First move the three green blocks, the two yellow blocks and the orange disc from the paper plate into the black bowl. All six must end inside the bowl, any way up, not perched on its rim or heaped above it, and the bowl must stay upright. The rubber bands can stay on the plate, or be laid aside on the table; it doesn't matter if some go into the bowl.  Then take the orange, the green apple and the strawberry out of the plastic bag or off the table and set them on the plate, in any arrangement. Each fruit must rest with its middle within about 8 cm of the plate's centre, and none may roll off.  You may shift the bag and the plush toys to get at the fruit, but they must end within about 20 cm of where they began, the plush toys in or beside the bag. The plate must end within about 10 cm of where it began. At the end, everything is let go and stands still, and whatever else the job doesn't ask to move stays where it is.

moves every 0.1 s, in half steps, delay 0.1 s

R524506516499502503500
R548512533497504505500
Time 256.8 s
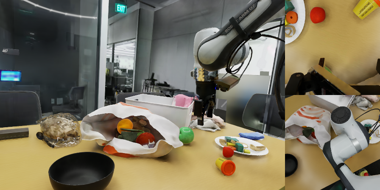C508 R567549426514598511436518425088e608435323

R570516549496506508500
R563514545495506506500
R564512551495506506500
R561512554495506506500
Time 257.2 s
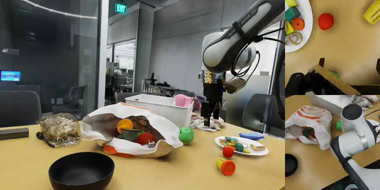C508 R576551430512599509433515427088e608435325

R567514561496506508500
R554512552496504508500
R557512555496504508500
R560514557496504508500
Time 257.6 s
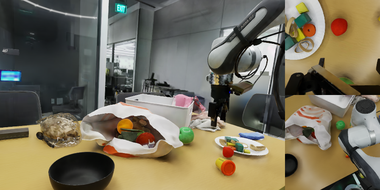C508 R585553436510599507430512429088e607435329

R570514564496506508500
R557512553495504506500
R562514556495506506500
R563514560495506506500
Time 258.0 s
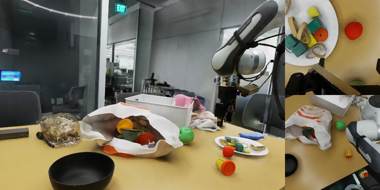C508 R595555442506600504428507431088e605435335

R569516564495506506500
R560512557497504505500
R556512551
R546510546499502503500
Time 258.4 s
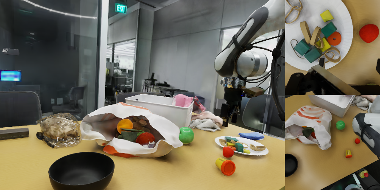C508 R604558449503600502425503434088e602435343

R541508544499502503500
R537506539499502504500
R534506533
R528504529499502503500
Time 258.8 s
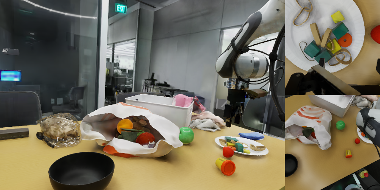C508 R609559453502600501424502435088e600436347

R525502526
R522502524
R520500523499500503500
R521500521
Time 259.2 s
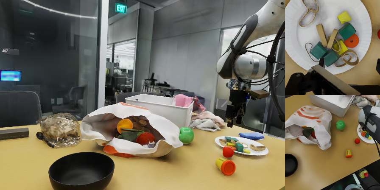C508 R612560455501600501423502436088e598437351

R518500517
R512498513
R507496510
R505496509
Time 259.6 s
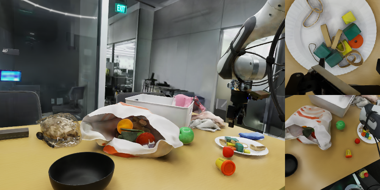C508 R614561457501600501423502436088e598438353

R504496507
R504496507
R504496505
R503496503
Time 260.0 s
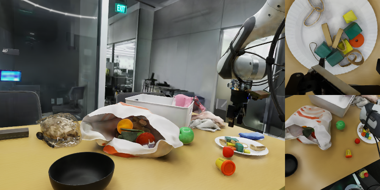C508 R614560458501600501424501436088e597438353

hold
hold
hold
hold
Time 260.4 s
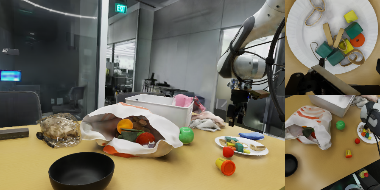C508 R614560458500600500424501435088e597438354

hold
R499508504500516500460
R497516511500532500460
R499522517500546500460
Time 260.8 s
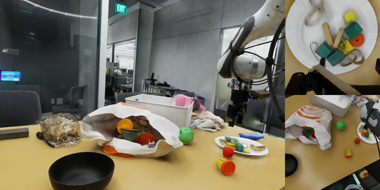C508 R614560458500600500421500439076e597438355

R498526521499552498469
R500528525499554498479
R501528529501554497488
R501528529501556497500
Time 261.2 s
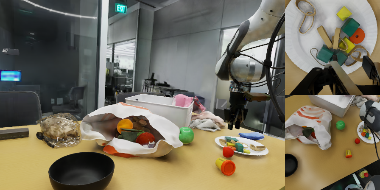C508 R614564460499600499408498460045e594440358

R501528529503556495500
R501530529503556495500
R501530529503556495500
R498532528503556497500
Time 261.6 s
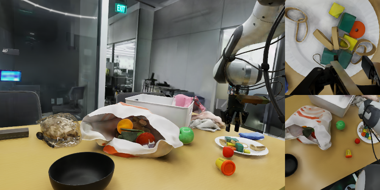C508 R614568462499600498401498486045e592442363

R498532528503556497500
R499534523503542497500
R500534519503528495500
R501532516503516495500
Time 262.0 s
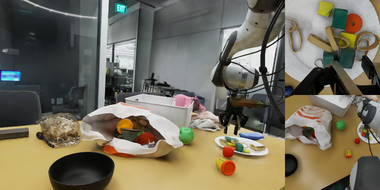C508 R613572464498600498400498506045e590444367

R500528513503512495500
R498524513505510496500
R495522512505508496500
R495522512505508496500
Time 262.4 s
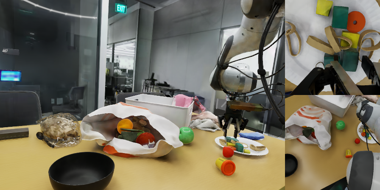C508 R614576465499600498401499510045e588446370

R495520510503508497500
R494516508503506497500
R496510508504506499500
R497506509504506499500
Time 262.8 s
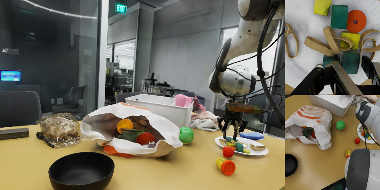C508 R614578465499600498401500511045e587447371

R497502509504504499500
R499502509504504499500
R498502507504504499500
R499502504
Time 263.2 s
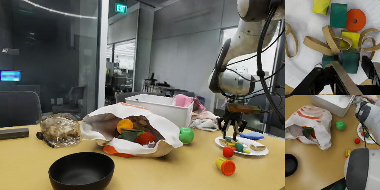C508 R613578466499600498401499512045e587447372

hold
hold
hold
hold
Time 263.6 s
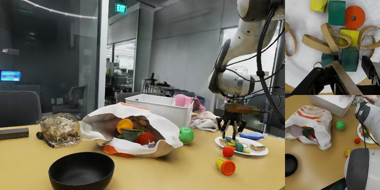C508 R613578467499600500401499514045e587447372

hold
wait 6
R499498498500500500460
R499498498499500498460
R499498498499500498460
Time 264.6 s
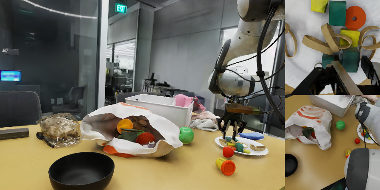C508 R613579467500600500401500514038e587447372

R499500496499500498467
R499500496499500498472
R499500496499498498472
R499500496500498500472
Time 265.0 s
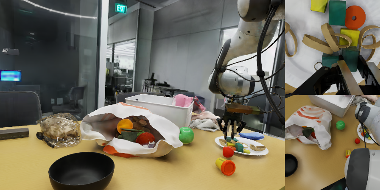C508 R613578467500600500401500514028e587447372

hold
hold
hold
hold
hold
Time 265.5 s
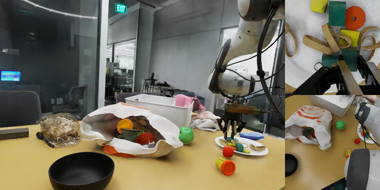C508 R613578466500600500401500514028e587447371

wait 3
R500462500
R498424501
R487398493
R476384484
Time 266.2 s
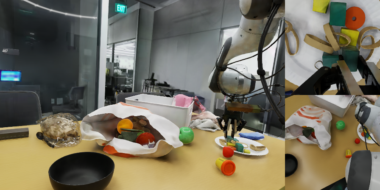C508 R613573466501600500401501511028e589445368

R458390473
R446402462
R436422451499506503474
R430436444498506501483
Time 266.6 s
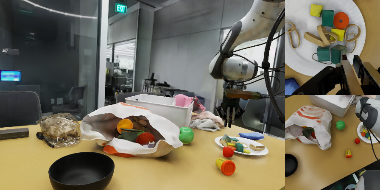C508 R607560464501600501401501511012e593440359

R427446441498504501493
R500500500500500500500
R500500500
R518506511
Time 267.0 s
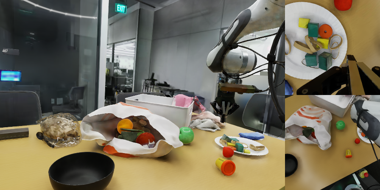C508 R599555458500600500401500511000e597437350

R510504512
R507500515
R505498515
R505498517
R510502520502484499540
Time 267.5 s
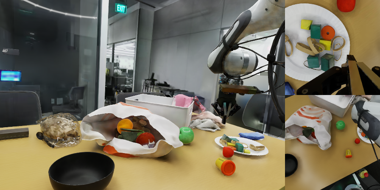C508 R600556457500600500401500511000e597437350

R514506525500468500540
R519510526499456498540
R520512529500450500540
R518514532500448500534
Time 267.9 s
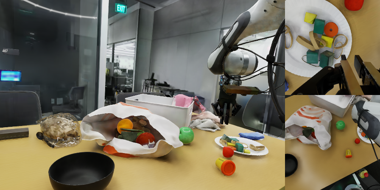C508 R601557458501600500400501495024e596437352

R518514532500448500525
R518514532500446500516
R517512533498446501507
R517512533499446503500
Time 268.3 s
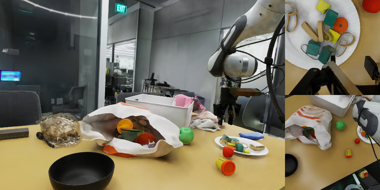C508 R604559460502600501405502468054e594438355

R515512533499446503500
R515512533501446502500
R513514534500446500500
R512514532500446500500
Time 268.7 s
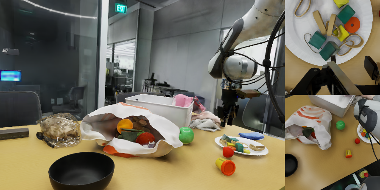C508 R606561463501600500418501442053e593440358

R512514532501446502500
R513514534499446503500
R513512534499446503500
R513512534501446502500
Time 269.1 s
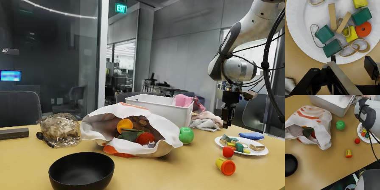C508 R609563465502600500438501422053e592441361

R511514534501446502500
R507510529501462502500
R507510529501466502500
R507508529501464504500
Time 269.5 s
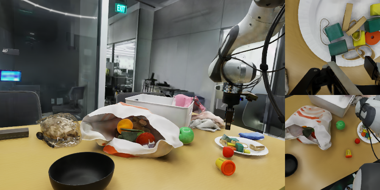C508 R611565467502600500459501409053e591442364

R505508528501466504500
R507508527501464504500
R507510529501462502500
R507508527501466504500
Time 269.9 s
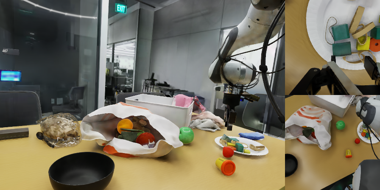C508 R612566469502600500477501403053e591443365

R503506524501478504500
R501504523501490504500
R498502520
R495500518
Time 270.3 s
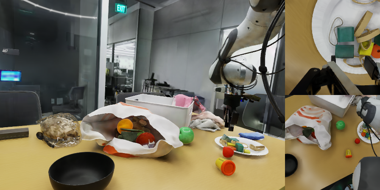C508 R613567470502600500489500401053e591444367

R495500518
R497500518
R498502515
R499502511
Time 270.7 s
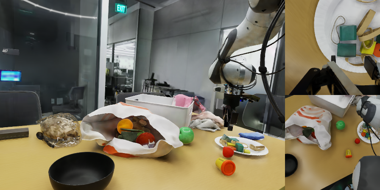C508 R613567471501600501489501401053e591444367

R499502504
hold
hold
R499498496
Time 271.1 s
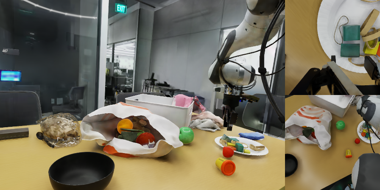C508 R613567473501600501489501401053e591445369

R499498496
R499498496
R499498496
R499498496
R499498496
R499498496
R497518490
R496534487
R497546484498498501500
R498542488
R503540495
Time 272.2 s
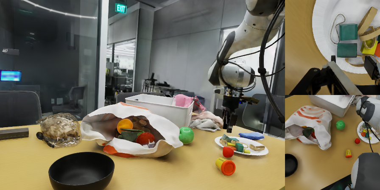C508 R612571470500600498489498401053e591445370

R503538501
R503536503
R503534503
R505532503
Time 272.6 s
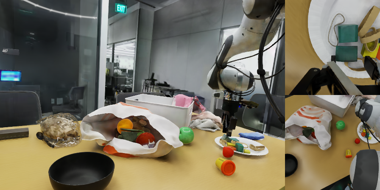C508 R611575470500600498489498401053e590447372

R505530503
R505528503
R503526503
R503520501
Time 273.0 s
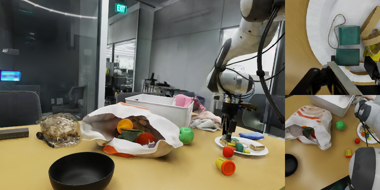C508 R612578470500600498489498401053e589448373

R503516501
R503512501
R503508503
R505508503
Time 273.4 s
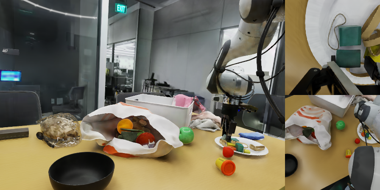C508 R611579470500600498489498401053e589448374

R505508503
R504508501
R502506499
hold
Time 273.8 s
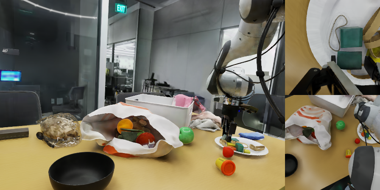C508 R612580470500600500489500401053e589448374

hold
hold
hold
R500498500500500500460
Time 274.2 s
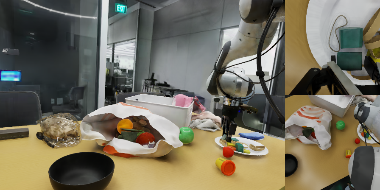C508 R612580470500600500490500401053e589448374

R500498500500500500460
R500498500500500500460
R500498500500500500460
R500498500500500500460
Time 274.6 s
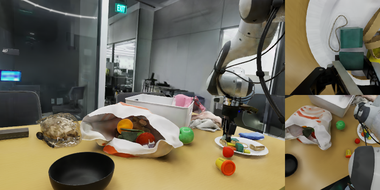C508 R612580470500600500490500401041e589448374

R500498500500500500460
R500498500500500500460
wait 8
R497460499
R497422499
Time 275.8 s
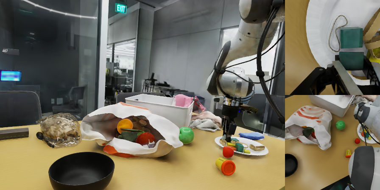C508 R612580470500600500490500401040e590447372

R489396491
R481384479
R466392465
R453406452
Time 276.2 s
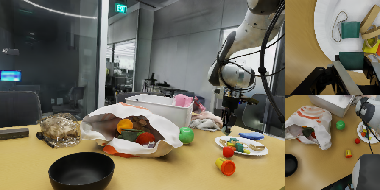C508 R609565471499600502491502400040e592443366

R443426440495504497490
R437442432494504495490
R443456434496504495490
R440464431496502495490
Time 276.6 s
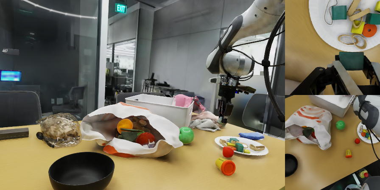C508 R600555465499600501490501400040e594439356

R435470428
R430470426
R447478439
R447480439
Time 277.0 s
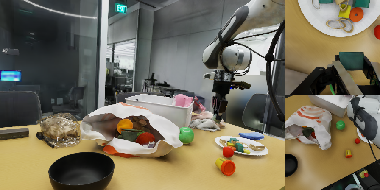C508 R589551458499600501491501400040e597436348

R447482437
R438482431498504494490
R450484442498504494490
R448484441
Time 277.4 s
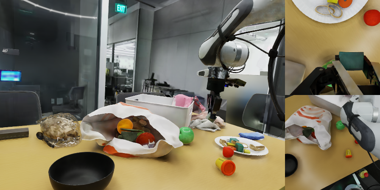C508 R580548451498600501491501400040e599435342

R447484439
R439482433498502494490
R453486444
R450484442498502494490
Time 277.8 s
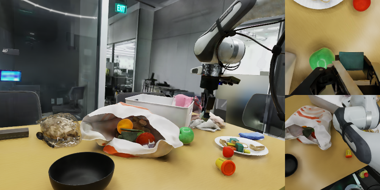C508 R570546444498600500491500400040e600434337

R450484442498504494490
R442484436500504494490
R456488447500504494490
R453486445500504494490
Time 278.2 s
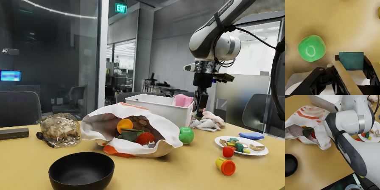C508 R562544438498600500491500400040e601434333

R451486444500504494490
R443484438500504494490
R455488449500502494490
R452488448500502494490
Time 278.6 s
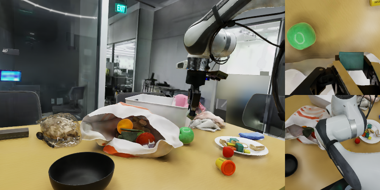C508 R552542432498600501491500400040e602434330

R450490447498504494490
R441490439498504494490
R453494450498504494490
R448496447499504496490
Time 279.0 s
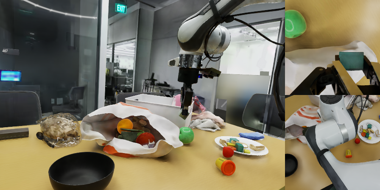C508 R542540424499600501491501400040e602434328

R445498444499504496490
R435498439497506497490
R448500447497506497490
R445502446497506499490
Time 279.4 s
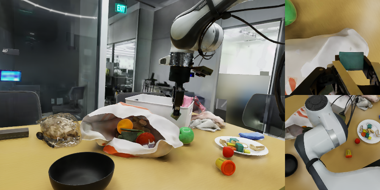C508 R532540417499600501492501400040e602434327

R443504445497506499490
R433506439497506499490
R446506450
R443512451
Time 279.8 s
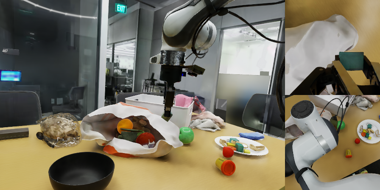C508 R523539410499600501491501400040e601434326

R438516450497504497490
R427522448497504497490
R439520459
R432522463
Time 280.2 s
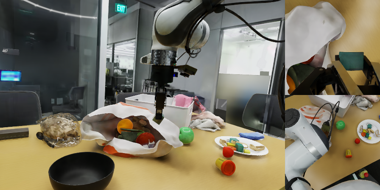C508 R515541402500600501492501400040e599434327

R427524462497506499490
R417526457498506501490
R430522465499506498490
R428524464
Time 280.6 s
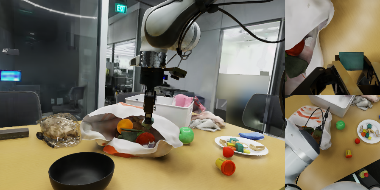C508 R506544396500600501492501400040e595434328

R425524463
R415528458
R430524465
R428528464
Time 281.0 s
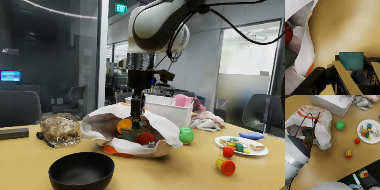C508 R498546390500600501491501400040e591434330

R425528463
R417530457
R430526465
R428530464
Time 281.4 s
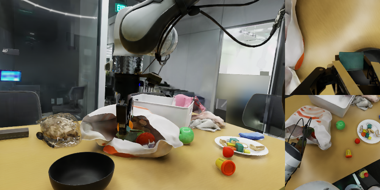C508 R489549384500600501491500400040e586435333

R428532466
R428532466
R433532469
R450526482
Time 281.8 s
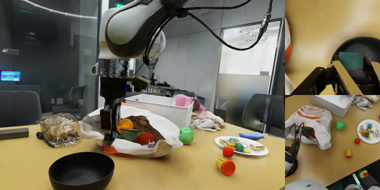C508 R480552377499600499491499400040e580436336

R459526490
R465524496
R469524495
R471524494
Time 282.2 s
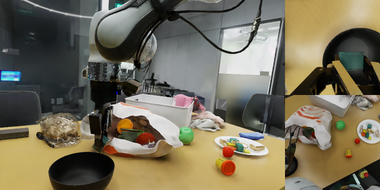C508 R474555374499600498490498400040e576437338

R473524494
R474522496
R476522497
R476520497
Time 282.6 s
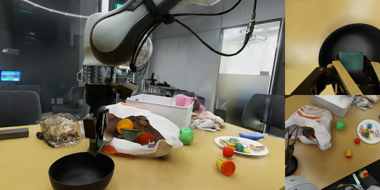C508 R472557372499600498490498400040e574438339

R479518500
R484516501
R487512504
R489510506
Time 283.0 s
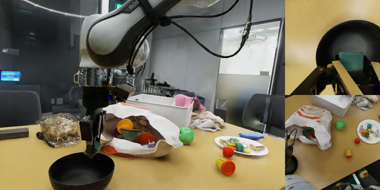C508 R470558371500600498490498400040e572439339

R491510505
R491510505
R493510504
R494508502
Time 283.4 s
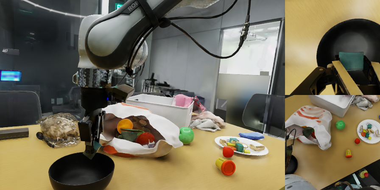C508 R469559372500600500490500401040e571439340

R497504503
hold
hold
R503496501
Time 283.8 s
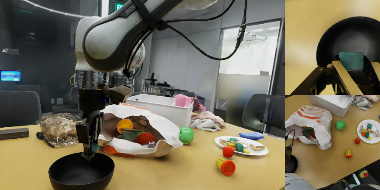C508 R469559372501600500489500401040e570440341

R504498501
R504498501
R504498501
R504498499
R504498499
R504498499
R508526498
R510546497
R511564496
R508556498
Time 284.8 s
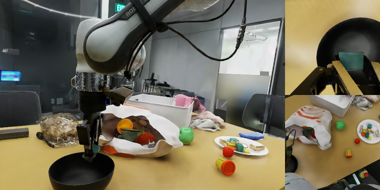C508 R470563372501600500489501401040e569440341

R506554498
R504544499
R501540497
R501536497
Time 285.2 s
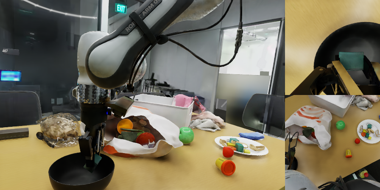C508 R471569372502600500490500401040e567441343

R501532497
R501530497
R502530499
R502528499
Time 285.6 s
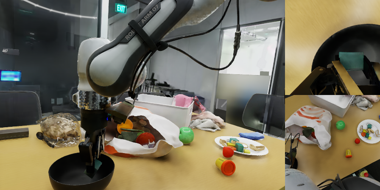C508 R471573371502600500490500401040e565442343

R502526499
R502520499
R500516500
R500510500
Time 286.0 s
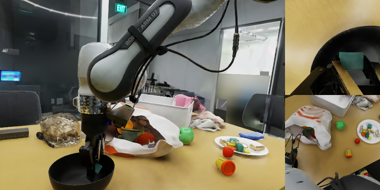C508 R471575371502600500490500401040e564442344

R499508498
R499508498
R499508498
R500508500
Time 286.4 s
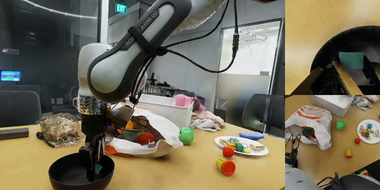C508 R471575371501600500490500401040e564443344

R502506499
hold
hold
hold
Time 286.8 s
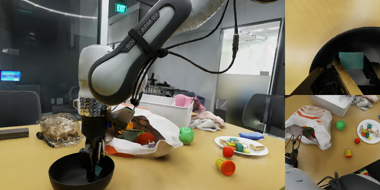C508 R471576371501600500489500401040e564443344

hold
R501498502500500500514
R501498502500500500509
R500498500500500500509
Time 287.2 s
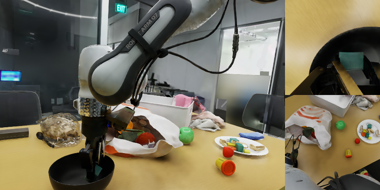C508 R471576371501600500489500401042e564443344

hold
hold
hold
hold
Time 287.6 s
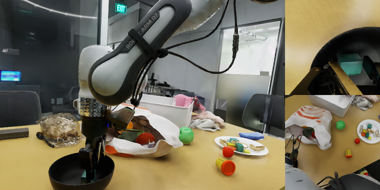C508 R471576371501600500489500401049e564442344

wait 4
R501464502
R503428503
R521408512500506500500
R538398520497512499500
R564406530496520499500
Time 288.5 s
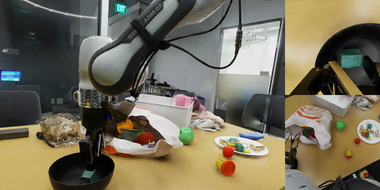C508 R472567373500600503487503401049e569440342

R584420539494526500500
R597440541494526500500
R601456540494526500500
R599464534494526500500
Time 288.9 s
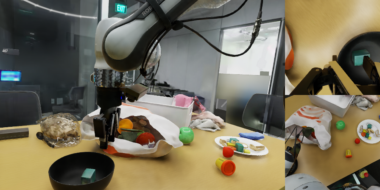C508 R480557381500600503477503403049e578437338

R574476516494518500500
R572478517494518500500
R576480520494520500500
R584480528494524500500
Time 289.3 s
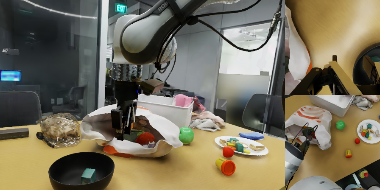C508 R491553387500600503467503406049e585435334

R569482520492520501500
R569482520492520501500
R572480521492522501500
R581480529494524502500
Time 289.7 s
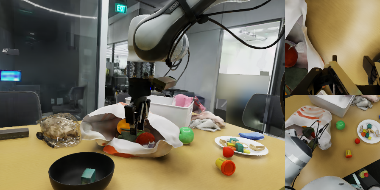C508 R501551394501600503458503409049e591434332

R565484519494518502500
R567484521494520502500
R572482521494520502500
R581482529494522502500
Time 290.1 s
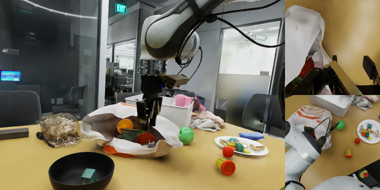C508 R511548400501600503449503414049e595434329

R565484521494518502500
R568484523494518502500
R571484526494520500500
R580482534496522499500
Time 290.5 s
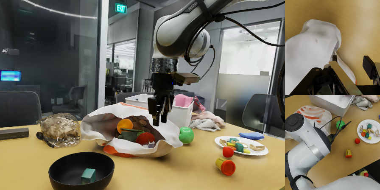C508 R520546405500600502440502420049e599434327

R564486524496518499500
R567490527496518499500
R572494530497518499500
R565498526497516499500
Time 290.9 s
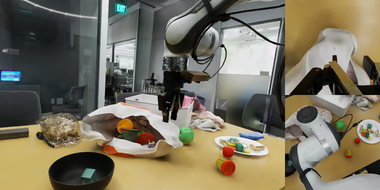C508 R530545411500600501432501426049e601434326

R572502530497518499500
R575506533497518499500
R584508539497520499500
R566508530497516499500
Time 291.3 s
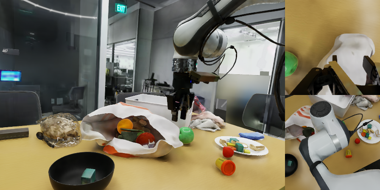C508 R541545418500600500425500434049e603434326

R565508534500518500500
R566510536500518500500
R575512545500520500500
R560512538500516500500
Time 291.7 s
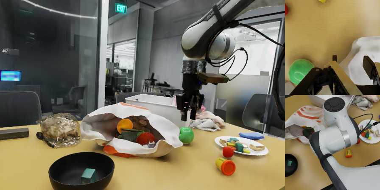C508 R551546423500600500419500442049e603434326

R563514541500518500500
R564518545500518500500
R573520552499520498500
R558516545499516498500
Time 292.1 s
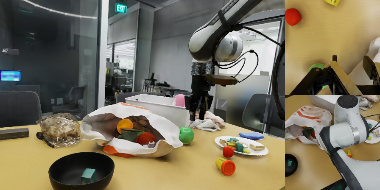C508 R561547429500600500413500450049e603434327

R559514548499516498500
R561514554499518498500
R572514561499522498500
R559512553499518498500
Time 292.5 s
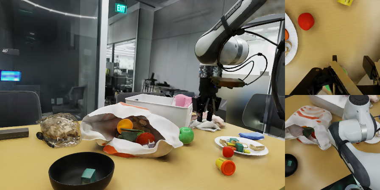C508 R569549433500600500410500457049e603434329

R561514554499518498500
R564514557497518499500
R574516563497520499500
R559514553497516499500
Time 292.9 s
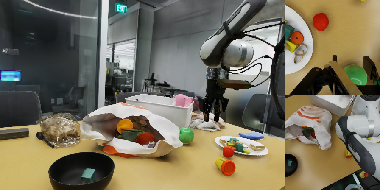C508 R579550440500600500406500466049e602434333

R559516555498518501500
R560516557498518501500
R568516562499522503500
R552514553499518503500
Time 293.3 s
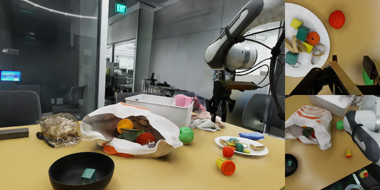C508 R591552447502600500403502476049e600435339

R555516554499518503500
R556520558499520503500
R564522564499522504500
R550520553499518504500
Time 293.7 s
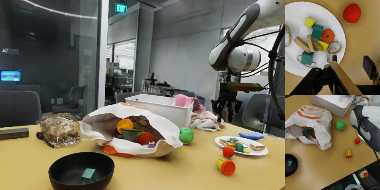C508 R599553452502600501401502485049e599436344

R555524554499518504500
R556530558499518504500
R564534564499520504500
R566542563499520503500
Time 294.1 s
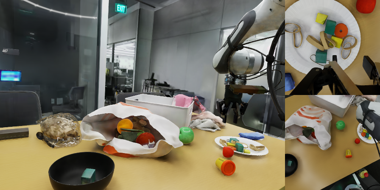C508 R608556458502600501400502496049e598437351

R560546559499518503500
R548546552499514503500
R530536541499508504500
R519534534499504504500
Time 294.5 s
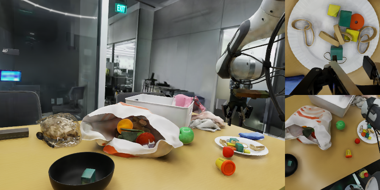C508 R618562464502600500400502507049e596440360

R511532528
R510532524
R509530520499500504500
R508528518
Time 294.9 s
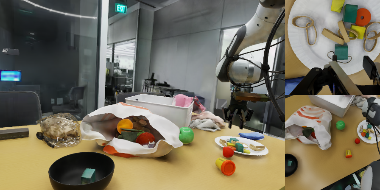C508 R620565466502600500400502508049e595442364

R506526519
R506526519502500506500
R506526519
R504522518
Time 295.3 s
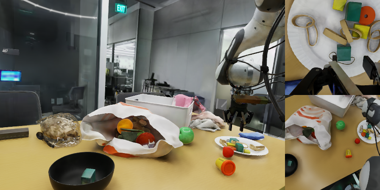C508 R621568467502600499400502509049e595443366

R501516516
R498510515
R496508514
R496508514
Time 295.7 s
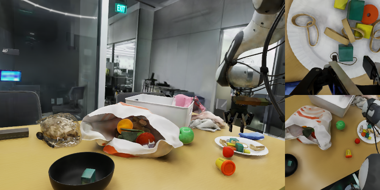C508 R621569467502600499400502509049e594444368

R499508511
R501506508
R499504504
hold
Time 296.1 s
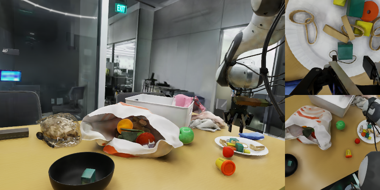C508 R621570469500600500400500509049e594445369

hold
hold
hold
hold
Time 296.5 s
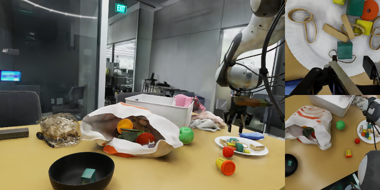C508 R621570469500600500400500508049e594445370

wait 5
R503518495500496500500
R506532494500490500500
R506538494500490500500
R507546496499492498500
R504546499
R502542499
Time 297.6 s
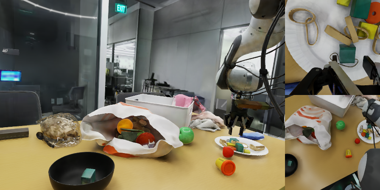C508 R622574468500600499400500505049e594446371

R501538502
R501532502
R503530501
R502528499502496499500
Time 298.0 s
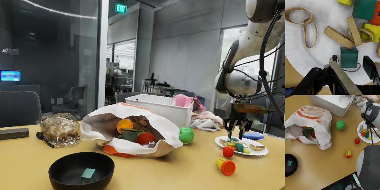C508 R622578468500600499400500504049e594448374

R502528499
R502524499
R500518500
R500512500
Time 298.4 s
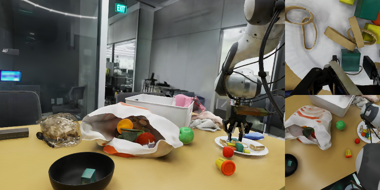C508 R622581468500600499400500503049e594449375

R500510500
R500508500
R500508500
R502508499
R501506497
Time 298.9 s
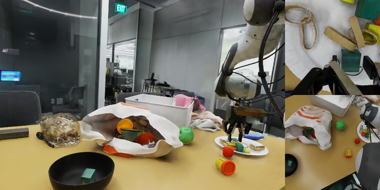C508 R622582468500600500400500503049e593449375

R499504498
hold
hold
hold
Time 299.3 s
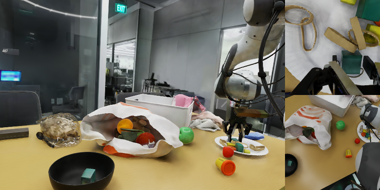C508 R622582468501600500400501502049e593449376

hold
R500498500500500500460
R500498500500500500460
R500498500500500500460
R500498500500500500462
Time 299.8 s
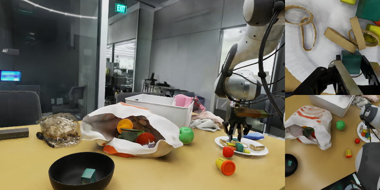C508 R622582468501600500400501502034e593449376

R500498500500500500469
R500498500500500500469
R500498500500500500469
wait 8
R500456500
R497414499
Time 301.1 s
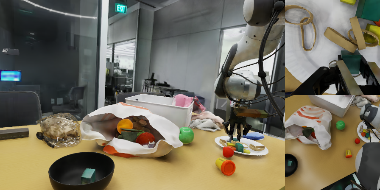C508 R622582468501600500400501502031e594448374

R488388489
R478376476
R462390460
R448406447495500497490
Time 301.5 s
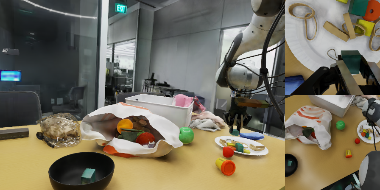C508 R620568469499600502400499501031e595444368

R437432434495500497490
R432450425495500497490
R434460424494500495490
R431470421494500495490
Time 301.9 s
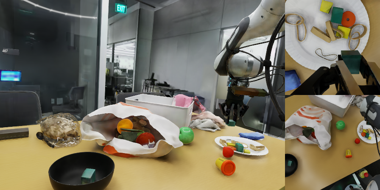C508 R609557462498600501400498500031e597439355

R429474422
R427476420
R443482434
R443484434499500496490
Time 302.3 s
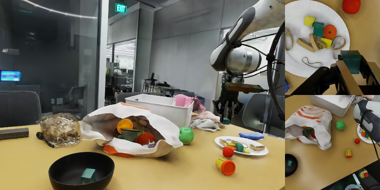C508 R599553455498600501400498499031e598436347

R441486433
R435486428
R445488438
R445488438498500494490
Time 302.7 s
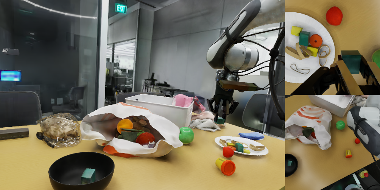C508 R589552448498600501400498498031e600435340

R444488436498500494490
R436488430498500494490
R450490440498500494490
R447488439498500494490
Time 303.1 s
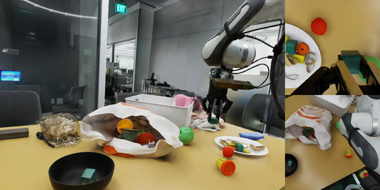C508 R578550439497600501400497497031e601434333

R447488437498500494490
R439488433498500494490
R450490442498502492490
R448490441498502494490
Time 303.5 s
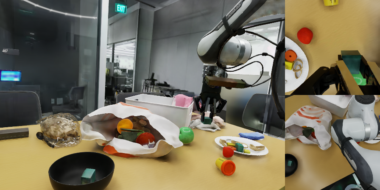C508 R568548432497600500400497495031e603434328

R447488439498502494490
R440488435498502494490
R451490444
R446490442
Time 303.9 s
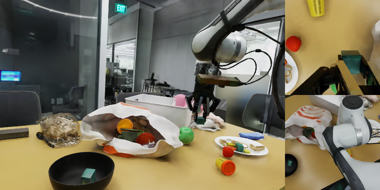C508 R560547426498600500400498495031e604434324

R443490440499502496490
R433490435
R444492442
R441492439
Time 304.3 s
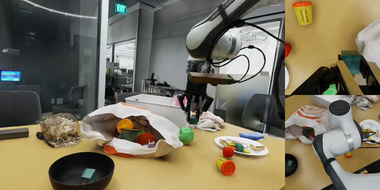C508 R551546419499600501400500493031e604435321

R438492438497502499490
R431492434
R444492442
R441498441
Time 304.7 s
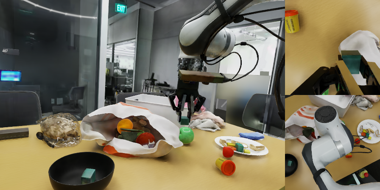C508 R539544410499600502400499492031e605435319

R439502440495502497490
R431506436
R445506444
R441510445
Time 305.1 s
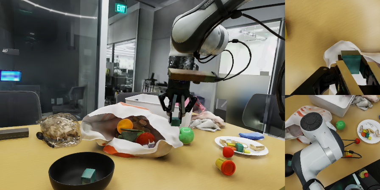C508 R530544403499600502400499491031e604435319

R436514445
R427518441495502497490
R437516453
R431516455
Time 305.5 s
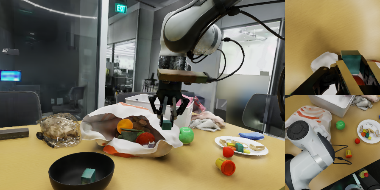C508 R521546394500600501401500490031e603435319

R425516456
R415518451
R426516458
R423518455497502499490
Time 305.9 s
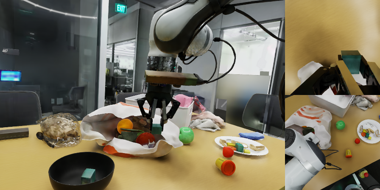C508 R512547387500600501401500489031e600434321

R420518454
R413520450
R424518457
R423520455
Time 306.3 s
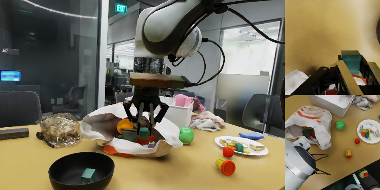C508 R504549381500600501401500488031e596434323

R420520454497502499490
R412522448
R425520456
R423526455
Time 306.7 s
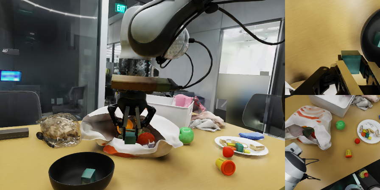C508 R493551373499600501401499487031e590434326

R422530458
R416536453499502498490
R430532463
R430542465
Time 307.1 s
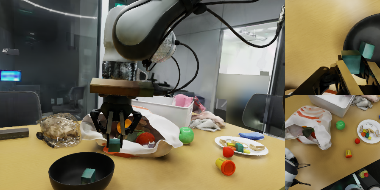C508 R484554366499600500401499487031e585435330

R430550465501500496490
R439546473
R441560472
R447568477
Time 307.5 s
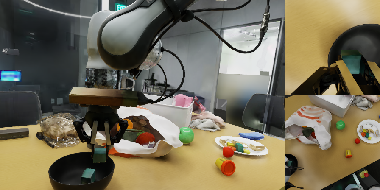C508 R476559361499600499401499486031e578436334

R455564483
R465564488
R473558494
R480554496
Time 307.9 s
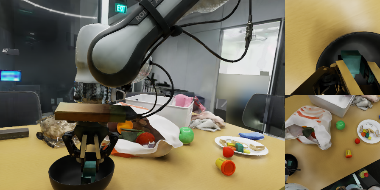C508 R472567358500600499401499486031e571439339

R485540498
R487536500
R488530502
R488530502
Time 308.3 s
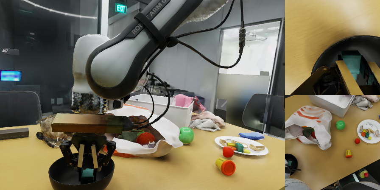C508 R471572357500600498401499486031e567440341

R490524501
R490526503
R490526503
R492528502
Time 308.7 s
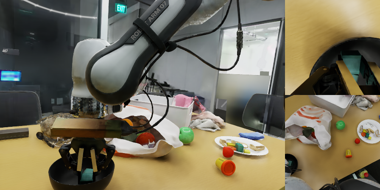C508 R470574357500600498401499486031e566441342

R492528502
R493522504
R493518504
R493514504
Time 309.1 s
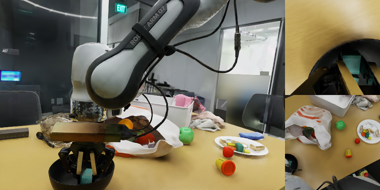C508 R470577357500600498401499486031e565442343

R493512504
R493510504
R493510504
R494510502
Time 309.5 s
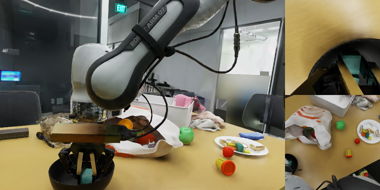C508 R470577357500600499401500487031e564442343

R494508502
R496506501
hold
hold
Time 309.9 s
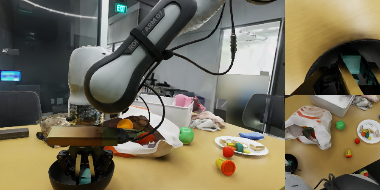C508 R469578358501600500401501487031e563443344

hold
R502496499
R502496499
R504498499
R504498499
R504498499
R504498499
R504498499500500500514
R504498499500500500509
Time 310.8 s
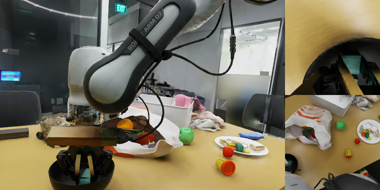C508 R469578358501600500401501487031e563443344

R504498499500500500509
R504498499
R504498499
R504498499
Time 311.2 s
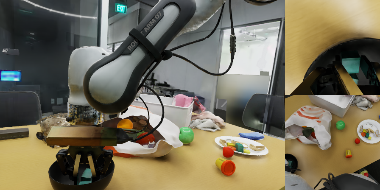C508 R469578358501600500401501487039e563443344

R504498499
R504498499
hold
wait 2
R502464499
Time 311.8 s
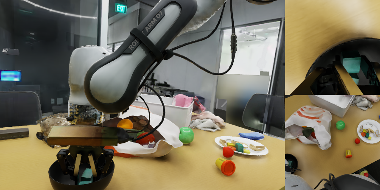C508 R469578358501600500401501487039e564443343

R503428501
R519406509
R532394515498502501500
R553404529
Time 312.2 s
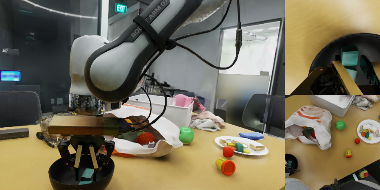C508 R470568359500600501401500488039e569440340

R573420538497502499500
R587444544
R592458546496502499500
R594468546496504499500
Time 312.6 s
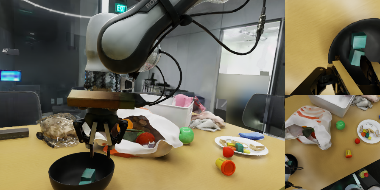C508 R479558364500600502401500490040e579436334

R571478532
R571480532
R571482532
R580482540496502499500
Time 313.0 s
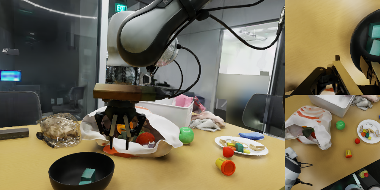C508 R491555371500600502400501492040e588434329

R565486534
R568486535
R572486534496502501500
R580486540
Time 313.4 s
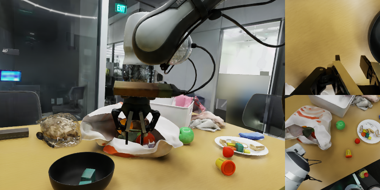C508 R500554377501600502400501493040e593434326

R565486532
R567486533
R570484535494502502500
R578484540
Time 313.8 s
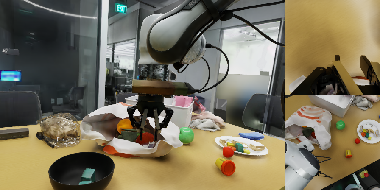C508 R511552383501600502400501495040e599434322

R563486533
R566486536
R568488537496500501500
R579488544498502501500
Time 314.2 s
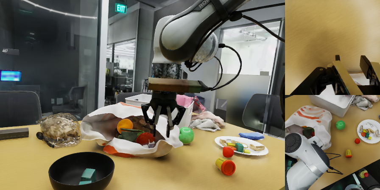C508 R520551388500600501400500497040e603435319

R565488538
R570488541
R575488544499500498500
R585488551
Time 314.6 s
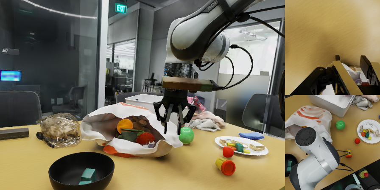C508 R531550394499600500400499499040e607435316

R570490543
R573494544
R575498545501500497500
R585500551
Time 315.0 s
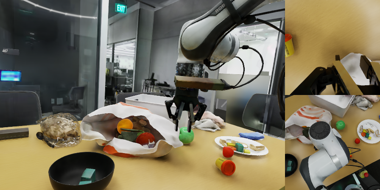C508 R541549400499600500400499500040e609436314

R570498543
R571500545499500498500
R574502548
R585504555
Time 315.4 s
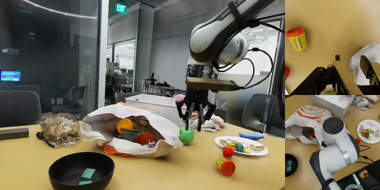C508 R551550406499600500400499502040e610436314

R569504547501500497500
R572504549
R573506552
R582508560501500497500
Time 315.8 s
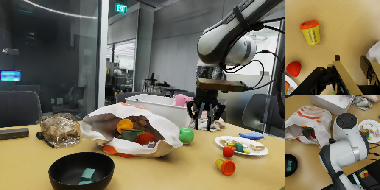C508 R560550410499600499400499504040e610436314

R567508554
R571510559
R575510564501500497500
R584510572
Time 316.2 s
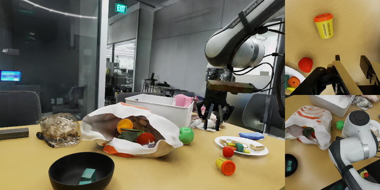C508 R571552416499600500400499505040e610436315

R570508564
R573508565501500496500
R576510568
R587510575501500496500
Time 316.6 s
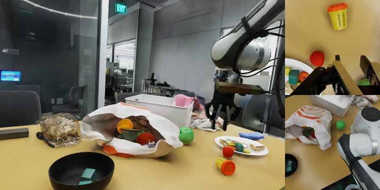C508 R580553422498600500400498507040e609435318

R575510564
R580512567500500494500
R582514568500500494500
R592514574500500494500
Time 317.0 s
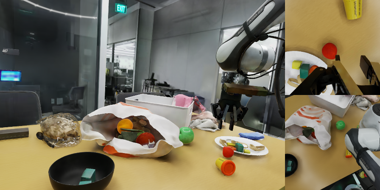C508 R589554427497600500400498508040e608435322

R579512565500500494500
R582518566
R582524566500500494500
R589528570
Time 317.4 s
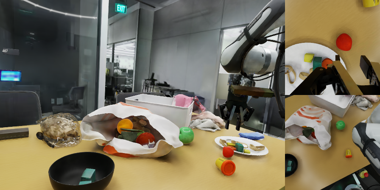C508 R600556434498600500400498509040e606434329

R571524559
R567530559499502498500
R557532555
R555534554
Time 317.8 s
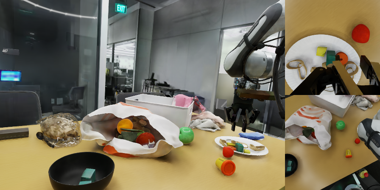C508 R609559439499600500401499511040e605435336

R546528546
R538530540
R530530537
R527530533
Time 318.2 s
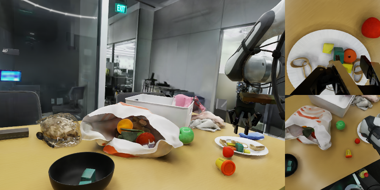C508 R613563442499600500401499511040e603435342

R526528530
R526526530
R524524528
R524522528501500497500
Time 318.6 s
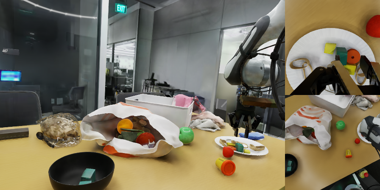C508 R614567443499600499401499511040e602436345

R524522528
R523518526
R520512525
R520508525
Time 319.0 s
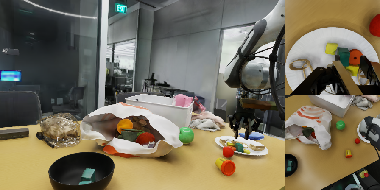C508 R615569443500600499401500511040e601436347

R518504524
R518504524
R517504522
R516504518
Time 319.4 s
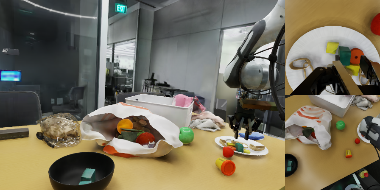C508 R616569444500600500401500511040e600437348

R511504513
R504504507
hold
hold
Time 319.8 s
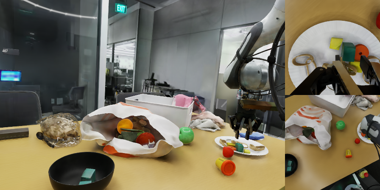C508 R618570446501600500401501511040e600437351

R497498499
R497496499
R497496499
R497498497
R497498497
R497498497
R497498497
R497498497
R495514497
R495526497
R495536497
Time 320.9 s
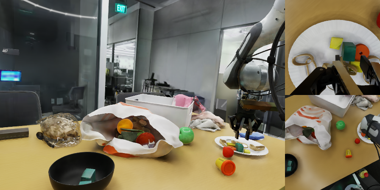C508 R618570447500600500401500511040e599437351

R497542497
R497542499
R497538499
R498534501
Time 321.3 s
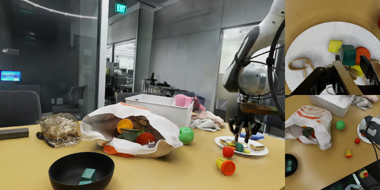C508 R617574446500600501401499511040e598438353

R498532501
R498532501
R500528500
R500522500
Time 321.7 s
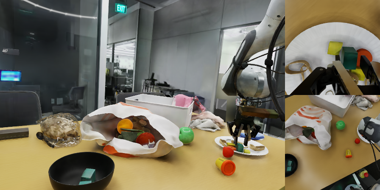C508 R617578446500600500401500511040e597439356

R500516500
R500512500
R500510500
R500508500
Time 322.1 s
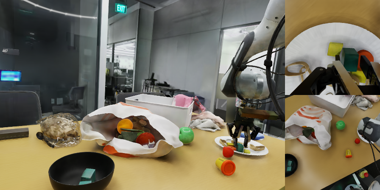C508 R617579446500600500401500511040e597439357

R500508500
R500504500
hold
hold
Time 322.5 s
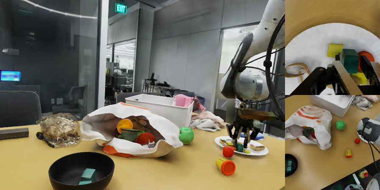C508 R617580446500600500401500511040e596440358

hold
hold
R500498500500502500460
R500498500500502500460
R500498500500502500462
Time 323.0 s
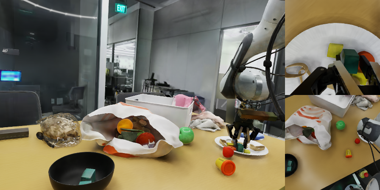C508 R617580446501600500401501511028e596440358

R500498500500502500472
R500498500500502500476
R500498500500502500476
R500498500500500500476
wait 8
R499460498
R497420499
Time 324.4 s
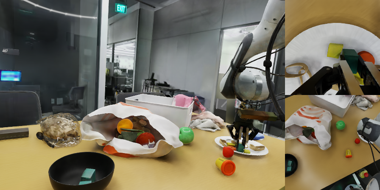C508 R617579447500600500401500511023e597439356

R486396490
R477384480
R458396467
R441412458
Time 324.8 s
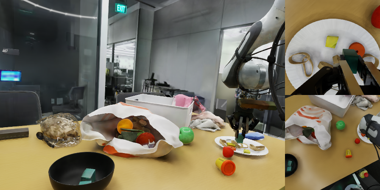C508 R615567447500600501401500512023e600437349

R426434450
R417450444
R414460441496496499490
R441476452497496499490
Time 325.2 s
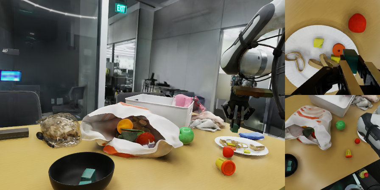C508 R603555442499600501401499512023e604435336

R441482454
R440484450497496497490
R426484446496496495490
R439488452496496495490
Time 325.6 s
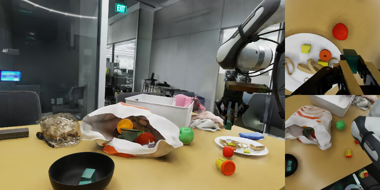C508 R595552438498600501401498511023e605434330

R434488452497496497490
R434488450
R426488446
R439492454
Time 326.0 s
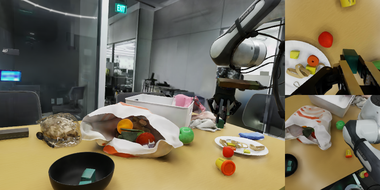C508 R582549432499600501401499510023e606434325

R434492452
R432490450497496497490
R422490445
R435492453
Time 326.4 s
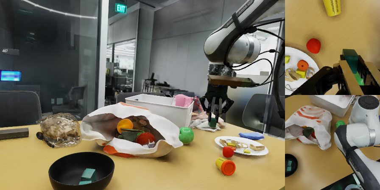C508 R572547427500600501400500509023e606435322

R432492452
R429492449
R417490444
R432492452
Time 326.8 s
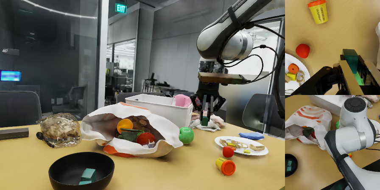C508 R563545423501600501400500508023e607435320

R430492451
R427494450496498501490
R418492446
R433494454
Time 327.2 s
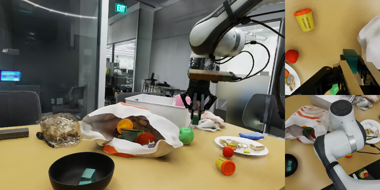C508 R552543418500600502400500508023e607435319

R431494453
R429494453
R417492451494498500490
R430494459494498500490
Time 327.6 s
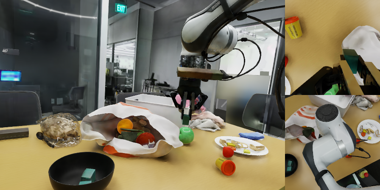C508 R542542412500600502400499507023e606435318

R428498458493498498490
R424506459493498498490
R413510456493498498490
R425512463493498498490
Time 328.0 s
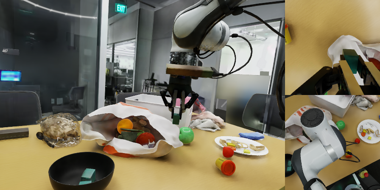C508 R532541406499600503400499506023e605435318

R422516464493498498490
R420520465493500498490
R408522462
R423522468
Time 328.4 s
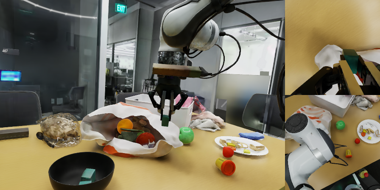C508 R522541401500600502400500506023e602434321

R416524468496498499490
R414526466
R404526463
R419524469
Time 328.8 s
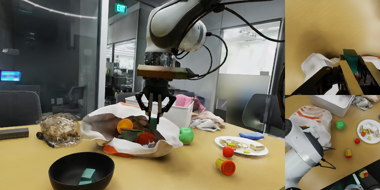C508 R510543395500600502400500505023e597434324

R416524468
R412526467
R404528461494498502490
R418526467
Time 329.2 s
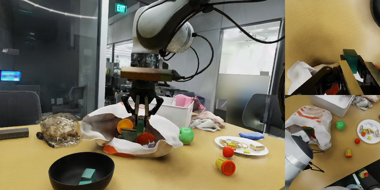C508 R501545391500600502400500505023e593434328

R416528466
R413530464
R404530461
R420528466
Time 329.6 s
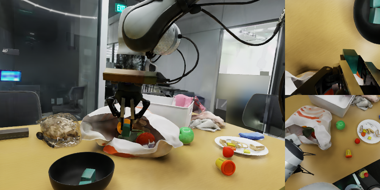C508 R489547385499600501400499504023e586435332

R418532467497498497490
R414536468
R408538466
R423536474
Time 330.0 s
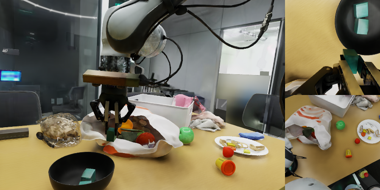C508 R479550380499600500400499504023e580436336

R421542475
R419548475
R419550475501496497490
R418562473
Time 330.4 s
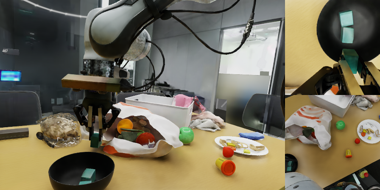C508 R468554375499600499400499504023e572439341

R425570475
R440564481
R454566487
R468562493
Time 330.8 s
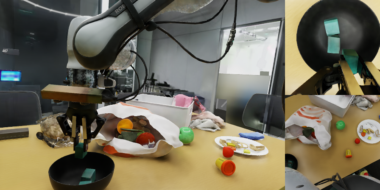C508 R460560371499600499400499503023e565442344

R476558497
R483546499
R487540500
R489536499
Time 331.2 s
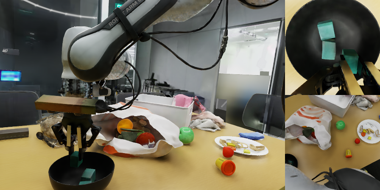C508 R458566371499600498400499503023e561445347

R492536501
R494532500
R494534500
R494536500
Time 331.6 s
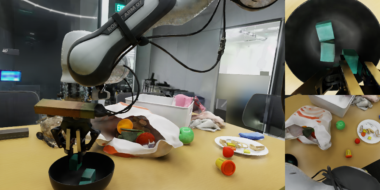C508 R457568371499600498400499503023e560446348

R496538499
R496536499
R496530501
R496524501
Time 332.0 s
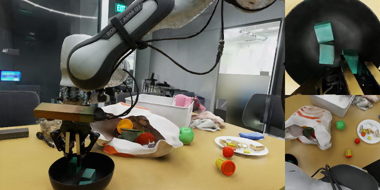C508 R457570370499600498400499503023e559446348

R498520501
R498520501
R498520501
R498518501
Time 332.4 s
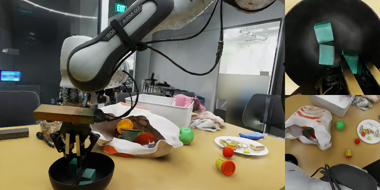C508 R457572371500600499400500503023e558447349

R496514501
R496506501
hold
R499496503
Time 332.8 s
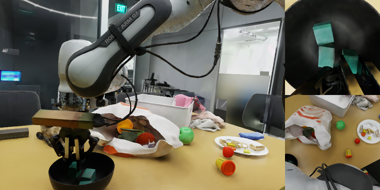C508 R457574370500600500400500502023e557447349

R500496500
hold
hold
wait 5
R504498499500500500517
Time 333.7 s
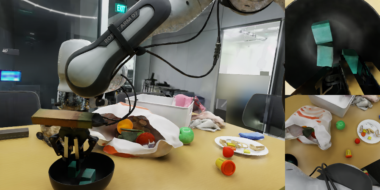C508 R456574371500600500400500503023e557448349

R504498499500500500517
R504498499500500500517
R504498499500500500511
hold
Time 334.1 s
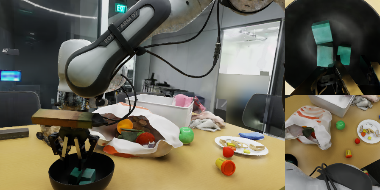C508 R456574371500600500400500502039e557447349

hold
hold
hold
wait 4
R504466501
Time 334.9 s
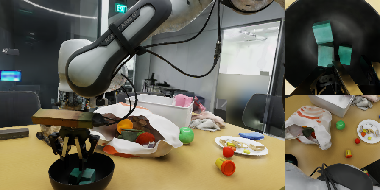C508 R457573371500600500400500502040e558447348

R505432503
R526416511
R543410518498502501500
R566426523
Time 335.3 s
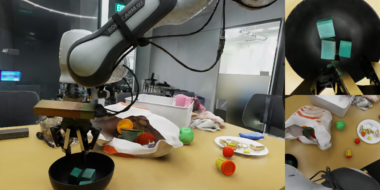C508 R459564372500600502400500503040e562444346

R582444529496502499500
R584462526
R586472527494502500500
R589476529494502502500
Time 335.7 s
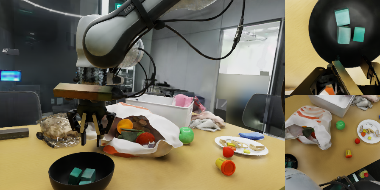C508 R469557377501600502400501505040e570440342

R591478530494502502500
R570482522
R570482522
R572482523495500504500
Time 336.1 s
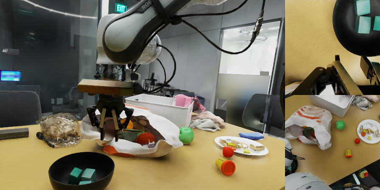C508 R482554382501600502400501508040e579436337

R582484529
R564486522
R566484523497502503500
R569484524
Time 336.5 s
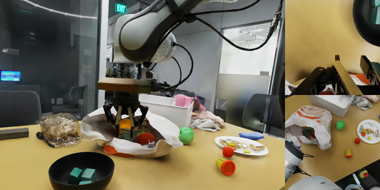C508 R492553386502600502400501509040e585435334

R578482528
R564486522495500504500
R566484523495500504500
R569484524495502504500
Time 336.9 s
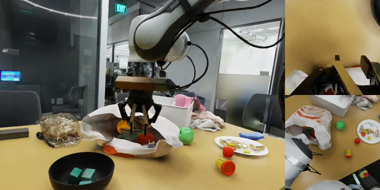C508 R502551391502600502401502511040e591434330

R579482530495502504500
R560484523495500506500
R562482524495500506500
R567482525495500506500
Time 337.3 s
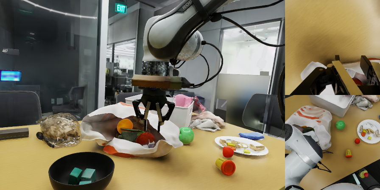C508 R514549396502600502401502513040e597434326

R577482530
R560484525
R563484526497500503500
R568484529
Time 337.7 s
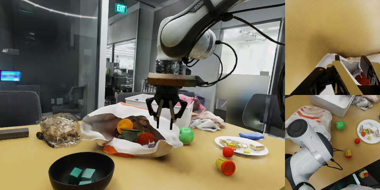C508 R524548399501600501401501514040e601434323

R570484530
R579490538499500503500
R587496542
R584500541
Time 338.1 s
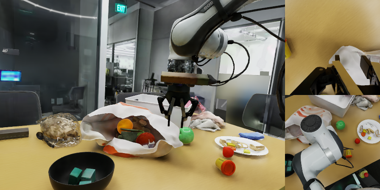C508 R535547404500600499401500517040e605435319

R587502542502500499500
R587504544
R590504545
R566502538
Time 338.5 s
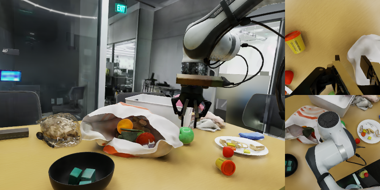C508 R549548409501600499402501519040e607435317

R567502540503498501500
R570504543
R582506547503500501500
R566504542
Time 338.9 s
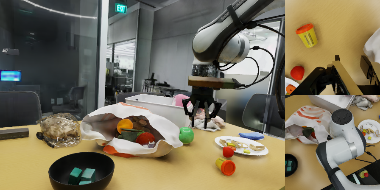C508 R559549413501600498402501520040e608436317

R569504545
R571506547505498503500
R582508554
R567508546
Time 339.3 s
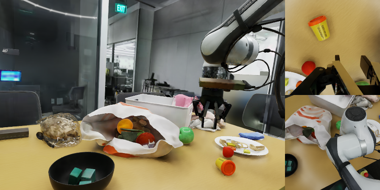C508 R570550417500600498402500522040e609436317

R569508547504500501500
R574510550
R585514557
R571512551
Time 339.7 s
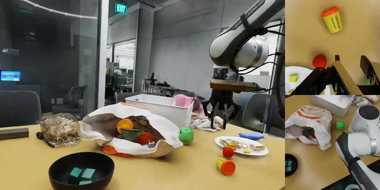C508 R580551420499600499403499523040e610436317

R574510556503500497500
R577510559
R590510566
R575508558
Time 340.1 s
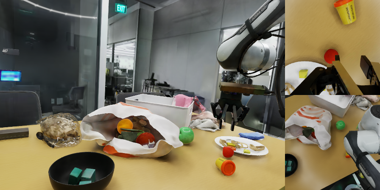C508 R588553424499600499403499525040e609435319

R580510561501500497500
R583514562
R593516567
R577514559503500495500
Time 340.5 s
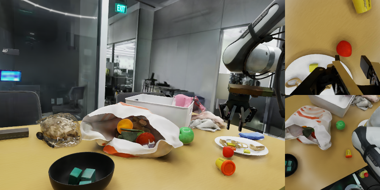C508 R600555429498600499403499526040e608435324

R579522559
R582528560501500496500
R584530560
R582538560501500497500
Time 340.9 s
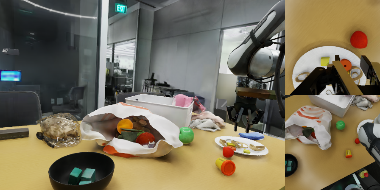C508 R610558433500600499404500527040e607435330

R572542557
R561542554
R546532546
R536530541502500499500
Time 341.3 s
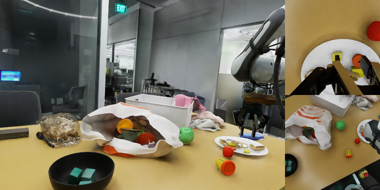C508 R617563436499600499404500528040e605435337

R529528537
R525528534
R525526532
R523524533
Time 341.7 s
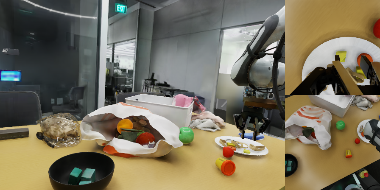C508 R620567438499600498404500529040e604435342

R522522531
R522520531
R524520530
R522514531
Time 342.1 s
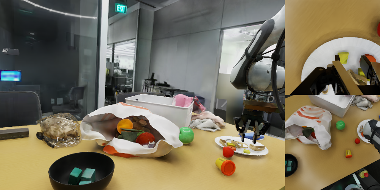C508 R620570438499600498404500529040e603436345

R522510529
R520504529
R517502528
R517500528
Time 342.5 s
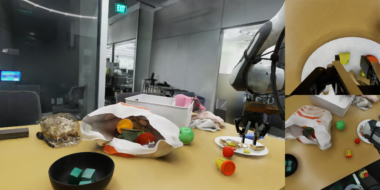C508 R621572438499600498404500529040e602436347

R517500528
R516502524
R511502515
R507504508
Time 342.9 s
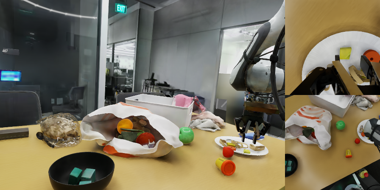C508 R623571442499600500404500528040e601437348

hold
hold
R497498497
R497496497
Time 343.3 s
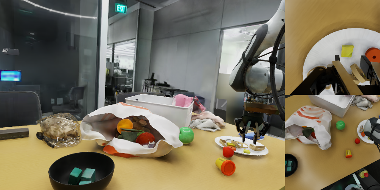C508 R623572442500600500404500528040e601437350

R497496497
R497496497
R497496497
R497496497
R497496497
R497496497
R497498497
R497498497
R498500494
R498502494
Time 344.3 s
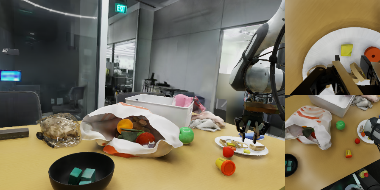C508 R623571442500600500404500528040e601437349

R498502494
R499520496
R499532498
R498542501
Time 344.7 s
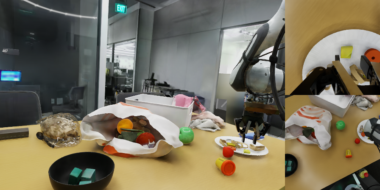C508 R623572441499600500404499528040e601437349

R501546504
R502546508
R503540510
R504536511
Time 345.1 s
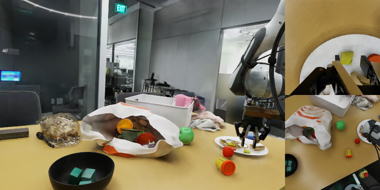C508 R622577440499600499404499529040e600438352

R504534511
R504532511
R506532511
R506526511
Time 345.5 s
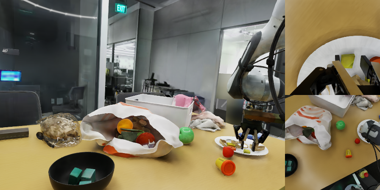C508 R622580440499600499404499529040e599438355

R505520509
R505514509
R506512511
R506510511
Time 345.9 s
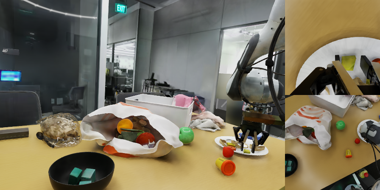C508 R622581440499600499404499529040e598439356

R506510511
R505510509
R504508507
R504504507
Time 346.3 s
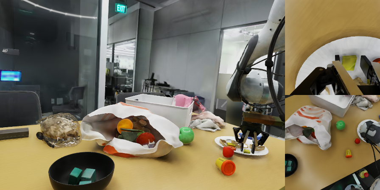C508 R622582441499600500404499528040e598439357

R502500506
R501498504
hold
hold
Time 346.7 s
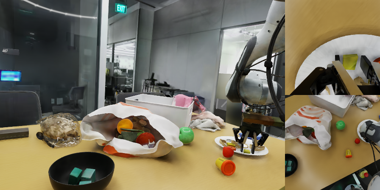C508 R623583442500600500404500528040e597440358

hold
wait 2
R499498498500500500460
R499498498500500500460
R499498498500500500462
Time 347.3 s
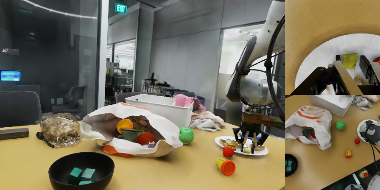C508 R623583442500600500404500528028e597440358

R499498498500500500471
R499498498500500500476
R499498498500500500476
R499498498500500500476
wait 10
R499502496
R499502496
hold
hold
hold
hold
R499458498
R497414499
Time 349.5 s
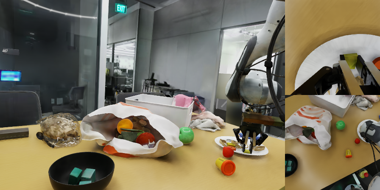C508 R623583441500600500404500528024e598439357

R486388494500498500490
R475376493503496503490
R455388485503492503490
R442404476503490503490
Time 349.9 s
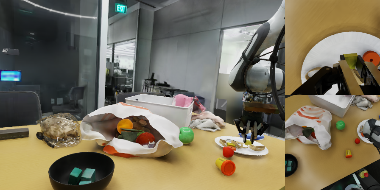C508 R621567440501600499403501525024e603436345

R425428469501490502490
R413446463501488502490
R417460463501490502490
R415470462501488502490
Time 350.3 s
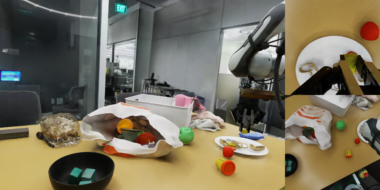C508 R610557436500600500402500519024e607435332

R414476460500488500490
R410478459500488500490
R427484468500492500490
R425488467501492502490
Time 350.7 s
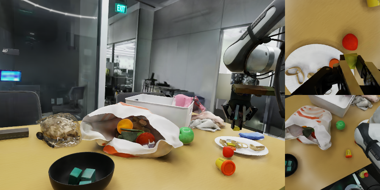C508 R598553430501600499401501513024e608435324

R424490465501490502490
R414492460501488502490
R427492468500490500490
R422492466500490500490
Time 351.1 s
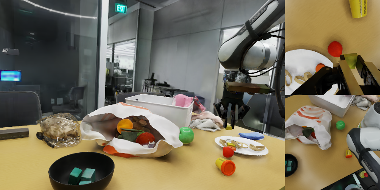C508 R590552426501600500400501509024e609435320

R420492465501490502490
R410490461501490502490
R425492467499492503490
R420492465499492503490
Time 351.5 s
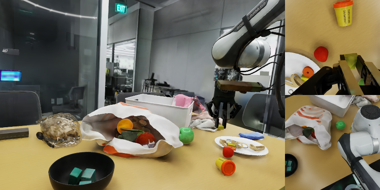C508 R578550420502600501400502502024e610436317

R415492464497492505490
R403492459497490505490
R418494465495492506490
R413494463495492506490
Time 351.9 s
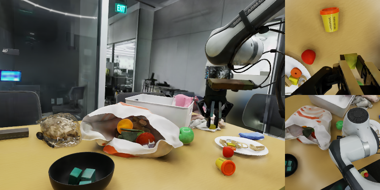C508 R569549417503600502400503497024e611436315

R410494461495492506490
R400492456495490506490
R415494462495492506490
R412494461495492506490
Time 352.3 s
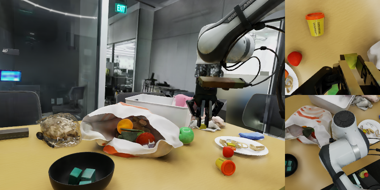C508 R558548412503600502400503492024e611436315

R410492459495492506490
R400492456494490506490
R413492464494492506490
R409494464494492506490
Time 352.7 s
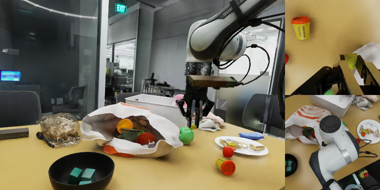C508 R546547405502600503401503486024e611436315

R405496465493492504490
R395500460493492504490
R408502468492494502490
R404508467492492502490
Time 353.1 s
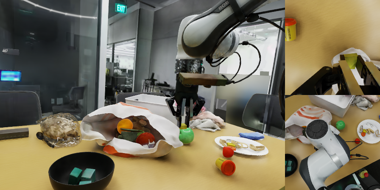C508 R536546400501600503402502481024e610436316

R399510467492492502490
R389512462492490502490
R402512470493492504490
R398516469491492505490
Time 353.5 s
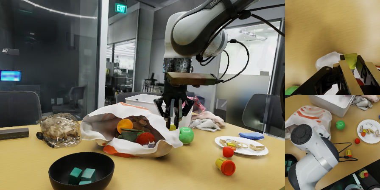C508 R527546396502600503403503476024e607435319

R394518469491492505490
R384520463493490504490
R396518470493492504490
R393520467493492504490
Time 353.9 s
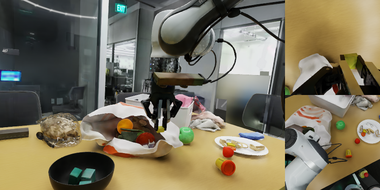C508 R515547390503600503405503470024e602434323

R390522465491492505490
R382522460492492507490
R397522465491494505490
R394524462491492505490
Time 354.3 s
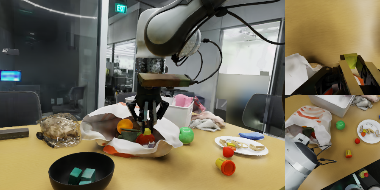C508 R505548386502600503406503466024e596434326

R391524461491492505490
R382524458491490505490
R396524462493492504490
R393526460493492504490
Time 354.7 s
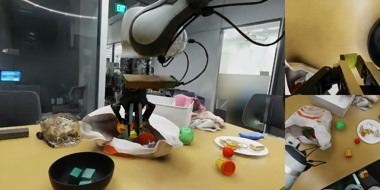C508 R495549382502600503408503461024e591434330

R391530461492492502490
R386532458492490502490
R401530466494492502490
R399536465494492502490
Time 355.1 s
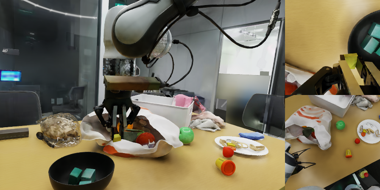C508 R483551375501600502410502456024e583435334

R397540465496492501490
R389544462496492501490
R389556460496494501490
R394564462494496502490
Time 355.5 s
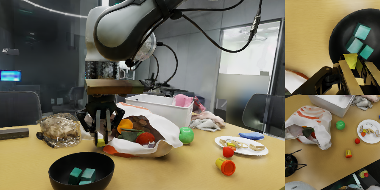C508 R473554371501600502412502453024e576437337

R411562471
R431564480
R446562488
R455560489
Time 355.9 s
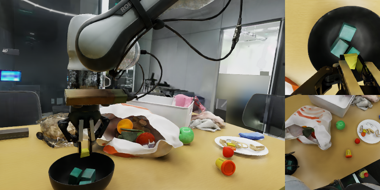C508 R465560368501600501412501452024e567440341

R463548489
R467544489
R471540488
R472538490
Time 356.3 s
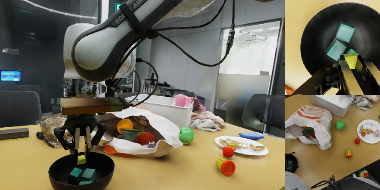C508 R463565368501600501412501452024e564442343

R474534489
R474536491
R476538491
R476540491
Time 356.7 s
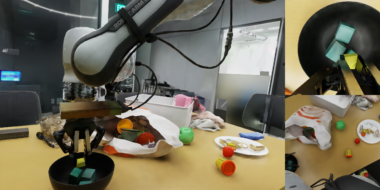C508 R463567367501600501412501452024e563443344

R476538491
R478532490
R479528492
R479524492
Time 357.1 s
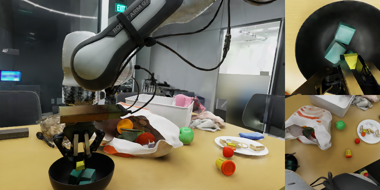C508 R462569367501600501413501452024e561444344

R479522492
R479522492
R481520493
R486514496
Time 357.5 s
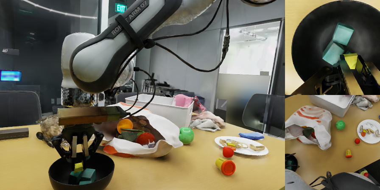C508 R461571367500600500412501452024e561444345

R491508499
R496500501
R498496501
R502494499
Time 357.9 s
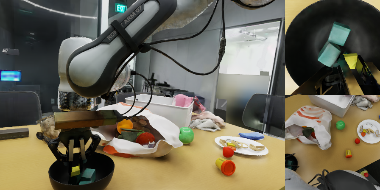C508 R459573367500600500412500452024e558446345

R503496497
R505496496
R505498496
R506498498
R506498498
R506498498
R506498498
R506498498500502500519
R506498498500502500519
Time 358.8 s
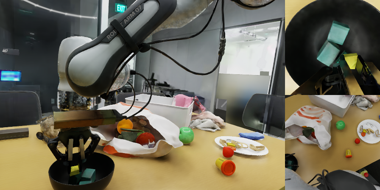C508 R459572367500600500412500452024e558446345

R506498498500502500519
R506498498500500500512
R504498499
hold
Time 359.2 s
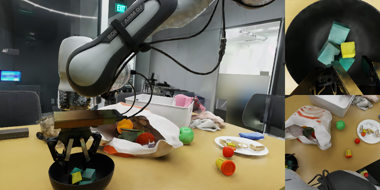C508 R459572366500600500412500452043e559445345

hold
hold
hold
hold
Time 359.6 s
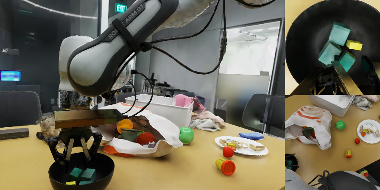C508 R460572366500600500412500452043e559445345

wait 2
R503466501
R508430504
R529414518500496500500
R549408531500490500500
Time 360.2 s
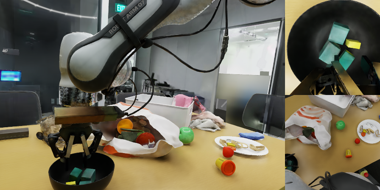C508 R460567367500600500412499453043e562443343

R570426543499488498500
R587446548499486498500
R593462550499484498500
R570478535499488498500
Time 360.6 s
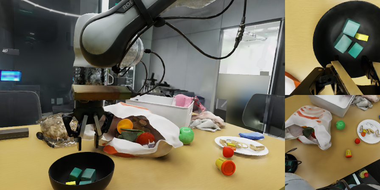C508 R468557372499600500414499449043e570439340

R571482532501488497500
R573482533501486497500
R582482541499484498500
R570482537500486500500
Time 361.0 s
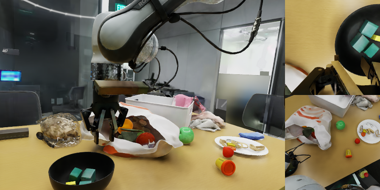C508 R479554378500600500417500444043e578437337

R573482540500488500500
R578482540500486500500
R585482544500484500500
R572484536499486498500
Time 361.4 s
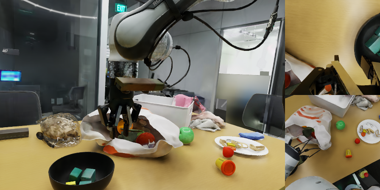C508 R488552384500600500420500440043e584435335

R573484538499486498500
R575482537500486500500
R583482543500486500500
R570484537500488500500
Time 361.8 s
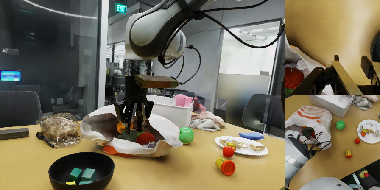C508 R500550391500600500424499435043e591434332

R573484538502488499500
R573482540502486499500
R582482546501484497500
R570484541501486497500
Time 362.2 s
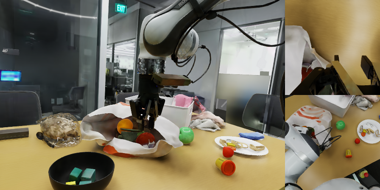C508 R509548395499600499427499432043e596434329

R575484544501486497500
R578484547503484497500
R588482552503484497500
R575484545505486496500
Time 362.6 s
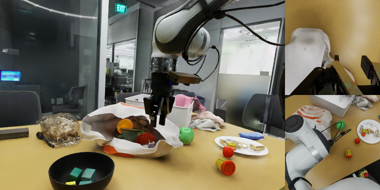C508 R520546402498600498431497428043e601434327

R578486549506486494500
R583486551506484494500
R581488550506484494500
R587494556505484494500
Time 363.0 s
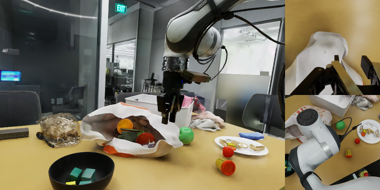C508 R530545407497600498435497424043e604434325

R591500557505484494500
R596504560506482494500
R579504551506484492500
R579504551506484494500
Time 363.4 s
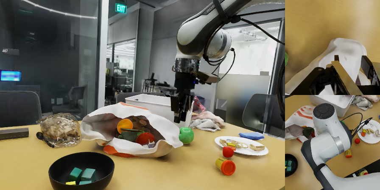C508 R540545413497600497439496421043e606434325

R580506554506484494500
R588508560506484494500
R576506554506486494500
R577508558506486494500
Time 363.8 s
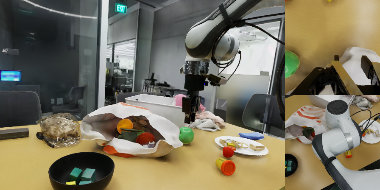C508 R550547418497600497443496418043e608435325

R578510561508484493500
R587512569508482493500
R574512563508486493500
R579514563506486494500
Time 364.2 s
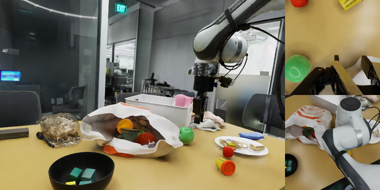C508 R560548424497600497448496415043e609435326

R582514566506484494500
R591514574506482492500
R579510570508486491500
R580510573507486489500
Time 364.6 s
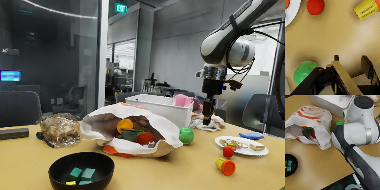C508 R570550429495600497453495412043e609435328

R582510575507484489500
R592512580505482490500
R581510571505486490500
R584512572505486490500
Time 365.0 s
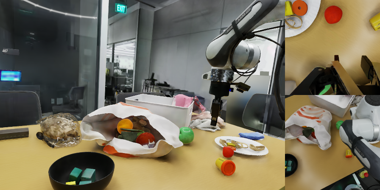C508 R580552435495600498458496410043e608435331

R584514574505484490500
R592518578505482490500
R578514568504486492500
R578522568502488493500
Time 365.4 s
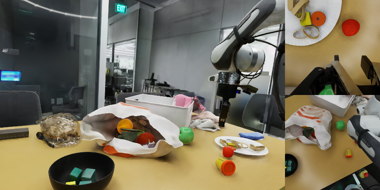C508 R593554442497600499464498407043e606435337

R577526570502486493500
R582532575504484492500
R582542573504484492500
R576546568504486492500
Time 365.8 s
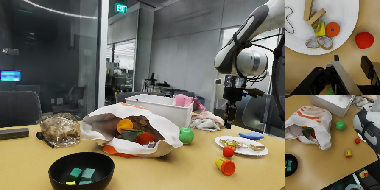C508 R601558447497600499468498405043e603435342

R565544561501488491500
R547532550501490491500
R535530544501492491500
R527528540502492493500
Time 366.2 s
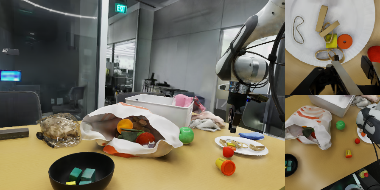C508 R608564452498600499473498404043e598437351

R526528536503494495500
R527528533503494495500
R527524531505496494500
R524522530505496494500
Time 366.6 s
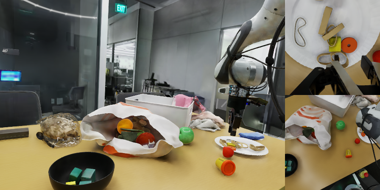C508 R609567453497600499474498404043e596438354

R522522529503496495500
R519522528503494495500
R519518528503494495500
R517512528503496495500
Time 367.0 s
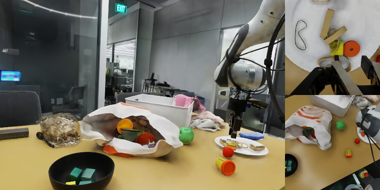C508 R610571453498600499474498403043e594439356

R515506527503496495500
R515504527503496495500
R513502527503496495500
R512502525503496495500
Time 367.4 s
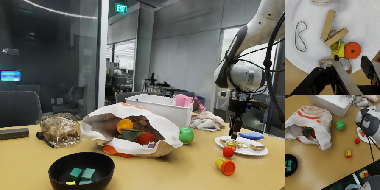C508 R611571454498600499474498403043e594439357

R511502522503496495500
R507504515
R504504507
hold
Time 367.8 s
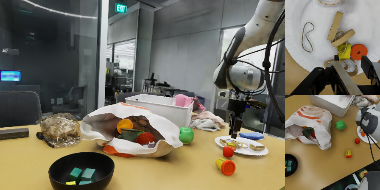C508 R612571457500600500476500403043e593440359

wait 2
R499496498
R499496498
R499496498
R499496498
R499496498
R499496498
R499496496
R499512498
R497526499
R497536499
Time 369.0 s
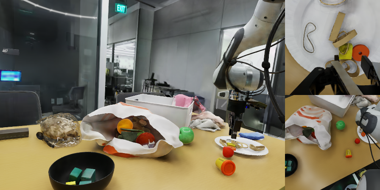C508 R612572457500600500476500403043e592441360

R497544499500498500500
R497546499
R498544501
R498540501
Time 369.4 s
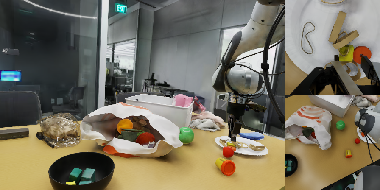C508 R612576457500600500477500403043e591442362

R499536503
R501534502
R501530502500500500500
R500524500
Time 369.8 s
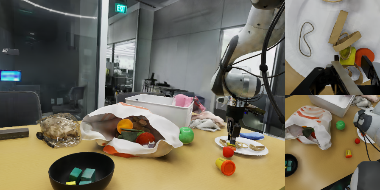C508 R612579457500600500478500403043e590443364

R498518501
R498514501
R498512501
R498512501
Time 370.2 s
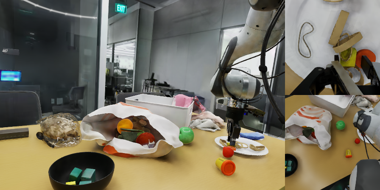C508 R612580457501600500478500402043e590443365

R500512500
R500510500
R500506500
hold
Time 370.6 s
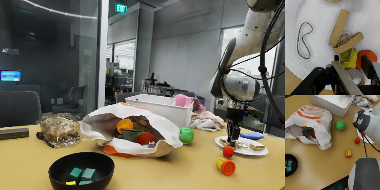C508 R612582457501600500478500403043e589444366

hold
hold
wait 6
R500498500501500502460
R500498500501500502460
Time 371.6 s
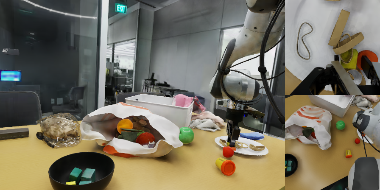C508 R612582458501600500478500403040e589444367

R500498500499500503460
R499498498498500501469
R497500499498500501472
R497500497498500501472
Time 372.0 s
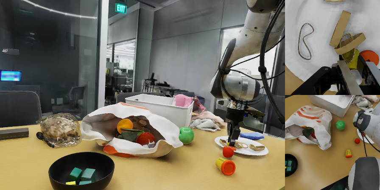C508 R612581458500600501478501403027e589444367

R497500497498500501473
hold
hold
hold
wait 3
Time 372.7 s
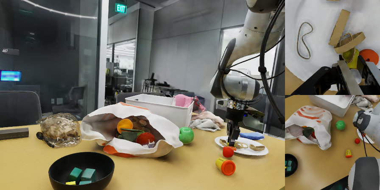C508 R612582457500600500478500403027e589444366

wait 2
R500460500
R499422498
R492396494
R483384486
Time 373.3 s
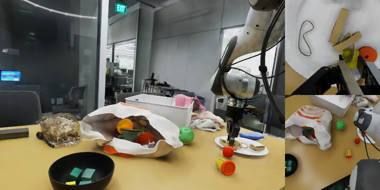C508 R611577458499600499478499402027e591443364

R464392473502500499490
R450406461
R437426453
R428444445501498497490
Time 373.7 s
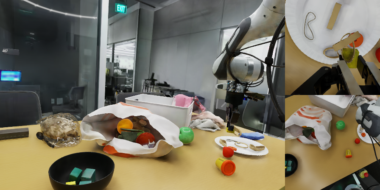C508 R606559456499600499478499402027e597437351

R433460448
R428470445
R426474444
R421476441
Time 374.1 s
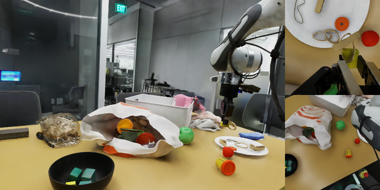C508 R595553449499600499479499402027e602435342

R439484452
R437486453
R436490451
R426490446501498497490
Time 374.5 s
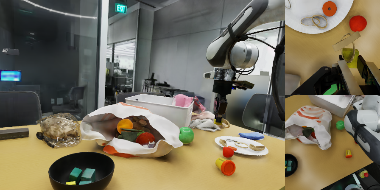C508 R586550444498600499479499402027e604435337

R439494454
R437492453
R437492453
R427490448
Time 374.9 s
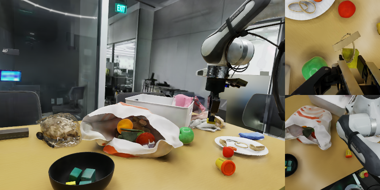C508 R576548438498600499480498402027e606434332

R442494457
R439494454
R437494453503498495490
R427492450
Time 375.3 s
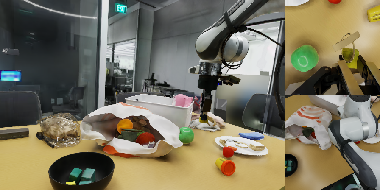C508 R565546432498600499481498402027e607434329

R441494458
R438494457
R437494455
R427492450
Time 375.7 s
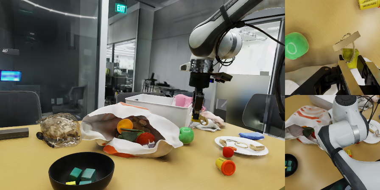C508 R554544425499600499482499402027e607434327

R441496458
R436496455
R431496453500500500490
R421494447
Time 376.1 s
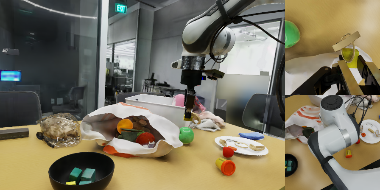C508 R545542420501600500483500401027e607435326

R434496456
R429496455
R427498456
R435500462
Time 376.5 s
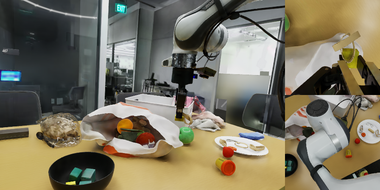C508 R536541414501600500484501401027e606434325

R427506460498500501490
R422514458
R412522454
R427522467
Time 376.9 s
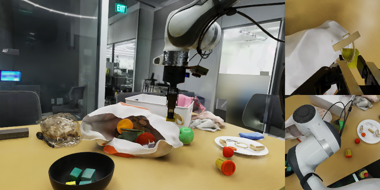C508 R527540407500600500485501401027e605434325

R421526468
R415528470
R405530465
R418526471
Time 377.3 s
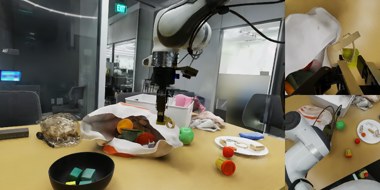C508 R516542400501600500485500401027e601434328

R415528470501500502490
R413528469
R404530463
R419528469
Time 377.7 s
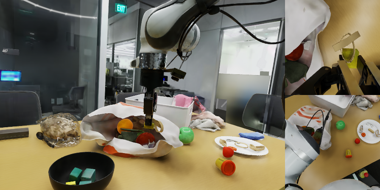C508 R508544396501600500486500401027e597434330

R414530468
R412530467
R402532462
R416528468
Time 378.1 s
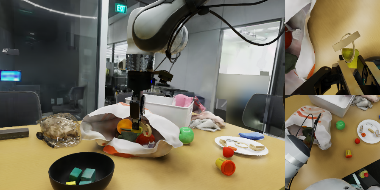C508 R498546390501600500486501401027e591434332

R414532466
R411534465499502503490
R403536459
R418534465
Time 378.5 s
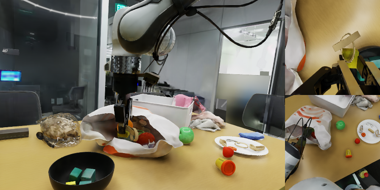C508 R486549384501600500487500401027e584435335

R415538464
R413542464499500503490
R404546461
R421542468
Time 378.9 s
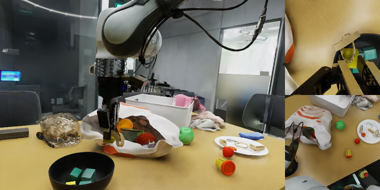C508 R477552378500600500487500401027e577437338

R423550470
R429556474
R437552480
R447558485
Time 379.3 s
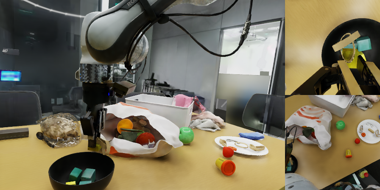C508 R469556374500600498487498401027e571439340

R458558492
R468558498
R475546502506502500490
R480540502506502500490
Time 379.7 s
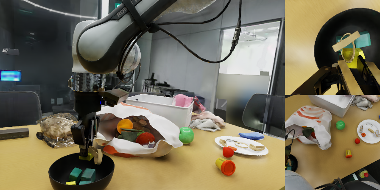C508 R465562372500600497487497401026e566441342

R484536501506500500490
R484536501506500500490
R486532502506500500490
R486534502506500500490
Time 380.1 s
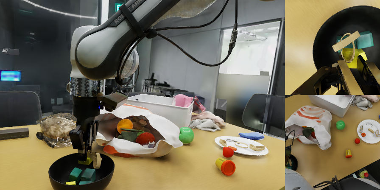C508 R464565372501600497487498401026e564442343

R486534502
R486538502
R488534502
R488530502
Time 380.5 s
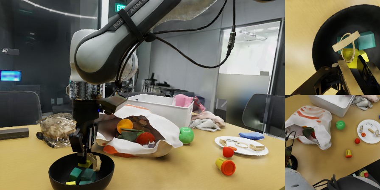C508 R464567372501600498487498401026e563443343

R488524502
R488520502
R488520502505500503490
R488520502505500503490
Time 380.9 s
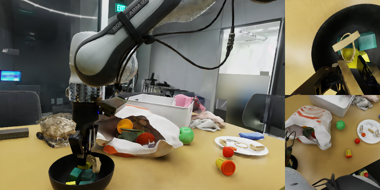C508 R464568372501600498487498401026e562443344

R492518501
R496514501
R501508502
hold
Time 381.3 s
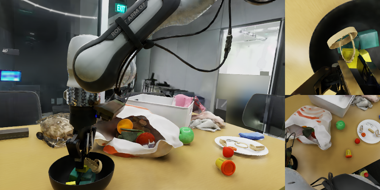C508 R463571371500600499487499401026e561444344

R501496504
R503496501
R502496499
R502496499
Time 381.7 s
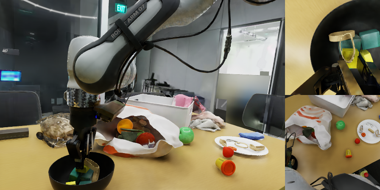C508 R463571372500600500487500401026e560444344

R502496499
R502496499
R502496499
R502496499
R502496499
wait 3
R504500499
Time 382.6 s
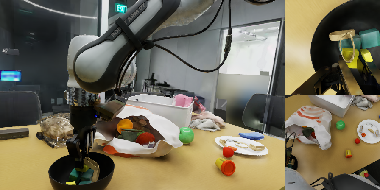C508 R462570372499600500487500401026e561444344

R504502499
R504502499499500498522
R504502499499500498522
R504500499499500498522
R504500499499500498516
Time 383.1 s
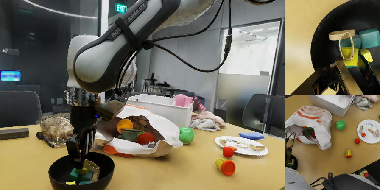C508 R462570372499600500487500401042e561444344

R504500499499500498507
hold
hold
hold
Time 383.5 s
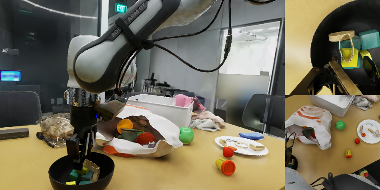C508 R463571372500600500487500401049e561444344

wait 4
R503466503
R508432506
R531418518
R553416529499498503500
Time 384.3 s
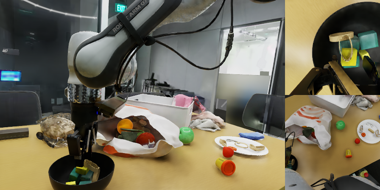C508 R464565373501600500487501401049e564442342

R573434540
R589454541495498506500
R594470539495498506500
R575482525495498506500
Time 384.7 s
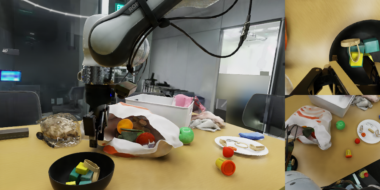C508 R473556379500600501487501401049e573438340

R572484523495498506500
R572484523495498506500
R579484530494498506500
R565486526496498508500
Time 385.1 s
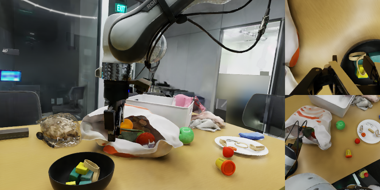C508 R486553385500600500489500401049e582436336

R568486529496498508500
R572486530496498508500
R580484534496498508500
R565488528496498508500
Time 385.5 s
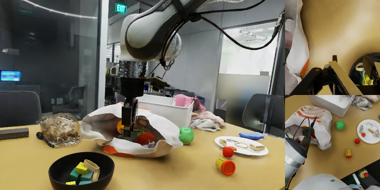C508 R496551390499600500490500401049e589434334

R567486527496498508500
R570486528496498508500
R577484532496498508500
R563486526495498506500
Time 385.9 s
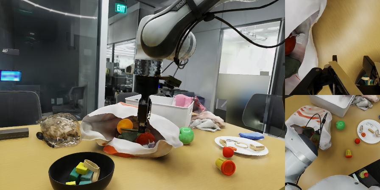C508 R507549396498600499490499400049e596434331

R565484528496498508500
R568484531496498508500
R577484537496498508500
R562486531498498507500
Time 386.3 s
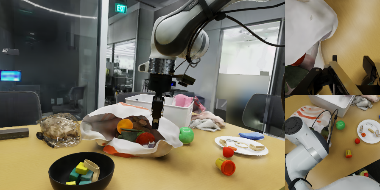C508 R516547400496600498491498400049e601434329

R565486532498498507500
R569488533497498505500
R577488539
R586492546499496504500
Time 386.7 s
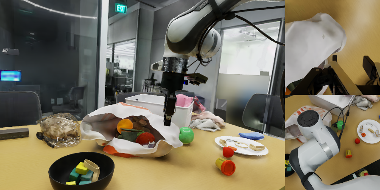C508 R526546405495600496492495400049e606434327

R589498549502496506500
R586502546501496504500
R586508546
R586510546501496504500
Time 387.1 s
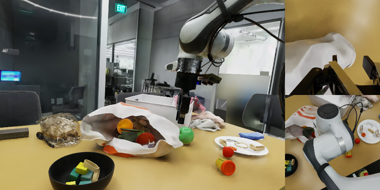C508 R541546412492600494492494400049e609435325

R587512548
R570508541
R570508541
R571510545503496503500
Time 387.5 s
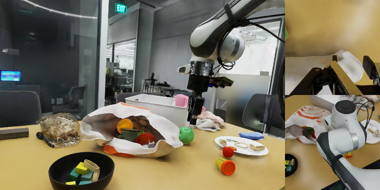C508 R551547417491599493493493401049e611435325

R581512550503494503500
R569510545
R572512549
R574514554
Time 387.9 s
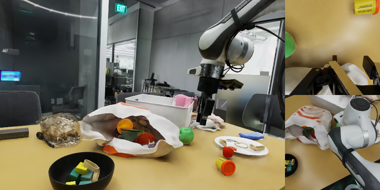C508 R561548422489599493495492400049e612435325

R580516561504496501500
R569512558
R572512563
R575514566504498499500
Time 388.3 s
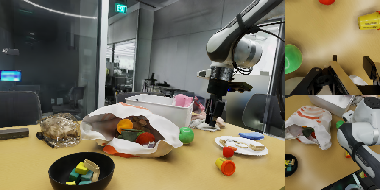C508 R572550425488599492496491400049e613435326

R584516572
R571514566
R574516567504498499500
R574518567
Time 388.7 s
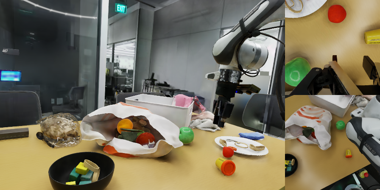C508 R583552431487599491497491400049e612435330

R581522571503498501500
R567518565
R567524567503498501500
R570530568
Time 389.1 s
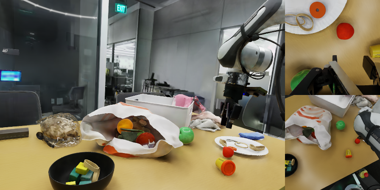C508 R593554436487599491498490400049e609435335

R577536570503498501500
R577546570
R571548566
R561548560504500499500
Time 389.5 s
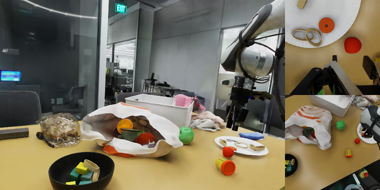C508 R603559442484598490500489401049e604436344

R543536551
R533536546505500496500
R525534540505500496500
R522532537506500498500
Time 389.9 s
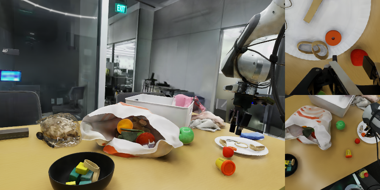C508 R607564445484598489500489401049e599437351

R522530535506500498500
R523526533508500498500
R521524533508500498500
R520524531506502498500
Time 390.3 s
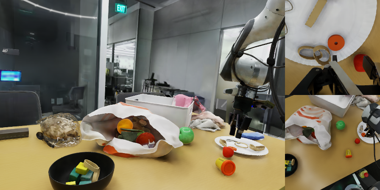C508 R609568446484598488501488401049e596438355

R518524532506502498500
R518520530506502498500
R516514531508500498500
R512510530508500498500
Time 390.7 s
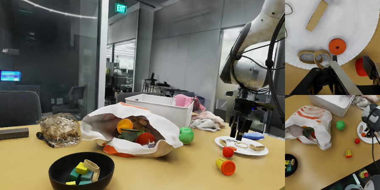C508 R610570446484598488501488401049e595439357

R509506529508502498500
R509504529506502500500
R508504527506502500500
R509506522
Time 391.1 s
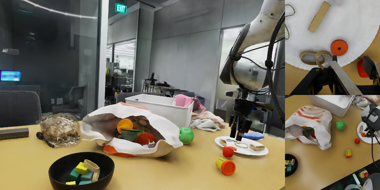C508 R610571447484598490501489401049e594439358

R507506515
R505504509
hold
hold
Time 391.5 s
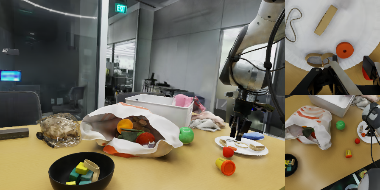C508 R611572450485598491500491400049e593440359

hold
R497498497
R497498497
R497498497
R497498497
R497498497
R497498497
R497498497
R501516497500494500500
R503532497503488501500
R506542498502486499500
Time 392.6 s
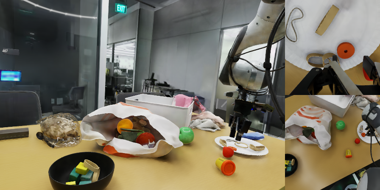C508 R611572450485598491502491400049e593441360

R510540497499490498500
R510540497499490498500
R506538500501490497500
R504534501501492497500
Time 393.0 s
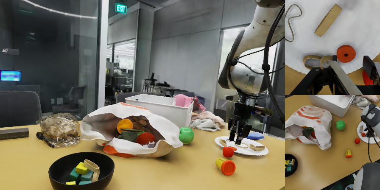C508 R611576449484598491508492401049e591442363

R504532501501492497500
R504530499501492497500
R506530498501492497500
R506530498501492497500
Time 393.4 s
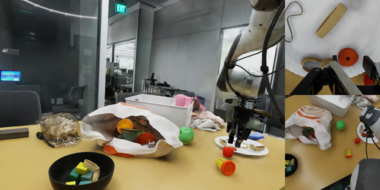C508 R611580450484598491512493401049e590443365

R506524498
R506518498
R506512500
R506510500
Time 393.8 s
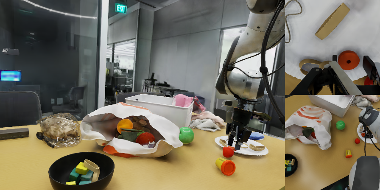C508 R611582449485598491514493401049e589444366

R506508500
R506508500
R504508499
R504508499
R502504499
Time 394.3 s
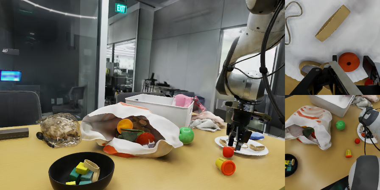C508 R611583449485599491515493401049e589444367

hold
hold
hold
hold
R498498501500500500460
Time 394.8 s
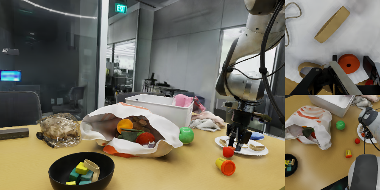C508 R612583449486599491515493401049e589444367

R498498501500500500460
R498498501500500500460
R500498500500502500462
R500498500500502500463
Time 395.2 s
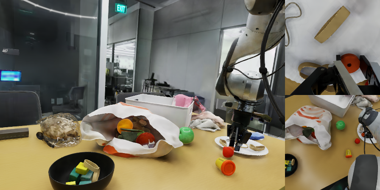C508 R612583449486599491515493401037e589444367

R500498500500500500463
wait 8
R497456499
R497416499
R487390492498508501490
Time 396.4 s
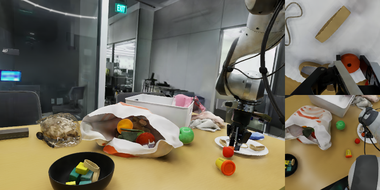C508 R612582450486599491515493401037e590443366

R477378480498514501490
R459388465496520501490
R447404452496522499490
R432426438496522499490
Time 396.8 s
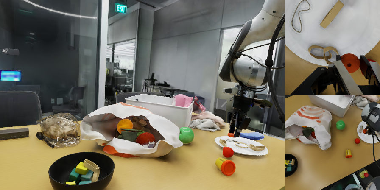C508 R609566450486599493508494400037e596438354

R423444430496522499490
R431460434496520499490
R428468432497520497490
R428474432497520497490
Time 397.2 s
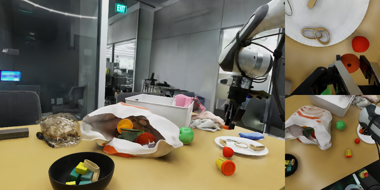C508 R599556444486599494497494400037e604435342

R421476429496522495490
R441484441497516497490
R443488440496518495490
R443492438496520495490
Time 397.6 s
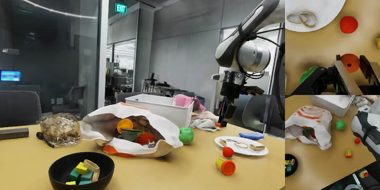C508 R588553437486599496487494401037e609435333

R435494434496522495490
R451496444496516495490
R449496445498516494490
R447496445498518492490
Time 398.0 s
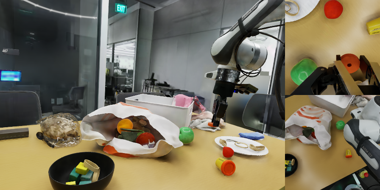C508 R577551430486599496478493403037e611435327

R437496440498522492490
R453498450498518492490
R450498449498518494490
R448498447498520494490
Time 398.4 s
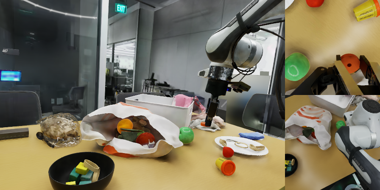C508 R567549423487599497468493406037e612435322

R437496440498522494490
R448498449498516494490
R441498447498516494490
R437500446497520497490
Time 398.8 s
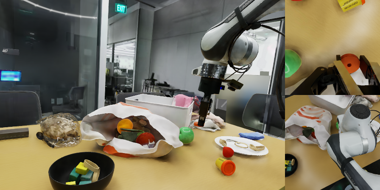C508 R559548418489599498460494409037e612436319

R426498439497522497490
R442500449497518497490
R437500446497518497490
R434502445495520497490
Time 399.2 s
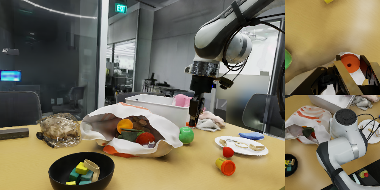C508 R550547412491600500452495412037e612436317

R424502438495524497490
R439502448496518499490
R437506446495518497490
R434510445495520497490
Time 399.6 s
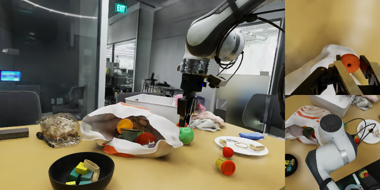C508 R539546405492600500443496418037e611436316

R424512440495524497490
R439514452495518497490
R435518453495520497490
R431520453495522497490
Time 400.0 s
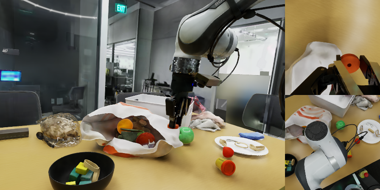C508 R530546397493600501436496424037e609436315

R419522448495524497490
R432520458495518497490
R428520458494518495490
R424520457494520495490
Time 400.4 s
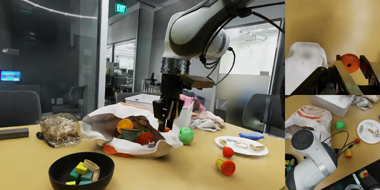C508 R522547391494600502429497429037e607435316

R413522452492524496490
R427520460492518496490
R425522456492518496490
R421522456494520495490
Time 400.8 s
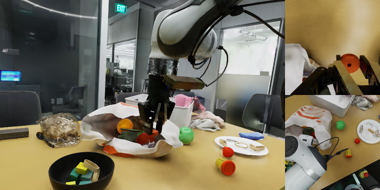C508 R512548385495600502423498436037e602435318

R412522448494524495490
R427520456494518495490
R425522455492518496490
R423524455492520496490
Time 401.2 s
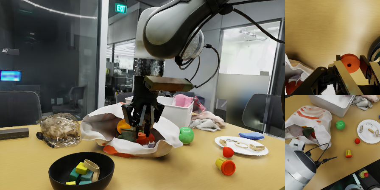C508 R502550379496600503417498444037e597434321

R413526450494524495490
R428524458494518495490
R428528458494518495490
R426532458496520493490
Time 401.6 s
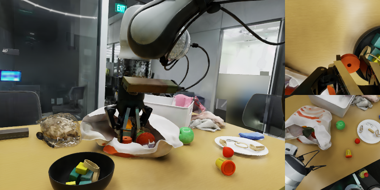C508 R492551372496600501412497452037e591434325

R418536454498522492490
R432532463498516492490
R429540462498514492490
R428546464498514494490
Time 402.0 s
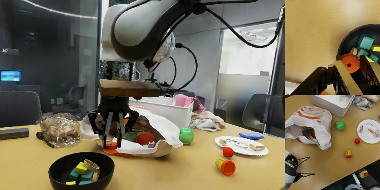C508 R482554365497600501408498461037e584435330

R433546467498512494490
R435560466498508494490
R442566468498504494490
R452564475498502494490
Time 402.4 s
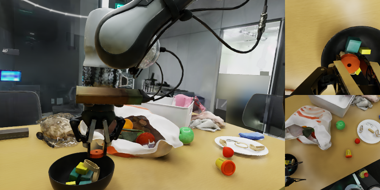C508 R473559360498600501406498466037e576437335

R465566482
R476562489
R484558495
R490544495
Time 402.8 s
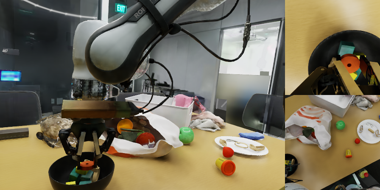C508 R469566359498600500406498466037e571439339

R492538496
R495534497
R495536497
R497532497
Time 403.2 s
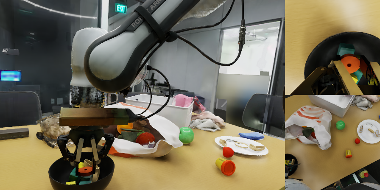C508 R469568358498600499406498466037e569440341

R497534497
R497534499
R499536498
R499534498
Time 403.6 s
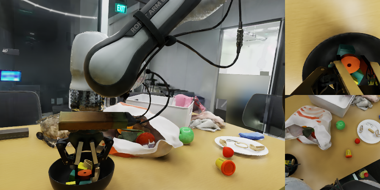C508 R468571358498600499406498466037e567441342

R499530498
R500524500
R500522500
R500520500
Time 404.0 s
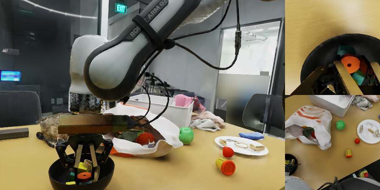C508 R468572358498600499406498466037e566441343

R500518500
R499516498
R497512499
R498506501
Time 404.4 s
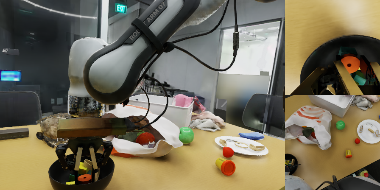C508 R469574358500600500406500466037e565442343

hold
hold
hold
R504498499
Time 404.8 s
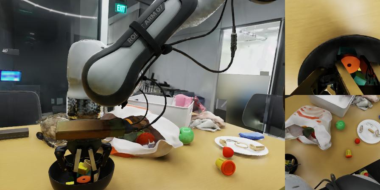C508 R468575358500600500406500466037e564442344

R504498499
R504498499
R504498499
R504498499
R504498499
R504498499500500500540
R504498499500500500540
R504498499500500500540
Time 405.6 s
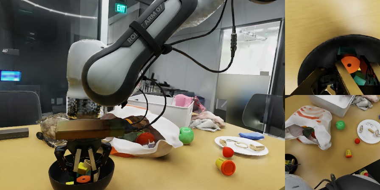C508 R468575358500600500406500466040e564442344

R504498499500500500540
R504498499500500500535
R504498499500500500526
R504498499500500500517
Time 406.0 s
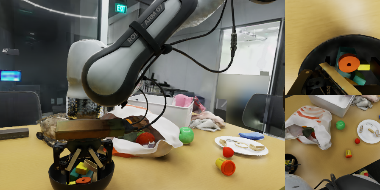C508 R468575358500600500406500466075e564442344

R504498499500500500508
R504498499
hold
hold
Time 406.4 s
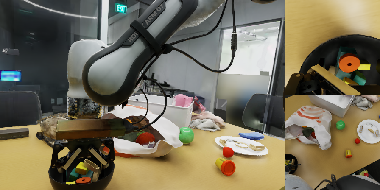C508 R468575358500600500406500466088e565442343

hold
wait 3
R501468502
R501434504
R505414522503500501500
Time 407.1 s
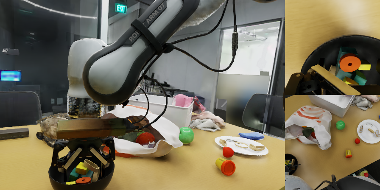C508 R469573358500600500406500467088e567441342

R508404537507498502500
R515416560510498505500
R519432574510498505500
R519452567510498505500
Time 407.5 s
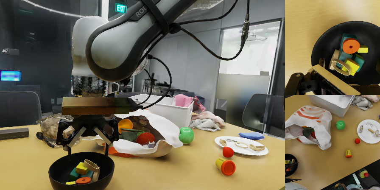C508 R470559365498600506406500467088e573438338

R524466576509498503500
R526472582512498505500
R527474592516496503500
R527474600518496505500
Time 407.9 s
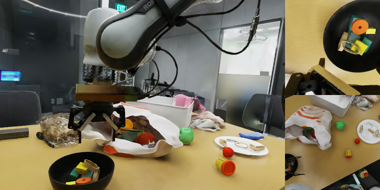C508 R473554376497599511405500468088e577437336

R526476603519496507500
R524478602519494509500
R524480602519494509500
R524482602519494509500
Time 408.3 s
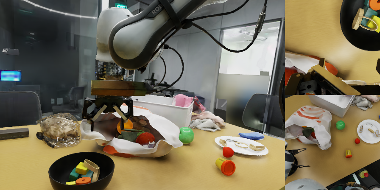C508 R477550388495598518405501468088e580436336

R524482602517494507500
R524482602517494507500
R522482604519494507500
R522482604519494509500
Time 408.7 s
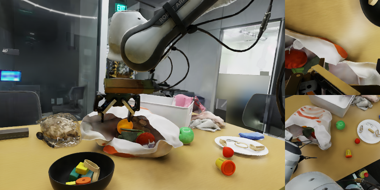C508 R481547402492596526405500468088e582436336

R522484602519494507500
R522486602519494507500
R522488602519494507500
R517494600517494507500
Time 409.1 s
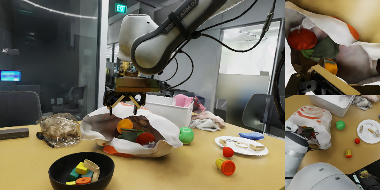C508 R485544417489593534405500468088e583436338

R514500590516494505500
R506506580514494506500
R500512565510494505500
R494518554508496504500
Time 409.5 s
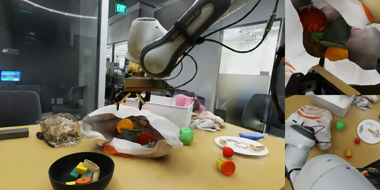C508 R490543430486590542405500468088e583436340

R492522547505496503500
R489522543
R485520540
R484518541
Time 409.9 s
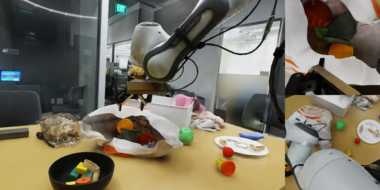C508 R491544433486589543406501467088e583436342

R484516541
R484516541
R483516539505496503500
R484514535505496503500
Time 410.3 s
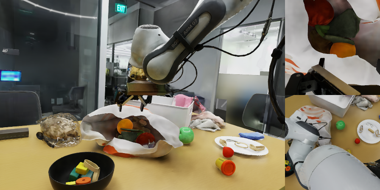C508 R491546436486589543405500467088e582437344

R484512528
R484510524
R484508522
R487508519
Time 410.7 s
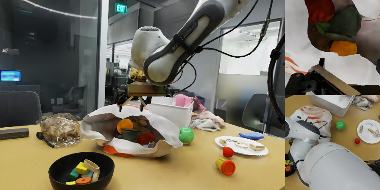C508 R490546438485589544406501466088e581437345

R490508514
R494504506
hold
hold
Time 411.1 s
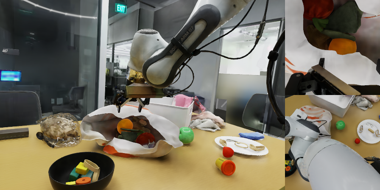C508 R488548440484588544406500466088e579438347

R501496497
R503498497
R503498497
R503498497
R503498497
R503498497
R503498497
R503498497
R498522513
R493546532
R489558539
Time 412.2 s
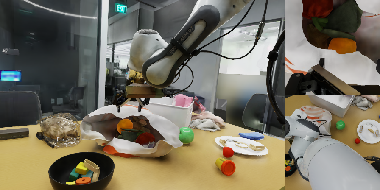C508 R489548441484588545406500466088e579439348

R481576552
R474580557
R472578557
R475560546
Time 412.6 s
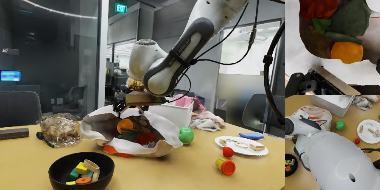C508 R488558447485588545406501466088e575442355

R475552539
R477542533
R479538528
R481536525
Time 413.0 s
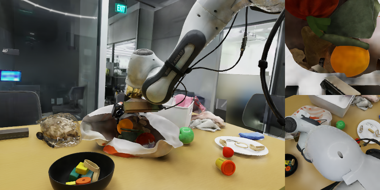C508 R487564451484588544406500466088e571445361

R482534522
R483532520
R483530518
R485528517
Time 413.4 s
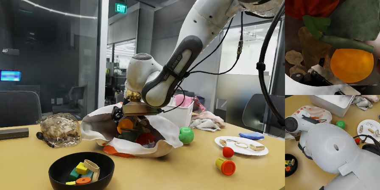C508 R486567453484588544406500466088e569447364

R485526517
R486522515
R485518513
R487514511
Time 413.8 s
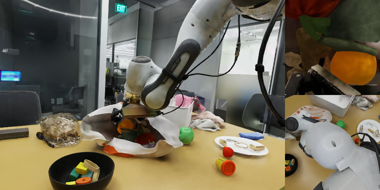C508 R485570454484588544406500466088e568449365

R488510508
R490510507
R490510507
R491510505
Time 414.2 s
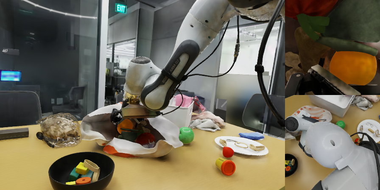C508 R485570454484588544406500466088e567449366

R493508504
R495504504
hold
hold
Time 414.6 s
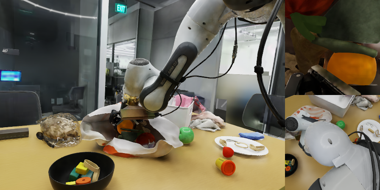C508 R484571455484588544406500466088e566450366

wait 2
R503498497
R503498497
R503498497
R503498497
R503498497
R503498497
R503498497500500500460
R503498497500500500460
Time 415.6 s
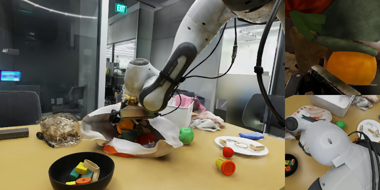C508 R483571455484588544406500466087e566450367

R503498497500500500460
R503498497500500500460
R503500497500500500460
R503500497500500500460
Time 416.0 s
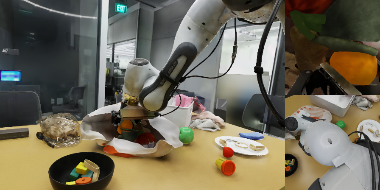C508 R483571455484588544406500466070e566450367

R503500497500500500460
hold
hold
hold
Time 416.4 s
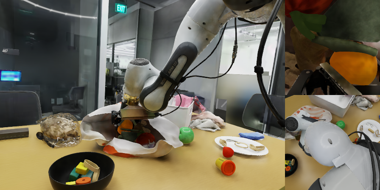C508 R484571455484588544406500466070e566450366

hold
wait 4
R507458481
R515416460
R525378440497500499490
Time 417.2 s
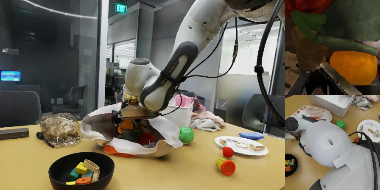C508 R484569454483588545406500466070e568449365

R535356424495500497490
R550366426492500494490
R561384433489498493490
R572410444487498492490
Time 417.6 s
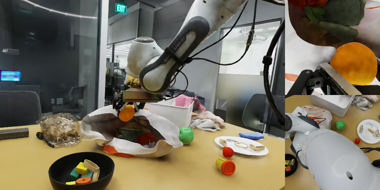C508 R487548445483588544406499467070e577440351

R578426454485498492490
R586442467485498492490
R590452474485496492490
R569470480490496495490
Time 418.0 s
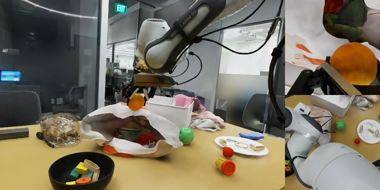C508 R498537441486591540405500468070e585436340

R572480488488496495490
R577488492488496495490
R563494495488496495490
R572498502489496497490
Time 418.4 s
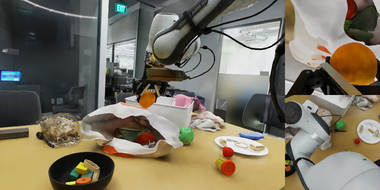C508 R508535441488592537405500468070e590434335

R575502506487496498490
R582506508486496496490
R588510514486496496490
R588512514486496496490
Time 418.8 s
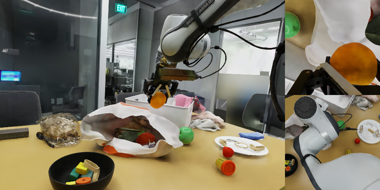C508 R522536444490594533405501468070e594434333

R589514516487496498490
R564510509487496500490
R564508509487496500490
R566510511487494498490
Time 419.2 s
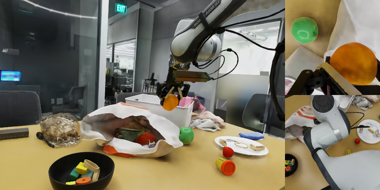C508 R534538447491595530405501468070e596434333

R576510516487494498490
R561508512489494499490
R561508514487496500490
R565510513487496500490
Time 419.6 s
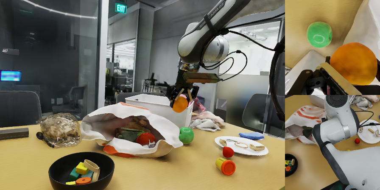C508 R546540450493596526405502468070e597434333

R575512518487496500490
R558510517489496499490
R560512519487496500490
R561514521487494500490
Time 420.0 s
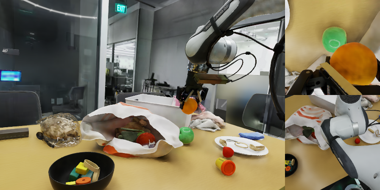C508 R557542452495597523405502468070e599434334

R572516528485494500490
R555512527487496500490
R558512532487496500490
R559512534487496500490
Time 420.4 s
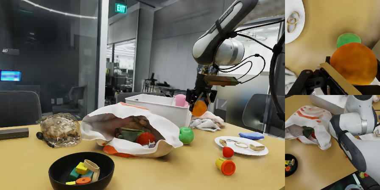C508 R567544453496598519405502468070e599434335

R571514538487496500490
R555510535487496500490
R558512536487496500490
R560512538487494500490
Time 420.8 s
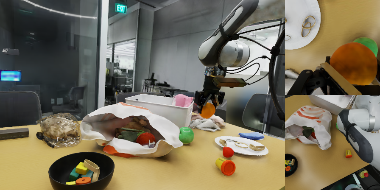C508 R579546456497599515405502468070e599435339

R571516540487494500490
R556512537488496502490
R558516538488496502490
R561520540487496500490
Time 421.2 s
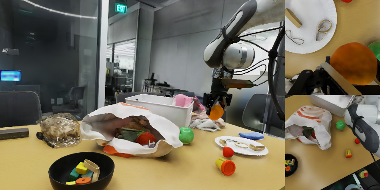C508 R591548459499599511405502468070e598435344

R570524541487496500490
R554520538490496501490
R554528539488496502490
R556534539488496502490
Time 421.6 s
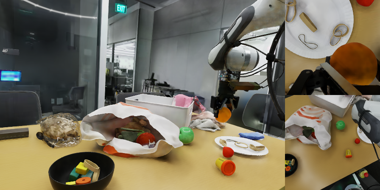C508 R601552462500600507405503468070e597437349

R554536539488494502490
R556548539488496502490
R554560539488496502490
R536548535490496503490
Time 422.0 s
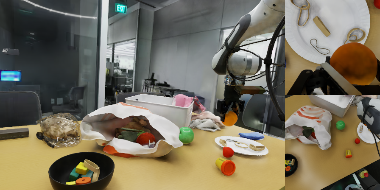C508 R611558464502600503405502468070e596439356

R528558535495494504490
R519560534497494505490
R515556533499496504490
R510556531
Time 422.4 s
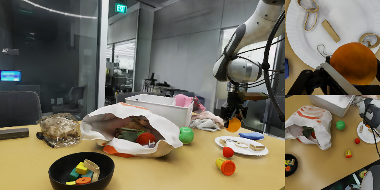C508 R616566465502600500405502468070e595442363

R505552530
R499546530501496504490
R496534528502496506490
R494528527502496506490
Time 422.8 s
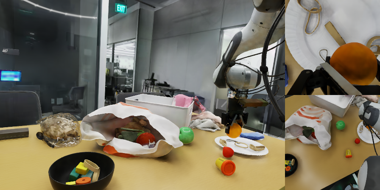C508 R617571466503600499405502468070e594444367

R492526528502496506490
R491526526502496506490
R491520526502496506490
R491522526502496506490
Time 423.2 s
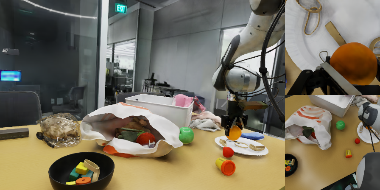C508 R618574466503600499405502468070e593445369

R491524524502496506490
R491526524502496506490
R491524524502496506490
R491518524502496506490
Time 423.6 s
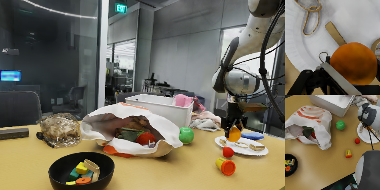C508 R618576466503600499405503467070e593446370

R491514524502496506490
R491510524502496506490
R491508524502496508490
R491508524502496508490
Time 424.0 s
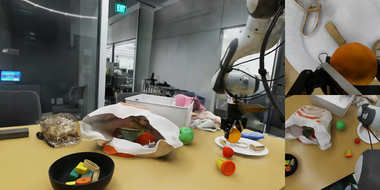C508 R618577466503600499406502467070e593446371

R494508521
R498506513
R498504507
R497502503
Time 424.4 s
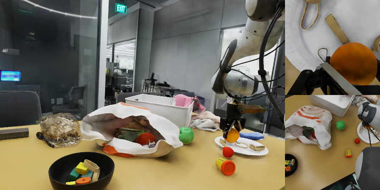C508 R617578469500600500406500466070e593447373

hold
R499498498
R499496496
R501496496
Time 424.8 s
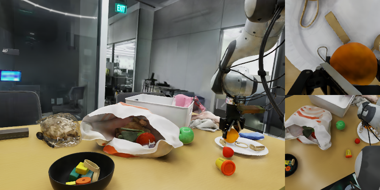C508 R617579470500600500406500466070e593448374

R501496496
R501496496
R501496496
R499498496
R499498496
R499498496500502500514
R499498496500502500509
R499498496500502500509
R499498496
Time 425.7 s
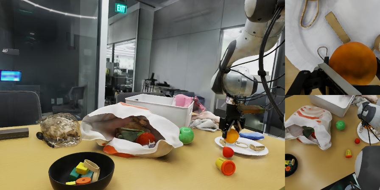C508 R617579470500600500406500466079e593448373

R499498496
R499498496
R500500494
R501500496
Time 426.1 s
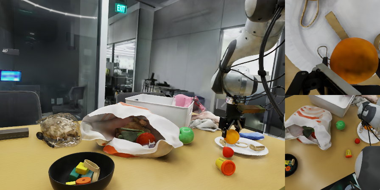C508 R617578470500600500406500466078e593448373

hold
hold
hold
R498454501
R498410501
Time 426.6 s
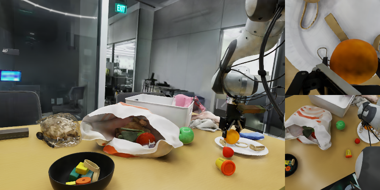C508 R617578469500600500406500467078e594446371

R495388491
R493380483
R483406459
R474434437
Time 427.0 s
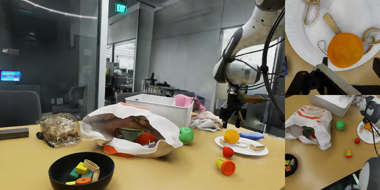C508 R615564468498600501406499467078e595443365

R465466417496498495500
R460484406496498495500
R458490400
R471492427
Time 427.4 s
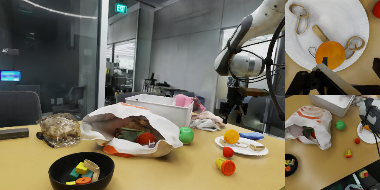C508 R609558456499600499405499467078e598438352

R471494429
R469496430503496497500
R465500423505496496500
R472498444505498496500
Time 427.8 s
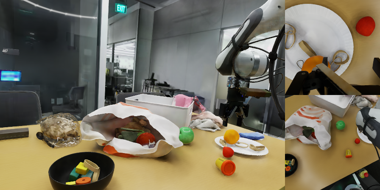C508 R605558446499600497406498467078e600435344

R473502448507498496500
R478506457507498496500
R479510460507498496500
R485508473505498496500
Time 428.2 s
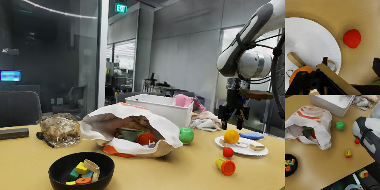C508 R599560436498600497406498467078e603434335

R490512482505498496500
R495514491507498496500
R499518496506498494500
R499518498505498494500
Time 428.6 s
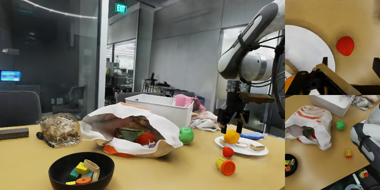C508 R598562432498600498406497467078e604434333

R498514501505496494500
R499512503505496494500
R499512504505498494500
R499512504505498494500
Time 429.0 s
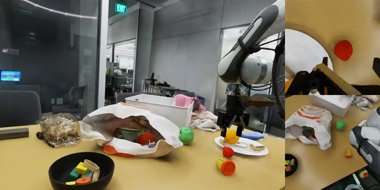C508 R597565430498600498406497467078e604434332

R501510508505498494500
R504506511505498494500
R504502513505498494500
R505500515505498494500
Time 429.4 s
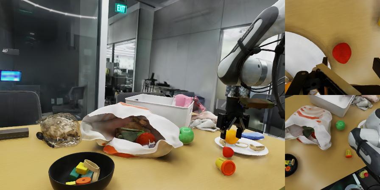C508 R596566429498600498406497467078e604434332

R505500515505496494500
R504500513503498495500
R505500509
R504502505
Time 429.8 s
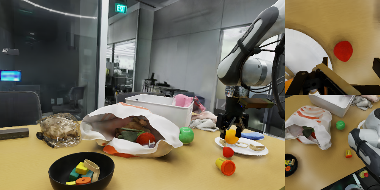C508 R596566431500600500406500466078e603434333

R504502505
R504502505
R504500505
R503500503
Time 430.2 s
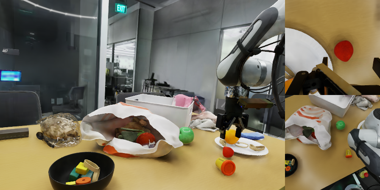C508 R596566431500600500406500466078e603434333

R503498503
hold
hold
hold
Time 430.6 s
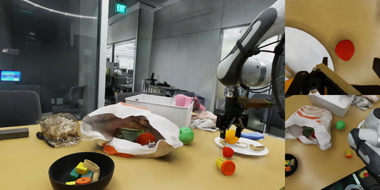C508 R597566432501600500406501466078e603434334

hold
hold
R499526498500498500487
R499548498500498500487
R500564500501500502489
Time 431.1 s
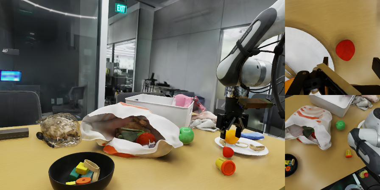C508 R597567432501600500406501466072e603434335

R499556498
R499552498
R497544499
R496538499
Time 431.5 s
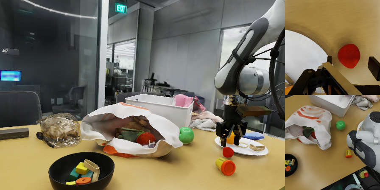C508 R598575432503600499406502467065e600435341

R495534497
R495530497
R495526497
R495524497
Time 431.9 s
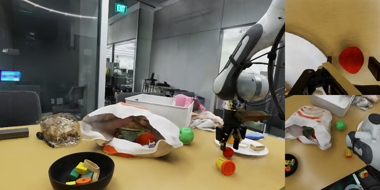C508 R598579432502600499406502467065e598436345

R495524497
R492522496
R492516496
R492510496
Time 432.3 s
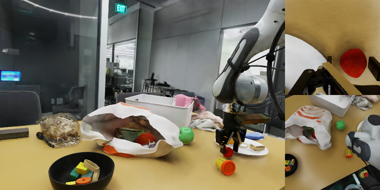C508 R598582432502600499406502467065e598436348

R492506496
R492504496
R494504495
R496502495
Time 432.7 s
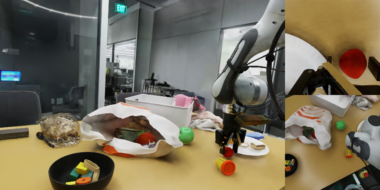C508 R598582432501600500406501467065e597436348

R498502494
R499500496
hold
hold
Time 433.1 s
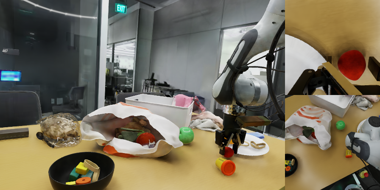C508 R597583432500600500406500466065e597436348

hold
hold
R500498500500500500460
R500498500500500500460
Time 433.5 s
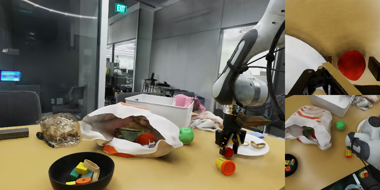C508 R597583432500600500406500466063e597436348

R500498500500500500460
R500498500500500500460
R500496500500500500460
R500498500500500500460
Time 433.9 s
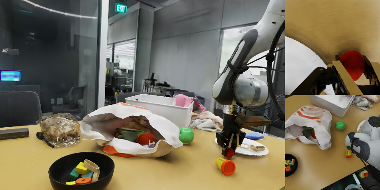C508 R597583432500600500406500466039e597436348

R500498500500500500460
R500498500500500500460
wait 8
R503464501
R503426503
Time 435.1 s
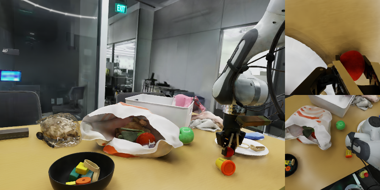C508 R597582432500600500406500466039e598436346

R519408519499492498490
R537400537501486497490
R557426553501482497490
R571454566499478496490
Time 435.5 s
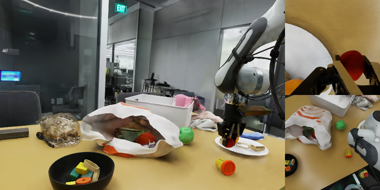C508 R599569435498600501408499462039e601435341

R561482552498482494490
R559508559496486495490
R556526564496490495490
R545530557494494495490
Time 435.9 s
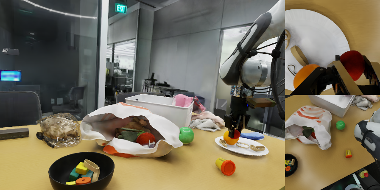C508 R607566442498600502411499454039e602435342

R542546552494496495490
R533554544
R527556540
R524548536
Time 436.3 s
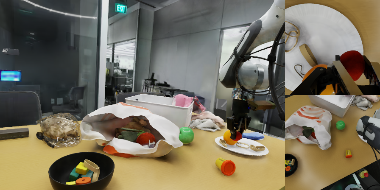C508 R611571446499600500412499453039e599437350

R518544532
R515540529
R512536524
R511534522
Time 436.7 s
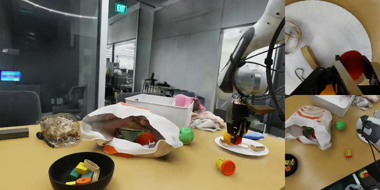C508 R612576447499600499412499453039e597439355

R509532520
R509532520
R509532520
R506528519
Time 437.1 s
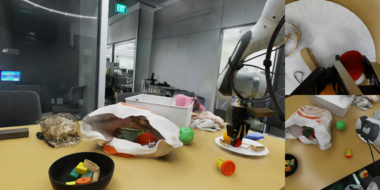C508 R613578448499600499412499453039e596439358

R506524519
R504518520
R504514520
R504514520
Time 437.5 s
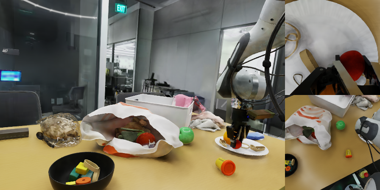C508 R613580448499600499412499453039e596440359

R504512520
R505512515
R504510511
R502506508
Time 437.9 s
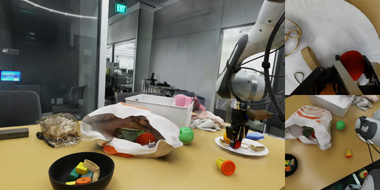C508 R613581449500600500412500453039e595441360

R501502504
hold
R499496498
R499496496
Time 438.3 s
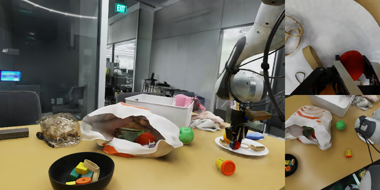C508 R614582450501600500412500453039e595441362

R499496496
R499496496
R499496496
R499496496
R499496496
R499496496
R499498496501500502540
R499498496501500502540
R498500494500500500540
R498500494500500500540
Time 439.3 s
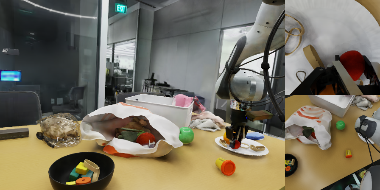C508 R614581451500600500412500453048e595441362

R498500494500500500539
R499500496500500500530
R500500500500500500521
R500500500500500500513
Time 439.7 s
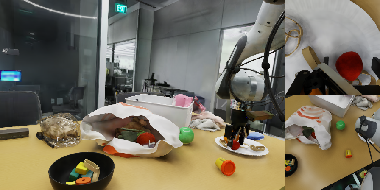C508 R614581450500600500412500453084e595441361

hold
hold
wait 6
R501454502
R501406502
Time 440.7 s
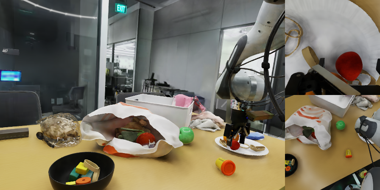C508 R614581450500600500412500453087e596440359

R490380501
R482370502
R459394503499500498500
R439422505
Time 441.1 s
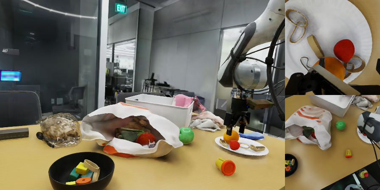C508 R611567451498600502412499452087e598438352

R447456504496500495500
R437476507494498494500
R433486513494496494500
R422488518494496494500
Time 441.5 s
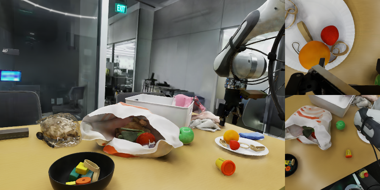C508 R602559452497600503413499450087e599436346

R442490516496498493500
R439494519496498493500
R435500520494498494500
R424502524494498494500
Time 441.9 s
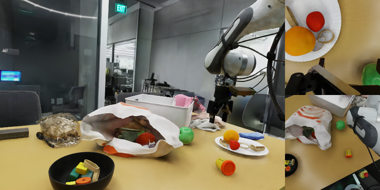C508 R590557454497600503415499447087e597436347

R436504522494500494500
R431506526494500494500
R426508525494500494500
R419506528494498495500
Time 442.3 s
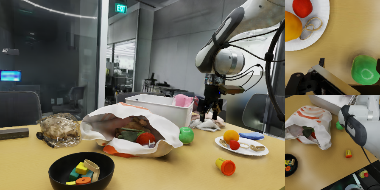C508 R578556456498600503417500444087e594437349

R428508525494500495500
R434508523494502495500
R444508522494502495500
R450508520495504497500
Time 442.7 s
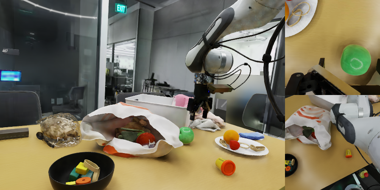C508 R569556458499600503418501442087e591438352

R455508518493504498500
R461508515493504498500
R467508515493504498500
R471508513495504497500
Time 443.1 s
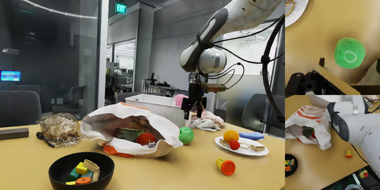C508 R563556460499600502419500442087e589438354

R472508511495504497500
R472508511495504497500
R471506509495504497500
R478508509495504497500
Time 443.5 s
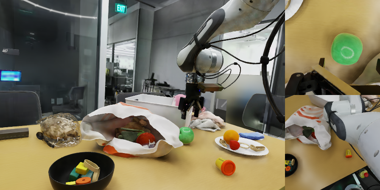C508 R560556461499600503419501441087e588439355

R483508507493504498500
R487508506493506498500
R491508505495506497500
R492508507495506497500
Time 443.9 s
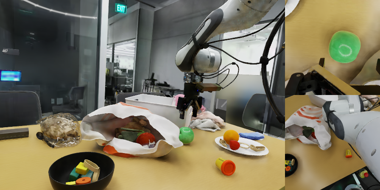C508 R559556461499600502419500441087e587439355

R491508505495504497500
R491508505495504497500
R494506506
R497504505
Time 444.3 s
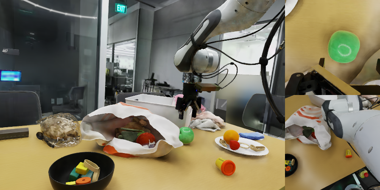C508 R558557461500600500418500443087e586440357

hold
hold
R503496497
R503496497
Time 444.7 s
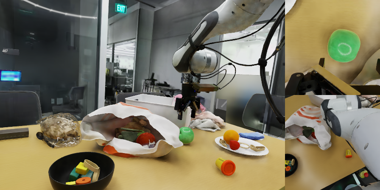C508 R558557462500600500418500443087e585440358

R503496497
R503496497
R503496495
R501496496
R501496496
R501498496
R501498496
R501500496
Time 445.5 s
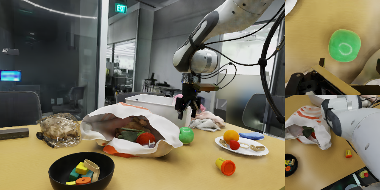C508 R558557462500600500418500443087e585440358

R501502496
R501502496
R501502496
hold
hold
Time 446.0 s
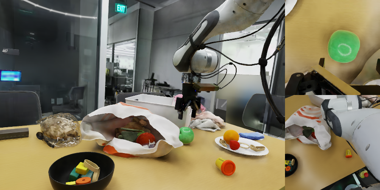C508 R558557461500600500418500443087e586440357

hold
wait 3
R501532504
R501562504
R501582504
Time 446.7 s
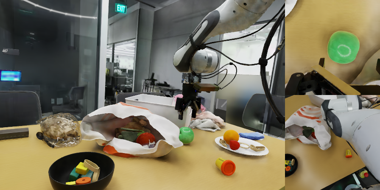C508 R558558461500600500418500443087e585440357

R500578506
R499574511
R498564513
R496556514
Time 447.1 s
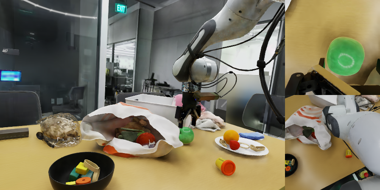C508 R559569460500600499418500443087e583442361

R496550514
R495544512
R495538512
R495534510
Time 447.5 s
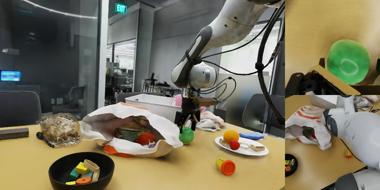C508 R559574460500600500418500443087e582444363

R495532510
R495532510
R495532510
R493526511
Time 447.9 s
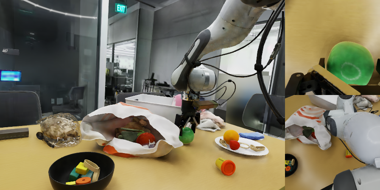C508 R559577460501600500418500443087e581445365

R493522511
R493516511
R493514511
R493512511
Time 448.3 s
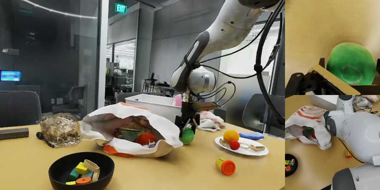C508 R559578460501600500418500443087e580445366

R493512511
R495512510
R499510509
R501504508
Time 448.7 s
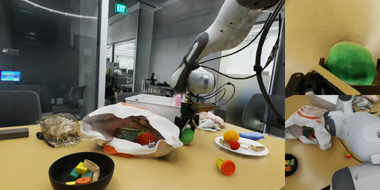C508 R558580460500600500418500443087e580446367

R501500508
R499498504
hold
hold
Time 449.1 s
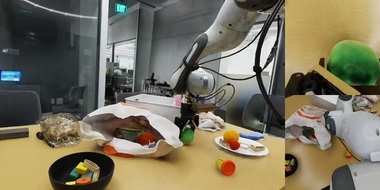C508 R558580462500600500418500443087e580446367

hold
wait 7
R501498497500500500460
R501498497500500500460
R501498497500500500460
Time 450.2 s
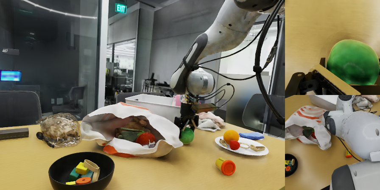C508 R558580462500600500418500443076e580446367

R501500497499500498460
R501500496499500498460
R501502496499500498460
R501500496499500498460
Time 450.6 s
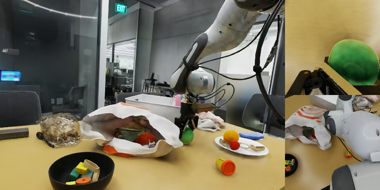C508 R558579462500600500418500443073e580446367

R501500496
R501500497
R501500497
hold
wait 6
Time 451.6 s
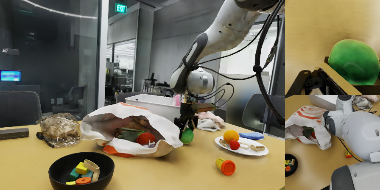C508 R558579461500600500418500443073e579446367

hold
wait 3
R504460501
R506420498
R516394497501498502490
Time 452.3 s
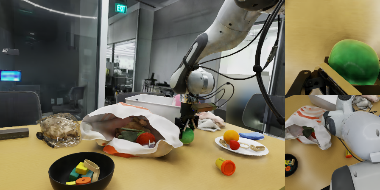C508 R559579461501600500418501443073e580445366

R522378497503496501490
R539386492504494501490
R555402487504492501490
R569426480504490501490
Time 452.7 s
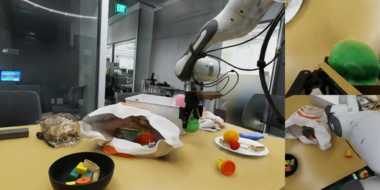C508 R564564461503600500419502442073e585441359

R580444475504488501490
R568460476503490501490
R569470474503490503490
R572474475505488503490
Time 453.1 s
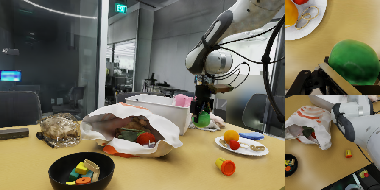C508 R575557458504600501420504440073e591438353

R582478474504486501490
R563480480505488503490
R564482482505488503490
R568484483507488502490
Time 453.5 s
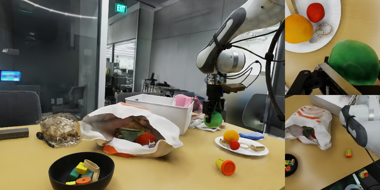C508 R587555455505600501422504438073e595436348

R579486484509488501490
R562488489509490501490
R563490488509488503490
R568492489509488503490
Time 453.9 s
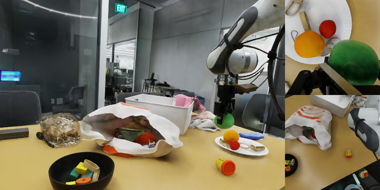C508 R599555451506600501424505436073e599436344

R578494488509486501490
R563492493509488501490
R565496492511488501490
R567502493511488501490
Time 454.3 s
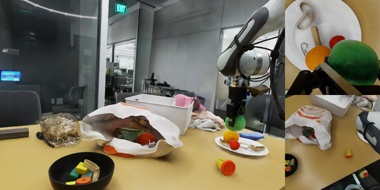C508 R610556448507600501426506433073e602435342

R569504493511488501490
R573518492509490501490
R575528493509492503490
R552520498509494503490
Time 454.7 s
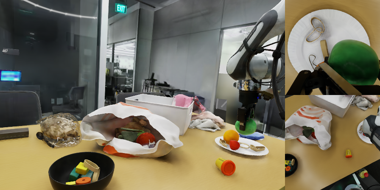C508 R621559445507600503428507431073e603435341

R537538505507494502490
R523550512507494502490
R514552517507494502490
R508554518507496502490
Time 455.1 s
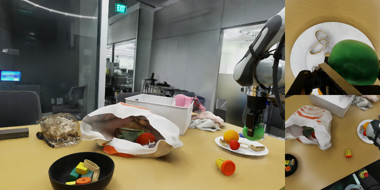C508 R628566443507600503429508430073e604436343

R505548522507498502490
R503540522507498502490
R501526523508498504490
R501520523508498504490
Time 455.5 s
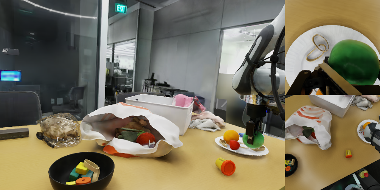C508 R628572442508600503429508430073e602437348

R498516521508498504490
R498516521508498504490
R498510521508498504490
R498512521507496502490
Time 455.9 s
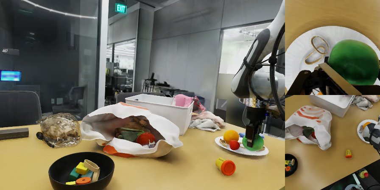C508 R628575443507600503429507430073e601437351

R498512521507496502490
R496516522508498504490
R496512520508498504490
R494508521508498504490
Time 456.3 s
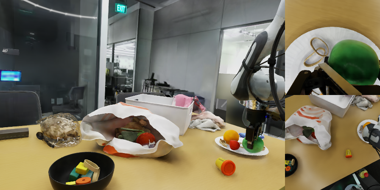C508 R629577443507600503429507430073e600438353

R494502521507498502490
R494500521507498502490
R494500521507498502490
R494500521507498502490
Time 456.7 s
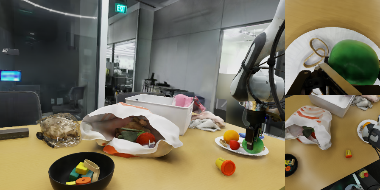C508 R629578443507600504429508430073e600438354

R495500516505498503490
R497500511
R502498508
R504496505
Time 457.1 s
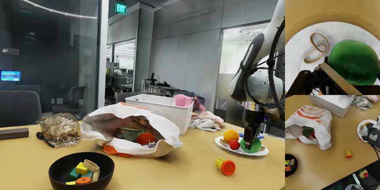C508 R628578445506600506429508430073e599438355

R506496505
R505496503
R503498501
hold
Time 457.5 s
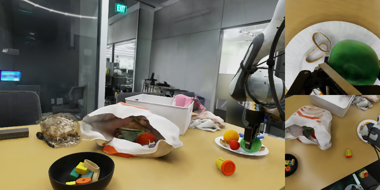C508 R628578445506600506429509430073e599438355

hold
hold
R499500498500500500515
R499500498500500500515
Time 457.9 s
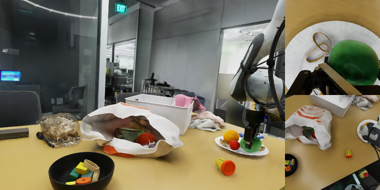C508 R628578445506600506429509430073e599438355

R499500498500500500515
R499500498500500500510
hold
hold
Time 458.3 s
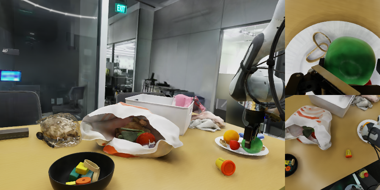C508 R628578445506600506429509430088e600438354

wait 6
R499460496
R496418493
R491388492
R489372493
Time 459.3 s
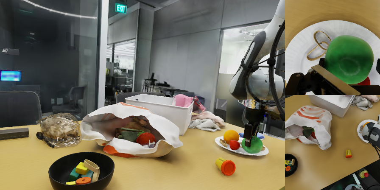C508 R628574446507600506430509429088e600438352

R477382499
R464400507
R447428519
R440452529
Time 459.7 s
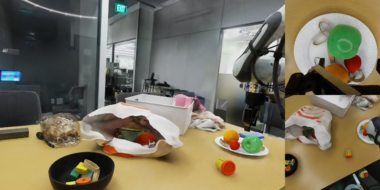C508 R623557447504600508430508429088e604435340

R452472526
R458484526
R466492525
R470496526497502497500
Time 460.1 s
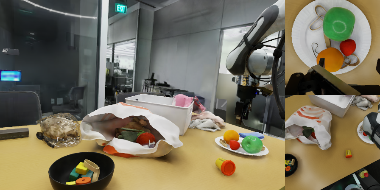C508 R616553451505600508430509429088e603435339

R472498525
R476498522497504497500
R477498520496504499500
R476498518496504499500
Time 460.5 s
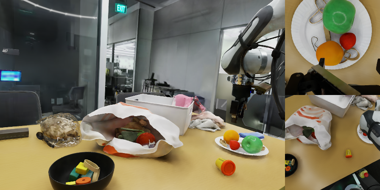C508 R613553453506600508431510428088e602435341

R478498517
R478498517
R480498515
R483500512
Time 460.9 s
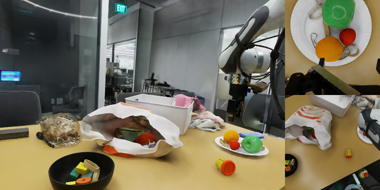C508 R610552455506600508431509428088e601435342

R488500508
R492500507
R493500504
R493500504
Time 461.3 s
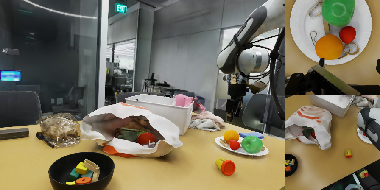C508 R610552455506600507431509428088e601435343

R493500504
R493500504
R495500506
hold
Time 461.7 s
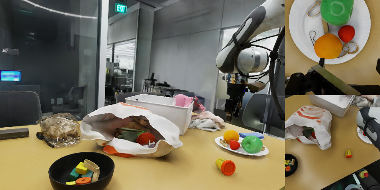C508 R608552456506600506430509429088e601436344

hold
hold
hold
hold
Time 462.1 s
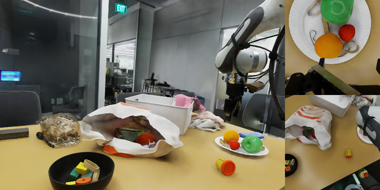C508 R609552456506600506430509430088e600436345

hold
hold
hold
hold
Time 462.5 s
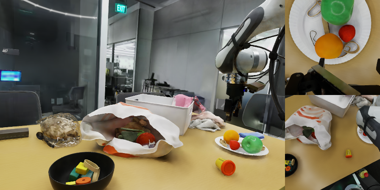C508 R609552456506600506430508430088e600436345

hold
hold
hold
hold
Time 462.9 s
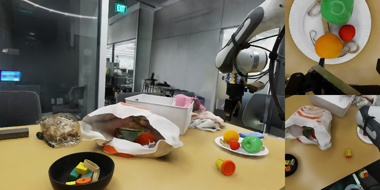C508 R609552456506600506430508430088e600436345

hold
hold
hold
hold
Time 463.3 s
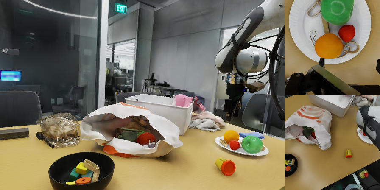C508 R609552456506600506430508430088e600436345

done
